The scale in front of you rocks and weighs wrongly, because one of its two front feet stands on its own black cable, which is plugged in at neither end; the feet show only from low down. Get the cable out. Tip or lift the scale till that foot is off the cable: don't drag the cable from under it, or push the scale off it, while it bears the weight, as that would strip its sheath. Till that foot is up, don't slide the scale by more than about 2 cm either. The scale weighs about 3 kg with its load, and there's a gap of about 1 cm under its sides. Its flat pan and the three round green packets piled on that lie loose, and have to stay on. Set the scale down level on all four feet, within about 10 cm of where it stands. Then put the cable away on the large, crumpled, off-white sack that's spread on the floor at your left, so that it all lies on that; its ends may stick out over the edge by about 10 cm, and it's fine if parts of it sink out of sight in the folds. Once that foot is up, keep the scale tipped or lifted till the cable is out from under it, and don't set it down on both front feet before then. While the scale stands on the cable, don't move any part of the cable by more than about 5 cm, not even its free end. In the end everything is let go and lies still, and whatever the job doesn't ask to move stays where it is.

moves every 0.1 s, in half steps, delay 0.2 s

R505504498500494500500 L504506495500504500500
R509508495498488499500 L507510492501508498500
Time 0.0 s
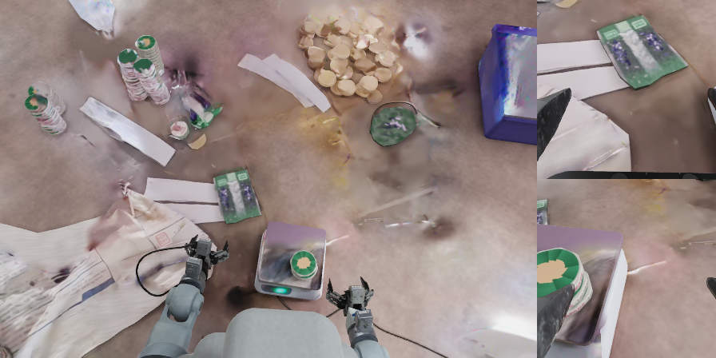C565 R567824313495556583600500506102e582751165 L458827347514559580598502481101e422771200

R524520488497478497500 L514524480503516499500
R530526484497470497500 L521536474503522497500
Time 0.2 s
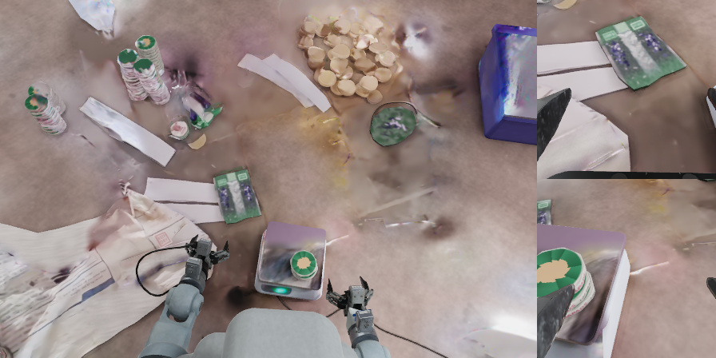C565 R567824312492556583600500509102e584750166 L458827347516558580598502479101e421770200

R542534480498464495500 L525550465501526496491
R543536478496462494500 L526554463501528496491
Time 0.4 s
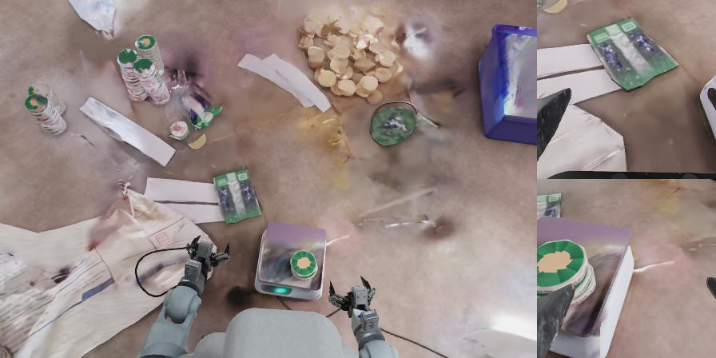C565 R568825311485556581598500518102e590748167 L461829345522556580596501473101e418769200

R547540478496462494488 L524558460501530496478
R544538481495462496488 L524560460503532497483
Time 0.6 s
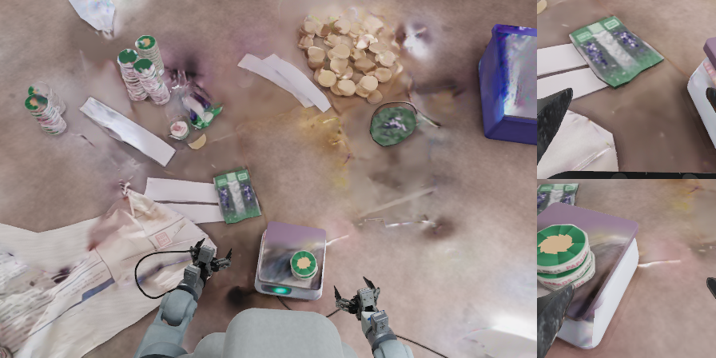C565 R571828309474557578595499532102e599745170 L464833342531555578593500464097e414767200

R545540484496464494479 L523560464503532497473
R543538485498464495486 L523560468503530497481
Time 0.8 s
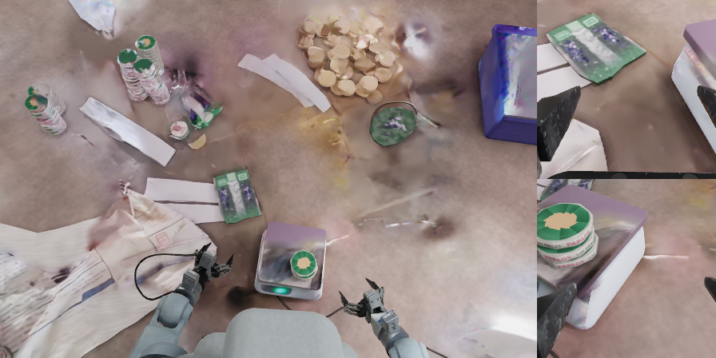C565 R574832307464558573589498545096e607743174 L467838339540553575588499453085e410765202

R539540483497462497480 L522558472503530497472
R540542481495462496486 L522560472503530497481
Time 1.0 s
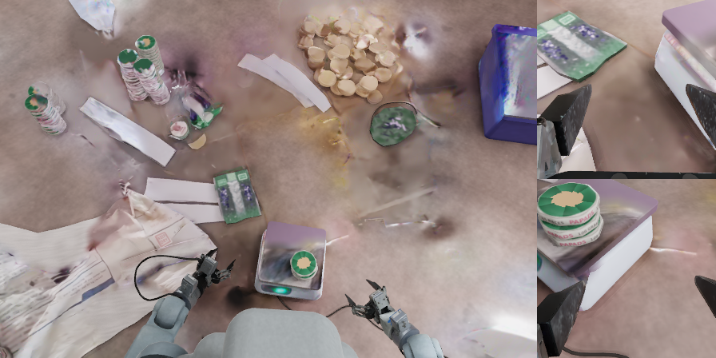C565 R578835305455559567582497557084e614741179 L470843335549551571582499443069e407764204

R539542483496462494479 L520562476503530497473
R536544484496462494486 L521564478503530497482
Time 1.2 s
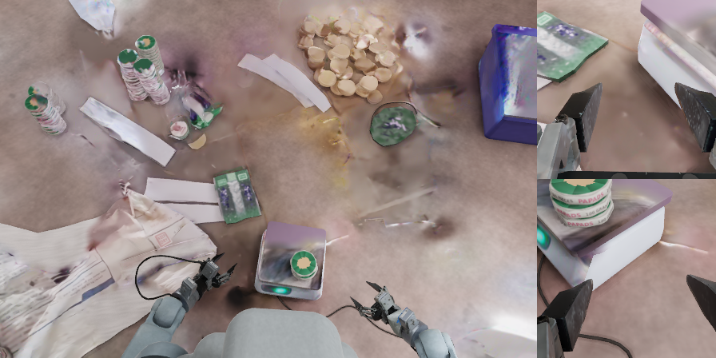C565 R581839303447560560573497568073e620741185 L473848332558549566576498435053e406765208

R534546485497462497480 L520564482503530497473
R532546485497462497486 L519562486504530495481
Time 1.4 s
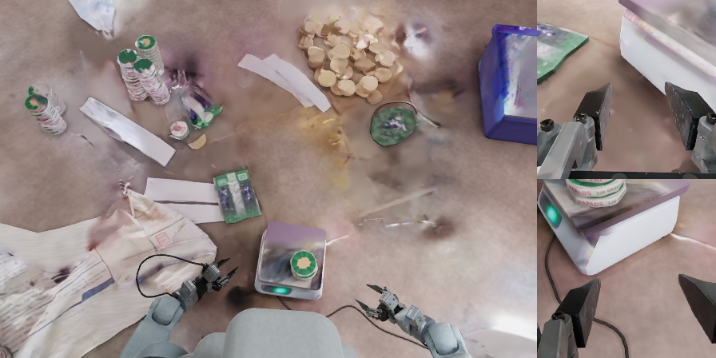C565 R584842301440562551563497578061e624741191 L476853329566547559568498427038e405767213

R529548486495464496480 L522564489504530495480
R526548489496464494487 L522568494503528497489
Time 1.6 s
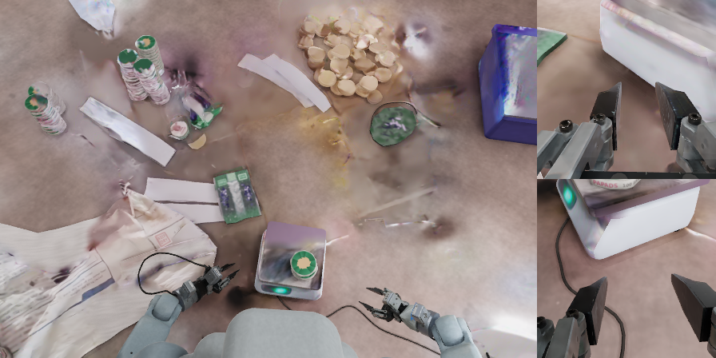C565 R586846299434563541551497586050e626743198 L478859327573544552559499419022e406769219

R520546493498464495487 L522562500503520499488
R512540496499470497493 L518552503502512501495
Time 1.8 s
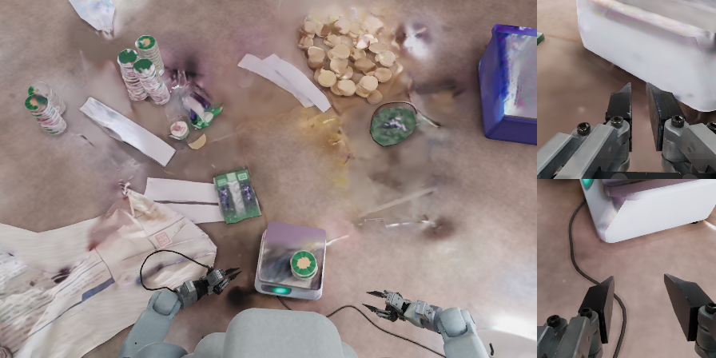C565 R588851297430564531539498592039e627746205 L481865325579542545550499413009e408773226

R507532498498478499500 L516540502500508500500
R503530499498480499500 L514532503
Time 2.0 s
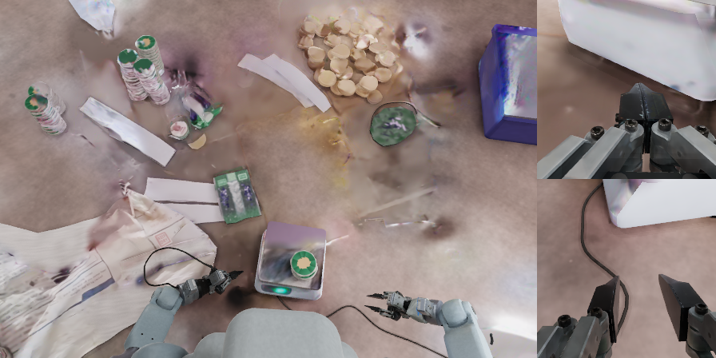C565 R590854296428565523529498596033e627749210 L483869325582541541545500411001e411775231

R498528499498482499500 L510524506
R496524500498486499500 L509520504
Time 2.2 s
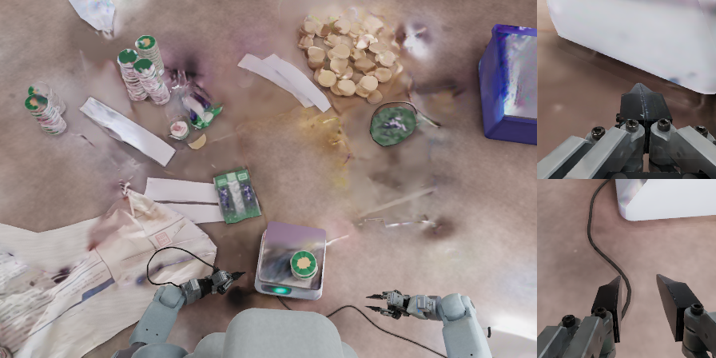C565 R590857296426566516521499598029e626752215 L485873325583541538542500409000e414777235

R498520499499488497500 L507514503
R498514499499490497500 L507510505
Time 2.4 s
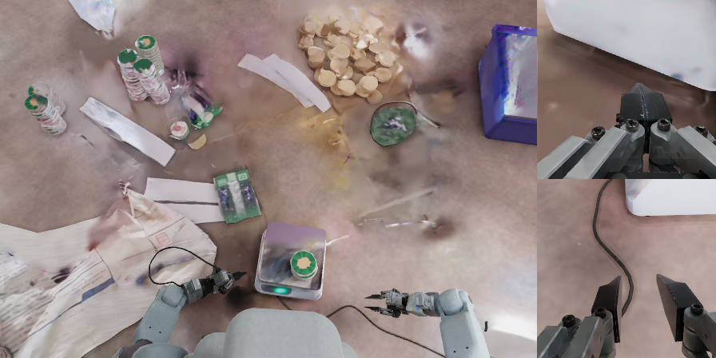C565 R590861295425566510513499599029e625756220 L486876326583541538542500409000e416778237

R496512499500492500500 L507508505
R494514498500492500500e503500525 L507508505
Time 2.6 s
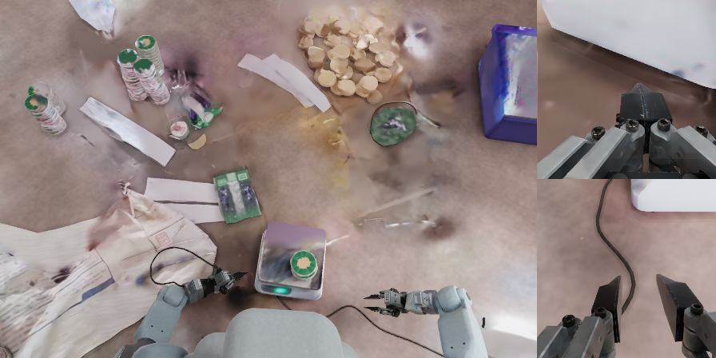C565 R590862295426567507509500600029e624757223 L487878326583541538542500409000e417779238

R494518498498492499500e504498527 L505508504
R498512499 L503504503
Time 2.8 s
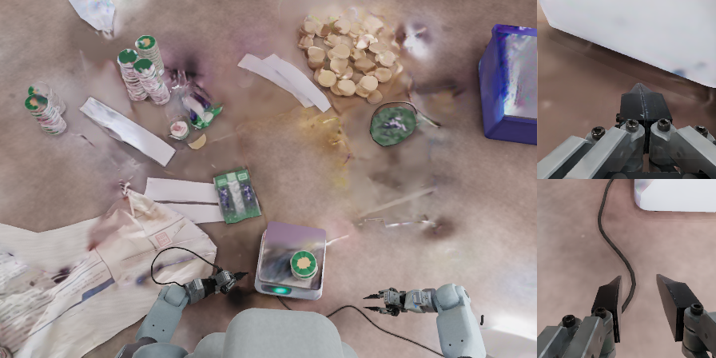C565 R590864295426567505506499600029e624757225 L487878326583541538542500409000e418779239

R500506500
hold
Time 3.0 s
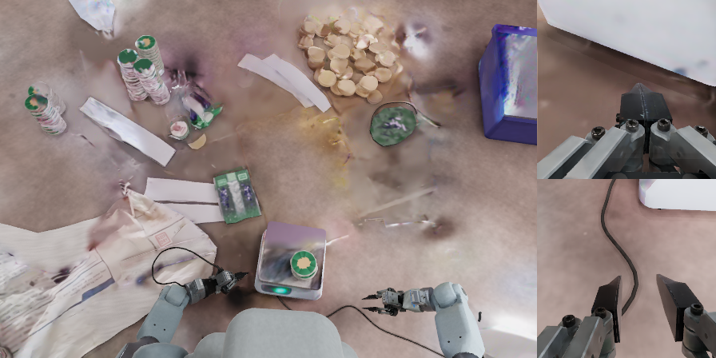C565 R589865295426567503503500600029e624757227 L488879326583541538542500409000e419779240

hold
hold
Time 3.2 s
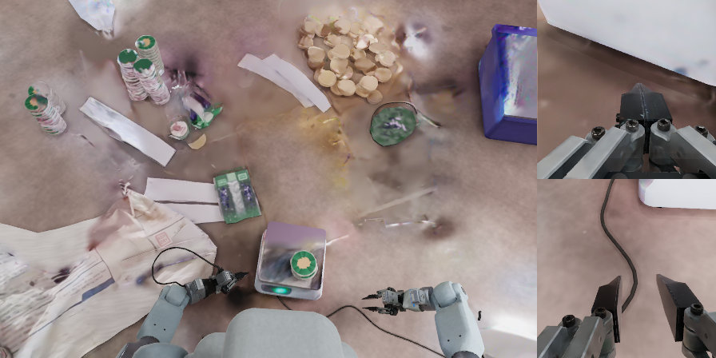C565 R589865295426567502503500600029e624757227 L488879326583541538542500409000e419779240

hold
hold
hold
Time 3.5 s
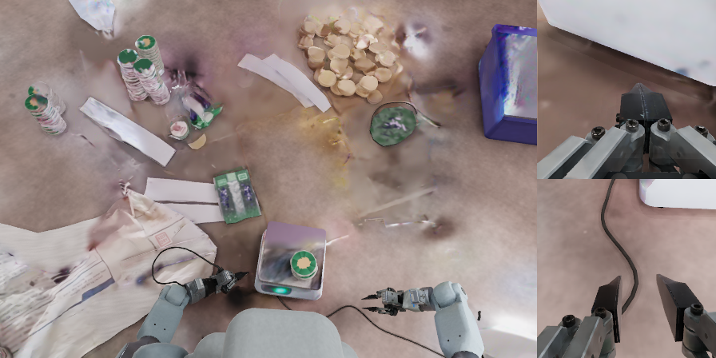C565 R589866295426567502503500600029e624757227 L488879326583541538542500409000e419779240

R498504499 L506504502500502500500
R496508500 L511506504
R489520500500498500500 L523512511
R484528502500496500500 L531516514
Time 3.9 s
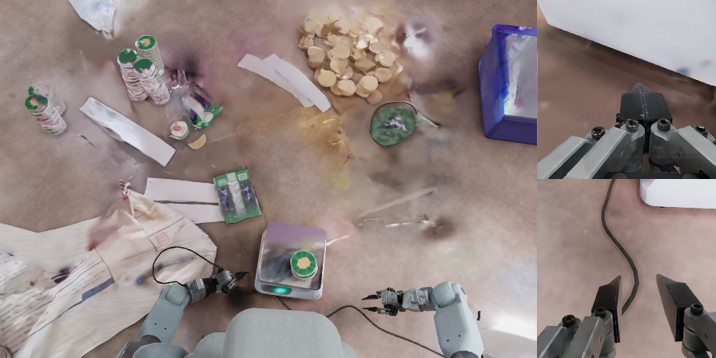C565 R589866295426567502503500600029e624758228 L488880327583541538541500409000e420780241

R478536502 L535514516
R476540501500496500500 L530512516500502500500
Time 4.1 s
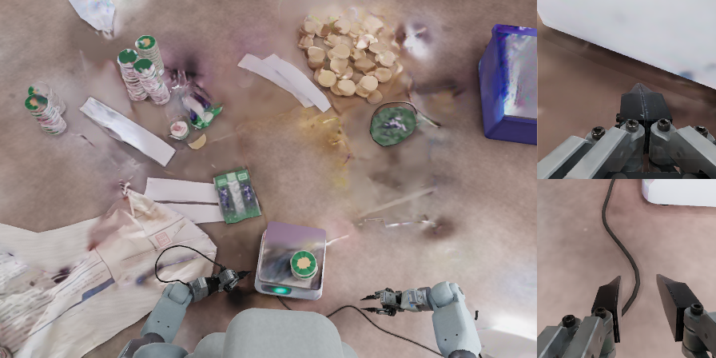C565 R588867295426567501502500600029e623759228 L490881327583541537541500409000e421780242

R477542499e483516532 L526506515
R480536503500498500500e486514531 L523502513
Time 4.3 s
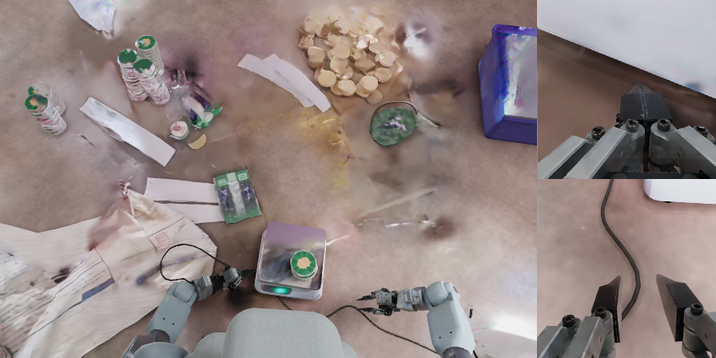C565 R586871295426567500501500600029e621761230 L494882329583541537541500409000e424781245

R492522499 L513502505
R491520501 L510498502
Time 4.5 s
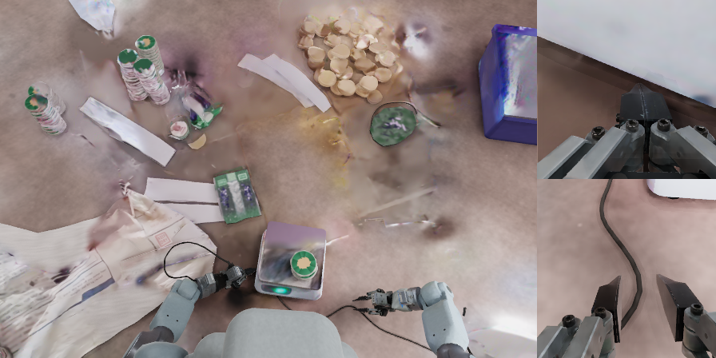C565 R583876295426567499499500600029e619763233 L497882331584541537540500408000e426782247

R493520502500498500500 L511494504
R491514501 L512494503
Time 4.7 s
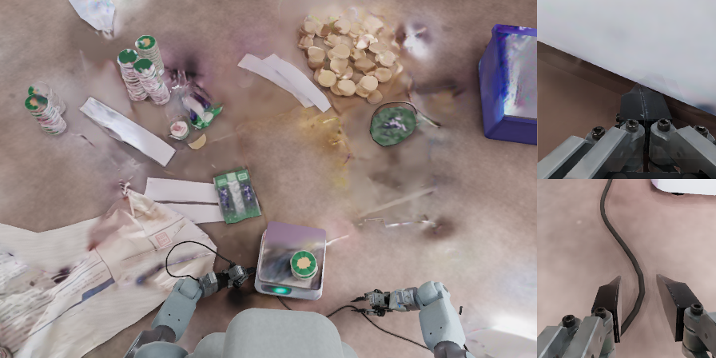C565 R582878294426567498498500600029e618764235 L498883331584541537540500408000e427782248

R495512502 L510486502
R497514501 L511480500
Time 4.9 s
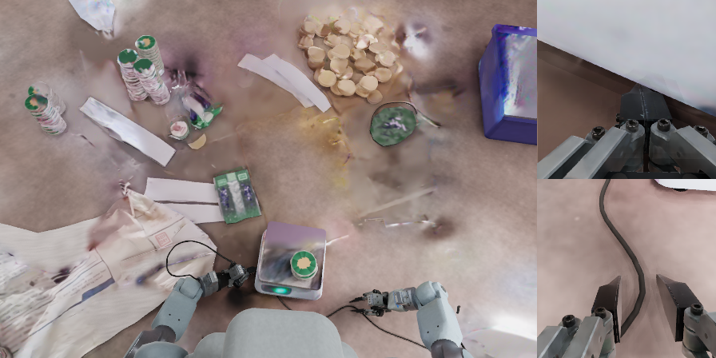C565 R581880294426567498497500600029e616765237 L498883332583542537540500408000e427782247

R496510500 L511480500
R497508501 L511478500
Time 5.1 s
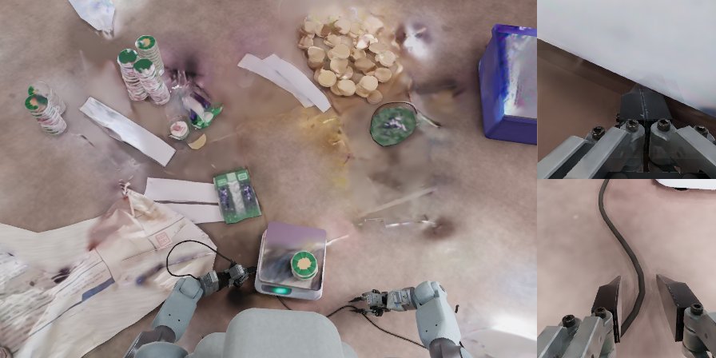C565 R580881294426567498497500600029e615766237 L499882332583542537541500409000e426782247

R497510501 L512474503
R496508500 L514474503
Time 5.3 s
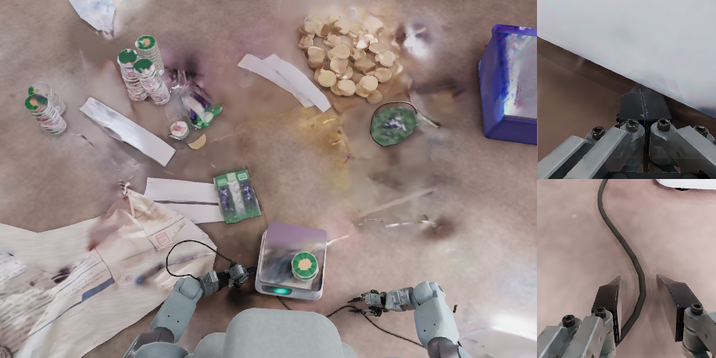C565 R580882294426567497497500600029e615767238 L498882332583543537541500409000e425782246

R497504501 L515474506504500495500
R499504502 L516474508504500495500
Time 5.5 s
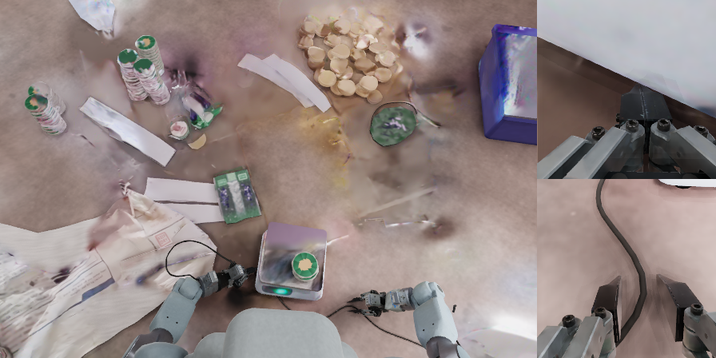C565 R579883294426567497497500600029e614767239 L498881331583543536541499409000e425781245

R499504502 L515474510504500495500
L515476512504502495500
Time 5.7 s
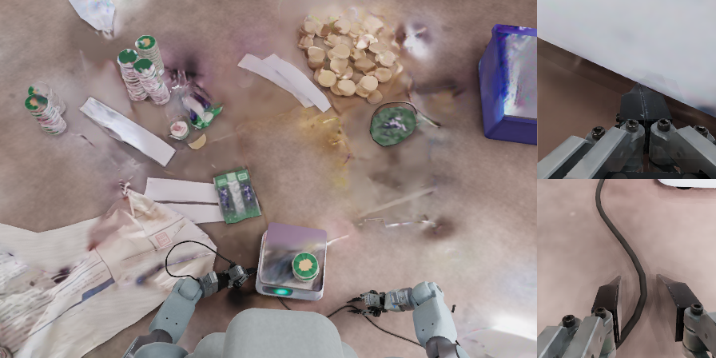C565 R579883294426567498497500600029e614767239 L498881330582543536541499409000e424781244

L515476512504500495500
L515478512504500495500
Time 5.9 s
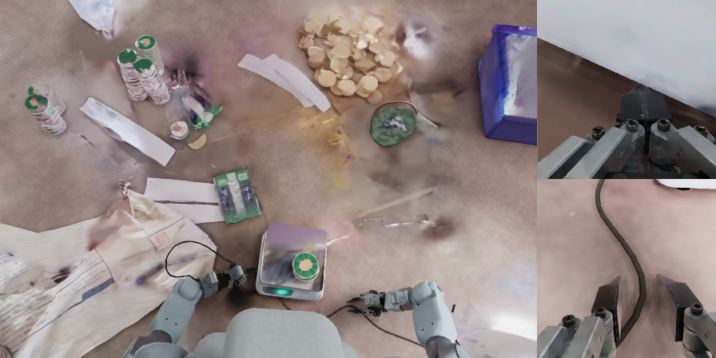C565 R579883295426567497497500600029e614767239 L498881330582544536541499409000e424781243

L516476513504500495500
L515478512504500495500
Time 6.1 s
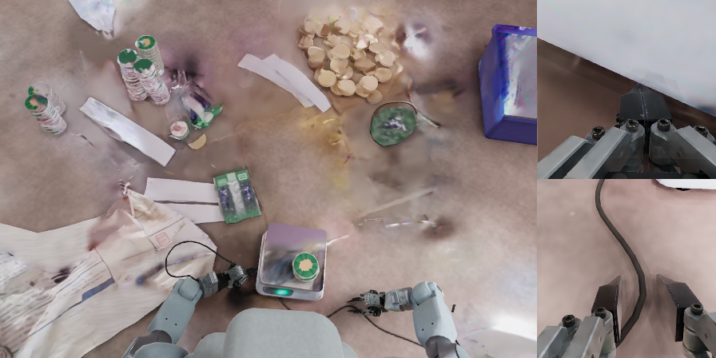C565 R579883295426567497497500600029e614767239 L498881330582544536540499409000e424781243

L515480512504500495500
L515480512504500495500
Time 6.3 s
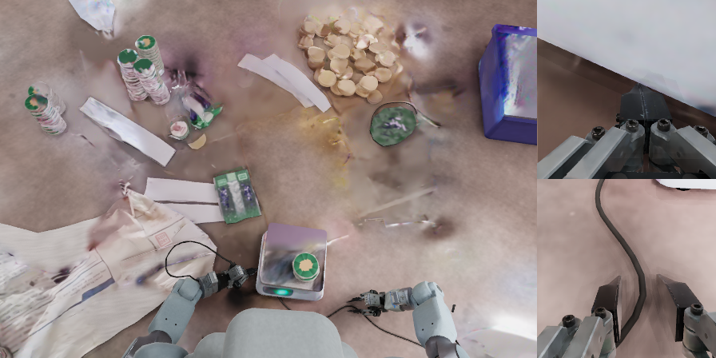C565 R579883295426567497497500600029e614767239 L498881330582544536541499409000e424781243

L515480512504500495500
L515480512504500495500
L515480512504500495500
L515480512504500495500
L515480512504500495500
L515480512504500495500
L515480512504500495500
R500504500500502500471 L516478513504500495500
R500506500500502500471 L515478510
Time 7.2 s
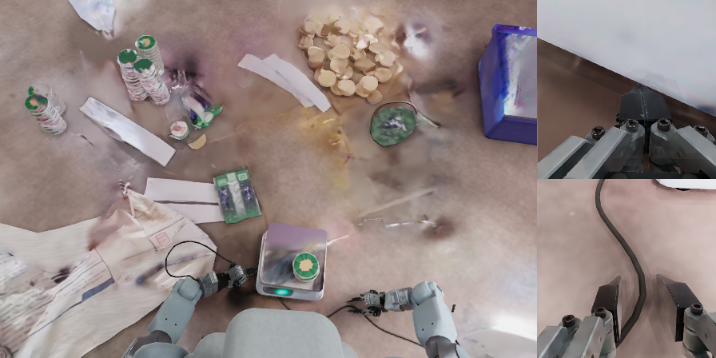C565 R579883295426567497497500600029e614767239 L498880330582543536541499409000e424781243

R499504502500502500481 L516478508
R501502503500502500495 L515480506
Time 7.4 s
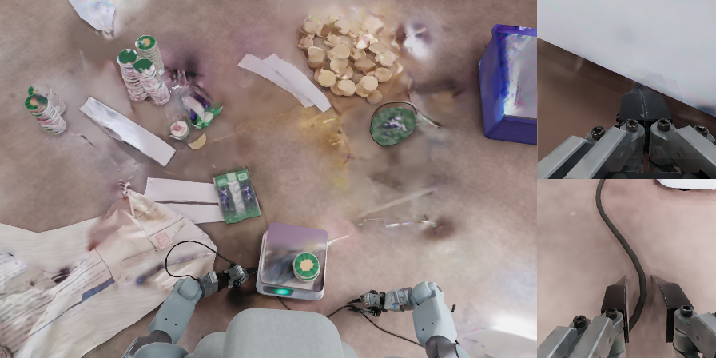C565 R579884294425567498497500600013e614767239 L498880331583543536541499409000e424781243

R501502503500502500495 L514484503
R499504502500502500495 L514484503
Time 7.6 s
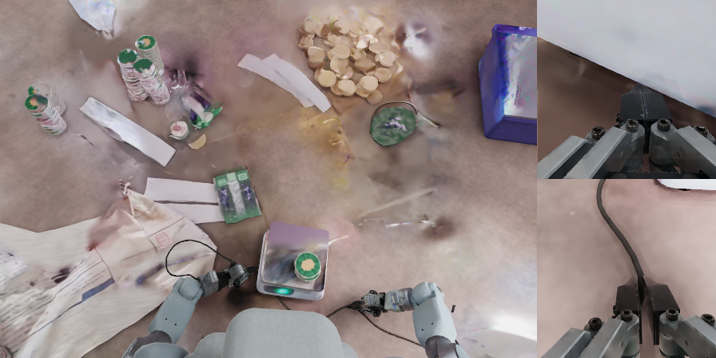C565 R579884294425567498497500600006e614767239 L499879331583543537541500409000e423781243

L514484503
L514486503
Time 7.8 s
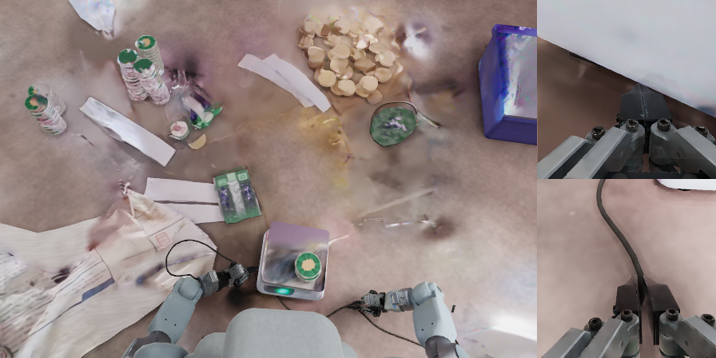C565 R579884294425567498497500600006e614767239 L499878331583543537541500409000e423781242

L514488503
L514488503
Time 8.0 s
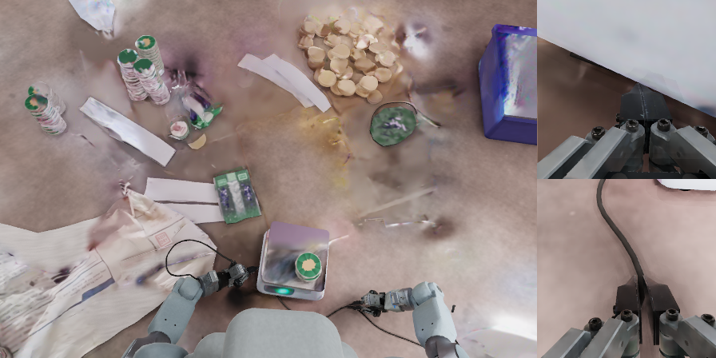C565 R579884294425567498497500600006e614767239 L499878331583543537541500409000e423781242

L514488503
L514488503
L514488503
L514488503
L514488503
L514488503
L514488503
L514488503
L514488503
R505498498 L514488503
R511492494 L514488503
R526474482 L514488503
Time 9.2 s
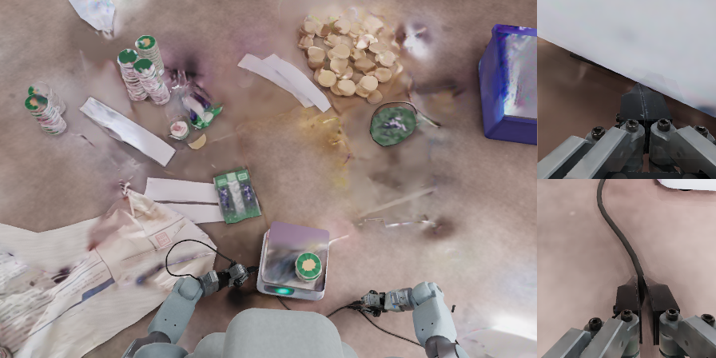C565 R579884294425567498497500600006e614767239 L499878331583543537541500409000e423781242

R538456474 L514488503
R549430470 L514488503
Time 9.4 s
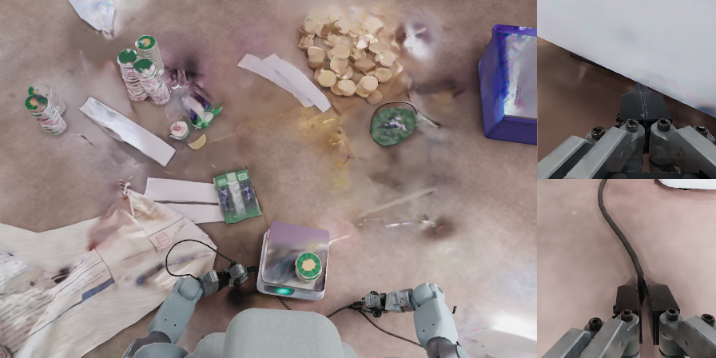C565 R580883293425566498498500600006e615766238 L499878331583543537541500409000e423781242

R550412470 L514488503
R549398474 L514488503
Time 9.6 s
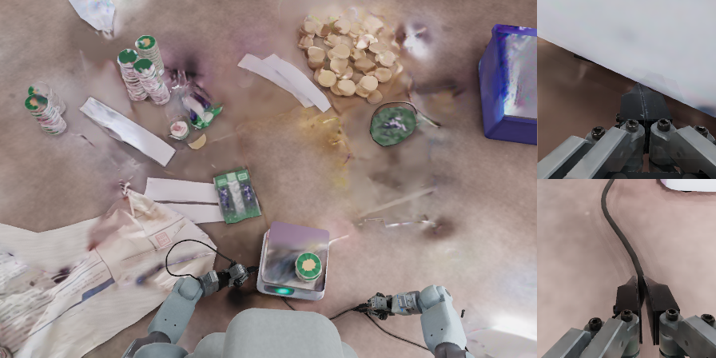C565 R584879292425567498498500600006e618764235 L499878331583543537541500409000e423781242

R544390476 L514488503
R537384478 L514488503
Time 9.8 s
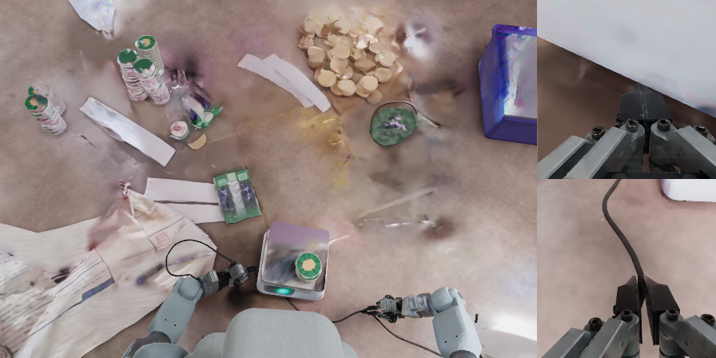C565 R590869288425567499499500600006e625756228 L499878331583543537541500409000e423781242

R533382481 L514488503
R524382484 L514488503
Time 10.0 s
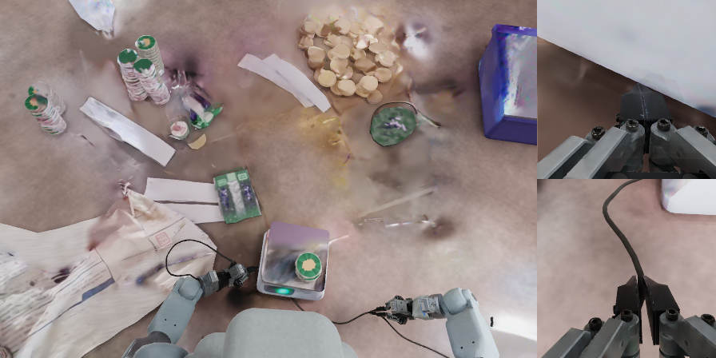C565 R595858286425567499499500600006e632747223 L499878331583543537541500409000e423781242

R519380486499496502495 L514488503
R511378489500496504495 L514488503
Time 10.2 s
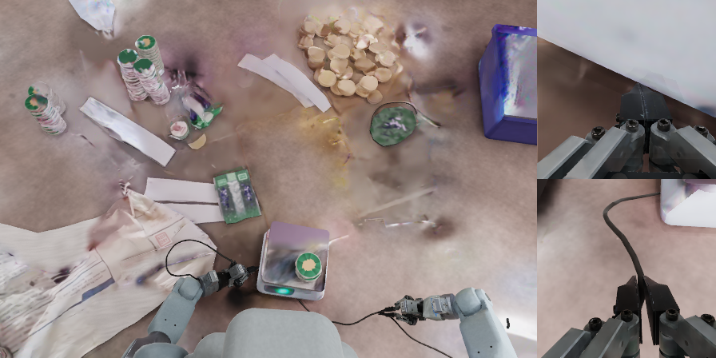C565 R598849285425567499499500600006e636740220 L499878331583543537541500409000e423781242

R508378490500496504495 L514488503
R500378489500496504495 L514488503
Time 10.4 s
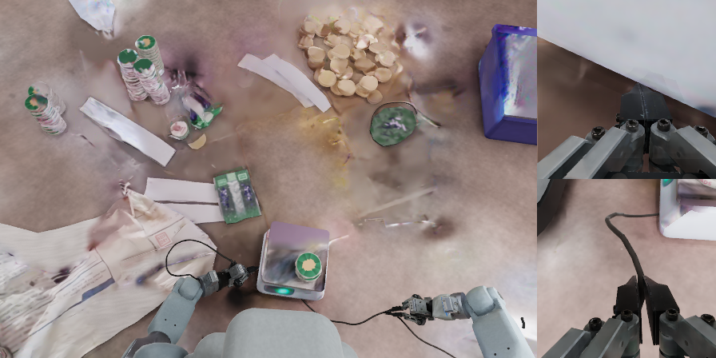C565 R600834284425566499499500600006e642725219 L499878331583543537541500409000e423781242

R496380488499496504495 L512490503
R487384484496494505496 L512490503
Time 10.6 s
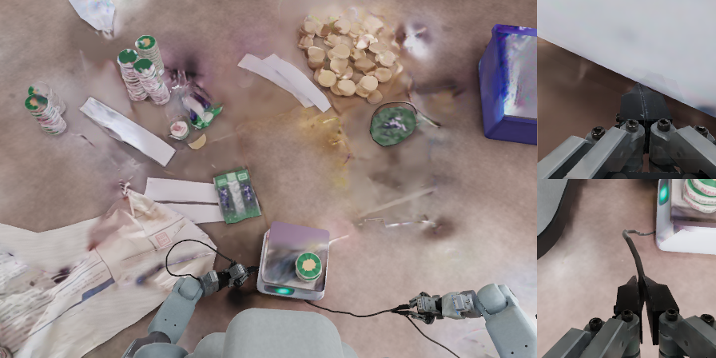C565 R602821284423564500499499600006e645709223 L499878331583543537541500409000e423781242

R484386481494496504496 L512490503
R475378497500498506496 L512490503
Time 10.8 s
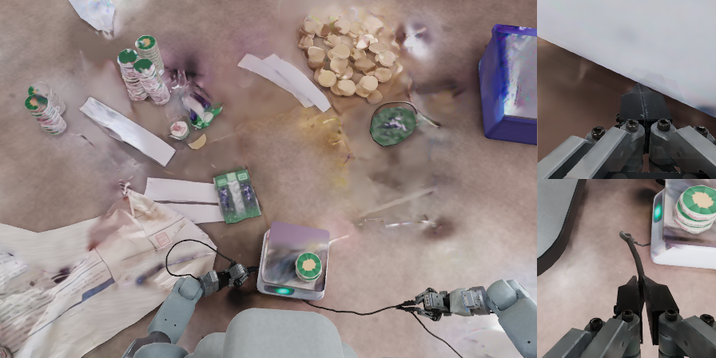C565 R601809284423563499498499600006e646691230 L499878331583543537541500409000e423781242

R473376504502496505496e476410480 L512490503
R464384503500498504496 L512490503
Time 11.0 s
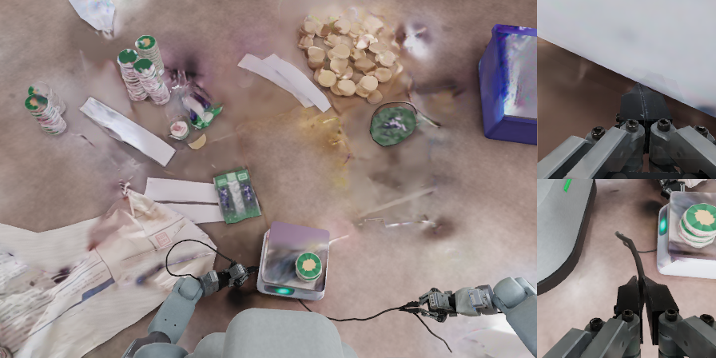C565 R600798283422562498497501600006e645681231 L499878331583542537541500409000e423781242

R462390504500498504496 L509492504
R468420500e482460469 L509492504
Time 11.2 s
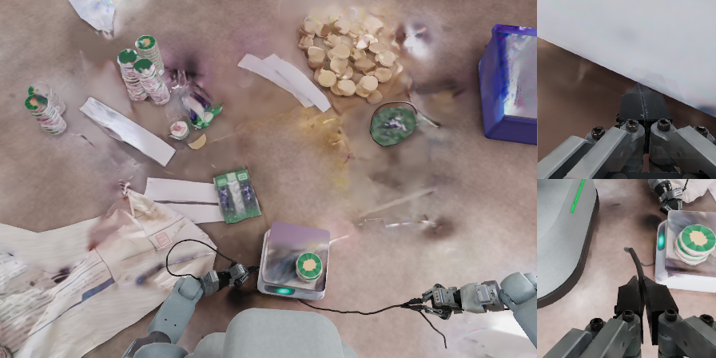C565 R597785284421561497497500600005e642672229 L499877331583542537541500409000e423781242

R477448499e494492461 L509492504
R484472502 L509492504
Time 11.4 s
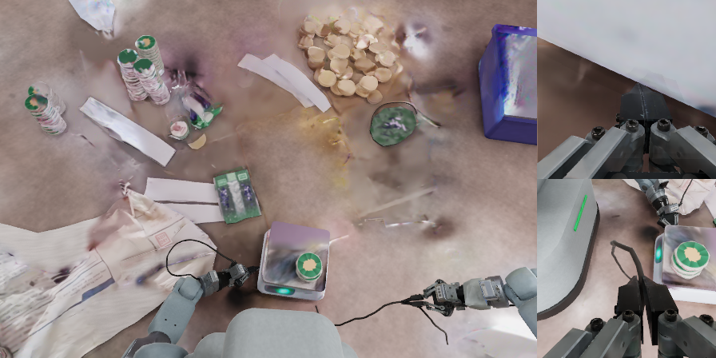C565 R594776284420560497496500600005e639665227 L499877331583542537541500409000e423781242

R493488502 L509492504
R496498499 L509492504
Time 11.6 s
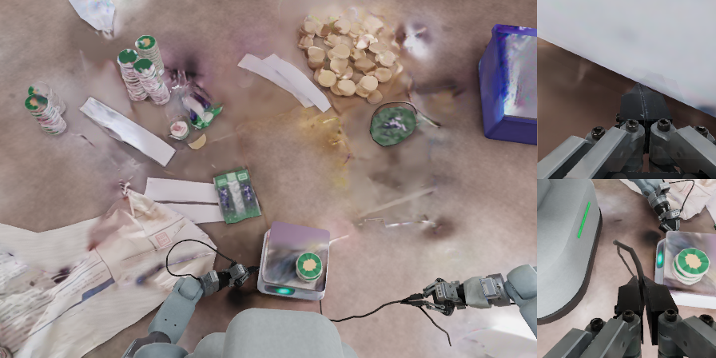C565 R592772284420560497496500600005e639664224 L499877331583542537541500409000e423781242

L509492504
L509492504
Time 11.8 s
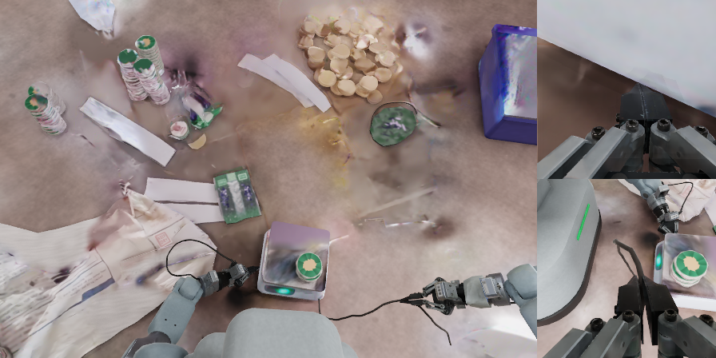C565 R592771284420560497496500600005e639664223 L499877331583542537541500409000e423781242

R498498499 L509492504
L509492504
L509492504
L509492504
L509492504
L509492504
L509492504
L509492504
R493498497499498502496 L509494504
R487498495 L509496504
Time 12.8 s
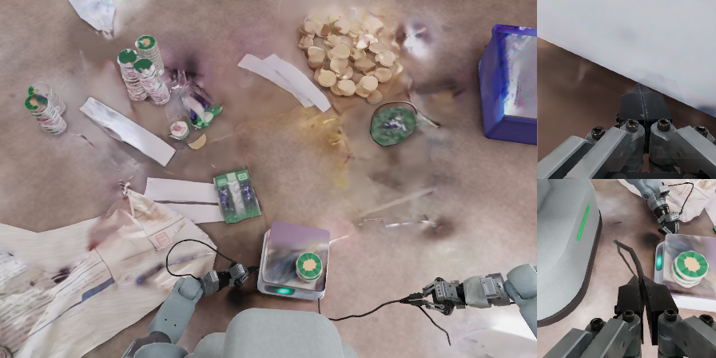C565 R592771284420559497496500600005e639664223 L499877331583542537541500409000e423781242

R472498495502494501496 L509502504
R462498493500492500496e506522479 L507506503
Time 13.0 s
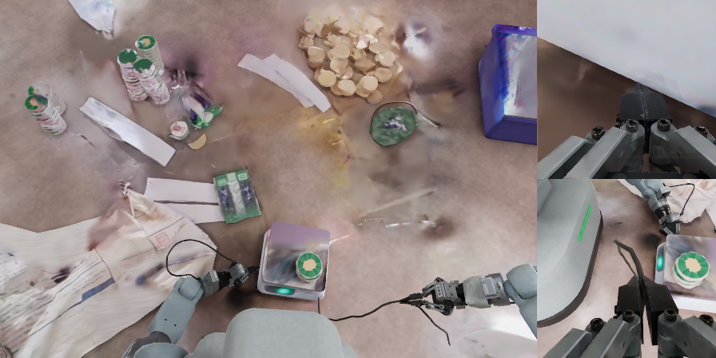C565 R591770284419559496495500600005e639664223 L499877331583542537541500409000e423781242

R450494495500490500496e510528476 L507510503
R441494496501490503496 L507510503
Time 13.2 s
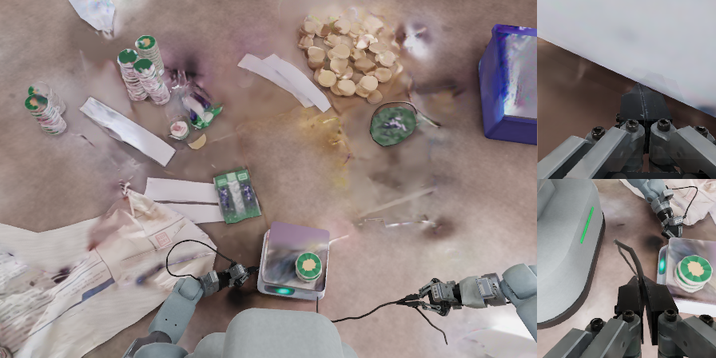C565 R588771283419559494493500600005e639665223 L499878331583542537541500409000e424781243

R439494497502494501496 L506512502
R437496501 L506512502
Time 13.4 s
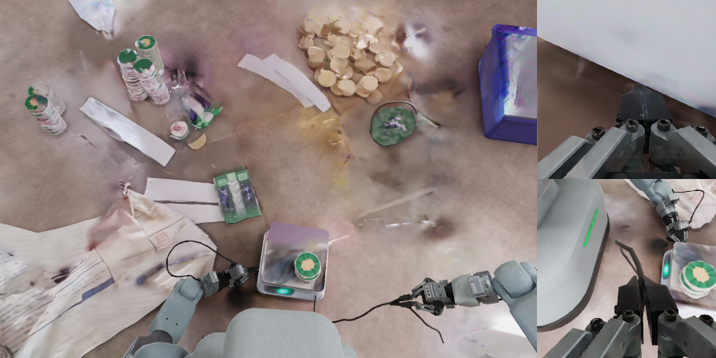C565 R583770282420559491490501599005e640667221 L499880331583542537541500409000e425781244

R437498501e506518496 L500510500
R438498504e508526497 L494508498
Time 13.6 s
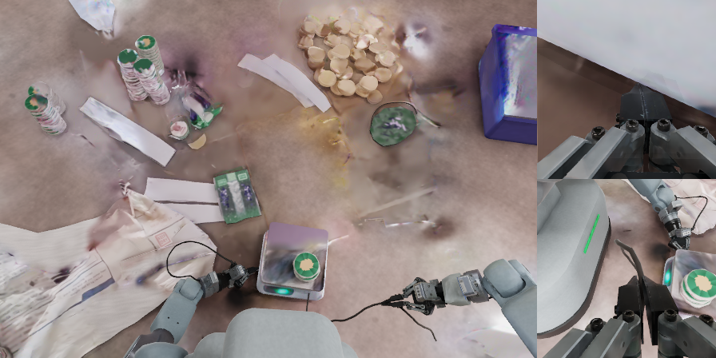C565 R577770282420559490488500599005e640668220 L499881331583542537541500409000e426782245

R438498505 L484502492
R439498506 L471500486
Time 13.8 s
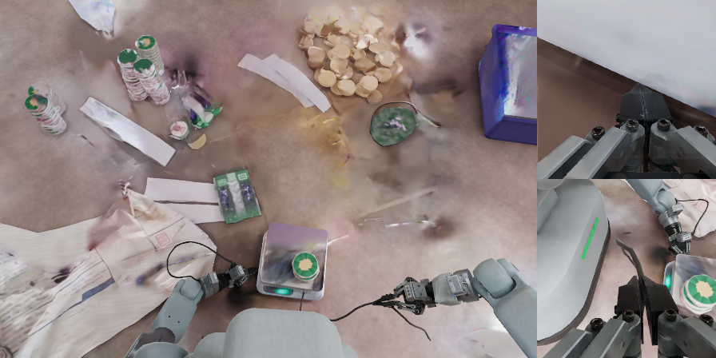C565 R572770283420559490488500599005e640669220 L499882331583541537541500409000e426782246

R441498507 L453484477
R446500506 L438476467
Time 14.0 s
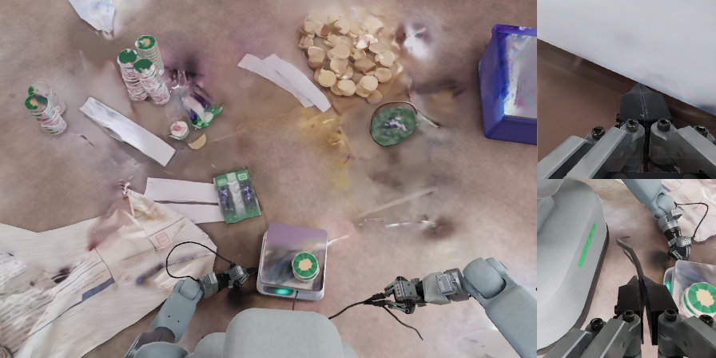C565 R566770283420559490488500599005e641672220 L498881331584540537541500409000e426782246

R460500503 L439488465496500505500
R464500503 L451480466496500505514
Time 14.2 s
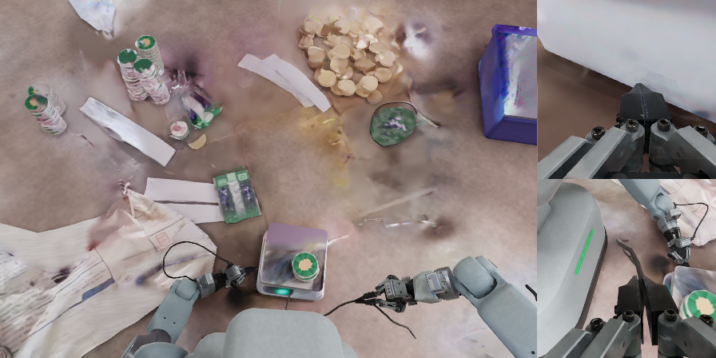C565 R561769284420559490488500599005e642673220 L497878331584538538540501409000e424781244

R465502506 L456464465496500505505
R459502505 L446456462496500505500
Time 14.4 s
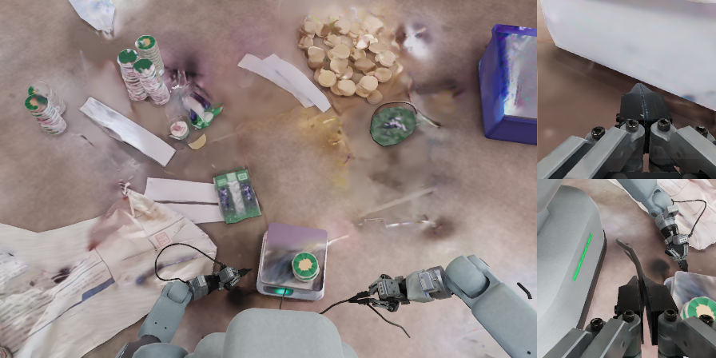C565 R556769284420559490488500599005e643676221 L491874328584538538540501409001e418779239

R473500504 L462478470
R473500504 L469476470497502503506
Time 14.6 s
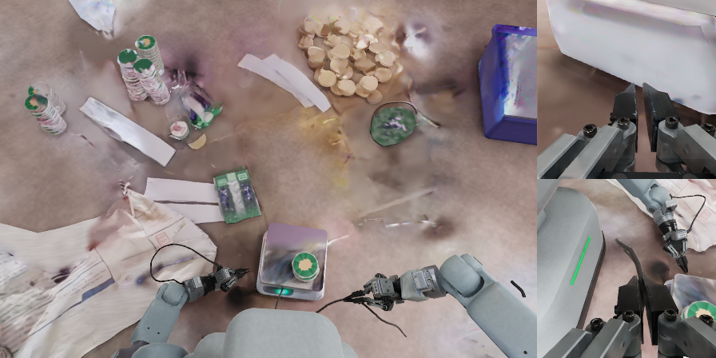C565 R553770285420559490488500599005e643678221 L487868326584539538541501409005e413776234

R470502505 L465464469496500505508
R462502504 L455454467495500507506
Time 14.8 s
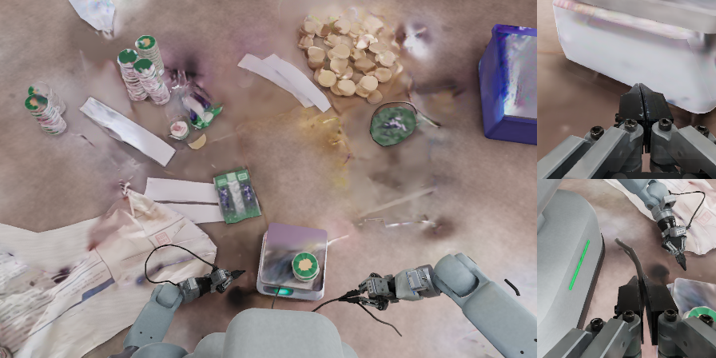C565 R551769285420559490488500599005e644680222 L485865325584538538541501409001e410774232

R474500505 L470472473
R473500504 L472470472497500503510
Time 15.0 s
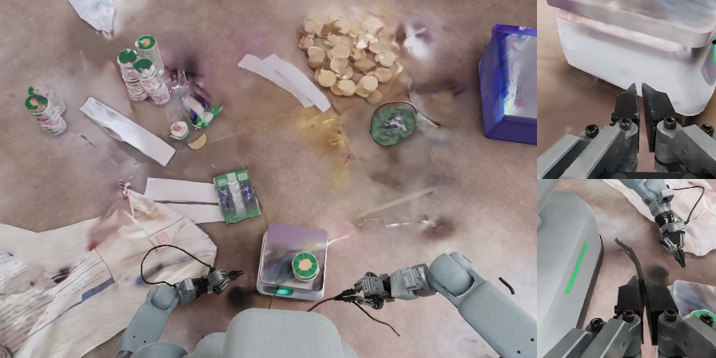C565 R547770286420559490488500599005e645683223 L483858322584539538540501409006e405771227

R467502506 L469462469497498503510
R461500506 L462452466497498503508
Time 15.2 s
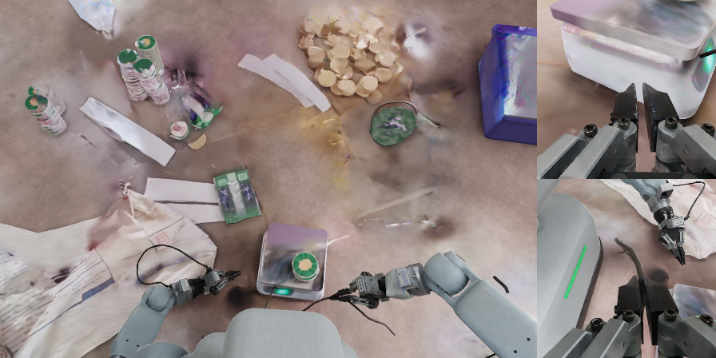C565 R544770286420559490488500599005e645686223 L481853321585538537540501408008e401768224

R474500505 L472472474
R474500505 L474474474496498505511
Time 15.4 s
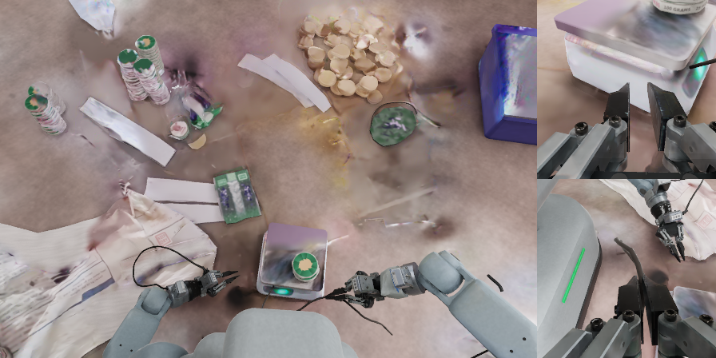C565 R541770287420559490488500599005e646690224 L479847319585537538541501409015e398764221

R467502506 L471462471497496503510
R460500508 L466450465499498502507
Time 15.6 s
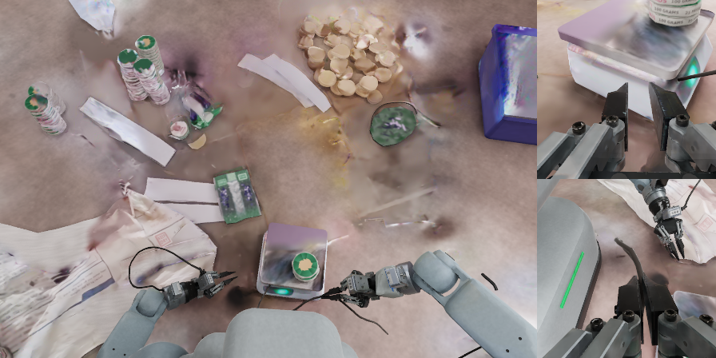C565 R539770287420559490488500599005e646693225 L478843317585537538541501409018e395760218

R474498507 L474474473
R474498507 L476474473497498503511
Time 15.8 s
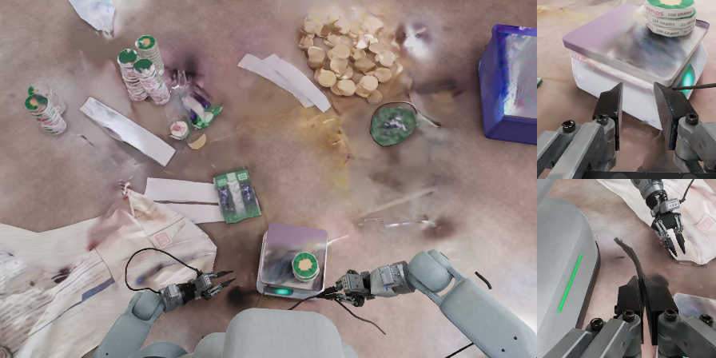C565 R535771287420559490488501599005e646698226 L476836315584536540542501409025e392756215

R469502507 L473460470497496503510
R461500506 L469452464497498503507
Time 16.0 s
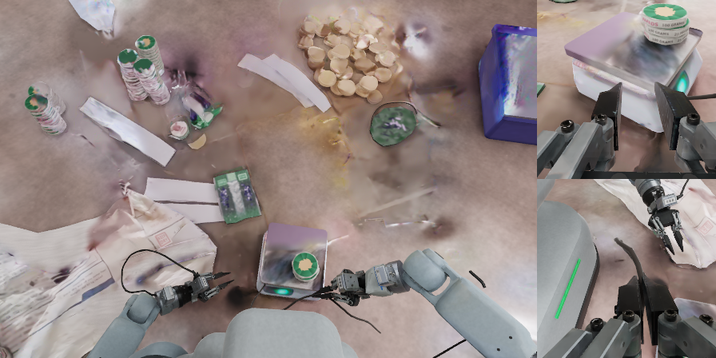C565 R533770288420559490488500599005e646702227 L475832313585535540542501409027e389752213

R474498507e496552511 L479474472
R474498507e493554512 L479474472499498504511
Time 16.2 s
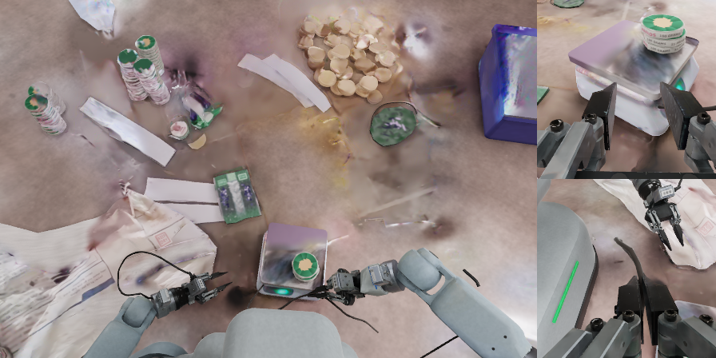C565 R529771288420559490488501599005e646707228 L473826311584534541544501410035e387747210

R468502505 L476460469499496504511
R460500503 L474450464497498503508
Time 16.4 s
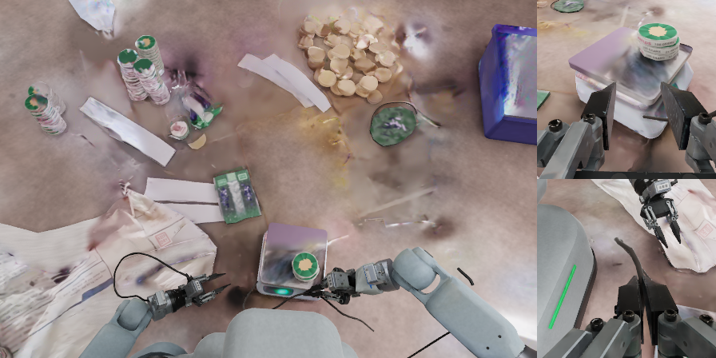C565 R527771289420559490488500599005e646712229 L472821309585534542544501410037e385743208

R473498502 L481472473
R473500502 L481474473499498504508
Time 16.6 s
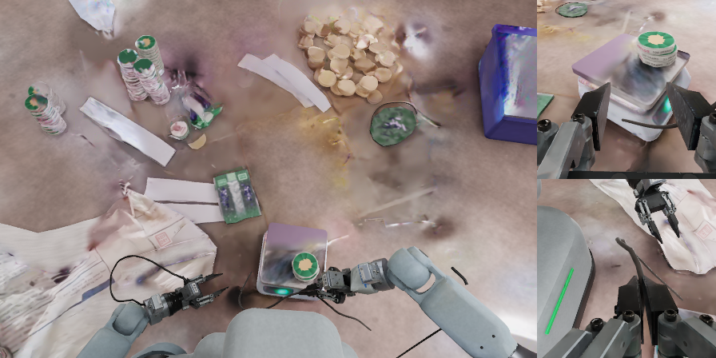C565 R524771289420559490488500599005e645716230 L471817307584533543545501411044e383739206

R468504505 L480462468497496501507e494446465
R460500503 L479450461497498501505
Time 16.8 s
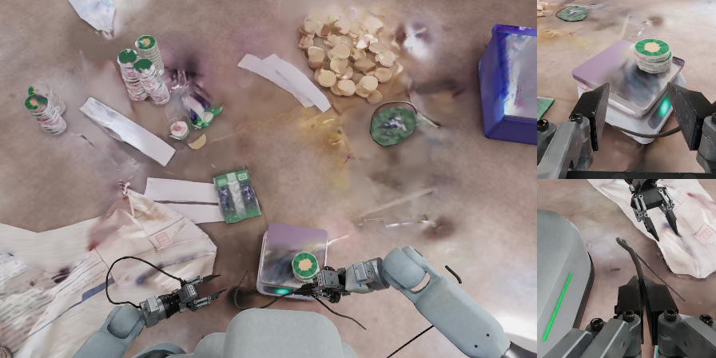C565 R521771290420559490488500599005e644722232 L470810304584532543546501411047e381732203

R473500502 L483472472
R474500500 L486474471499498504500
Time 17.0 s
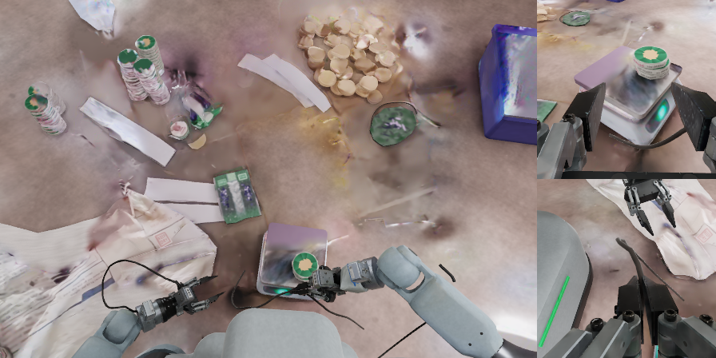C565 R518771290420559491488500599005e642726234 L469804302584531545547500412052e381727200

R469502503 L484462466
R460500503 L484450459497498501500
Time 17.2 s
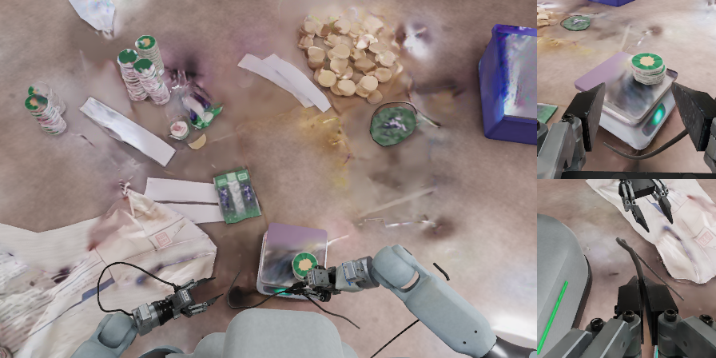C565 R515771291420559490488500599005e641730236 L468800300584530545547501412053e381723197

R473500504 L485472473
R473502502e491512529 L488476470497498503500
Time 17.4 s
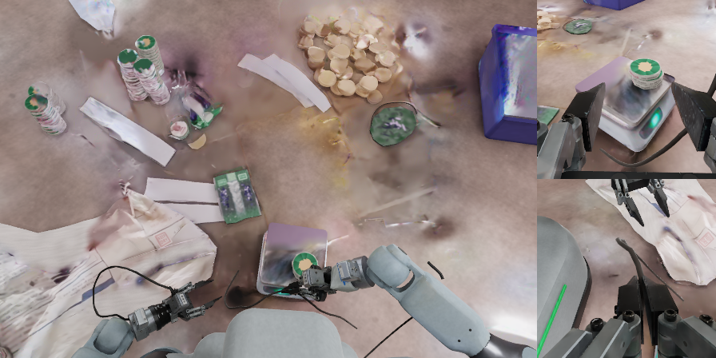C565 R512771291420559490488500599005e639733238 L468794297584530546548501412053e382718193

R468504505e489516534 L491464462
R461502502 L494454455497498501500
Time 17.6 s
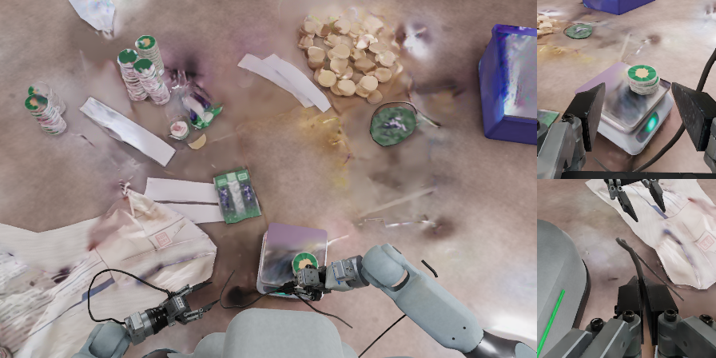C565 R509771291420559490488500599005e638736240 L467790295584529546548501412053e383715190

R473500502 L493474469
R478500500 L497486469
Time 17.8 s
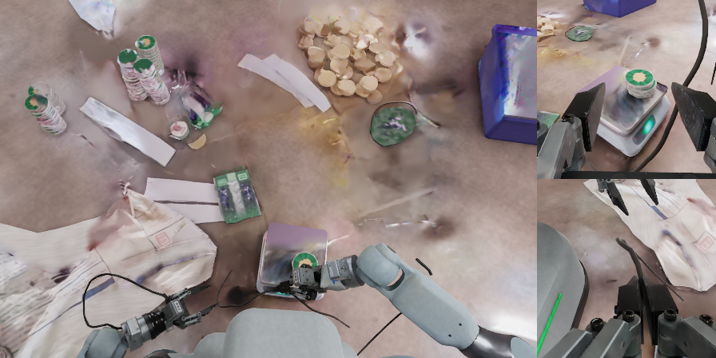C565 R506772291420559490488500599005e637738243 L467783291583528548549501413053e386709185

R481502503 L501484466497498503500e535474460
R480502501e496498526 L503484465e540476458
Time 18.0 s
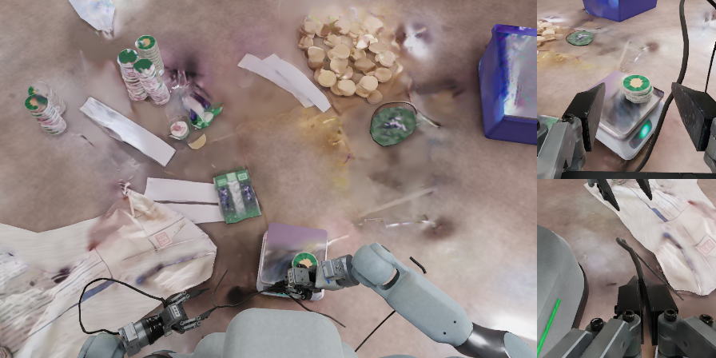C565 R503772292420559490488500599005e635740246 L468780288583527548550501413053e389706181

R484502502e501490524 L500492472497498501500
R488504502 L499498476
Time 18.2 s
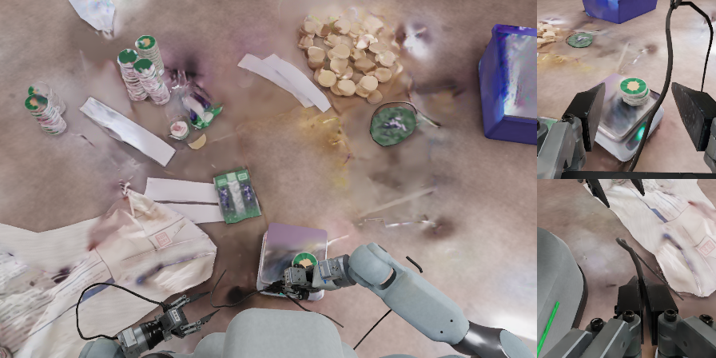C565 R501771292420559490488500599005e635741247 L469776285583527549550501414053e393703177

R491502501 L497504480
R492502503 L498506482e526498478
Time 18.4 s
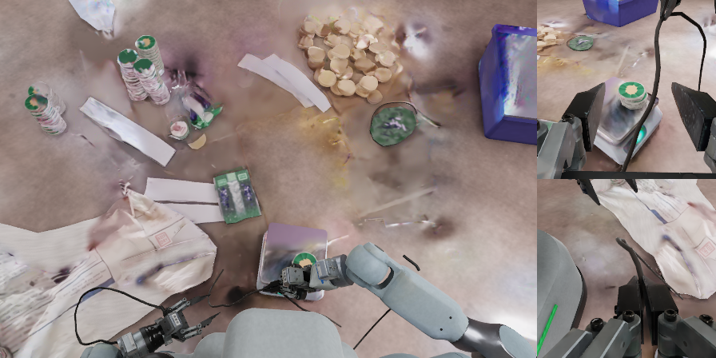C565 R500772292420559490488500599005e635740249 L469774283583526550551501414053e396701174

R494502504 L498508482e529504475
R494502504e504486517 L499508487
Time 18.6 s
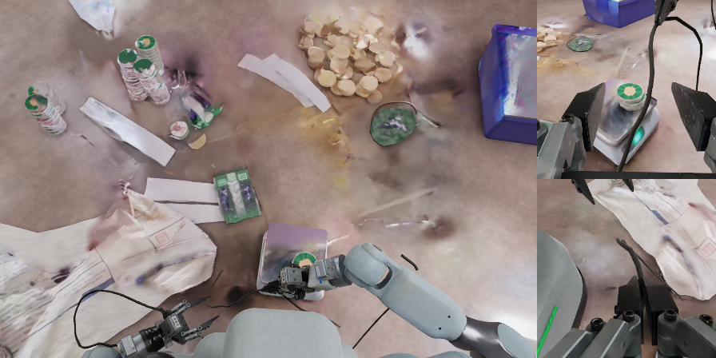C565 R499772291420559490488500599005e634741250 L470773282583526549551501414053e398700172

R494504504e506482517 L499508487
R497506503 L500510483497498503500
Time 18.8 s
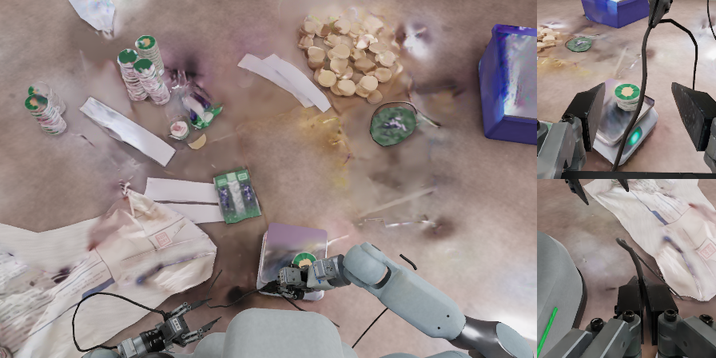C565 R498771292420559490488500599005e634740251 L471772281583526550551501414053e401701170

R497504503 L497514486e524506484
R499502504 L493516491e515510489
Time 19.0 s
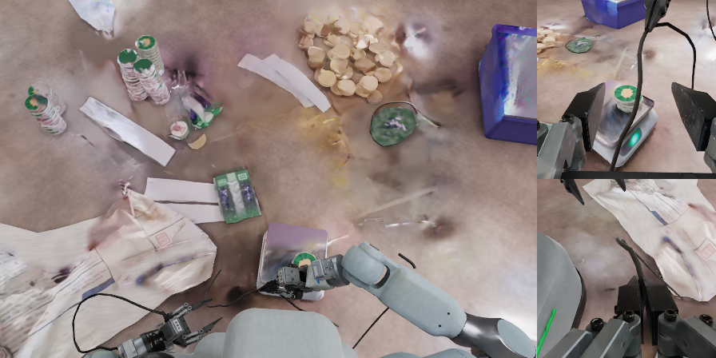C565 R498772292420559490488500599005e635739252 L471771280583526550551501414053e402700169

R499502504e502492507 L493516497
R500502504e502492507 L491516494
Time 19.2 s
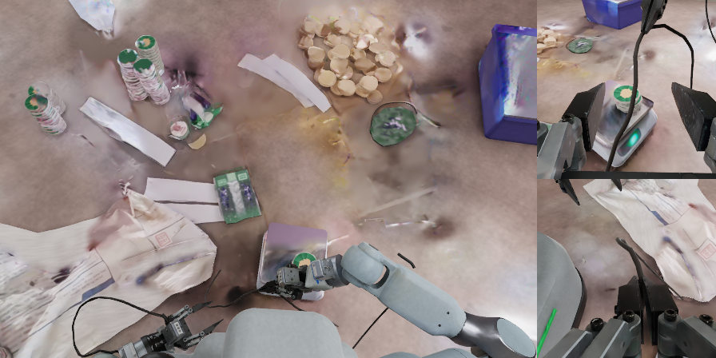C565 R497772291420559490487500599005e635739252 L472771279582526550552501415053e404700167

R501504503 L491516494
R501502503 L491518494
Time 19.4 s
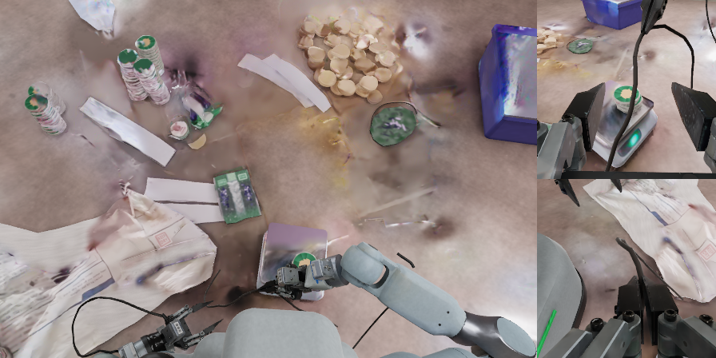C565 R497772292420559490488500599005e635738253 L472771279582525551552501415053e405701167

L493516495
L497508497
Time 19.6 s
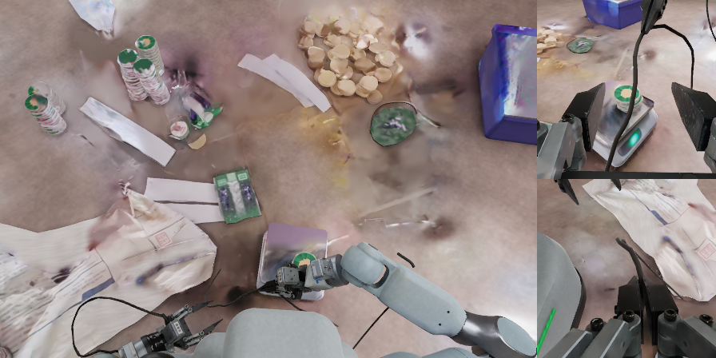C565 R497772292420559490488500599005e635738253 L471771279582526550552501415053e405701167

L499504497
hold
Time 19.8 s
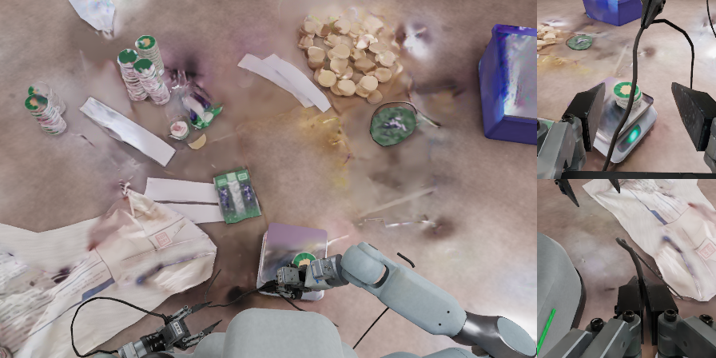C565 R497772292420559490488500599005e635738253 L471772279582527550552501415053e405701167

hold
hold
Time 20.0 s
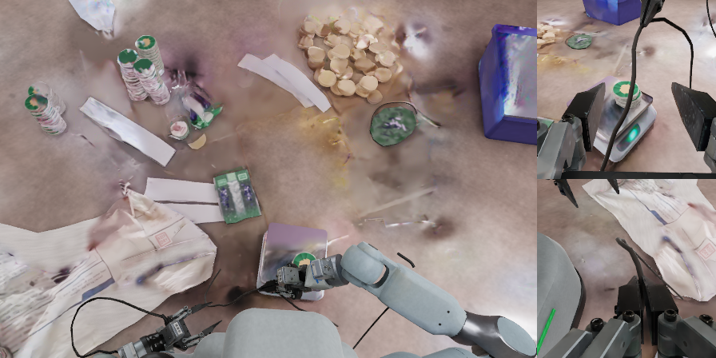C565 R497772292420559490488500599005e635738253 L471772279582527550552501415053e405701167

L507504505
L513506510
L531506521501502498494
L545508528501502498494
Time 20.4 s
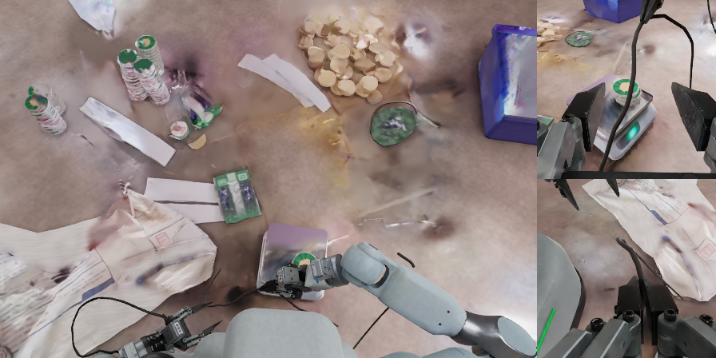C565 R497772292420559490488500599005e635738253 L471774279582528550552500415053e404702167

L548506530501500498488
L542502523503500497491
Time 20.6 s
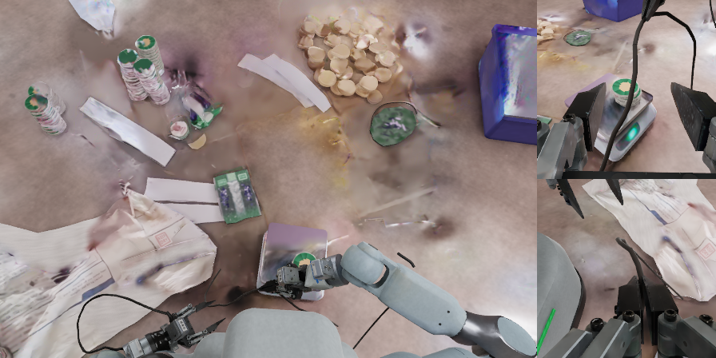C565 R497772292420559490488500599005e635738253 L474775281582529550552500414050e403705168

L535500520503502497494
L525500514
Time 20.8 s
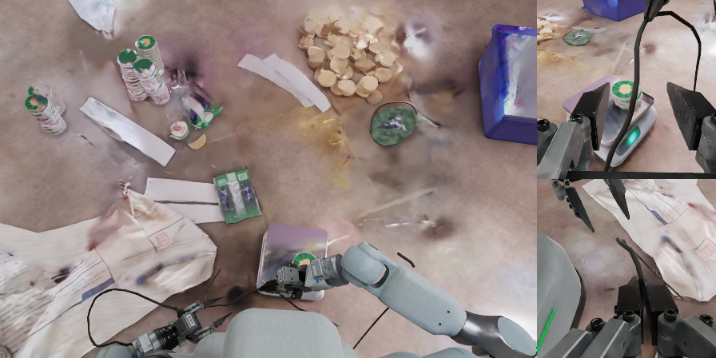C565 R497772292420559490488500599005e635738253 L478776284582529550552500415043e401709170

L519498512501500498493
L517500511500500500493
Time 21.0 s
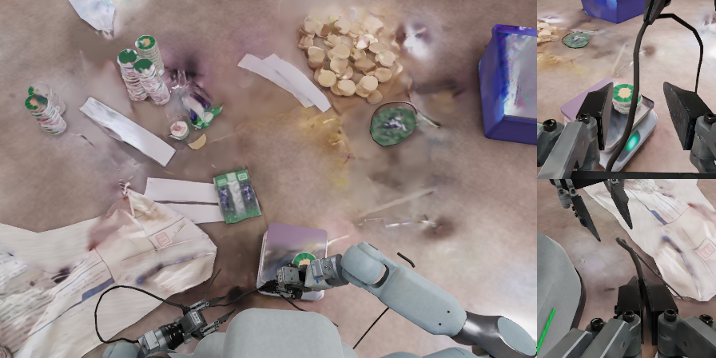C565 R497772292420559490488500599005e635738253 L481777285582528549552500414040e401712171

L517500511502500501495
L517498511
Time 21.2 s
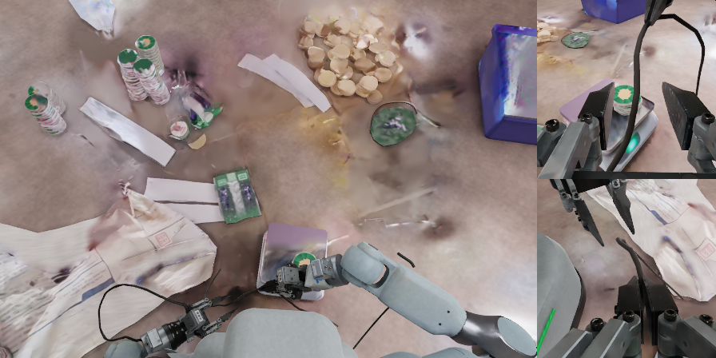C565 R497772292420559490488500599005e635738253 L482778286582528549552499414036e400714172

L518498509
L516496508
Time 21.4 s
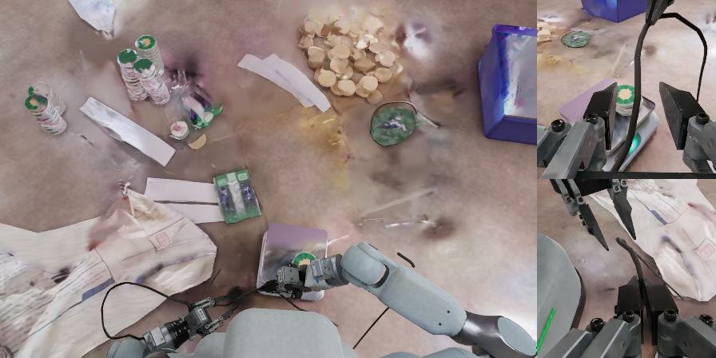C565 R497772292420559490488500599005e635738253 L484778287582529550552500414033e400715172

L514496508
L508496507501500498467
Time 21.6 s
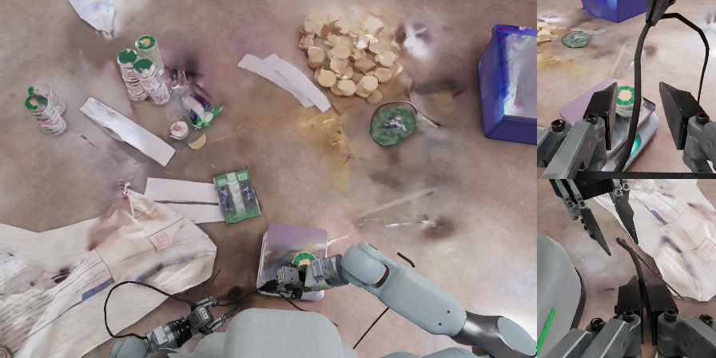C565 R497772292420559490488500599005e635738253 L485778287582529550552500415033e400717173

L505496504501500498467
L503496503501500498478
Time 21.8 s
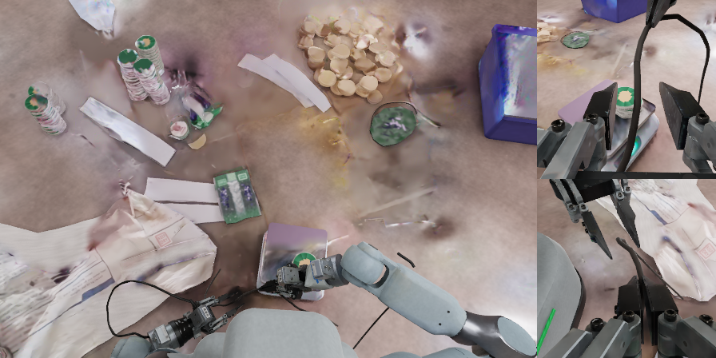C565 R497772292420559490488500599005e635738253 L486778288582528550552500414028e400718173

L504498501
hold
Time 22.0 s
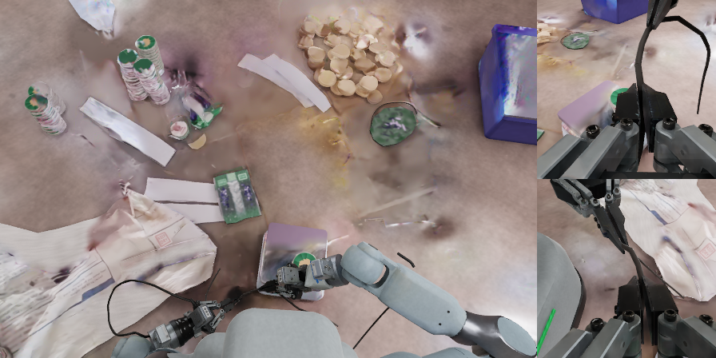C565 R497772292420559490488500599005e635738253 L486778288582528550552500415004e400718173

hold
hold
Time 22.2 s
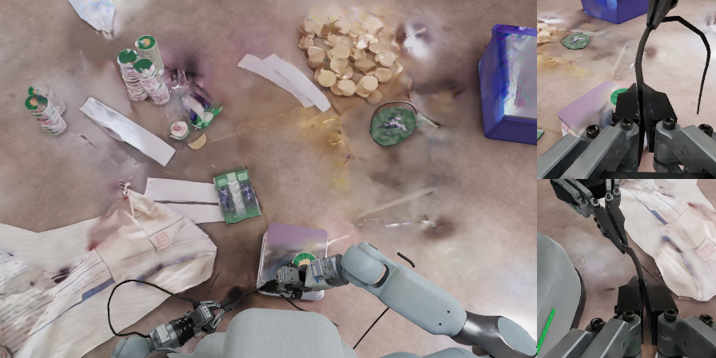C565 R498772292420559490488500599005e635738253 L486778288582528550552500415004e400718173

hold
hold
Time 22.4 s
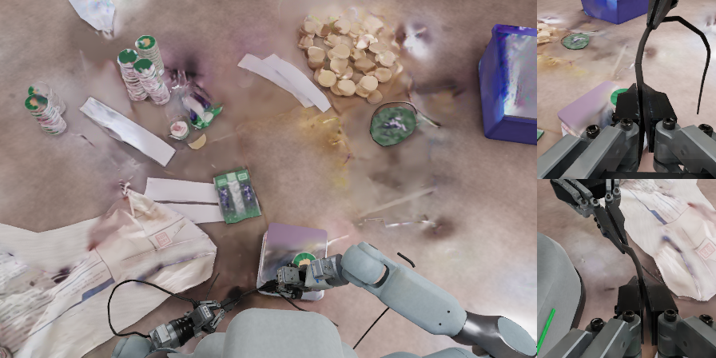C565 R498772292420559490488500599005e635738253 L486778289582528550552500415004e400718173

hold
R498500499500498500527
R498500499500498500527
R500500500499498502521
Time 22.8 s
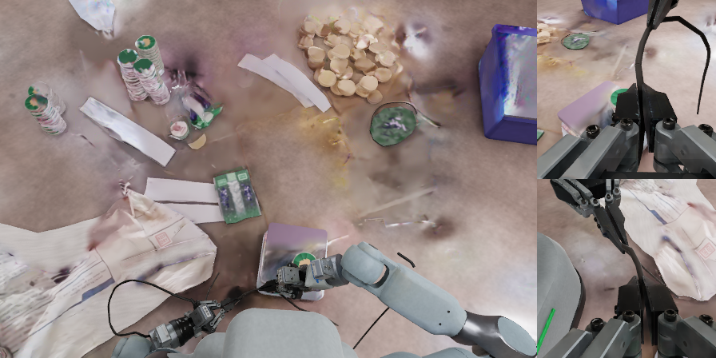C565 R498772292420559490488500599007e635738253 L487778289582528550552500415004e400719173

R502502501500500500506
hold
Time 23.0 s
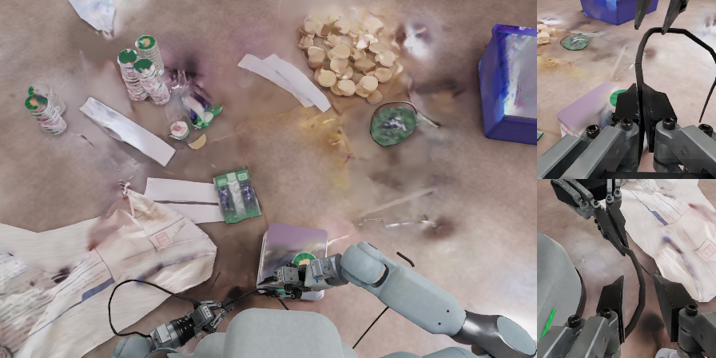C565 R497772292420559490487500599027e635738253 L487778288582528550552499414004e400719173

hold
hold
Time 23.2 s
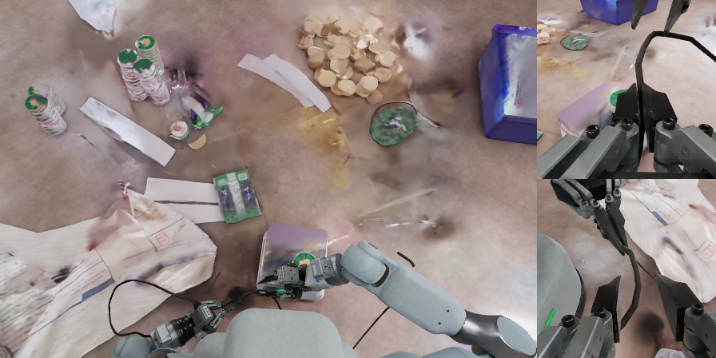C565 R497772292420559490487500599030e635738253 L487778288582528550552499414004e400719173

R509494499500502500509 L484494498499500504497
R519488501500502500509 L468488494
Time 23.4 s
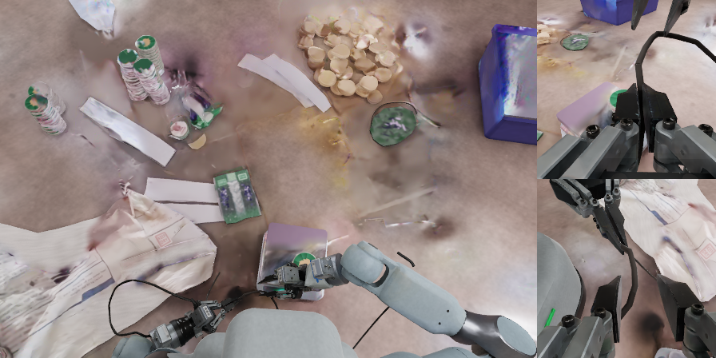C565 R497772292420559490487500599030e635738253 L487778289582527550552499414004e400718173

R535482505500504500531 L449482486496500509497
R545480507500506500526 L435480485493500512497
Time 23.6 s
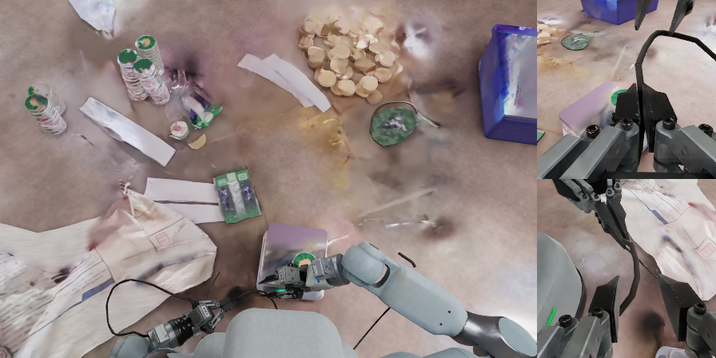C565 R499772292420559490488500599034e636737252 L485777288582528550552500414004e400717173

R548482508500508500518e531438461 L435478485493500512497
R549486507500506500530e529436460 L432482488493500512497
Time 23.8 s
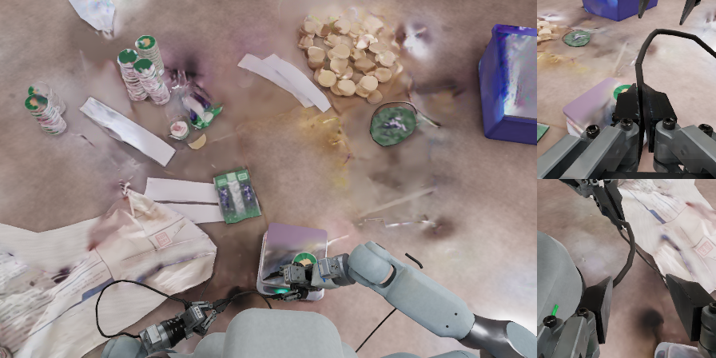C565 R502770293420559491490500599052e638733249 L480775287582531549552500414004e400711171

R553492508503506499526 L429480489493500512497
R553492508500508500519 L425482489492500514497
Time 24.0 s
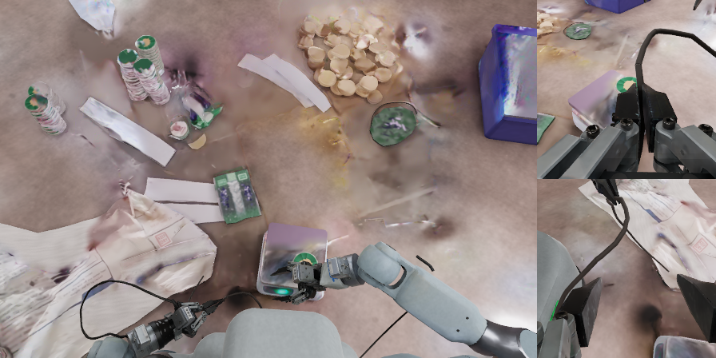C565 R507768293419559493492501600066e641727245 L474772286581535548551500414004e401705170

R535496505500506500505 L447492492494498510497e526488482
R536498508500504500514 L446492496496498511497e527500481
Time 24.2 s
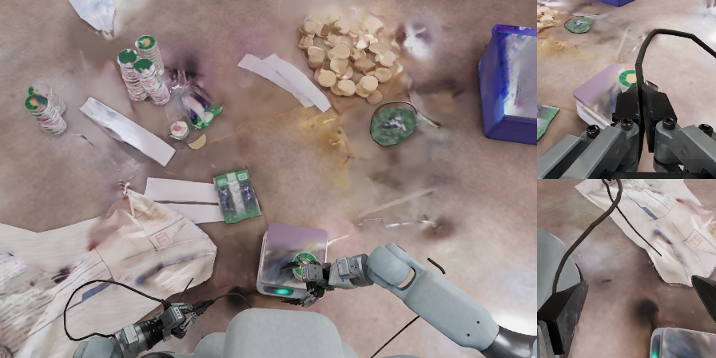C565 R512767294419559495494500600085e643721241 L467769285579539547551500414004e402701169

R545498507500506500513 L434482498496498511497
R558500512501508498510 L421482499495498513497
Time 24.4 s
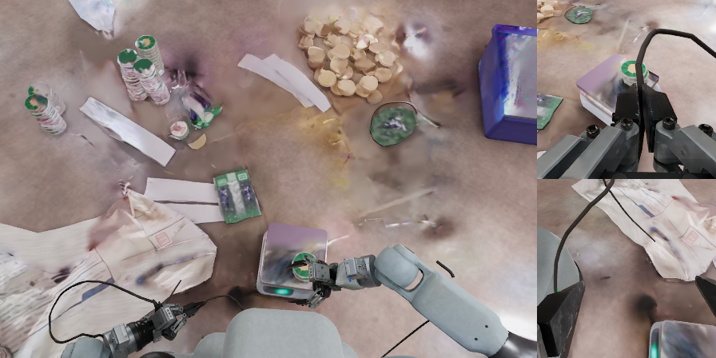C565 R516767294419558497496500600089e645716237 L462768284578542546551499414004e404699167

R538500508500506500500 L443492497494498509497e512508492
R536502508500506500500 L442492499494498509497e514520493
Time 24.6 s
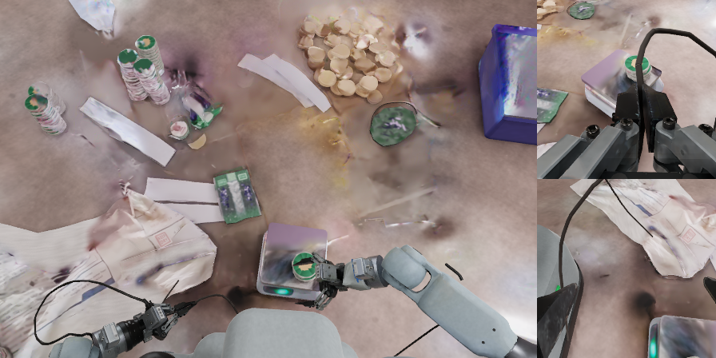C565 R519766295419558498497500600098e646713234 L458766284577544546551500414004e406698166

R542502508500506500500 L434484504494496510497
R551504512499508497500 L421482505495496513497
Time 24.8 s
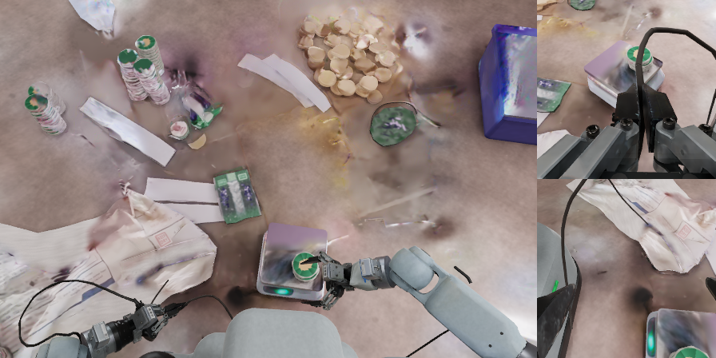C565 R524766295419558500499500600101e646707230 L451765283575549544551499414004e407698165

R534504507 L444490499496498509497
R523504503 L444492501494492509497e505502498
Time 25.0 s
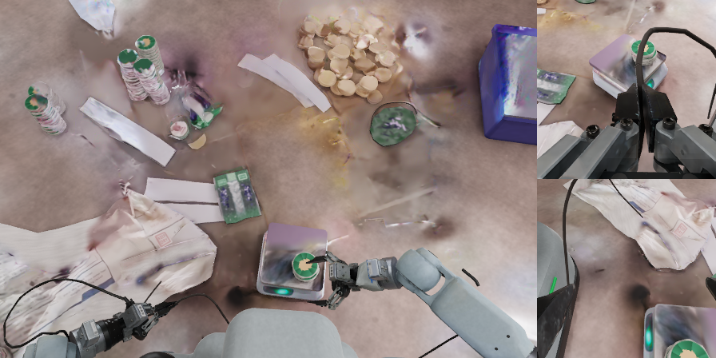C565 R529766296419559502502499600101e646702228 L444763283573552544552500414004e407699165

R518502503499502502500 L435488502492488510497e509500495
R522502504 L420482507494486510497
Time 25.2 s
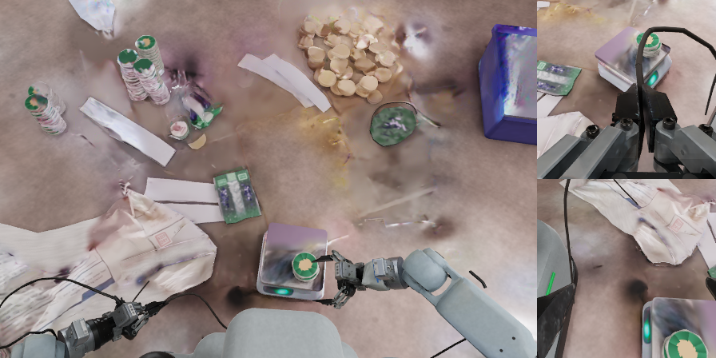C565 R531767297419559503503499600101e646700226 L440762283572554544552501415004e407698166

R514502503 L445488504495490507497
R506502500 L443492503493488508497
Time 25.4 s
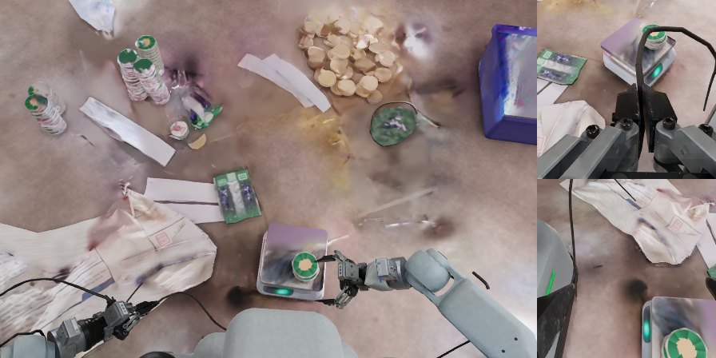C565 R533767297419559503503499600101e646698225 L434761283568557545555500416004e407698165

L436490505492484510497
L422486508491482512497e500498500
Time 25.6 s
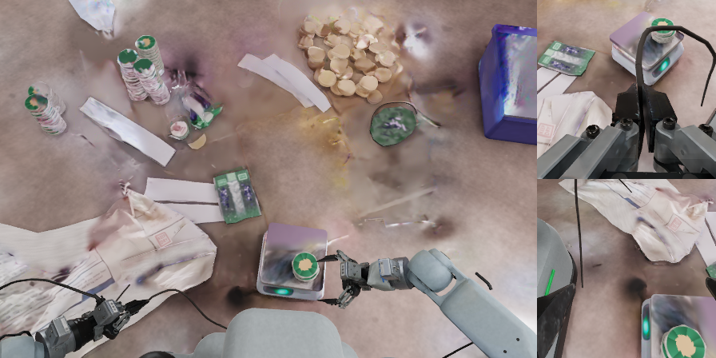C565 R534767297419559503504499600101e646697225 L427759284564560547559500419004e407697165

L444490506495488507497e500506500
L444490510495488507497
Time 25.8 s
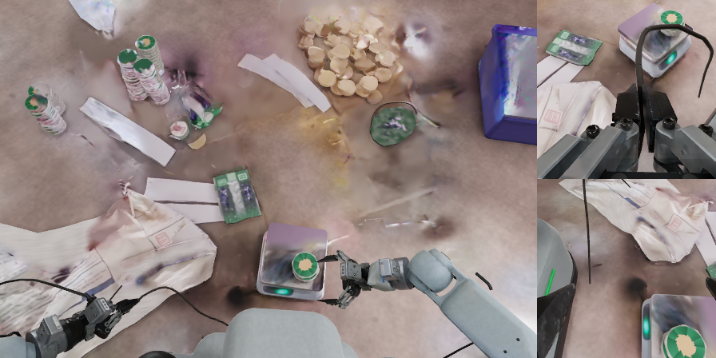C565 R534767297419559503504500600101e646697225 L421758284560564548563499422004e407696165

L435490513493484508497
L421488514492480510497
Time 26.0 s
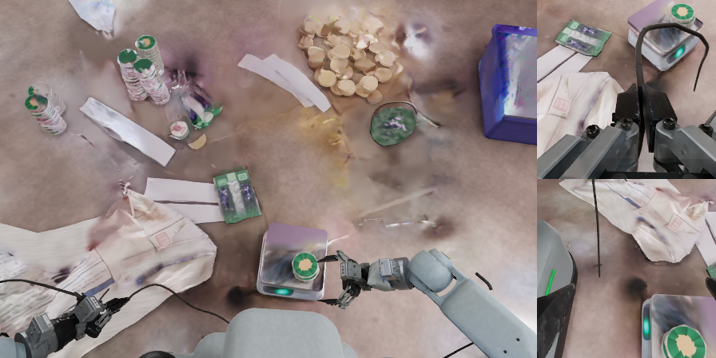C565 R534767297419559503504500600101e646697225 L415757285556566549566500425004e407696165

L445494508493486506497e491504507
L446494511493488506497e485510511
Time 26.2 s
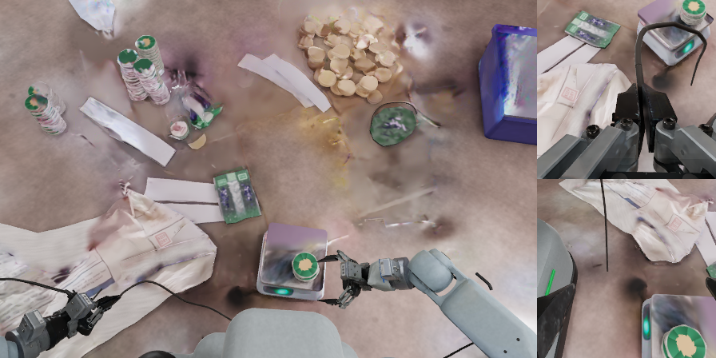C565 R534767297419559503504500600101e646697225 L409756286552569551570500429004e406695166

L434492519493486506497
L422490523493482508497
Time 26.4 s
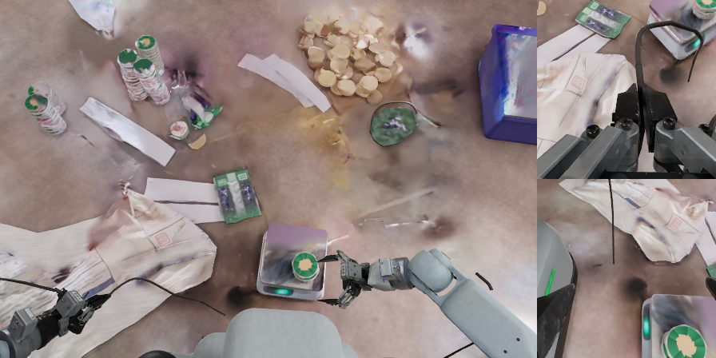C565 R534767297419559503504500600101e646697225 L404756287548571551574499432004e405695167

L445494515495486507497
L447496515496486505497e482512512
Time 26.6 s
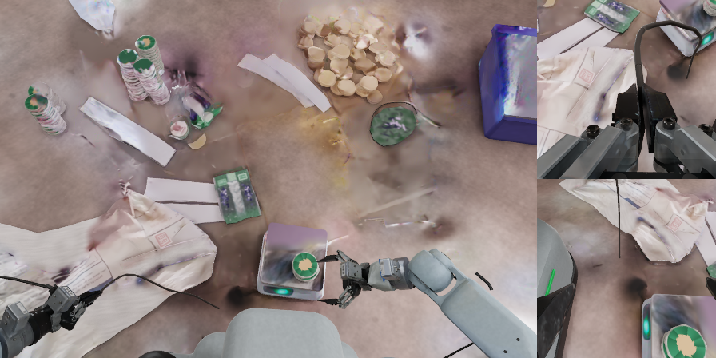C565 R534767297419559503504500600101e646697225 L397755289544573552577499436004e402695168

L435498522497484503497e476516518
L426492529499482502497
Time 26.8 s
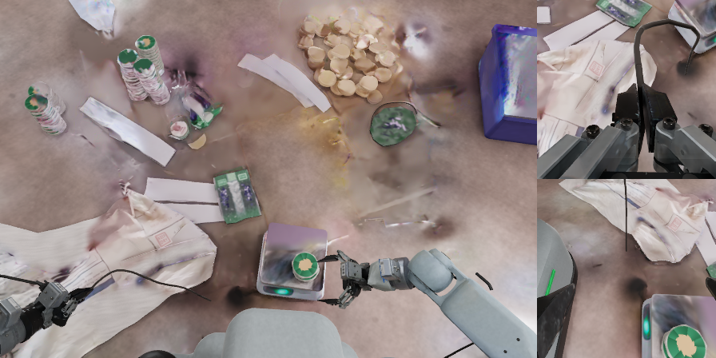C565 R534767297419559503504500600101e646697225 L392754291540575552580500440004e401695170

L447496520499486502497
L454498518500488500497
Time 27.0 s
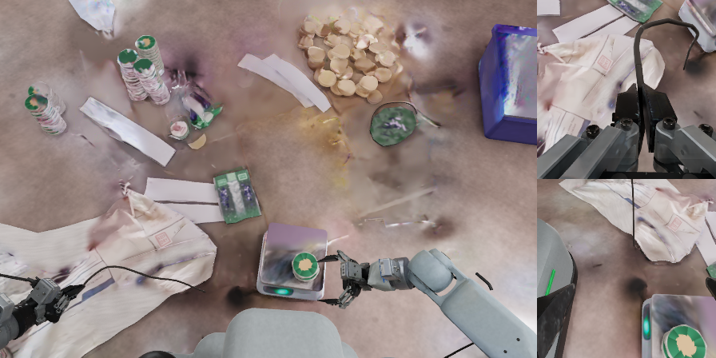C565 R534767297419559503504500600101e646697225 L386754293536576554583500444004e398697172

L455500521498488499497
L454500523498488499497
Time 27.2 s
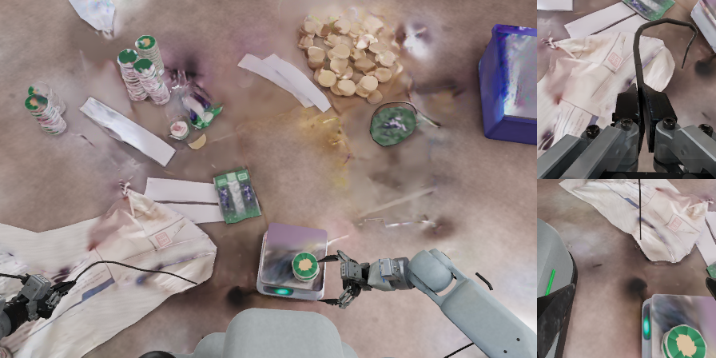C565 R534767297419559503504500600101e646697225 L381753295534576555585500448004e396697173

L463500518500490500497
L469500513500492500497
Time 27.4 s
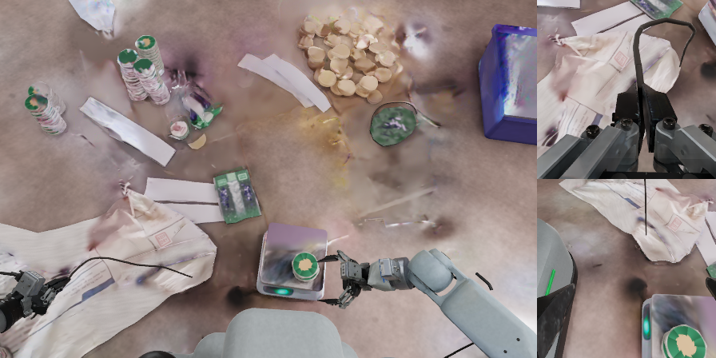C565 R534767297419559503504500600101e646697225 L377753297532576556587500451004e395697175

L477500510500494500497
L481500510
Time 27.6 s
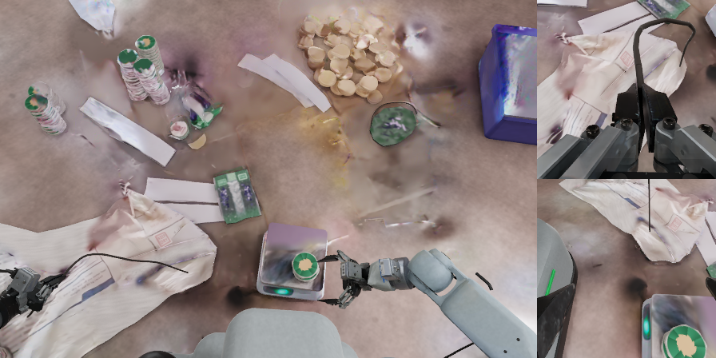C565 R534767297419559503504500600101e646697225 L374753299530576557588500453004e393697176

L482500508500494500497
L482500508500494500497
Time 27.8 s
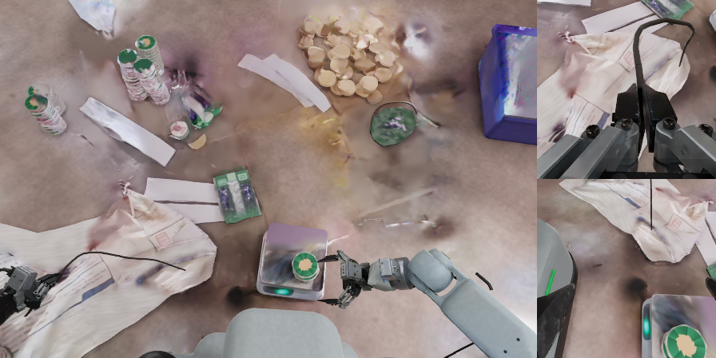C565 R534767297419559503504500600101e646697225 L372753300529576557589500454004e392697177

L484500509
L484502509500496500497
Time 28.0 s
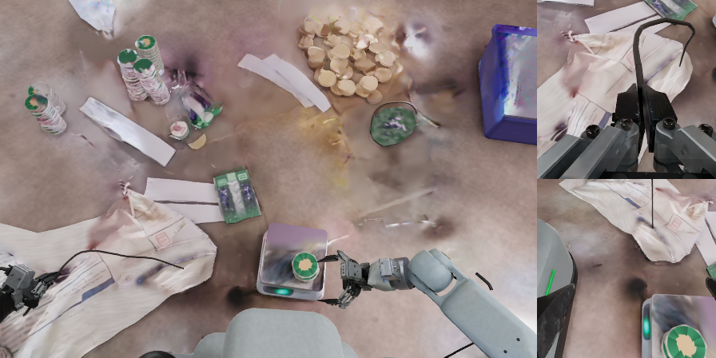C565 R534767297419559503504500600101e646697225 L371753301529576558590500456004e392697178

L486502507
L492502503
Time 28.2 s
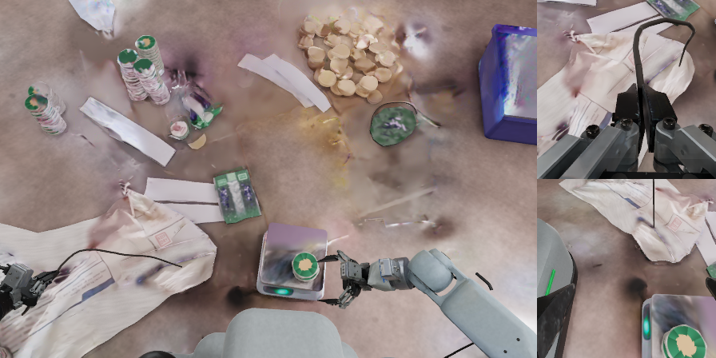C565 R534767297419559503504500600101e646697225 L369753301528576558590500457004e391697178

L496500500
hold
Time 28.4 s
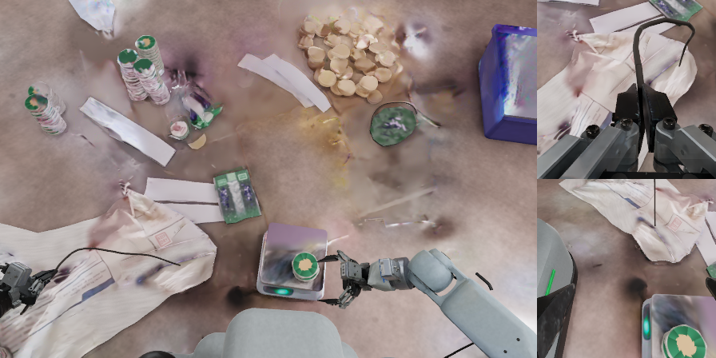C565 R534767297419559503504500600101e646697225 L368753302528576558590500457004e391697179

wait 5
L487508501499498502497
L471516502499496502497
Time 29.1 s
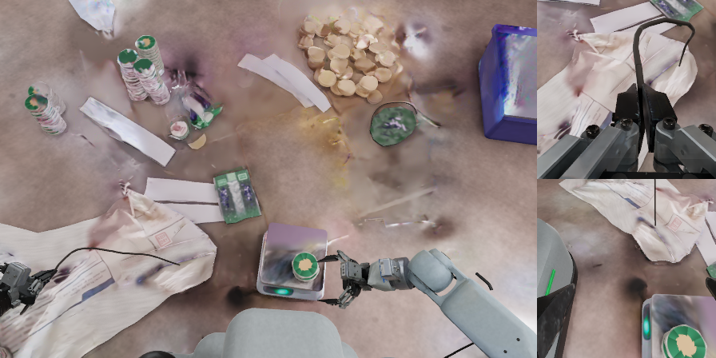C565 R534767297419559503504500600101e646697225 L368753302527576558591500458004e391697179

L454530501497496501497
L442538501497494503497
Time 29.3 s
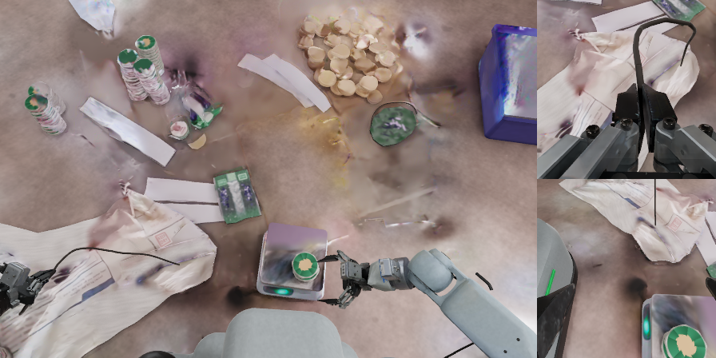C565 R534767297419559503504500600101e646697225 L367754302527577559591500458004e390697179

L442540501499494504497
L446542500499494504497e485522516
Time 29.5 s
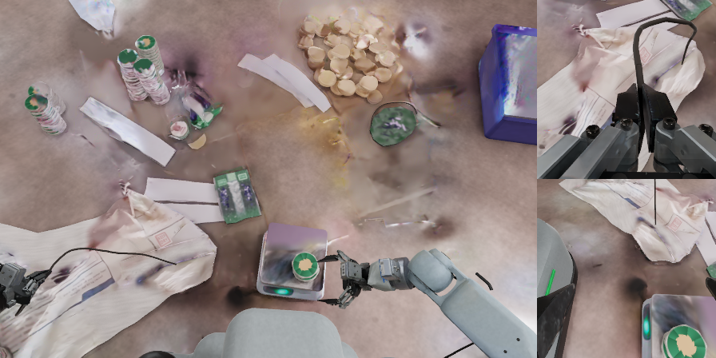C565 R534767297419559503504500600101e646697225 L361757302525577558592501460004e389697181

L445548502497494503497e484526519
L445550504497494501497
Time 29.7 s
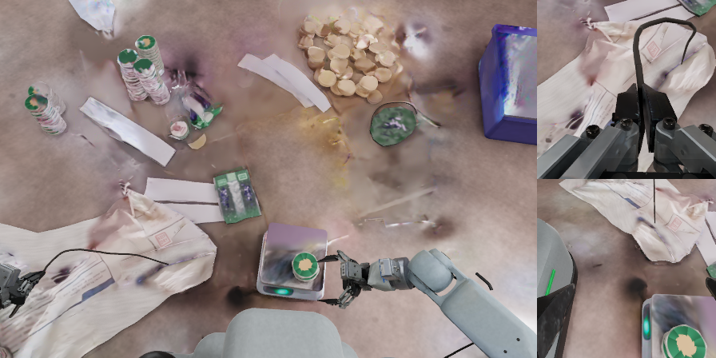C565 R534767297419559503504500600101e646697225 L356761302522578558593502462004e387698183

L462534502
L466540499499494502497
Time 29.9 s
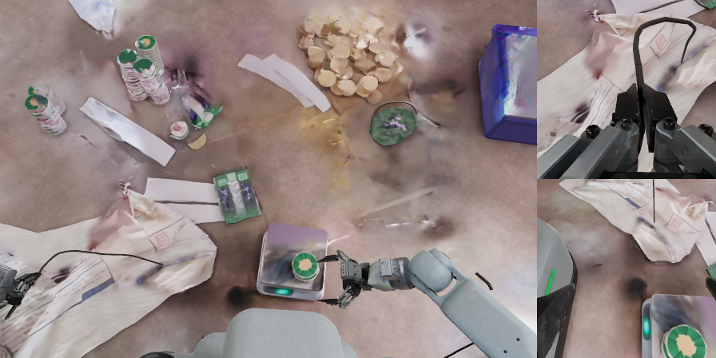C565 R534767297419559503504500600101e646697225 L350766303521579558593502464004e386701184

L462550502499494504497
L457562500497494503497
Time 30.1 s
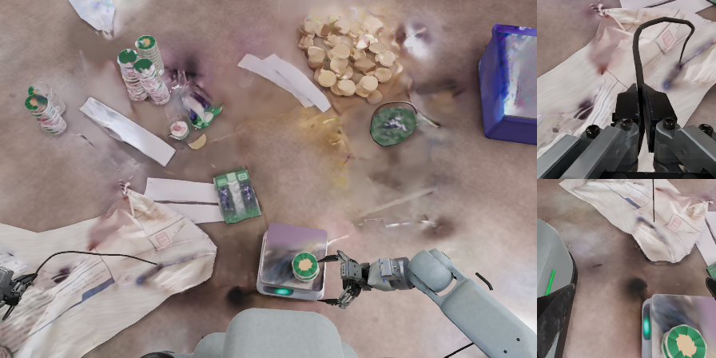C565 R534767297419559503504500600101e646697225 L346770303519579558594502466004e384702186

L471540502
L475544499499496502497
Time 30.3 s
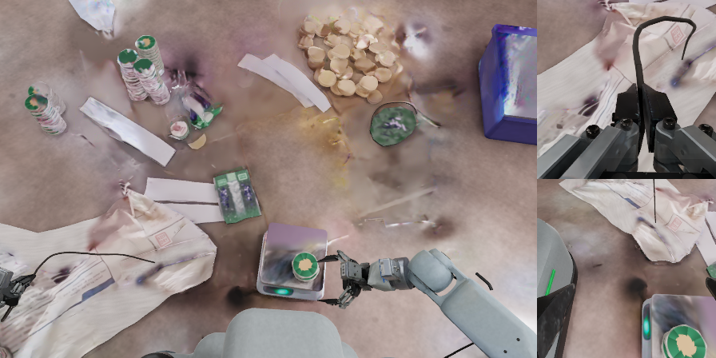C565 R534767297419559503504500600101e646697225 L342775303517580558595503468004e383703188

L470556501499496504497
L468570500497494503497
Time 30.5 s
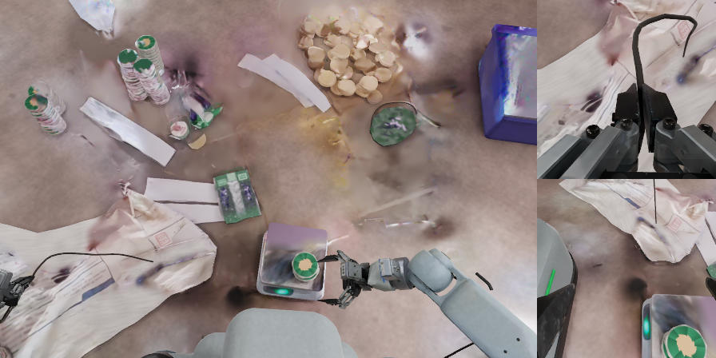C565 R534767297419559503504500600101e646697225 L339779303515580558595504469004e382704189

L478544502
L483546500497498501497
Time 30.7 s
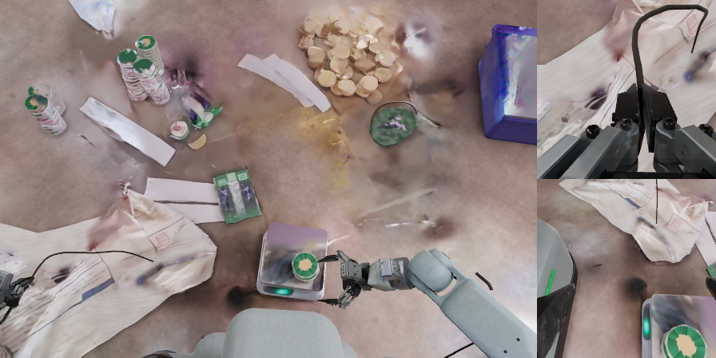C565 R534767297419559503504500600101e646697225 L336785303513581558596505471004e381705191

L477558504499496504497
L476574501497494503497
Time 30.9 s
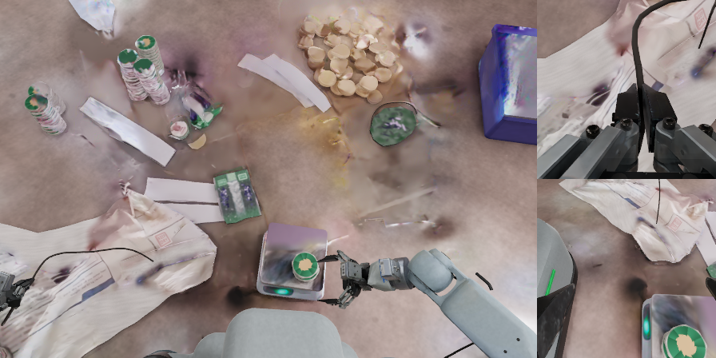C565 R534767297419559503504500600101e646697225 L334790303512581557596505472004e380706192

L486548499
L487548501497496501497
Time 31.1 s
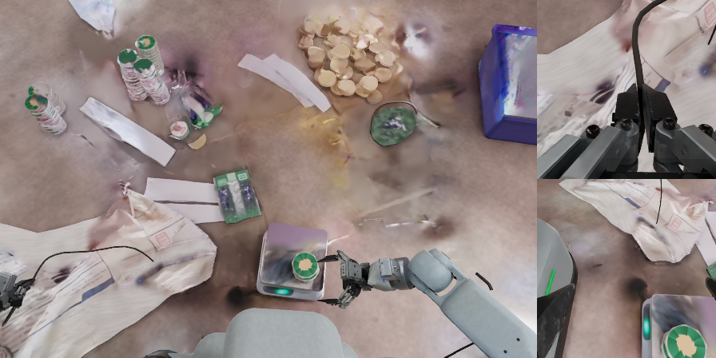C565 R534767297419559503504500600101e646697225 L331796304510582557596507474004e379708194

L481560503499496504497
L485574500497496503497e493532523
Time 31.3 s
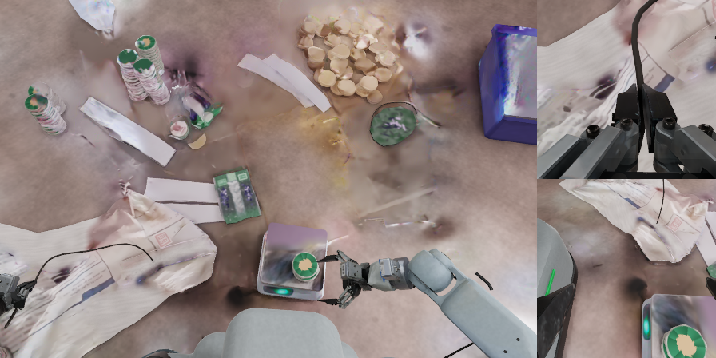C565 R534767297419559503504500600101e646697225 L330801304508582556597507476004e378709196

L490550498e497526514
L492550503499496502497
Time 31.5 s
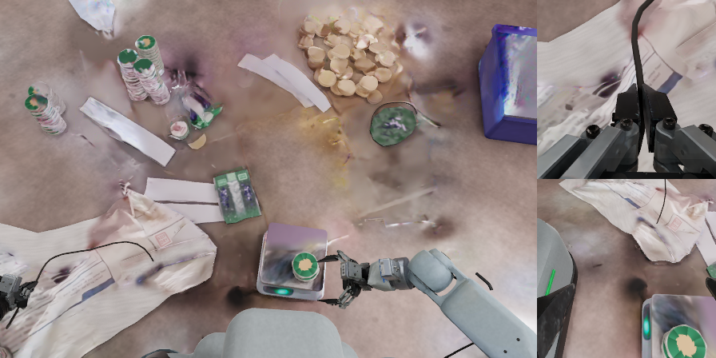C565 R534767297419559503504500600101e646697225 L328805304507582556597508477004e378710198

L487560506499494502497
L491576501497494501497
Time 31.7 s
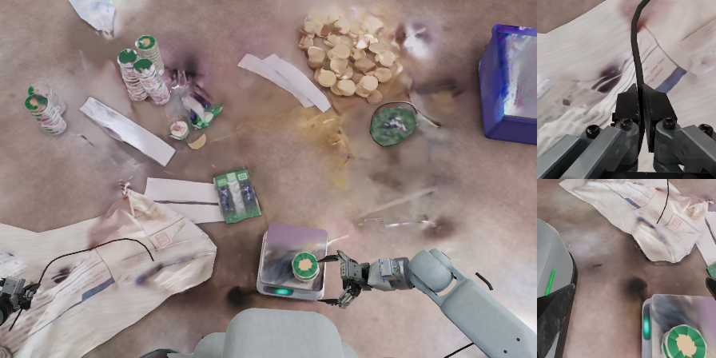C565 R534767297419559503504500600101e646697225 L327811304506583555597508478004e377713199

L491550501
L496550500497498501497
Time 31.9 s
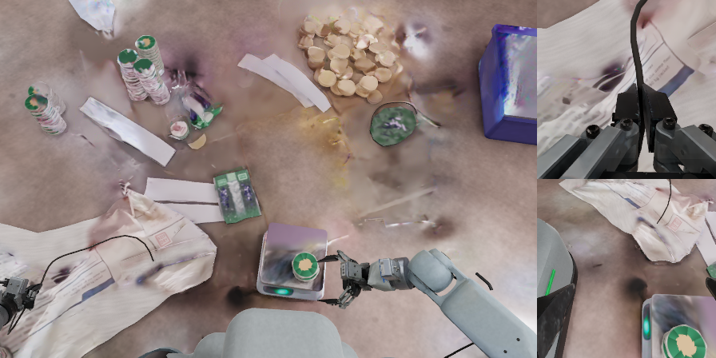C565 R534767297419559503504500600101e646697225 L325819304503583555598509481004e377716202

L491560505499496504497
L495576502499494504497
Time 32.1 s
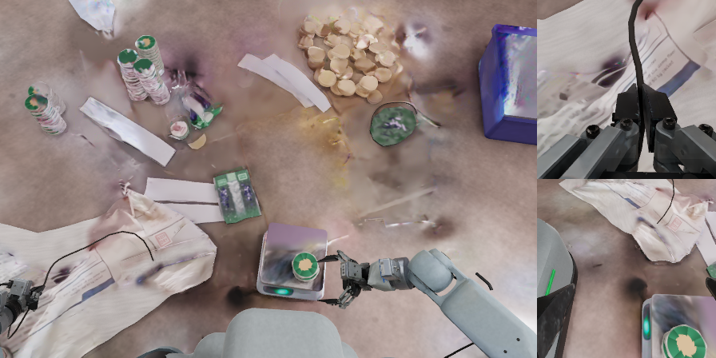C565 R534767297419559503504500600101e646697225 L324824304502584555598509482004e376718204

L498552499
L499550502497498501497
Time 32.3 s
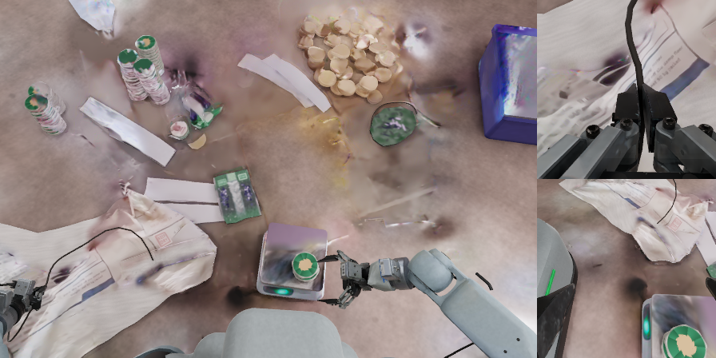C565 R534767297419559503504500600101e646697225 L323830305499584554598511484004e376720206

L494562504499496502497
L497576503497496501497
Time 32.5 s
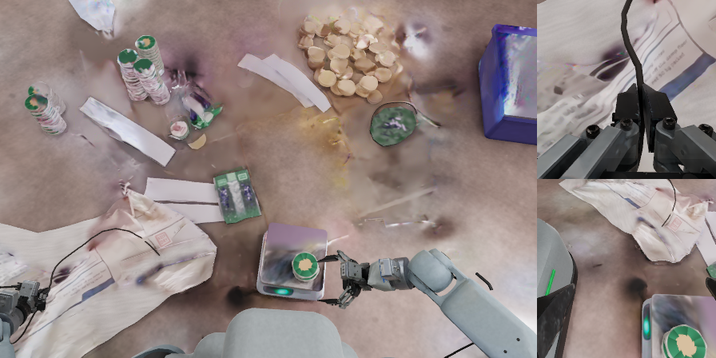C565 R534767297419559503504500600101e646697225 L323835305498584554598511486004e376723208

L498552499
L499550502
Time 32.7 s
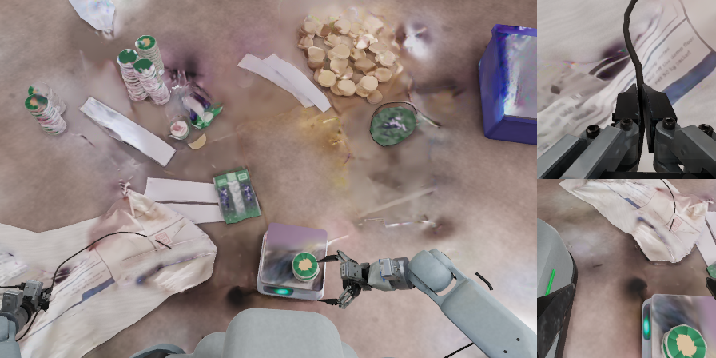C565 R534767297419559503504500600101e646697225 L323840305497584554598512486004e376726210

L497562503501498503497
L500578500
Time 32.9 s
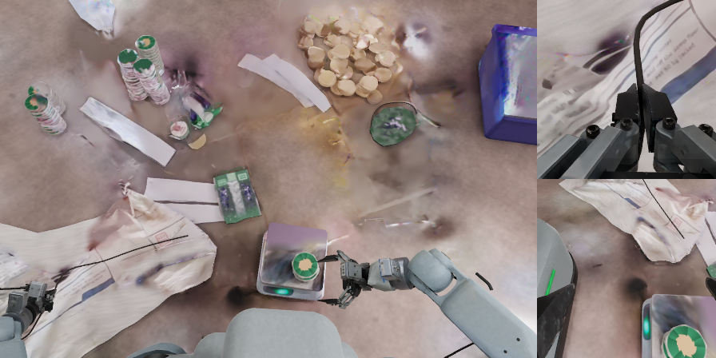C565 R534767297419559503504500600101e646697225 L322847305496585553598512488004e377730213

L502548501
L500542504
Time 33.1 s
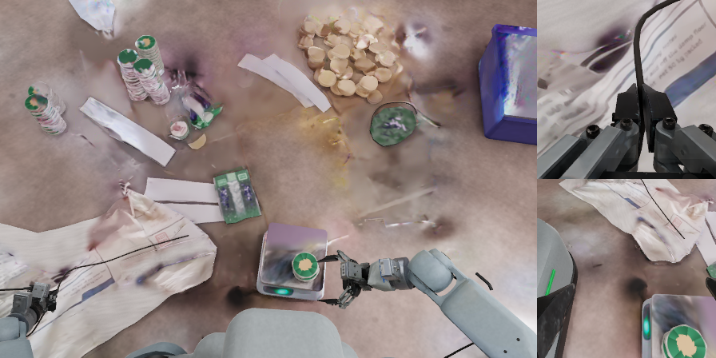C565 R534767297419559503504500600101e646697225 L322854305495585553598513488004e378735216

L499548504
L504556500
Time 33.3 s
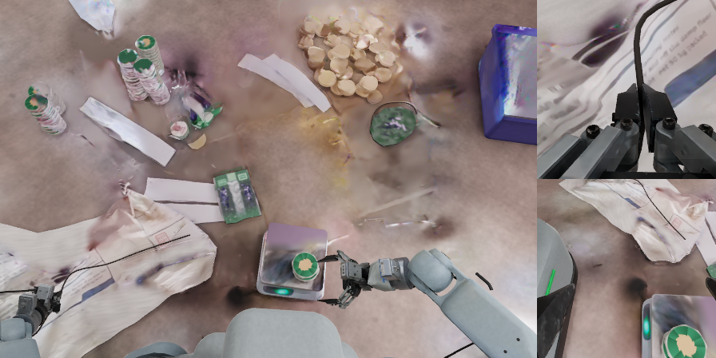C565 R534767297419559503504500600101e646697225 L322858306495585553599513489004e379739218

L500538500
L499528502
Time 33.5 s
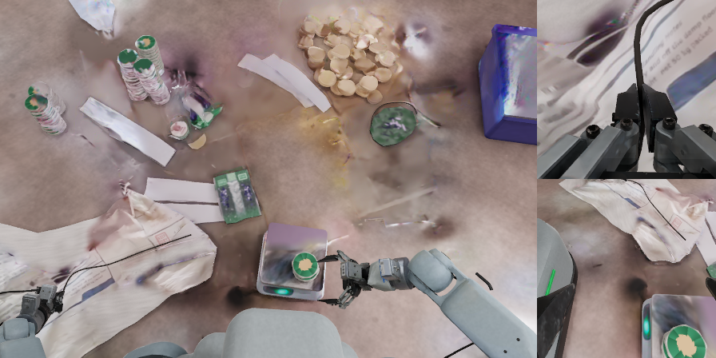C565 R534767297419559503504500600101e646697225 L322864306495585553598513488004e380743221

L499526502
L504528500
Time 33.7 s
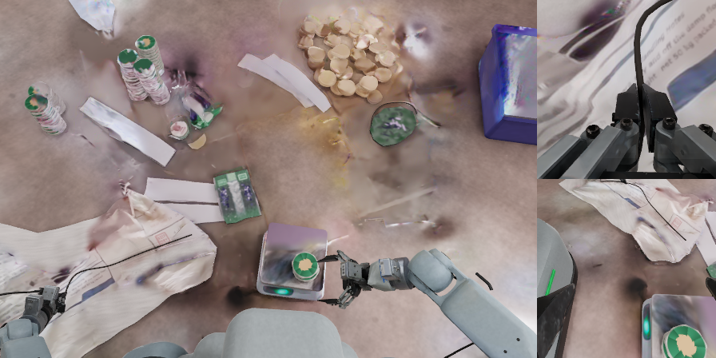C565 R534767297419559503504500600101e646697225 L322867306495585553599513489004e382746224

L502522501
L502518501
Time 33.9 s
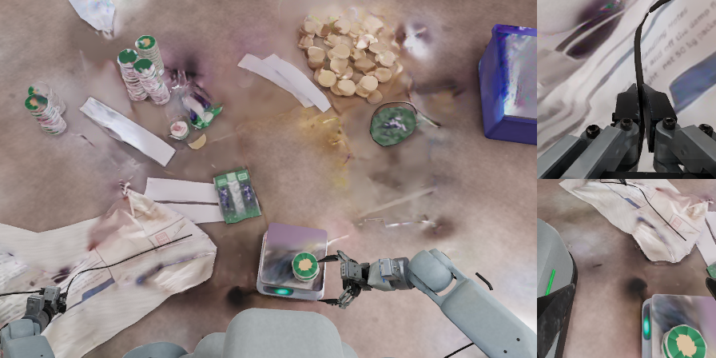C565 R534767297419559503504500600101e646697225 L322870306495585553599513489004e383748226

L502514501
L503514499
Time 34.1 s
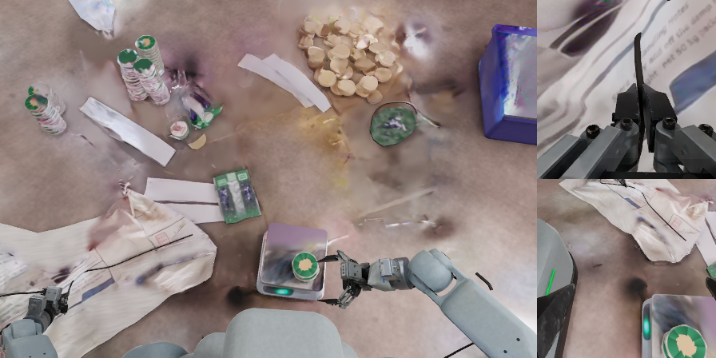C565 R534767297419559503504500600101e646697225 L322872306495585553599513489004e383750227

L504514500
L503514499
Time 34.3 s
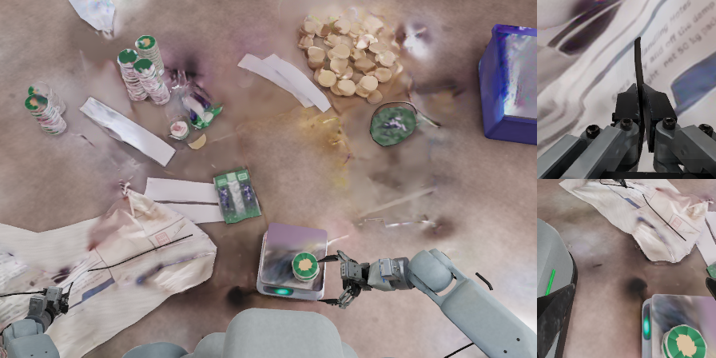C565 R534767297419559503504500600101e646697225 L322873306495585553599513489004e384751229

L504508501
hold
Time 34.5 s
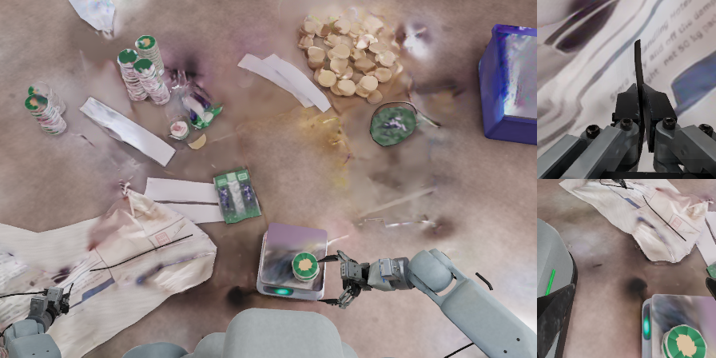C565 R534767297419559503504500600101e646697225 L322874306495585553599513489004e384752230

hold
hold
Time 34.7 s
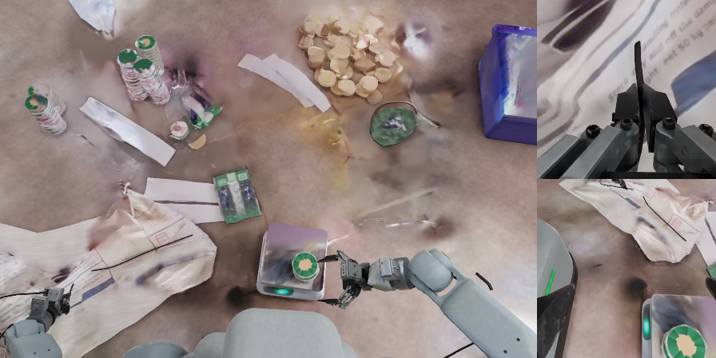C565 R534767297419559503504500600101e646697225 L322875306495585553599513489004e385752231

L503500499500502500514
L503500499500500500506
L503496499500500500524
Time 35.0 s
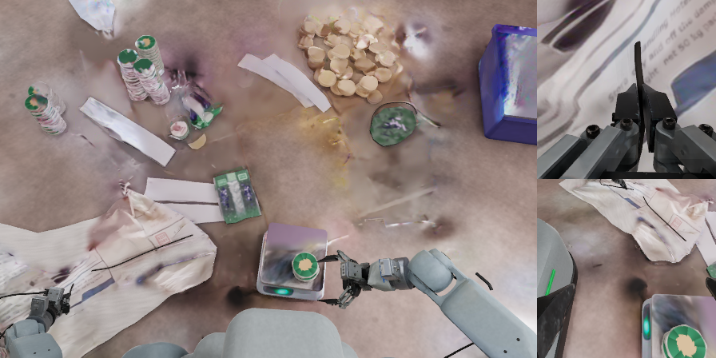C565 R534767297419559503504500600101e646697225 L322875306495585553599513489005e385752231

L501492498498500499519
L503466493500500500535
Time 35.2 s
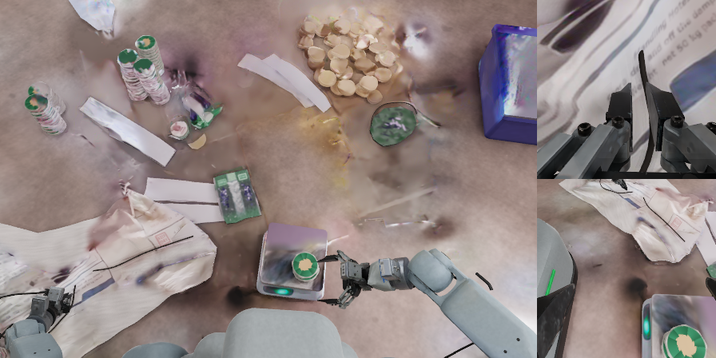C565 R534767297419559503504500600101e646697225 L322875306495585553598513489012e385752231

L506442490500500500525
L516416481498498499533
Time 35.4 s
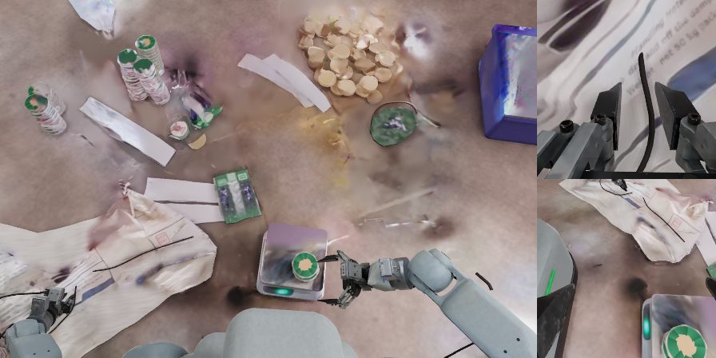C565 R534767297419559503504500600101e646697225 L323875306495585553599512489026e384752230

L527398485500496500521
L539388488501494498530
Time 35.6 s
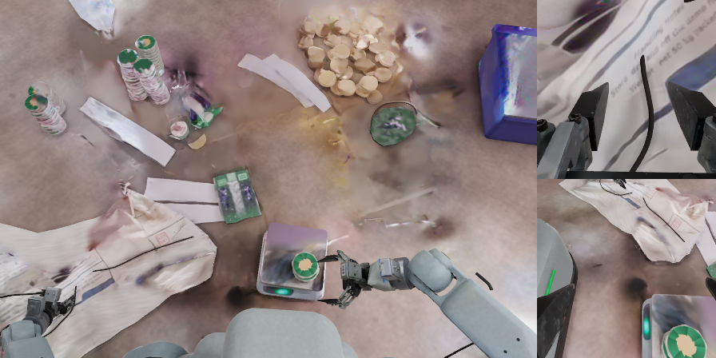C565 R534767297419559503504500600101e646697225 L323867304494585552599512491051e382745221

L548388489500490496521
L548388493500488496526
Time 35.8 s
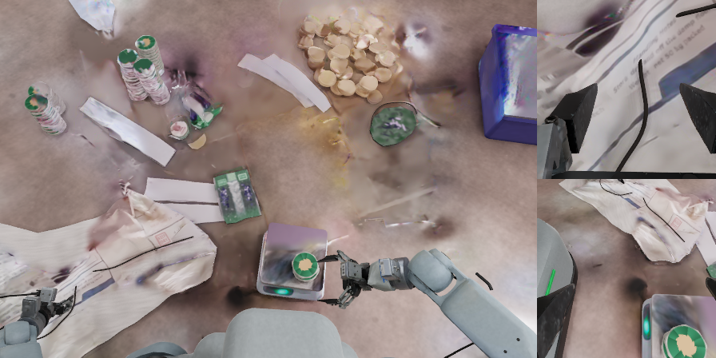C565 R534767297419559503504500600101e646697225 L325857303493585552599512494069e380736212

L552388495500486496516
L553388497500484496513
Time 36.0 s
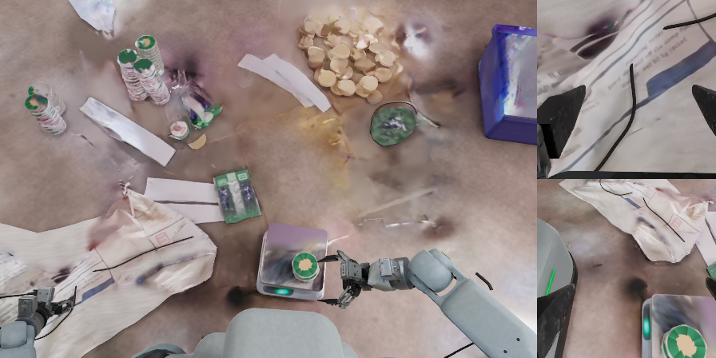C565 R534767297419559503504500600101e646697225 L329846301492585551599510499085e379728204

L554386500500484496506
L557386503501484496500
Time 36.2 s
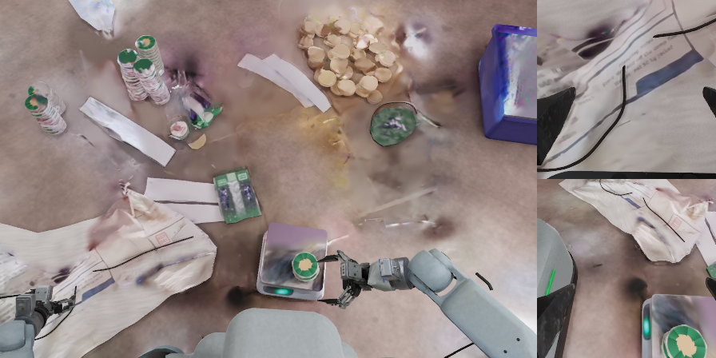C565 R534767297419559503504500600101e646697225 L334836300490586550600508505097e381723197

L557388503501484496500e524456451
L559390504501486496500e521452459
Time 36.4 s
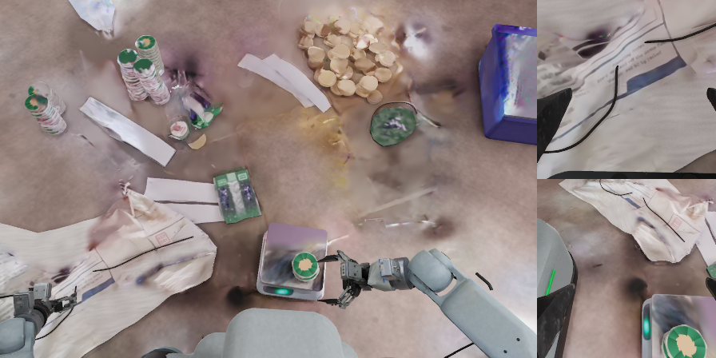C565 R534767297419559503504500600101e646697225 L338825299488587548599507512101e384720190

L558392501499486497500
L558394499500484496500
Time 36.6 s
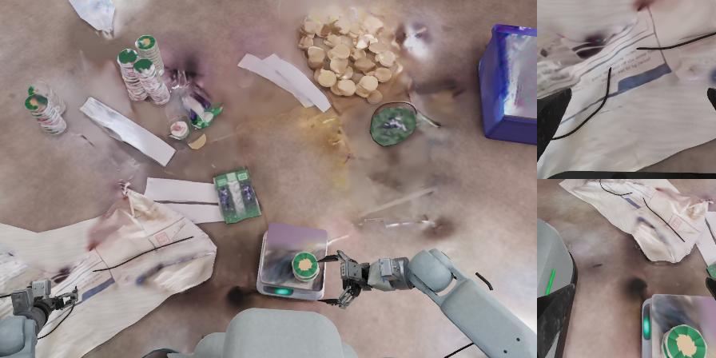C565 R534767297419559503504500600101e646697225 L344815299487587548598504519101e387716185

L560394500499486497500e496374494
L556402494496486499500e498372499
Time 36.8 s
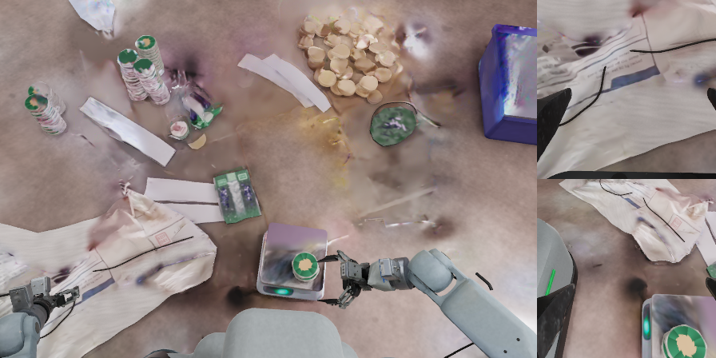C565 R534767297419559503504500600101e646697225 L349804299485587547597502526101e389710182

L555408496496488499500
L539432498496492499500
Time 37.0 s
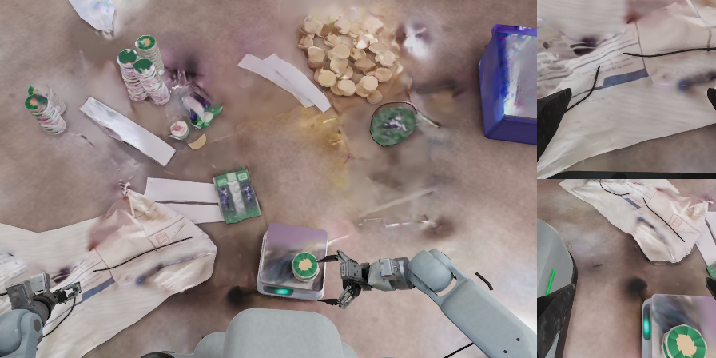C565 R534767297419559503504500600101e646697225 L355794299484587546595500532101e389699181

L526454500497496501500e506458500
L512480498
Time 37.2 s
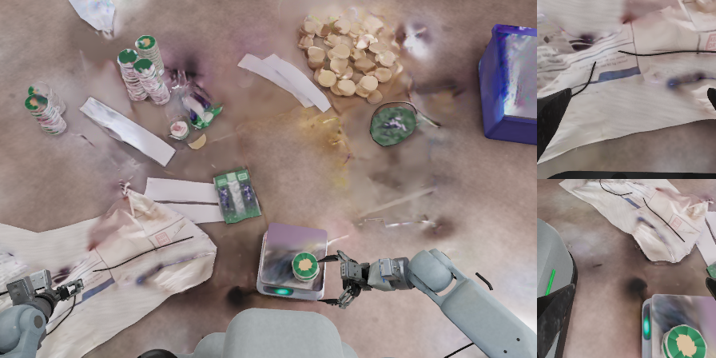C565 R534767297419559503504500600101e646697225 L359787299483588545593499536101e389691181

L506494500
hold
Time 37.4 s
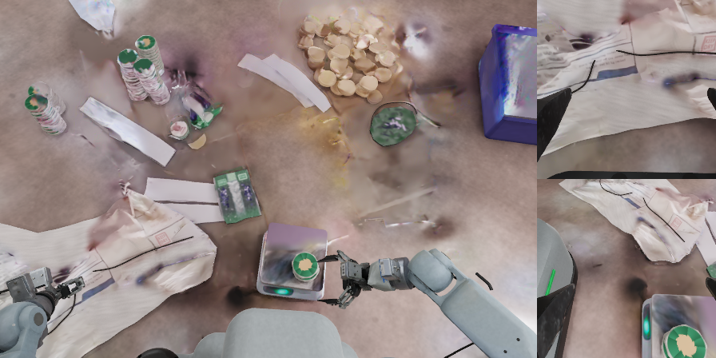C565 R534767297419559503504500600101e646697225 L362782299482588544592500538101e390687181

hold
hold
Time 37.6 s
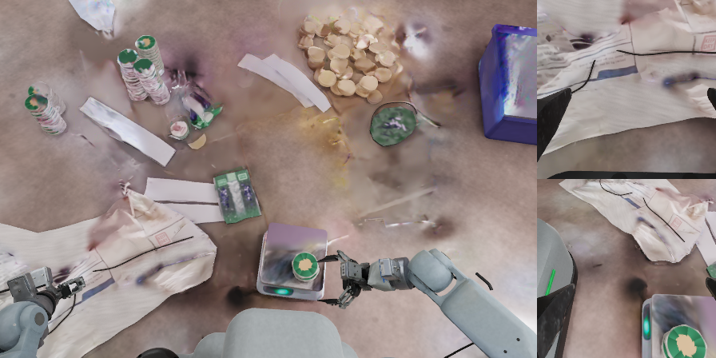C565 R534767297419559503504500600101e646697225 L362781299482588543592500538101e390687181

hold
hold
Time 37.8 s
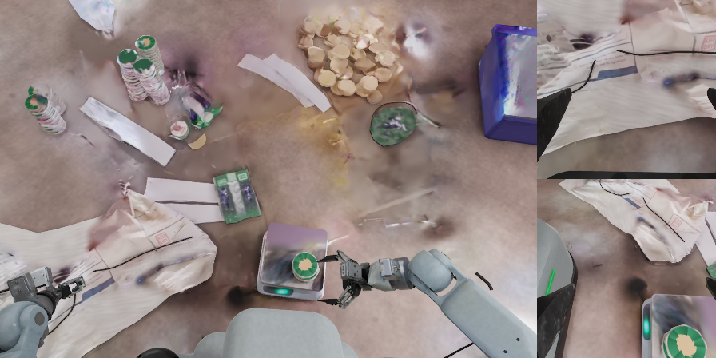C565 R534767297419559503504500600101e646697225 L362781299482588543592500538101e390687181

hold
hold
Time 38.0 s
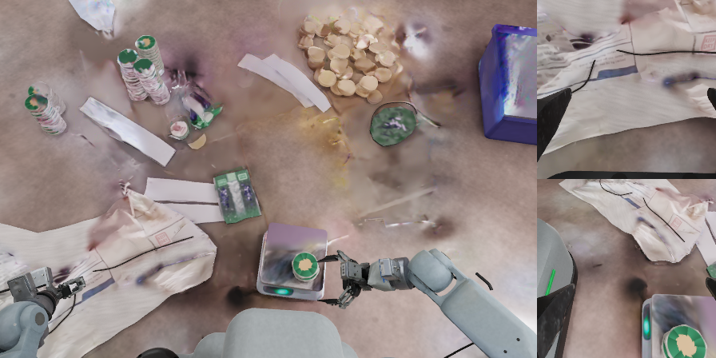C565 R534767297419559503504500600101e646697225 L362781299482588543592500538101e390686181

hold
hold
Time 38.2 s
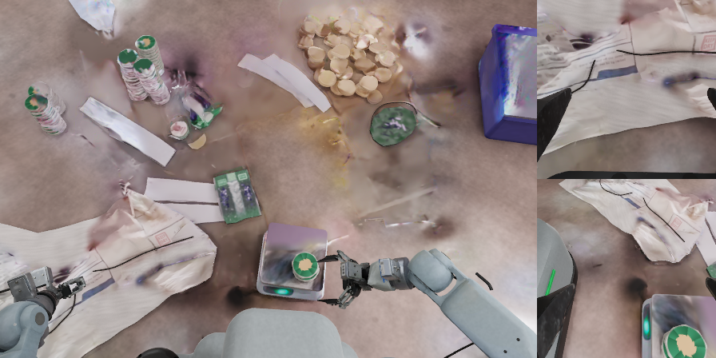C565 R534767297419559503504500600101e646697225 L362781299482588543593500538101e390686181

hold
hold
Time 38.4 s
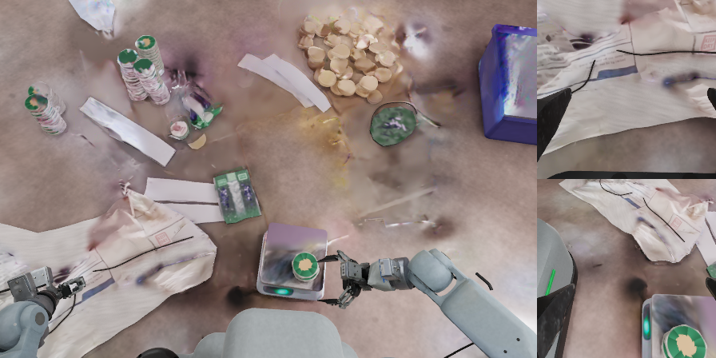C565 R534767297419559503504500600101e646697225 L362781299482588543593500538101e390686181

hold
hold
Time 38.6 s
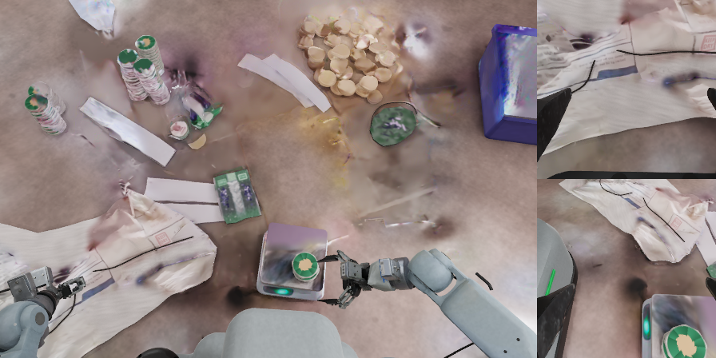C565 R534767297419559503504500600101e646697225 L362781299482588543593500538101e390686181

done
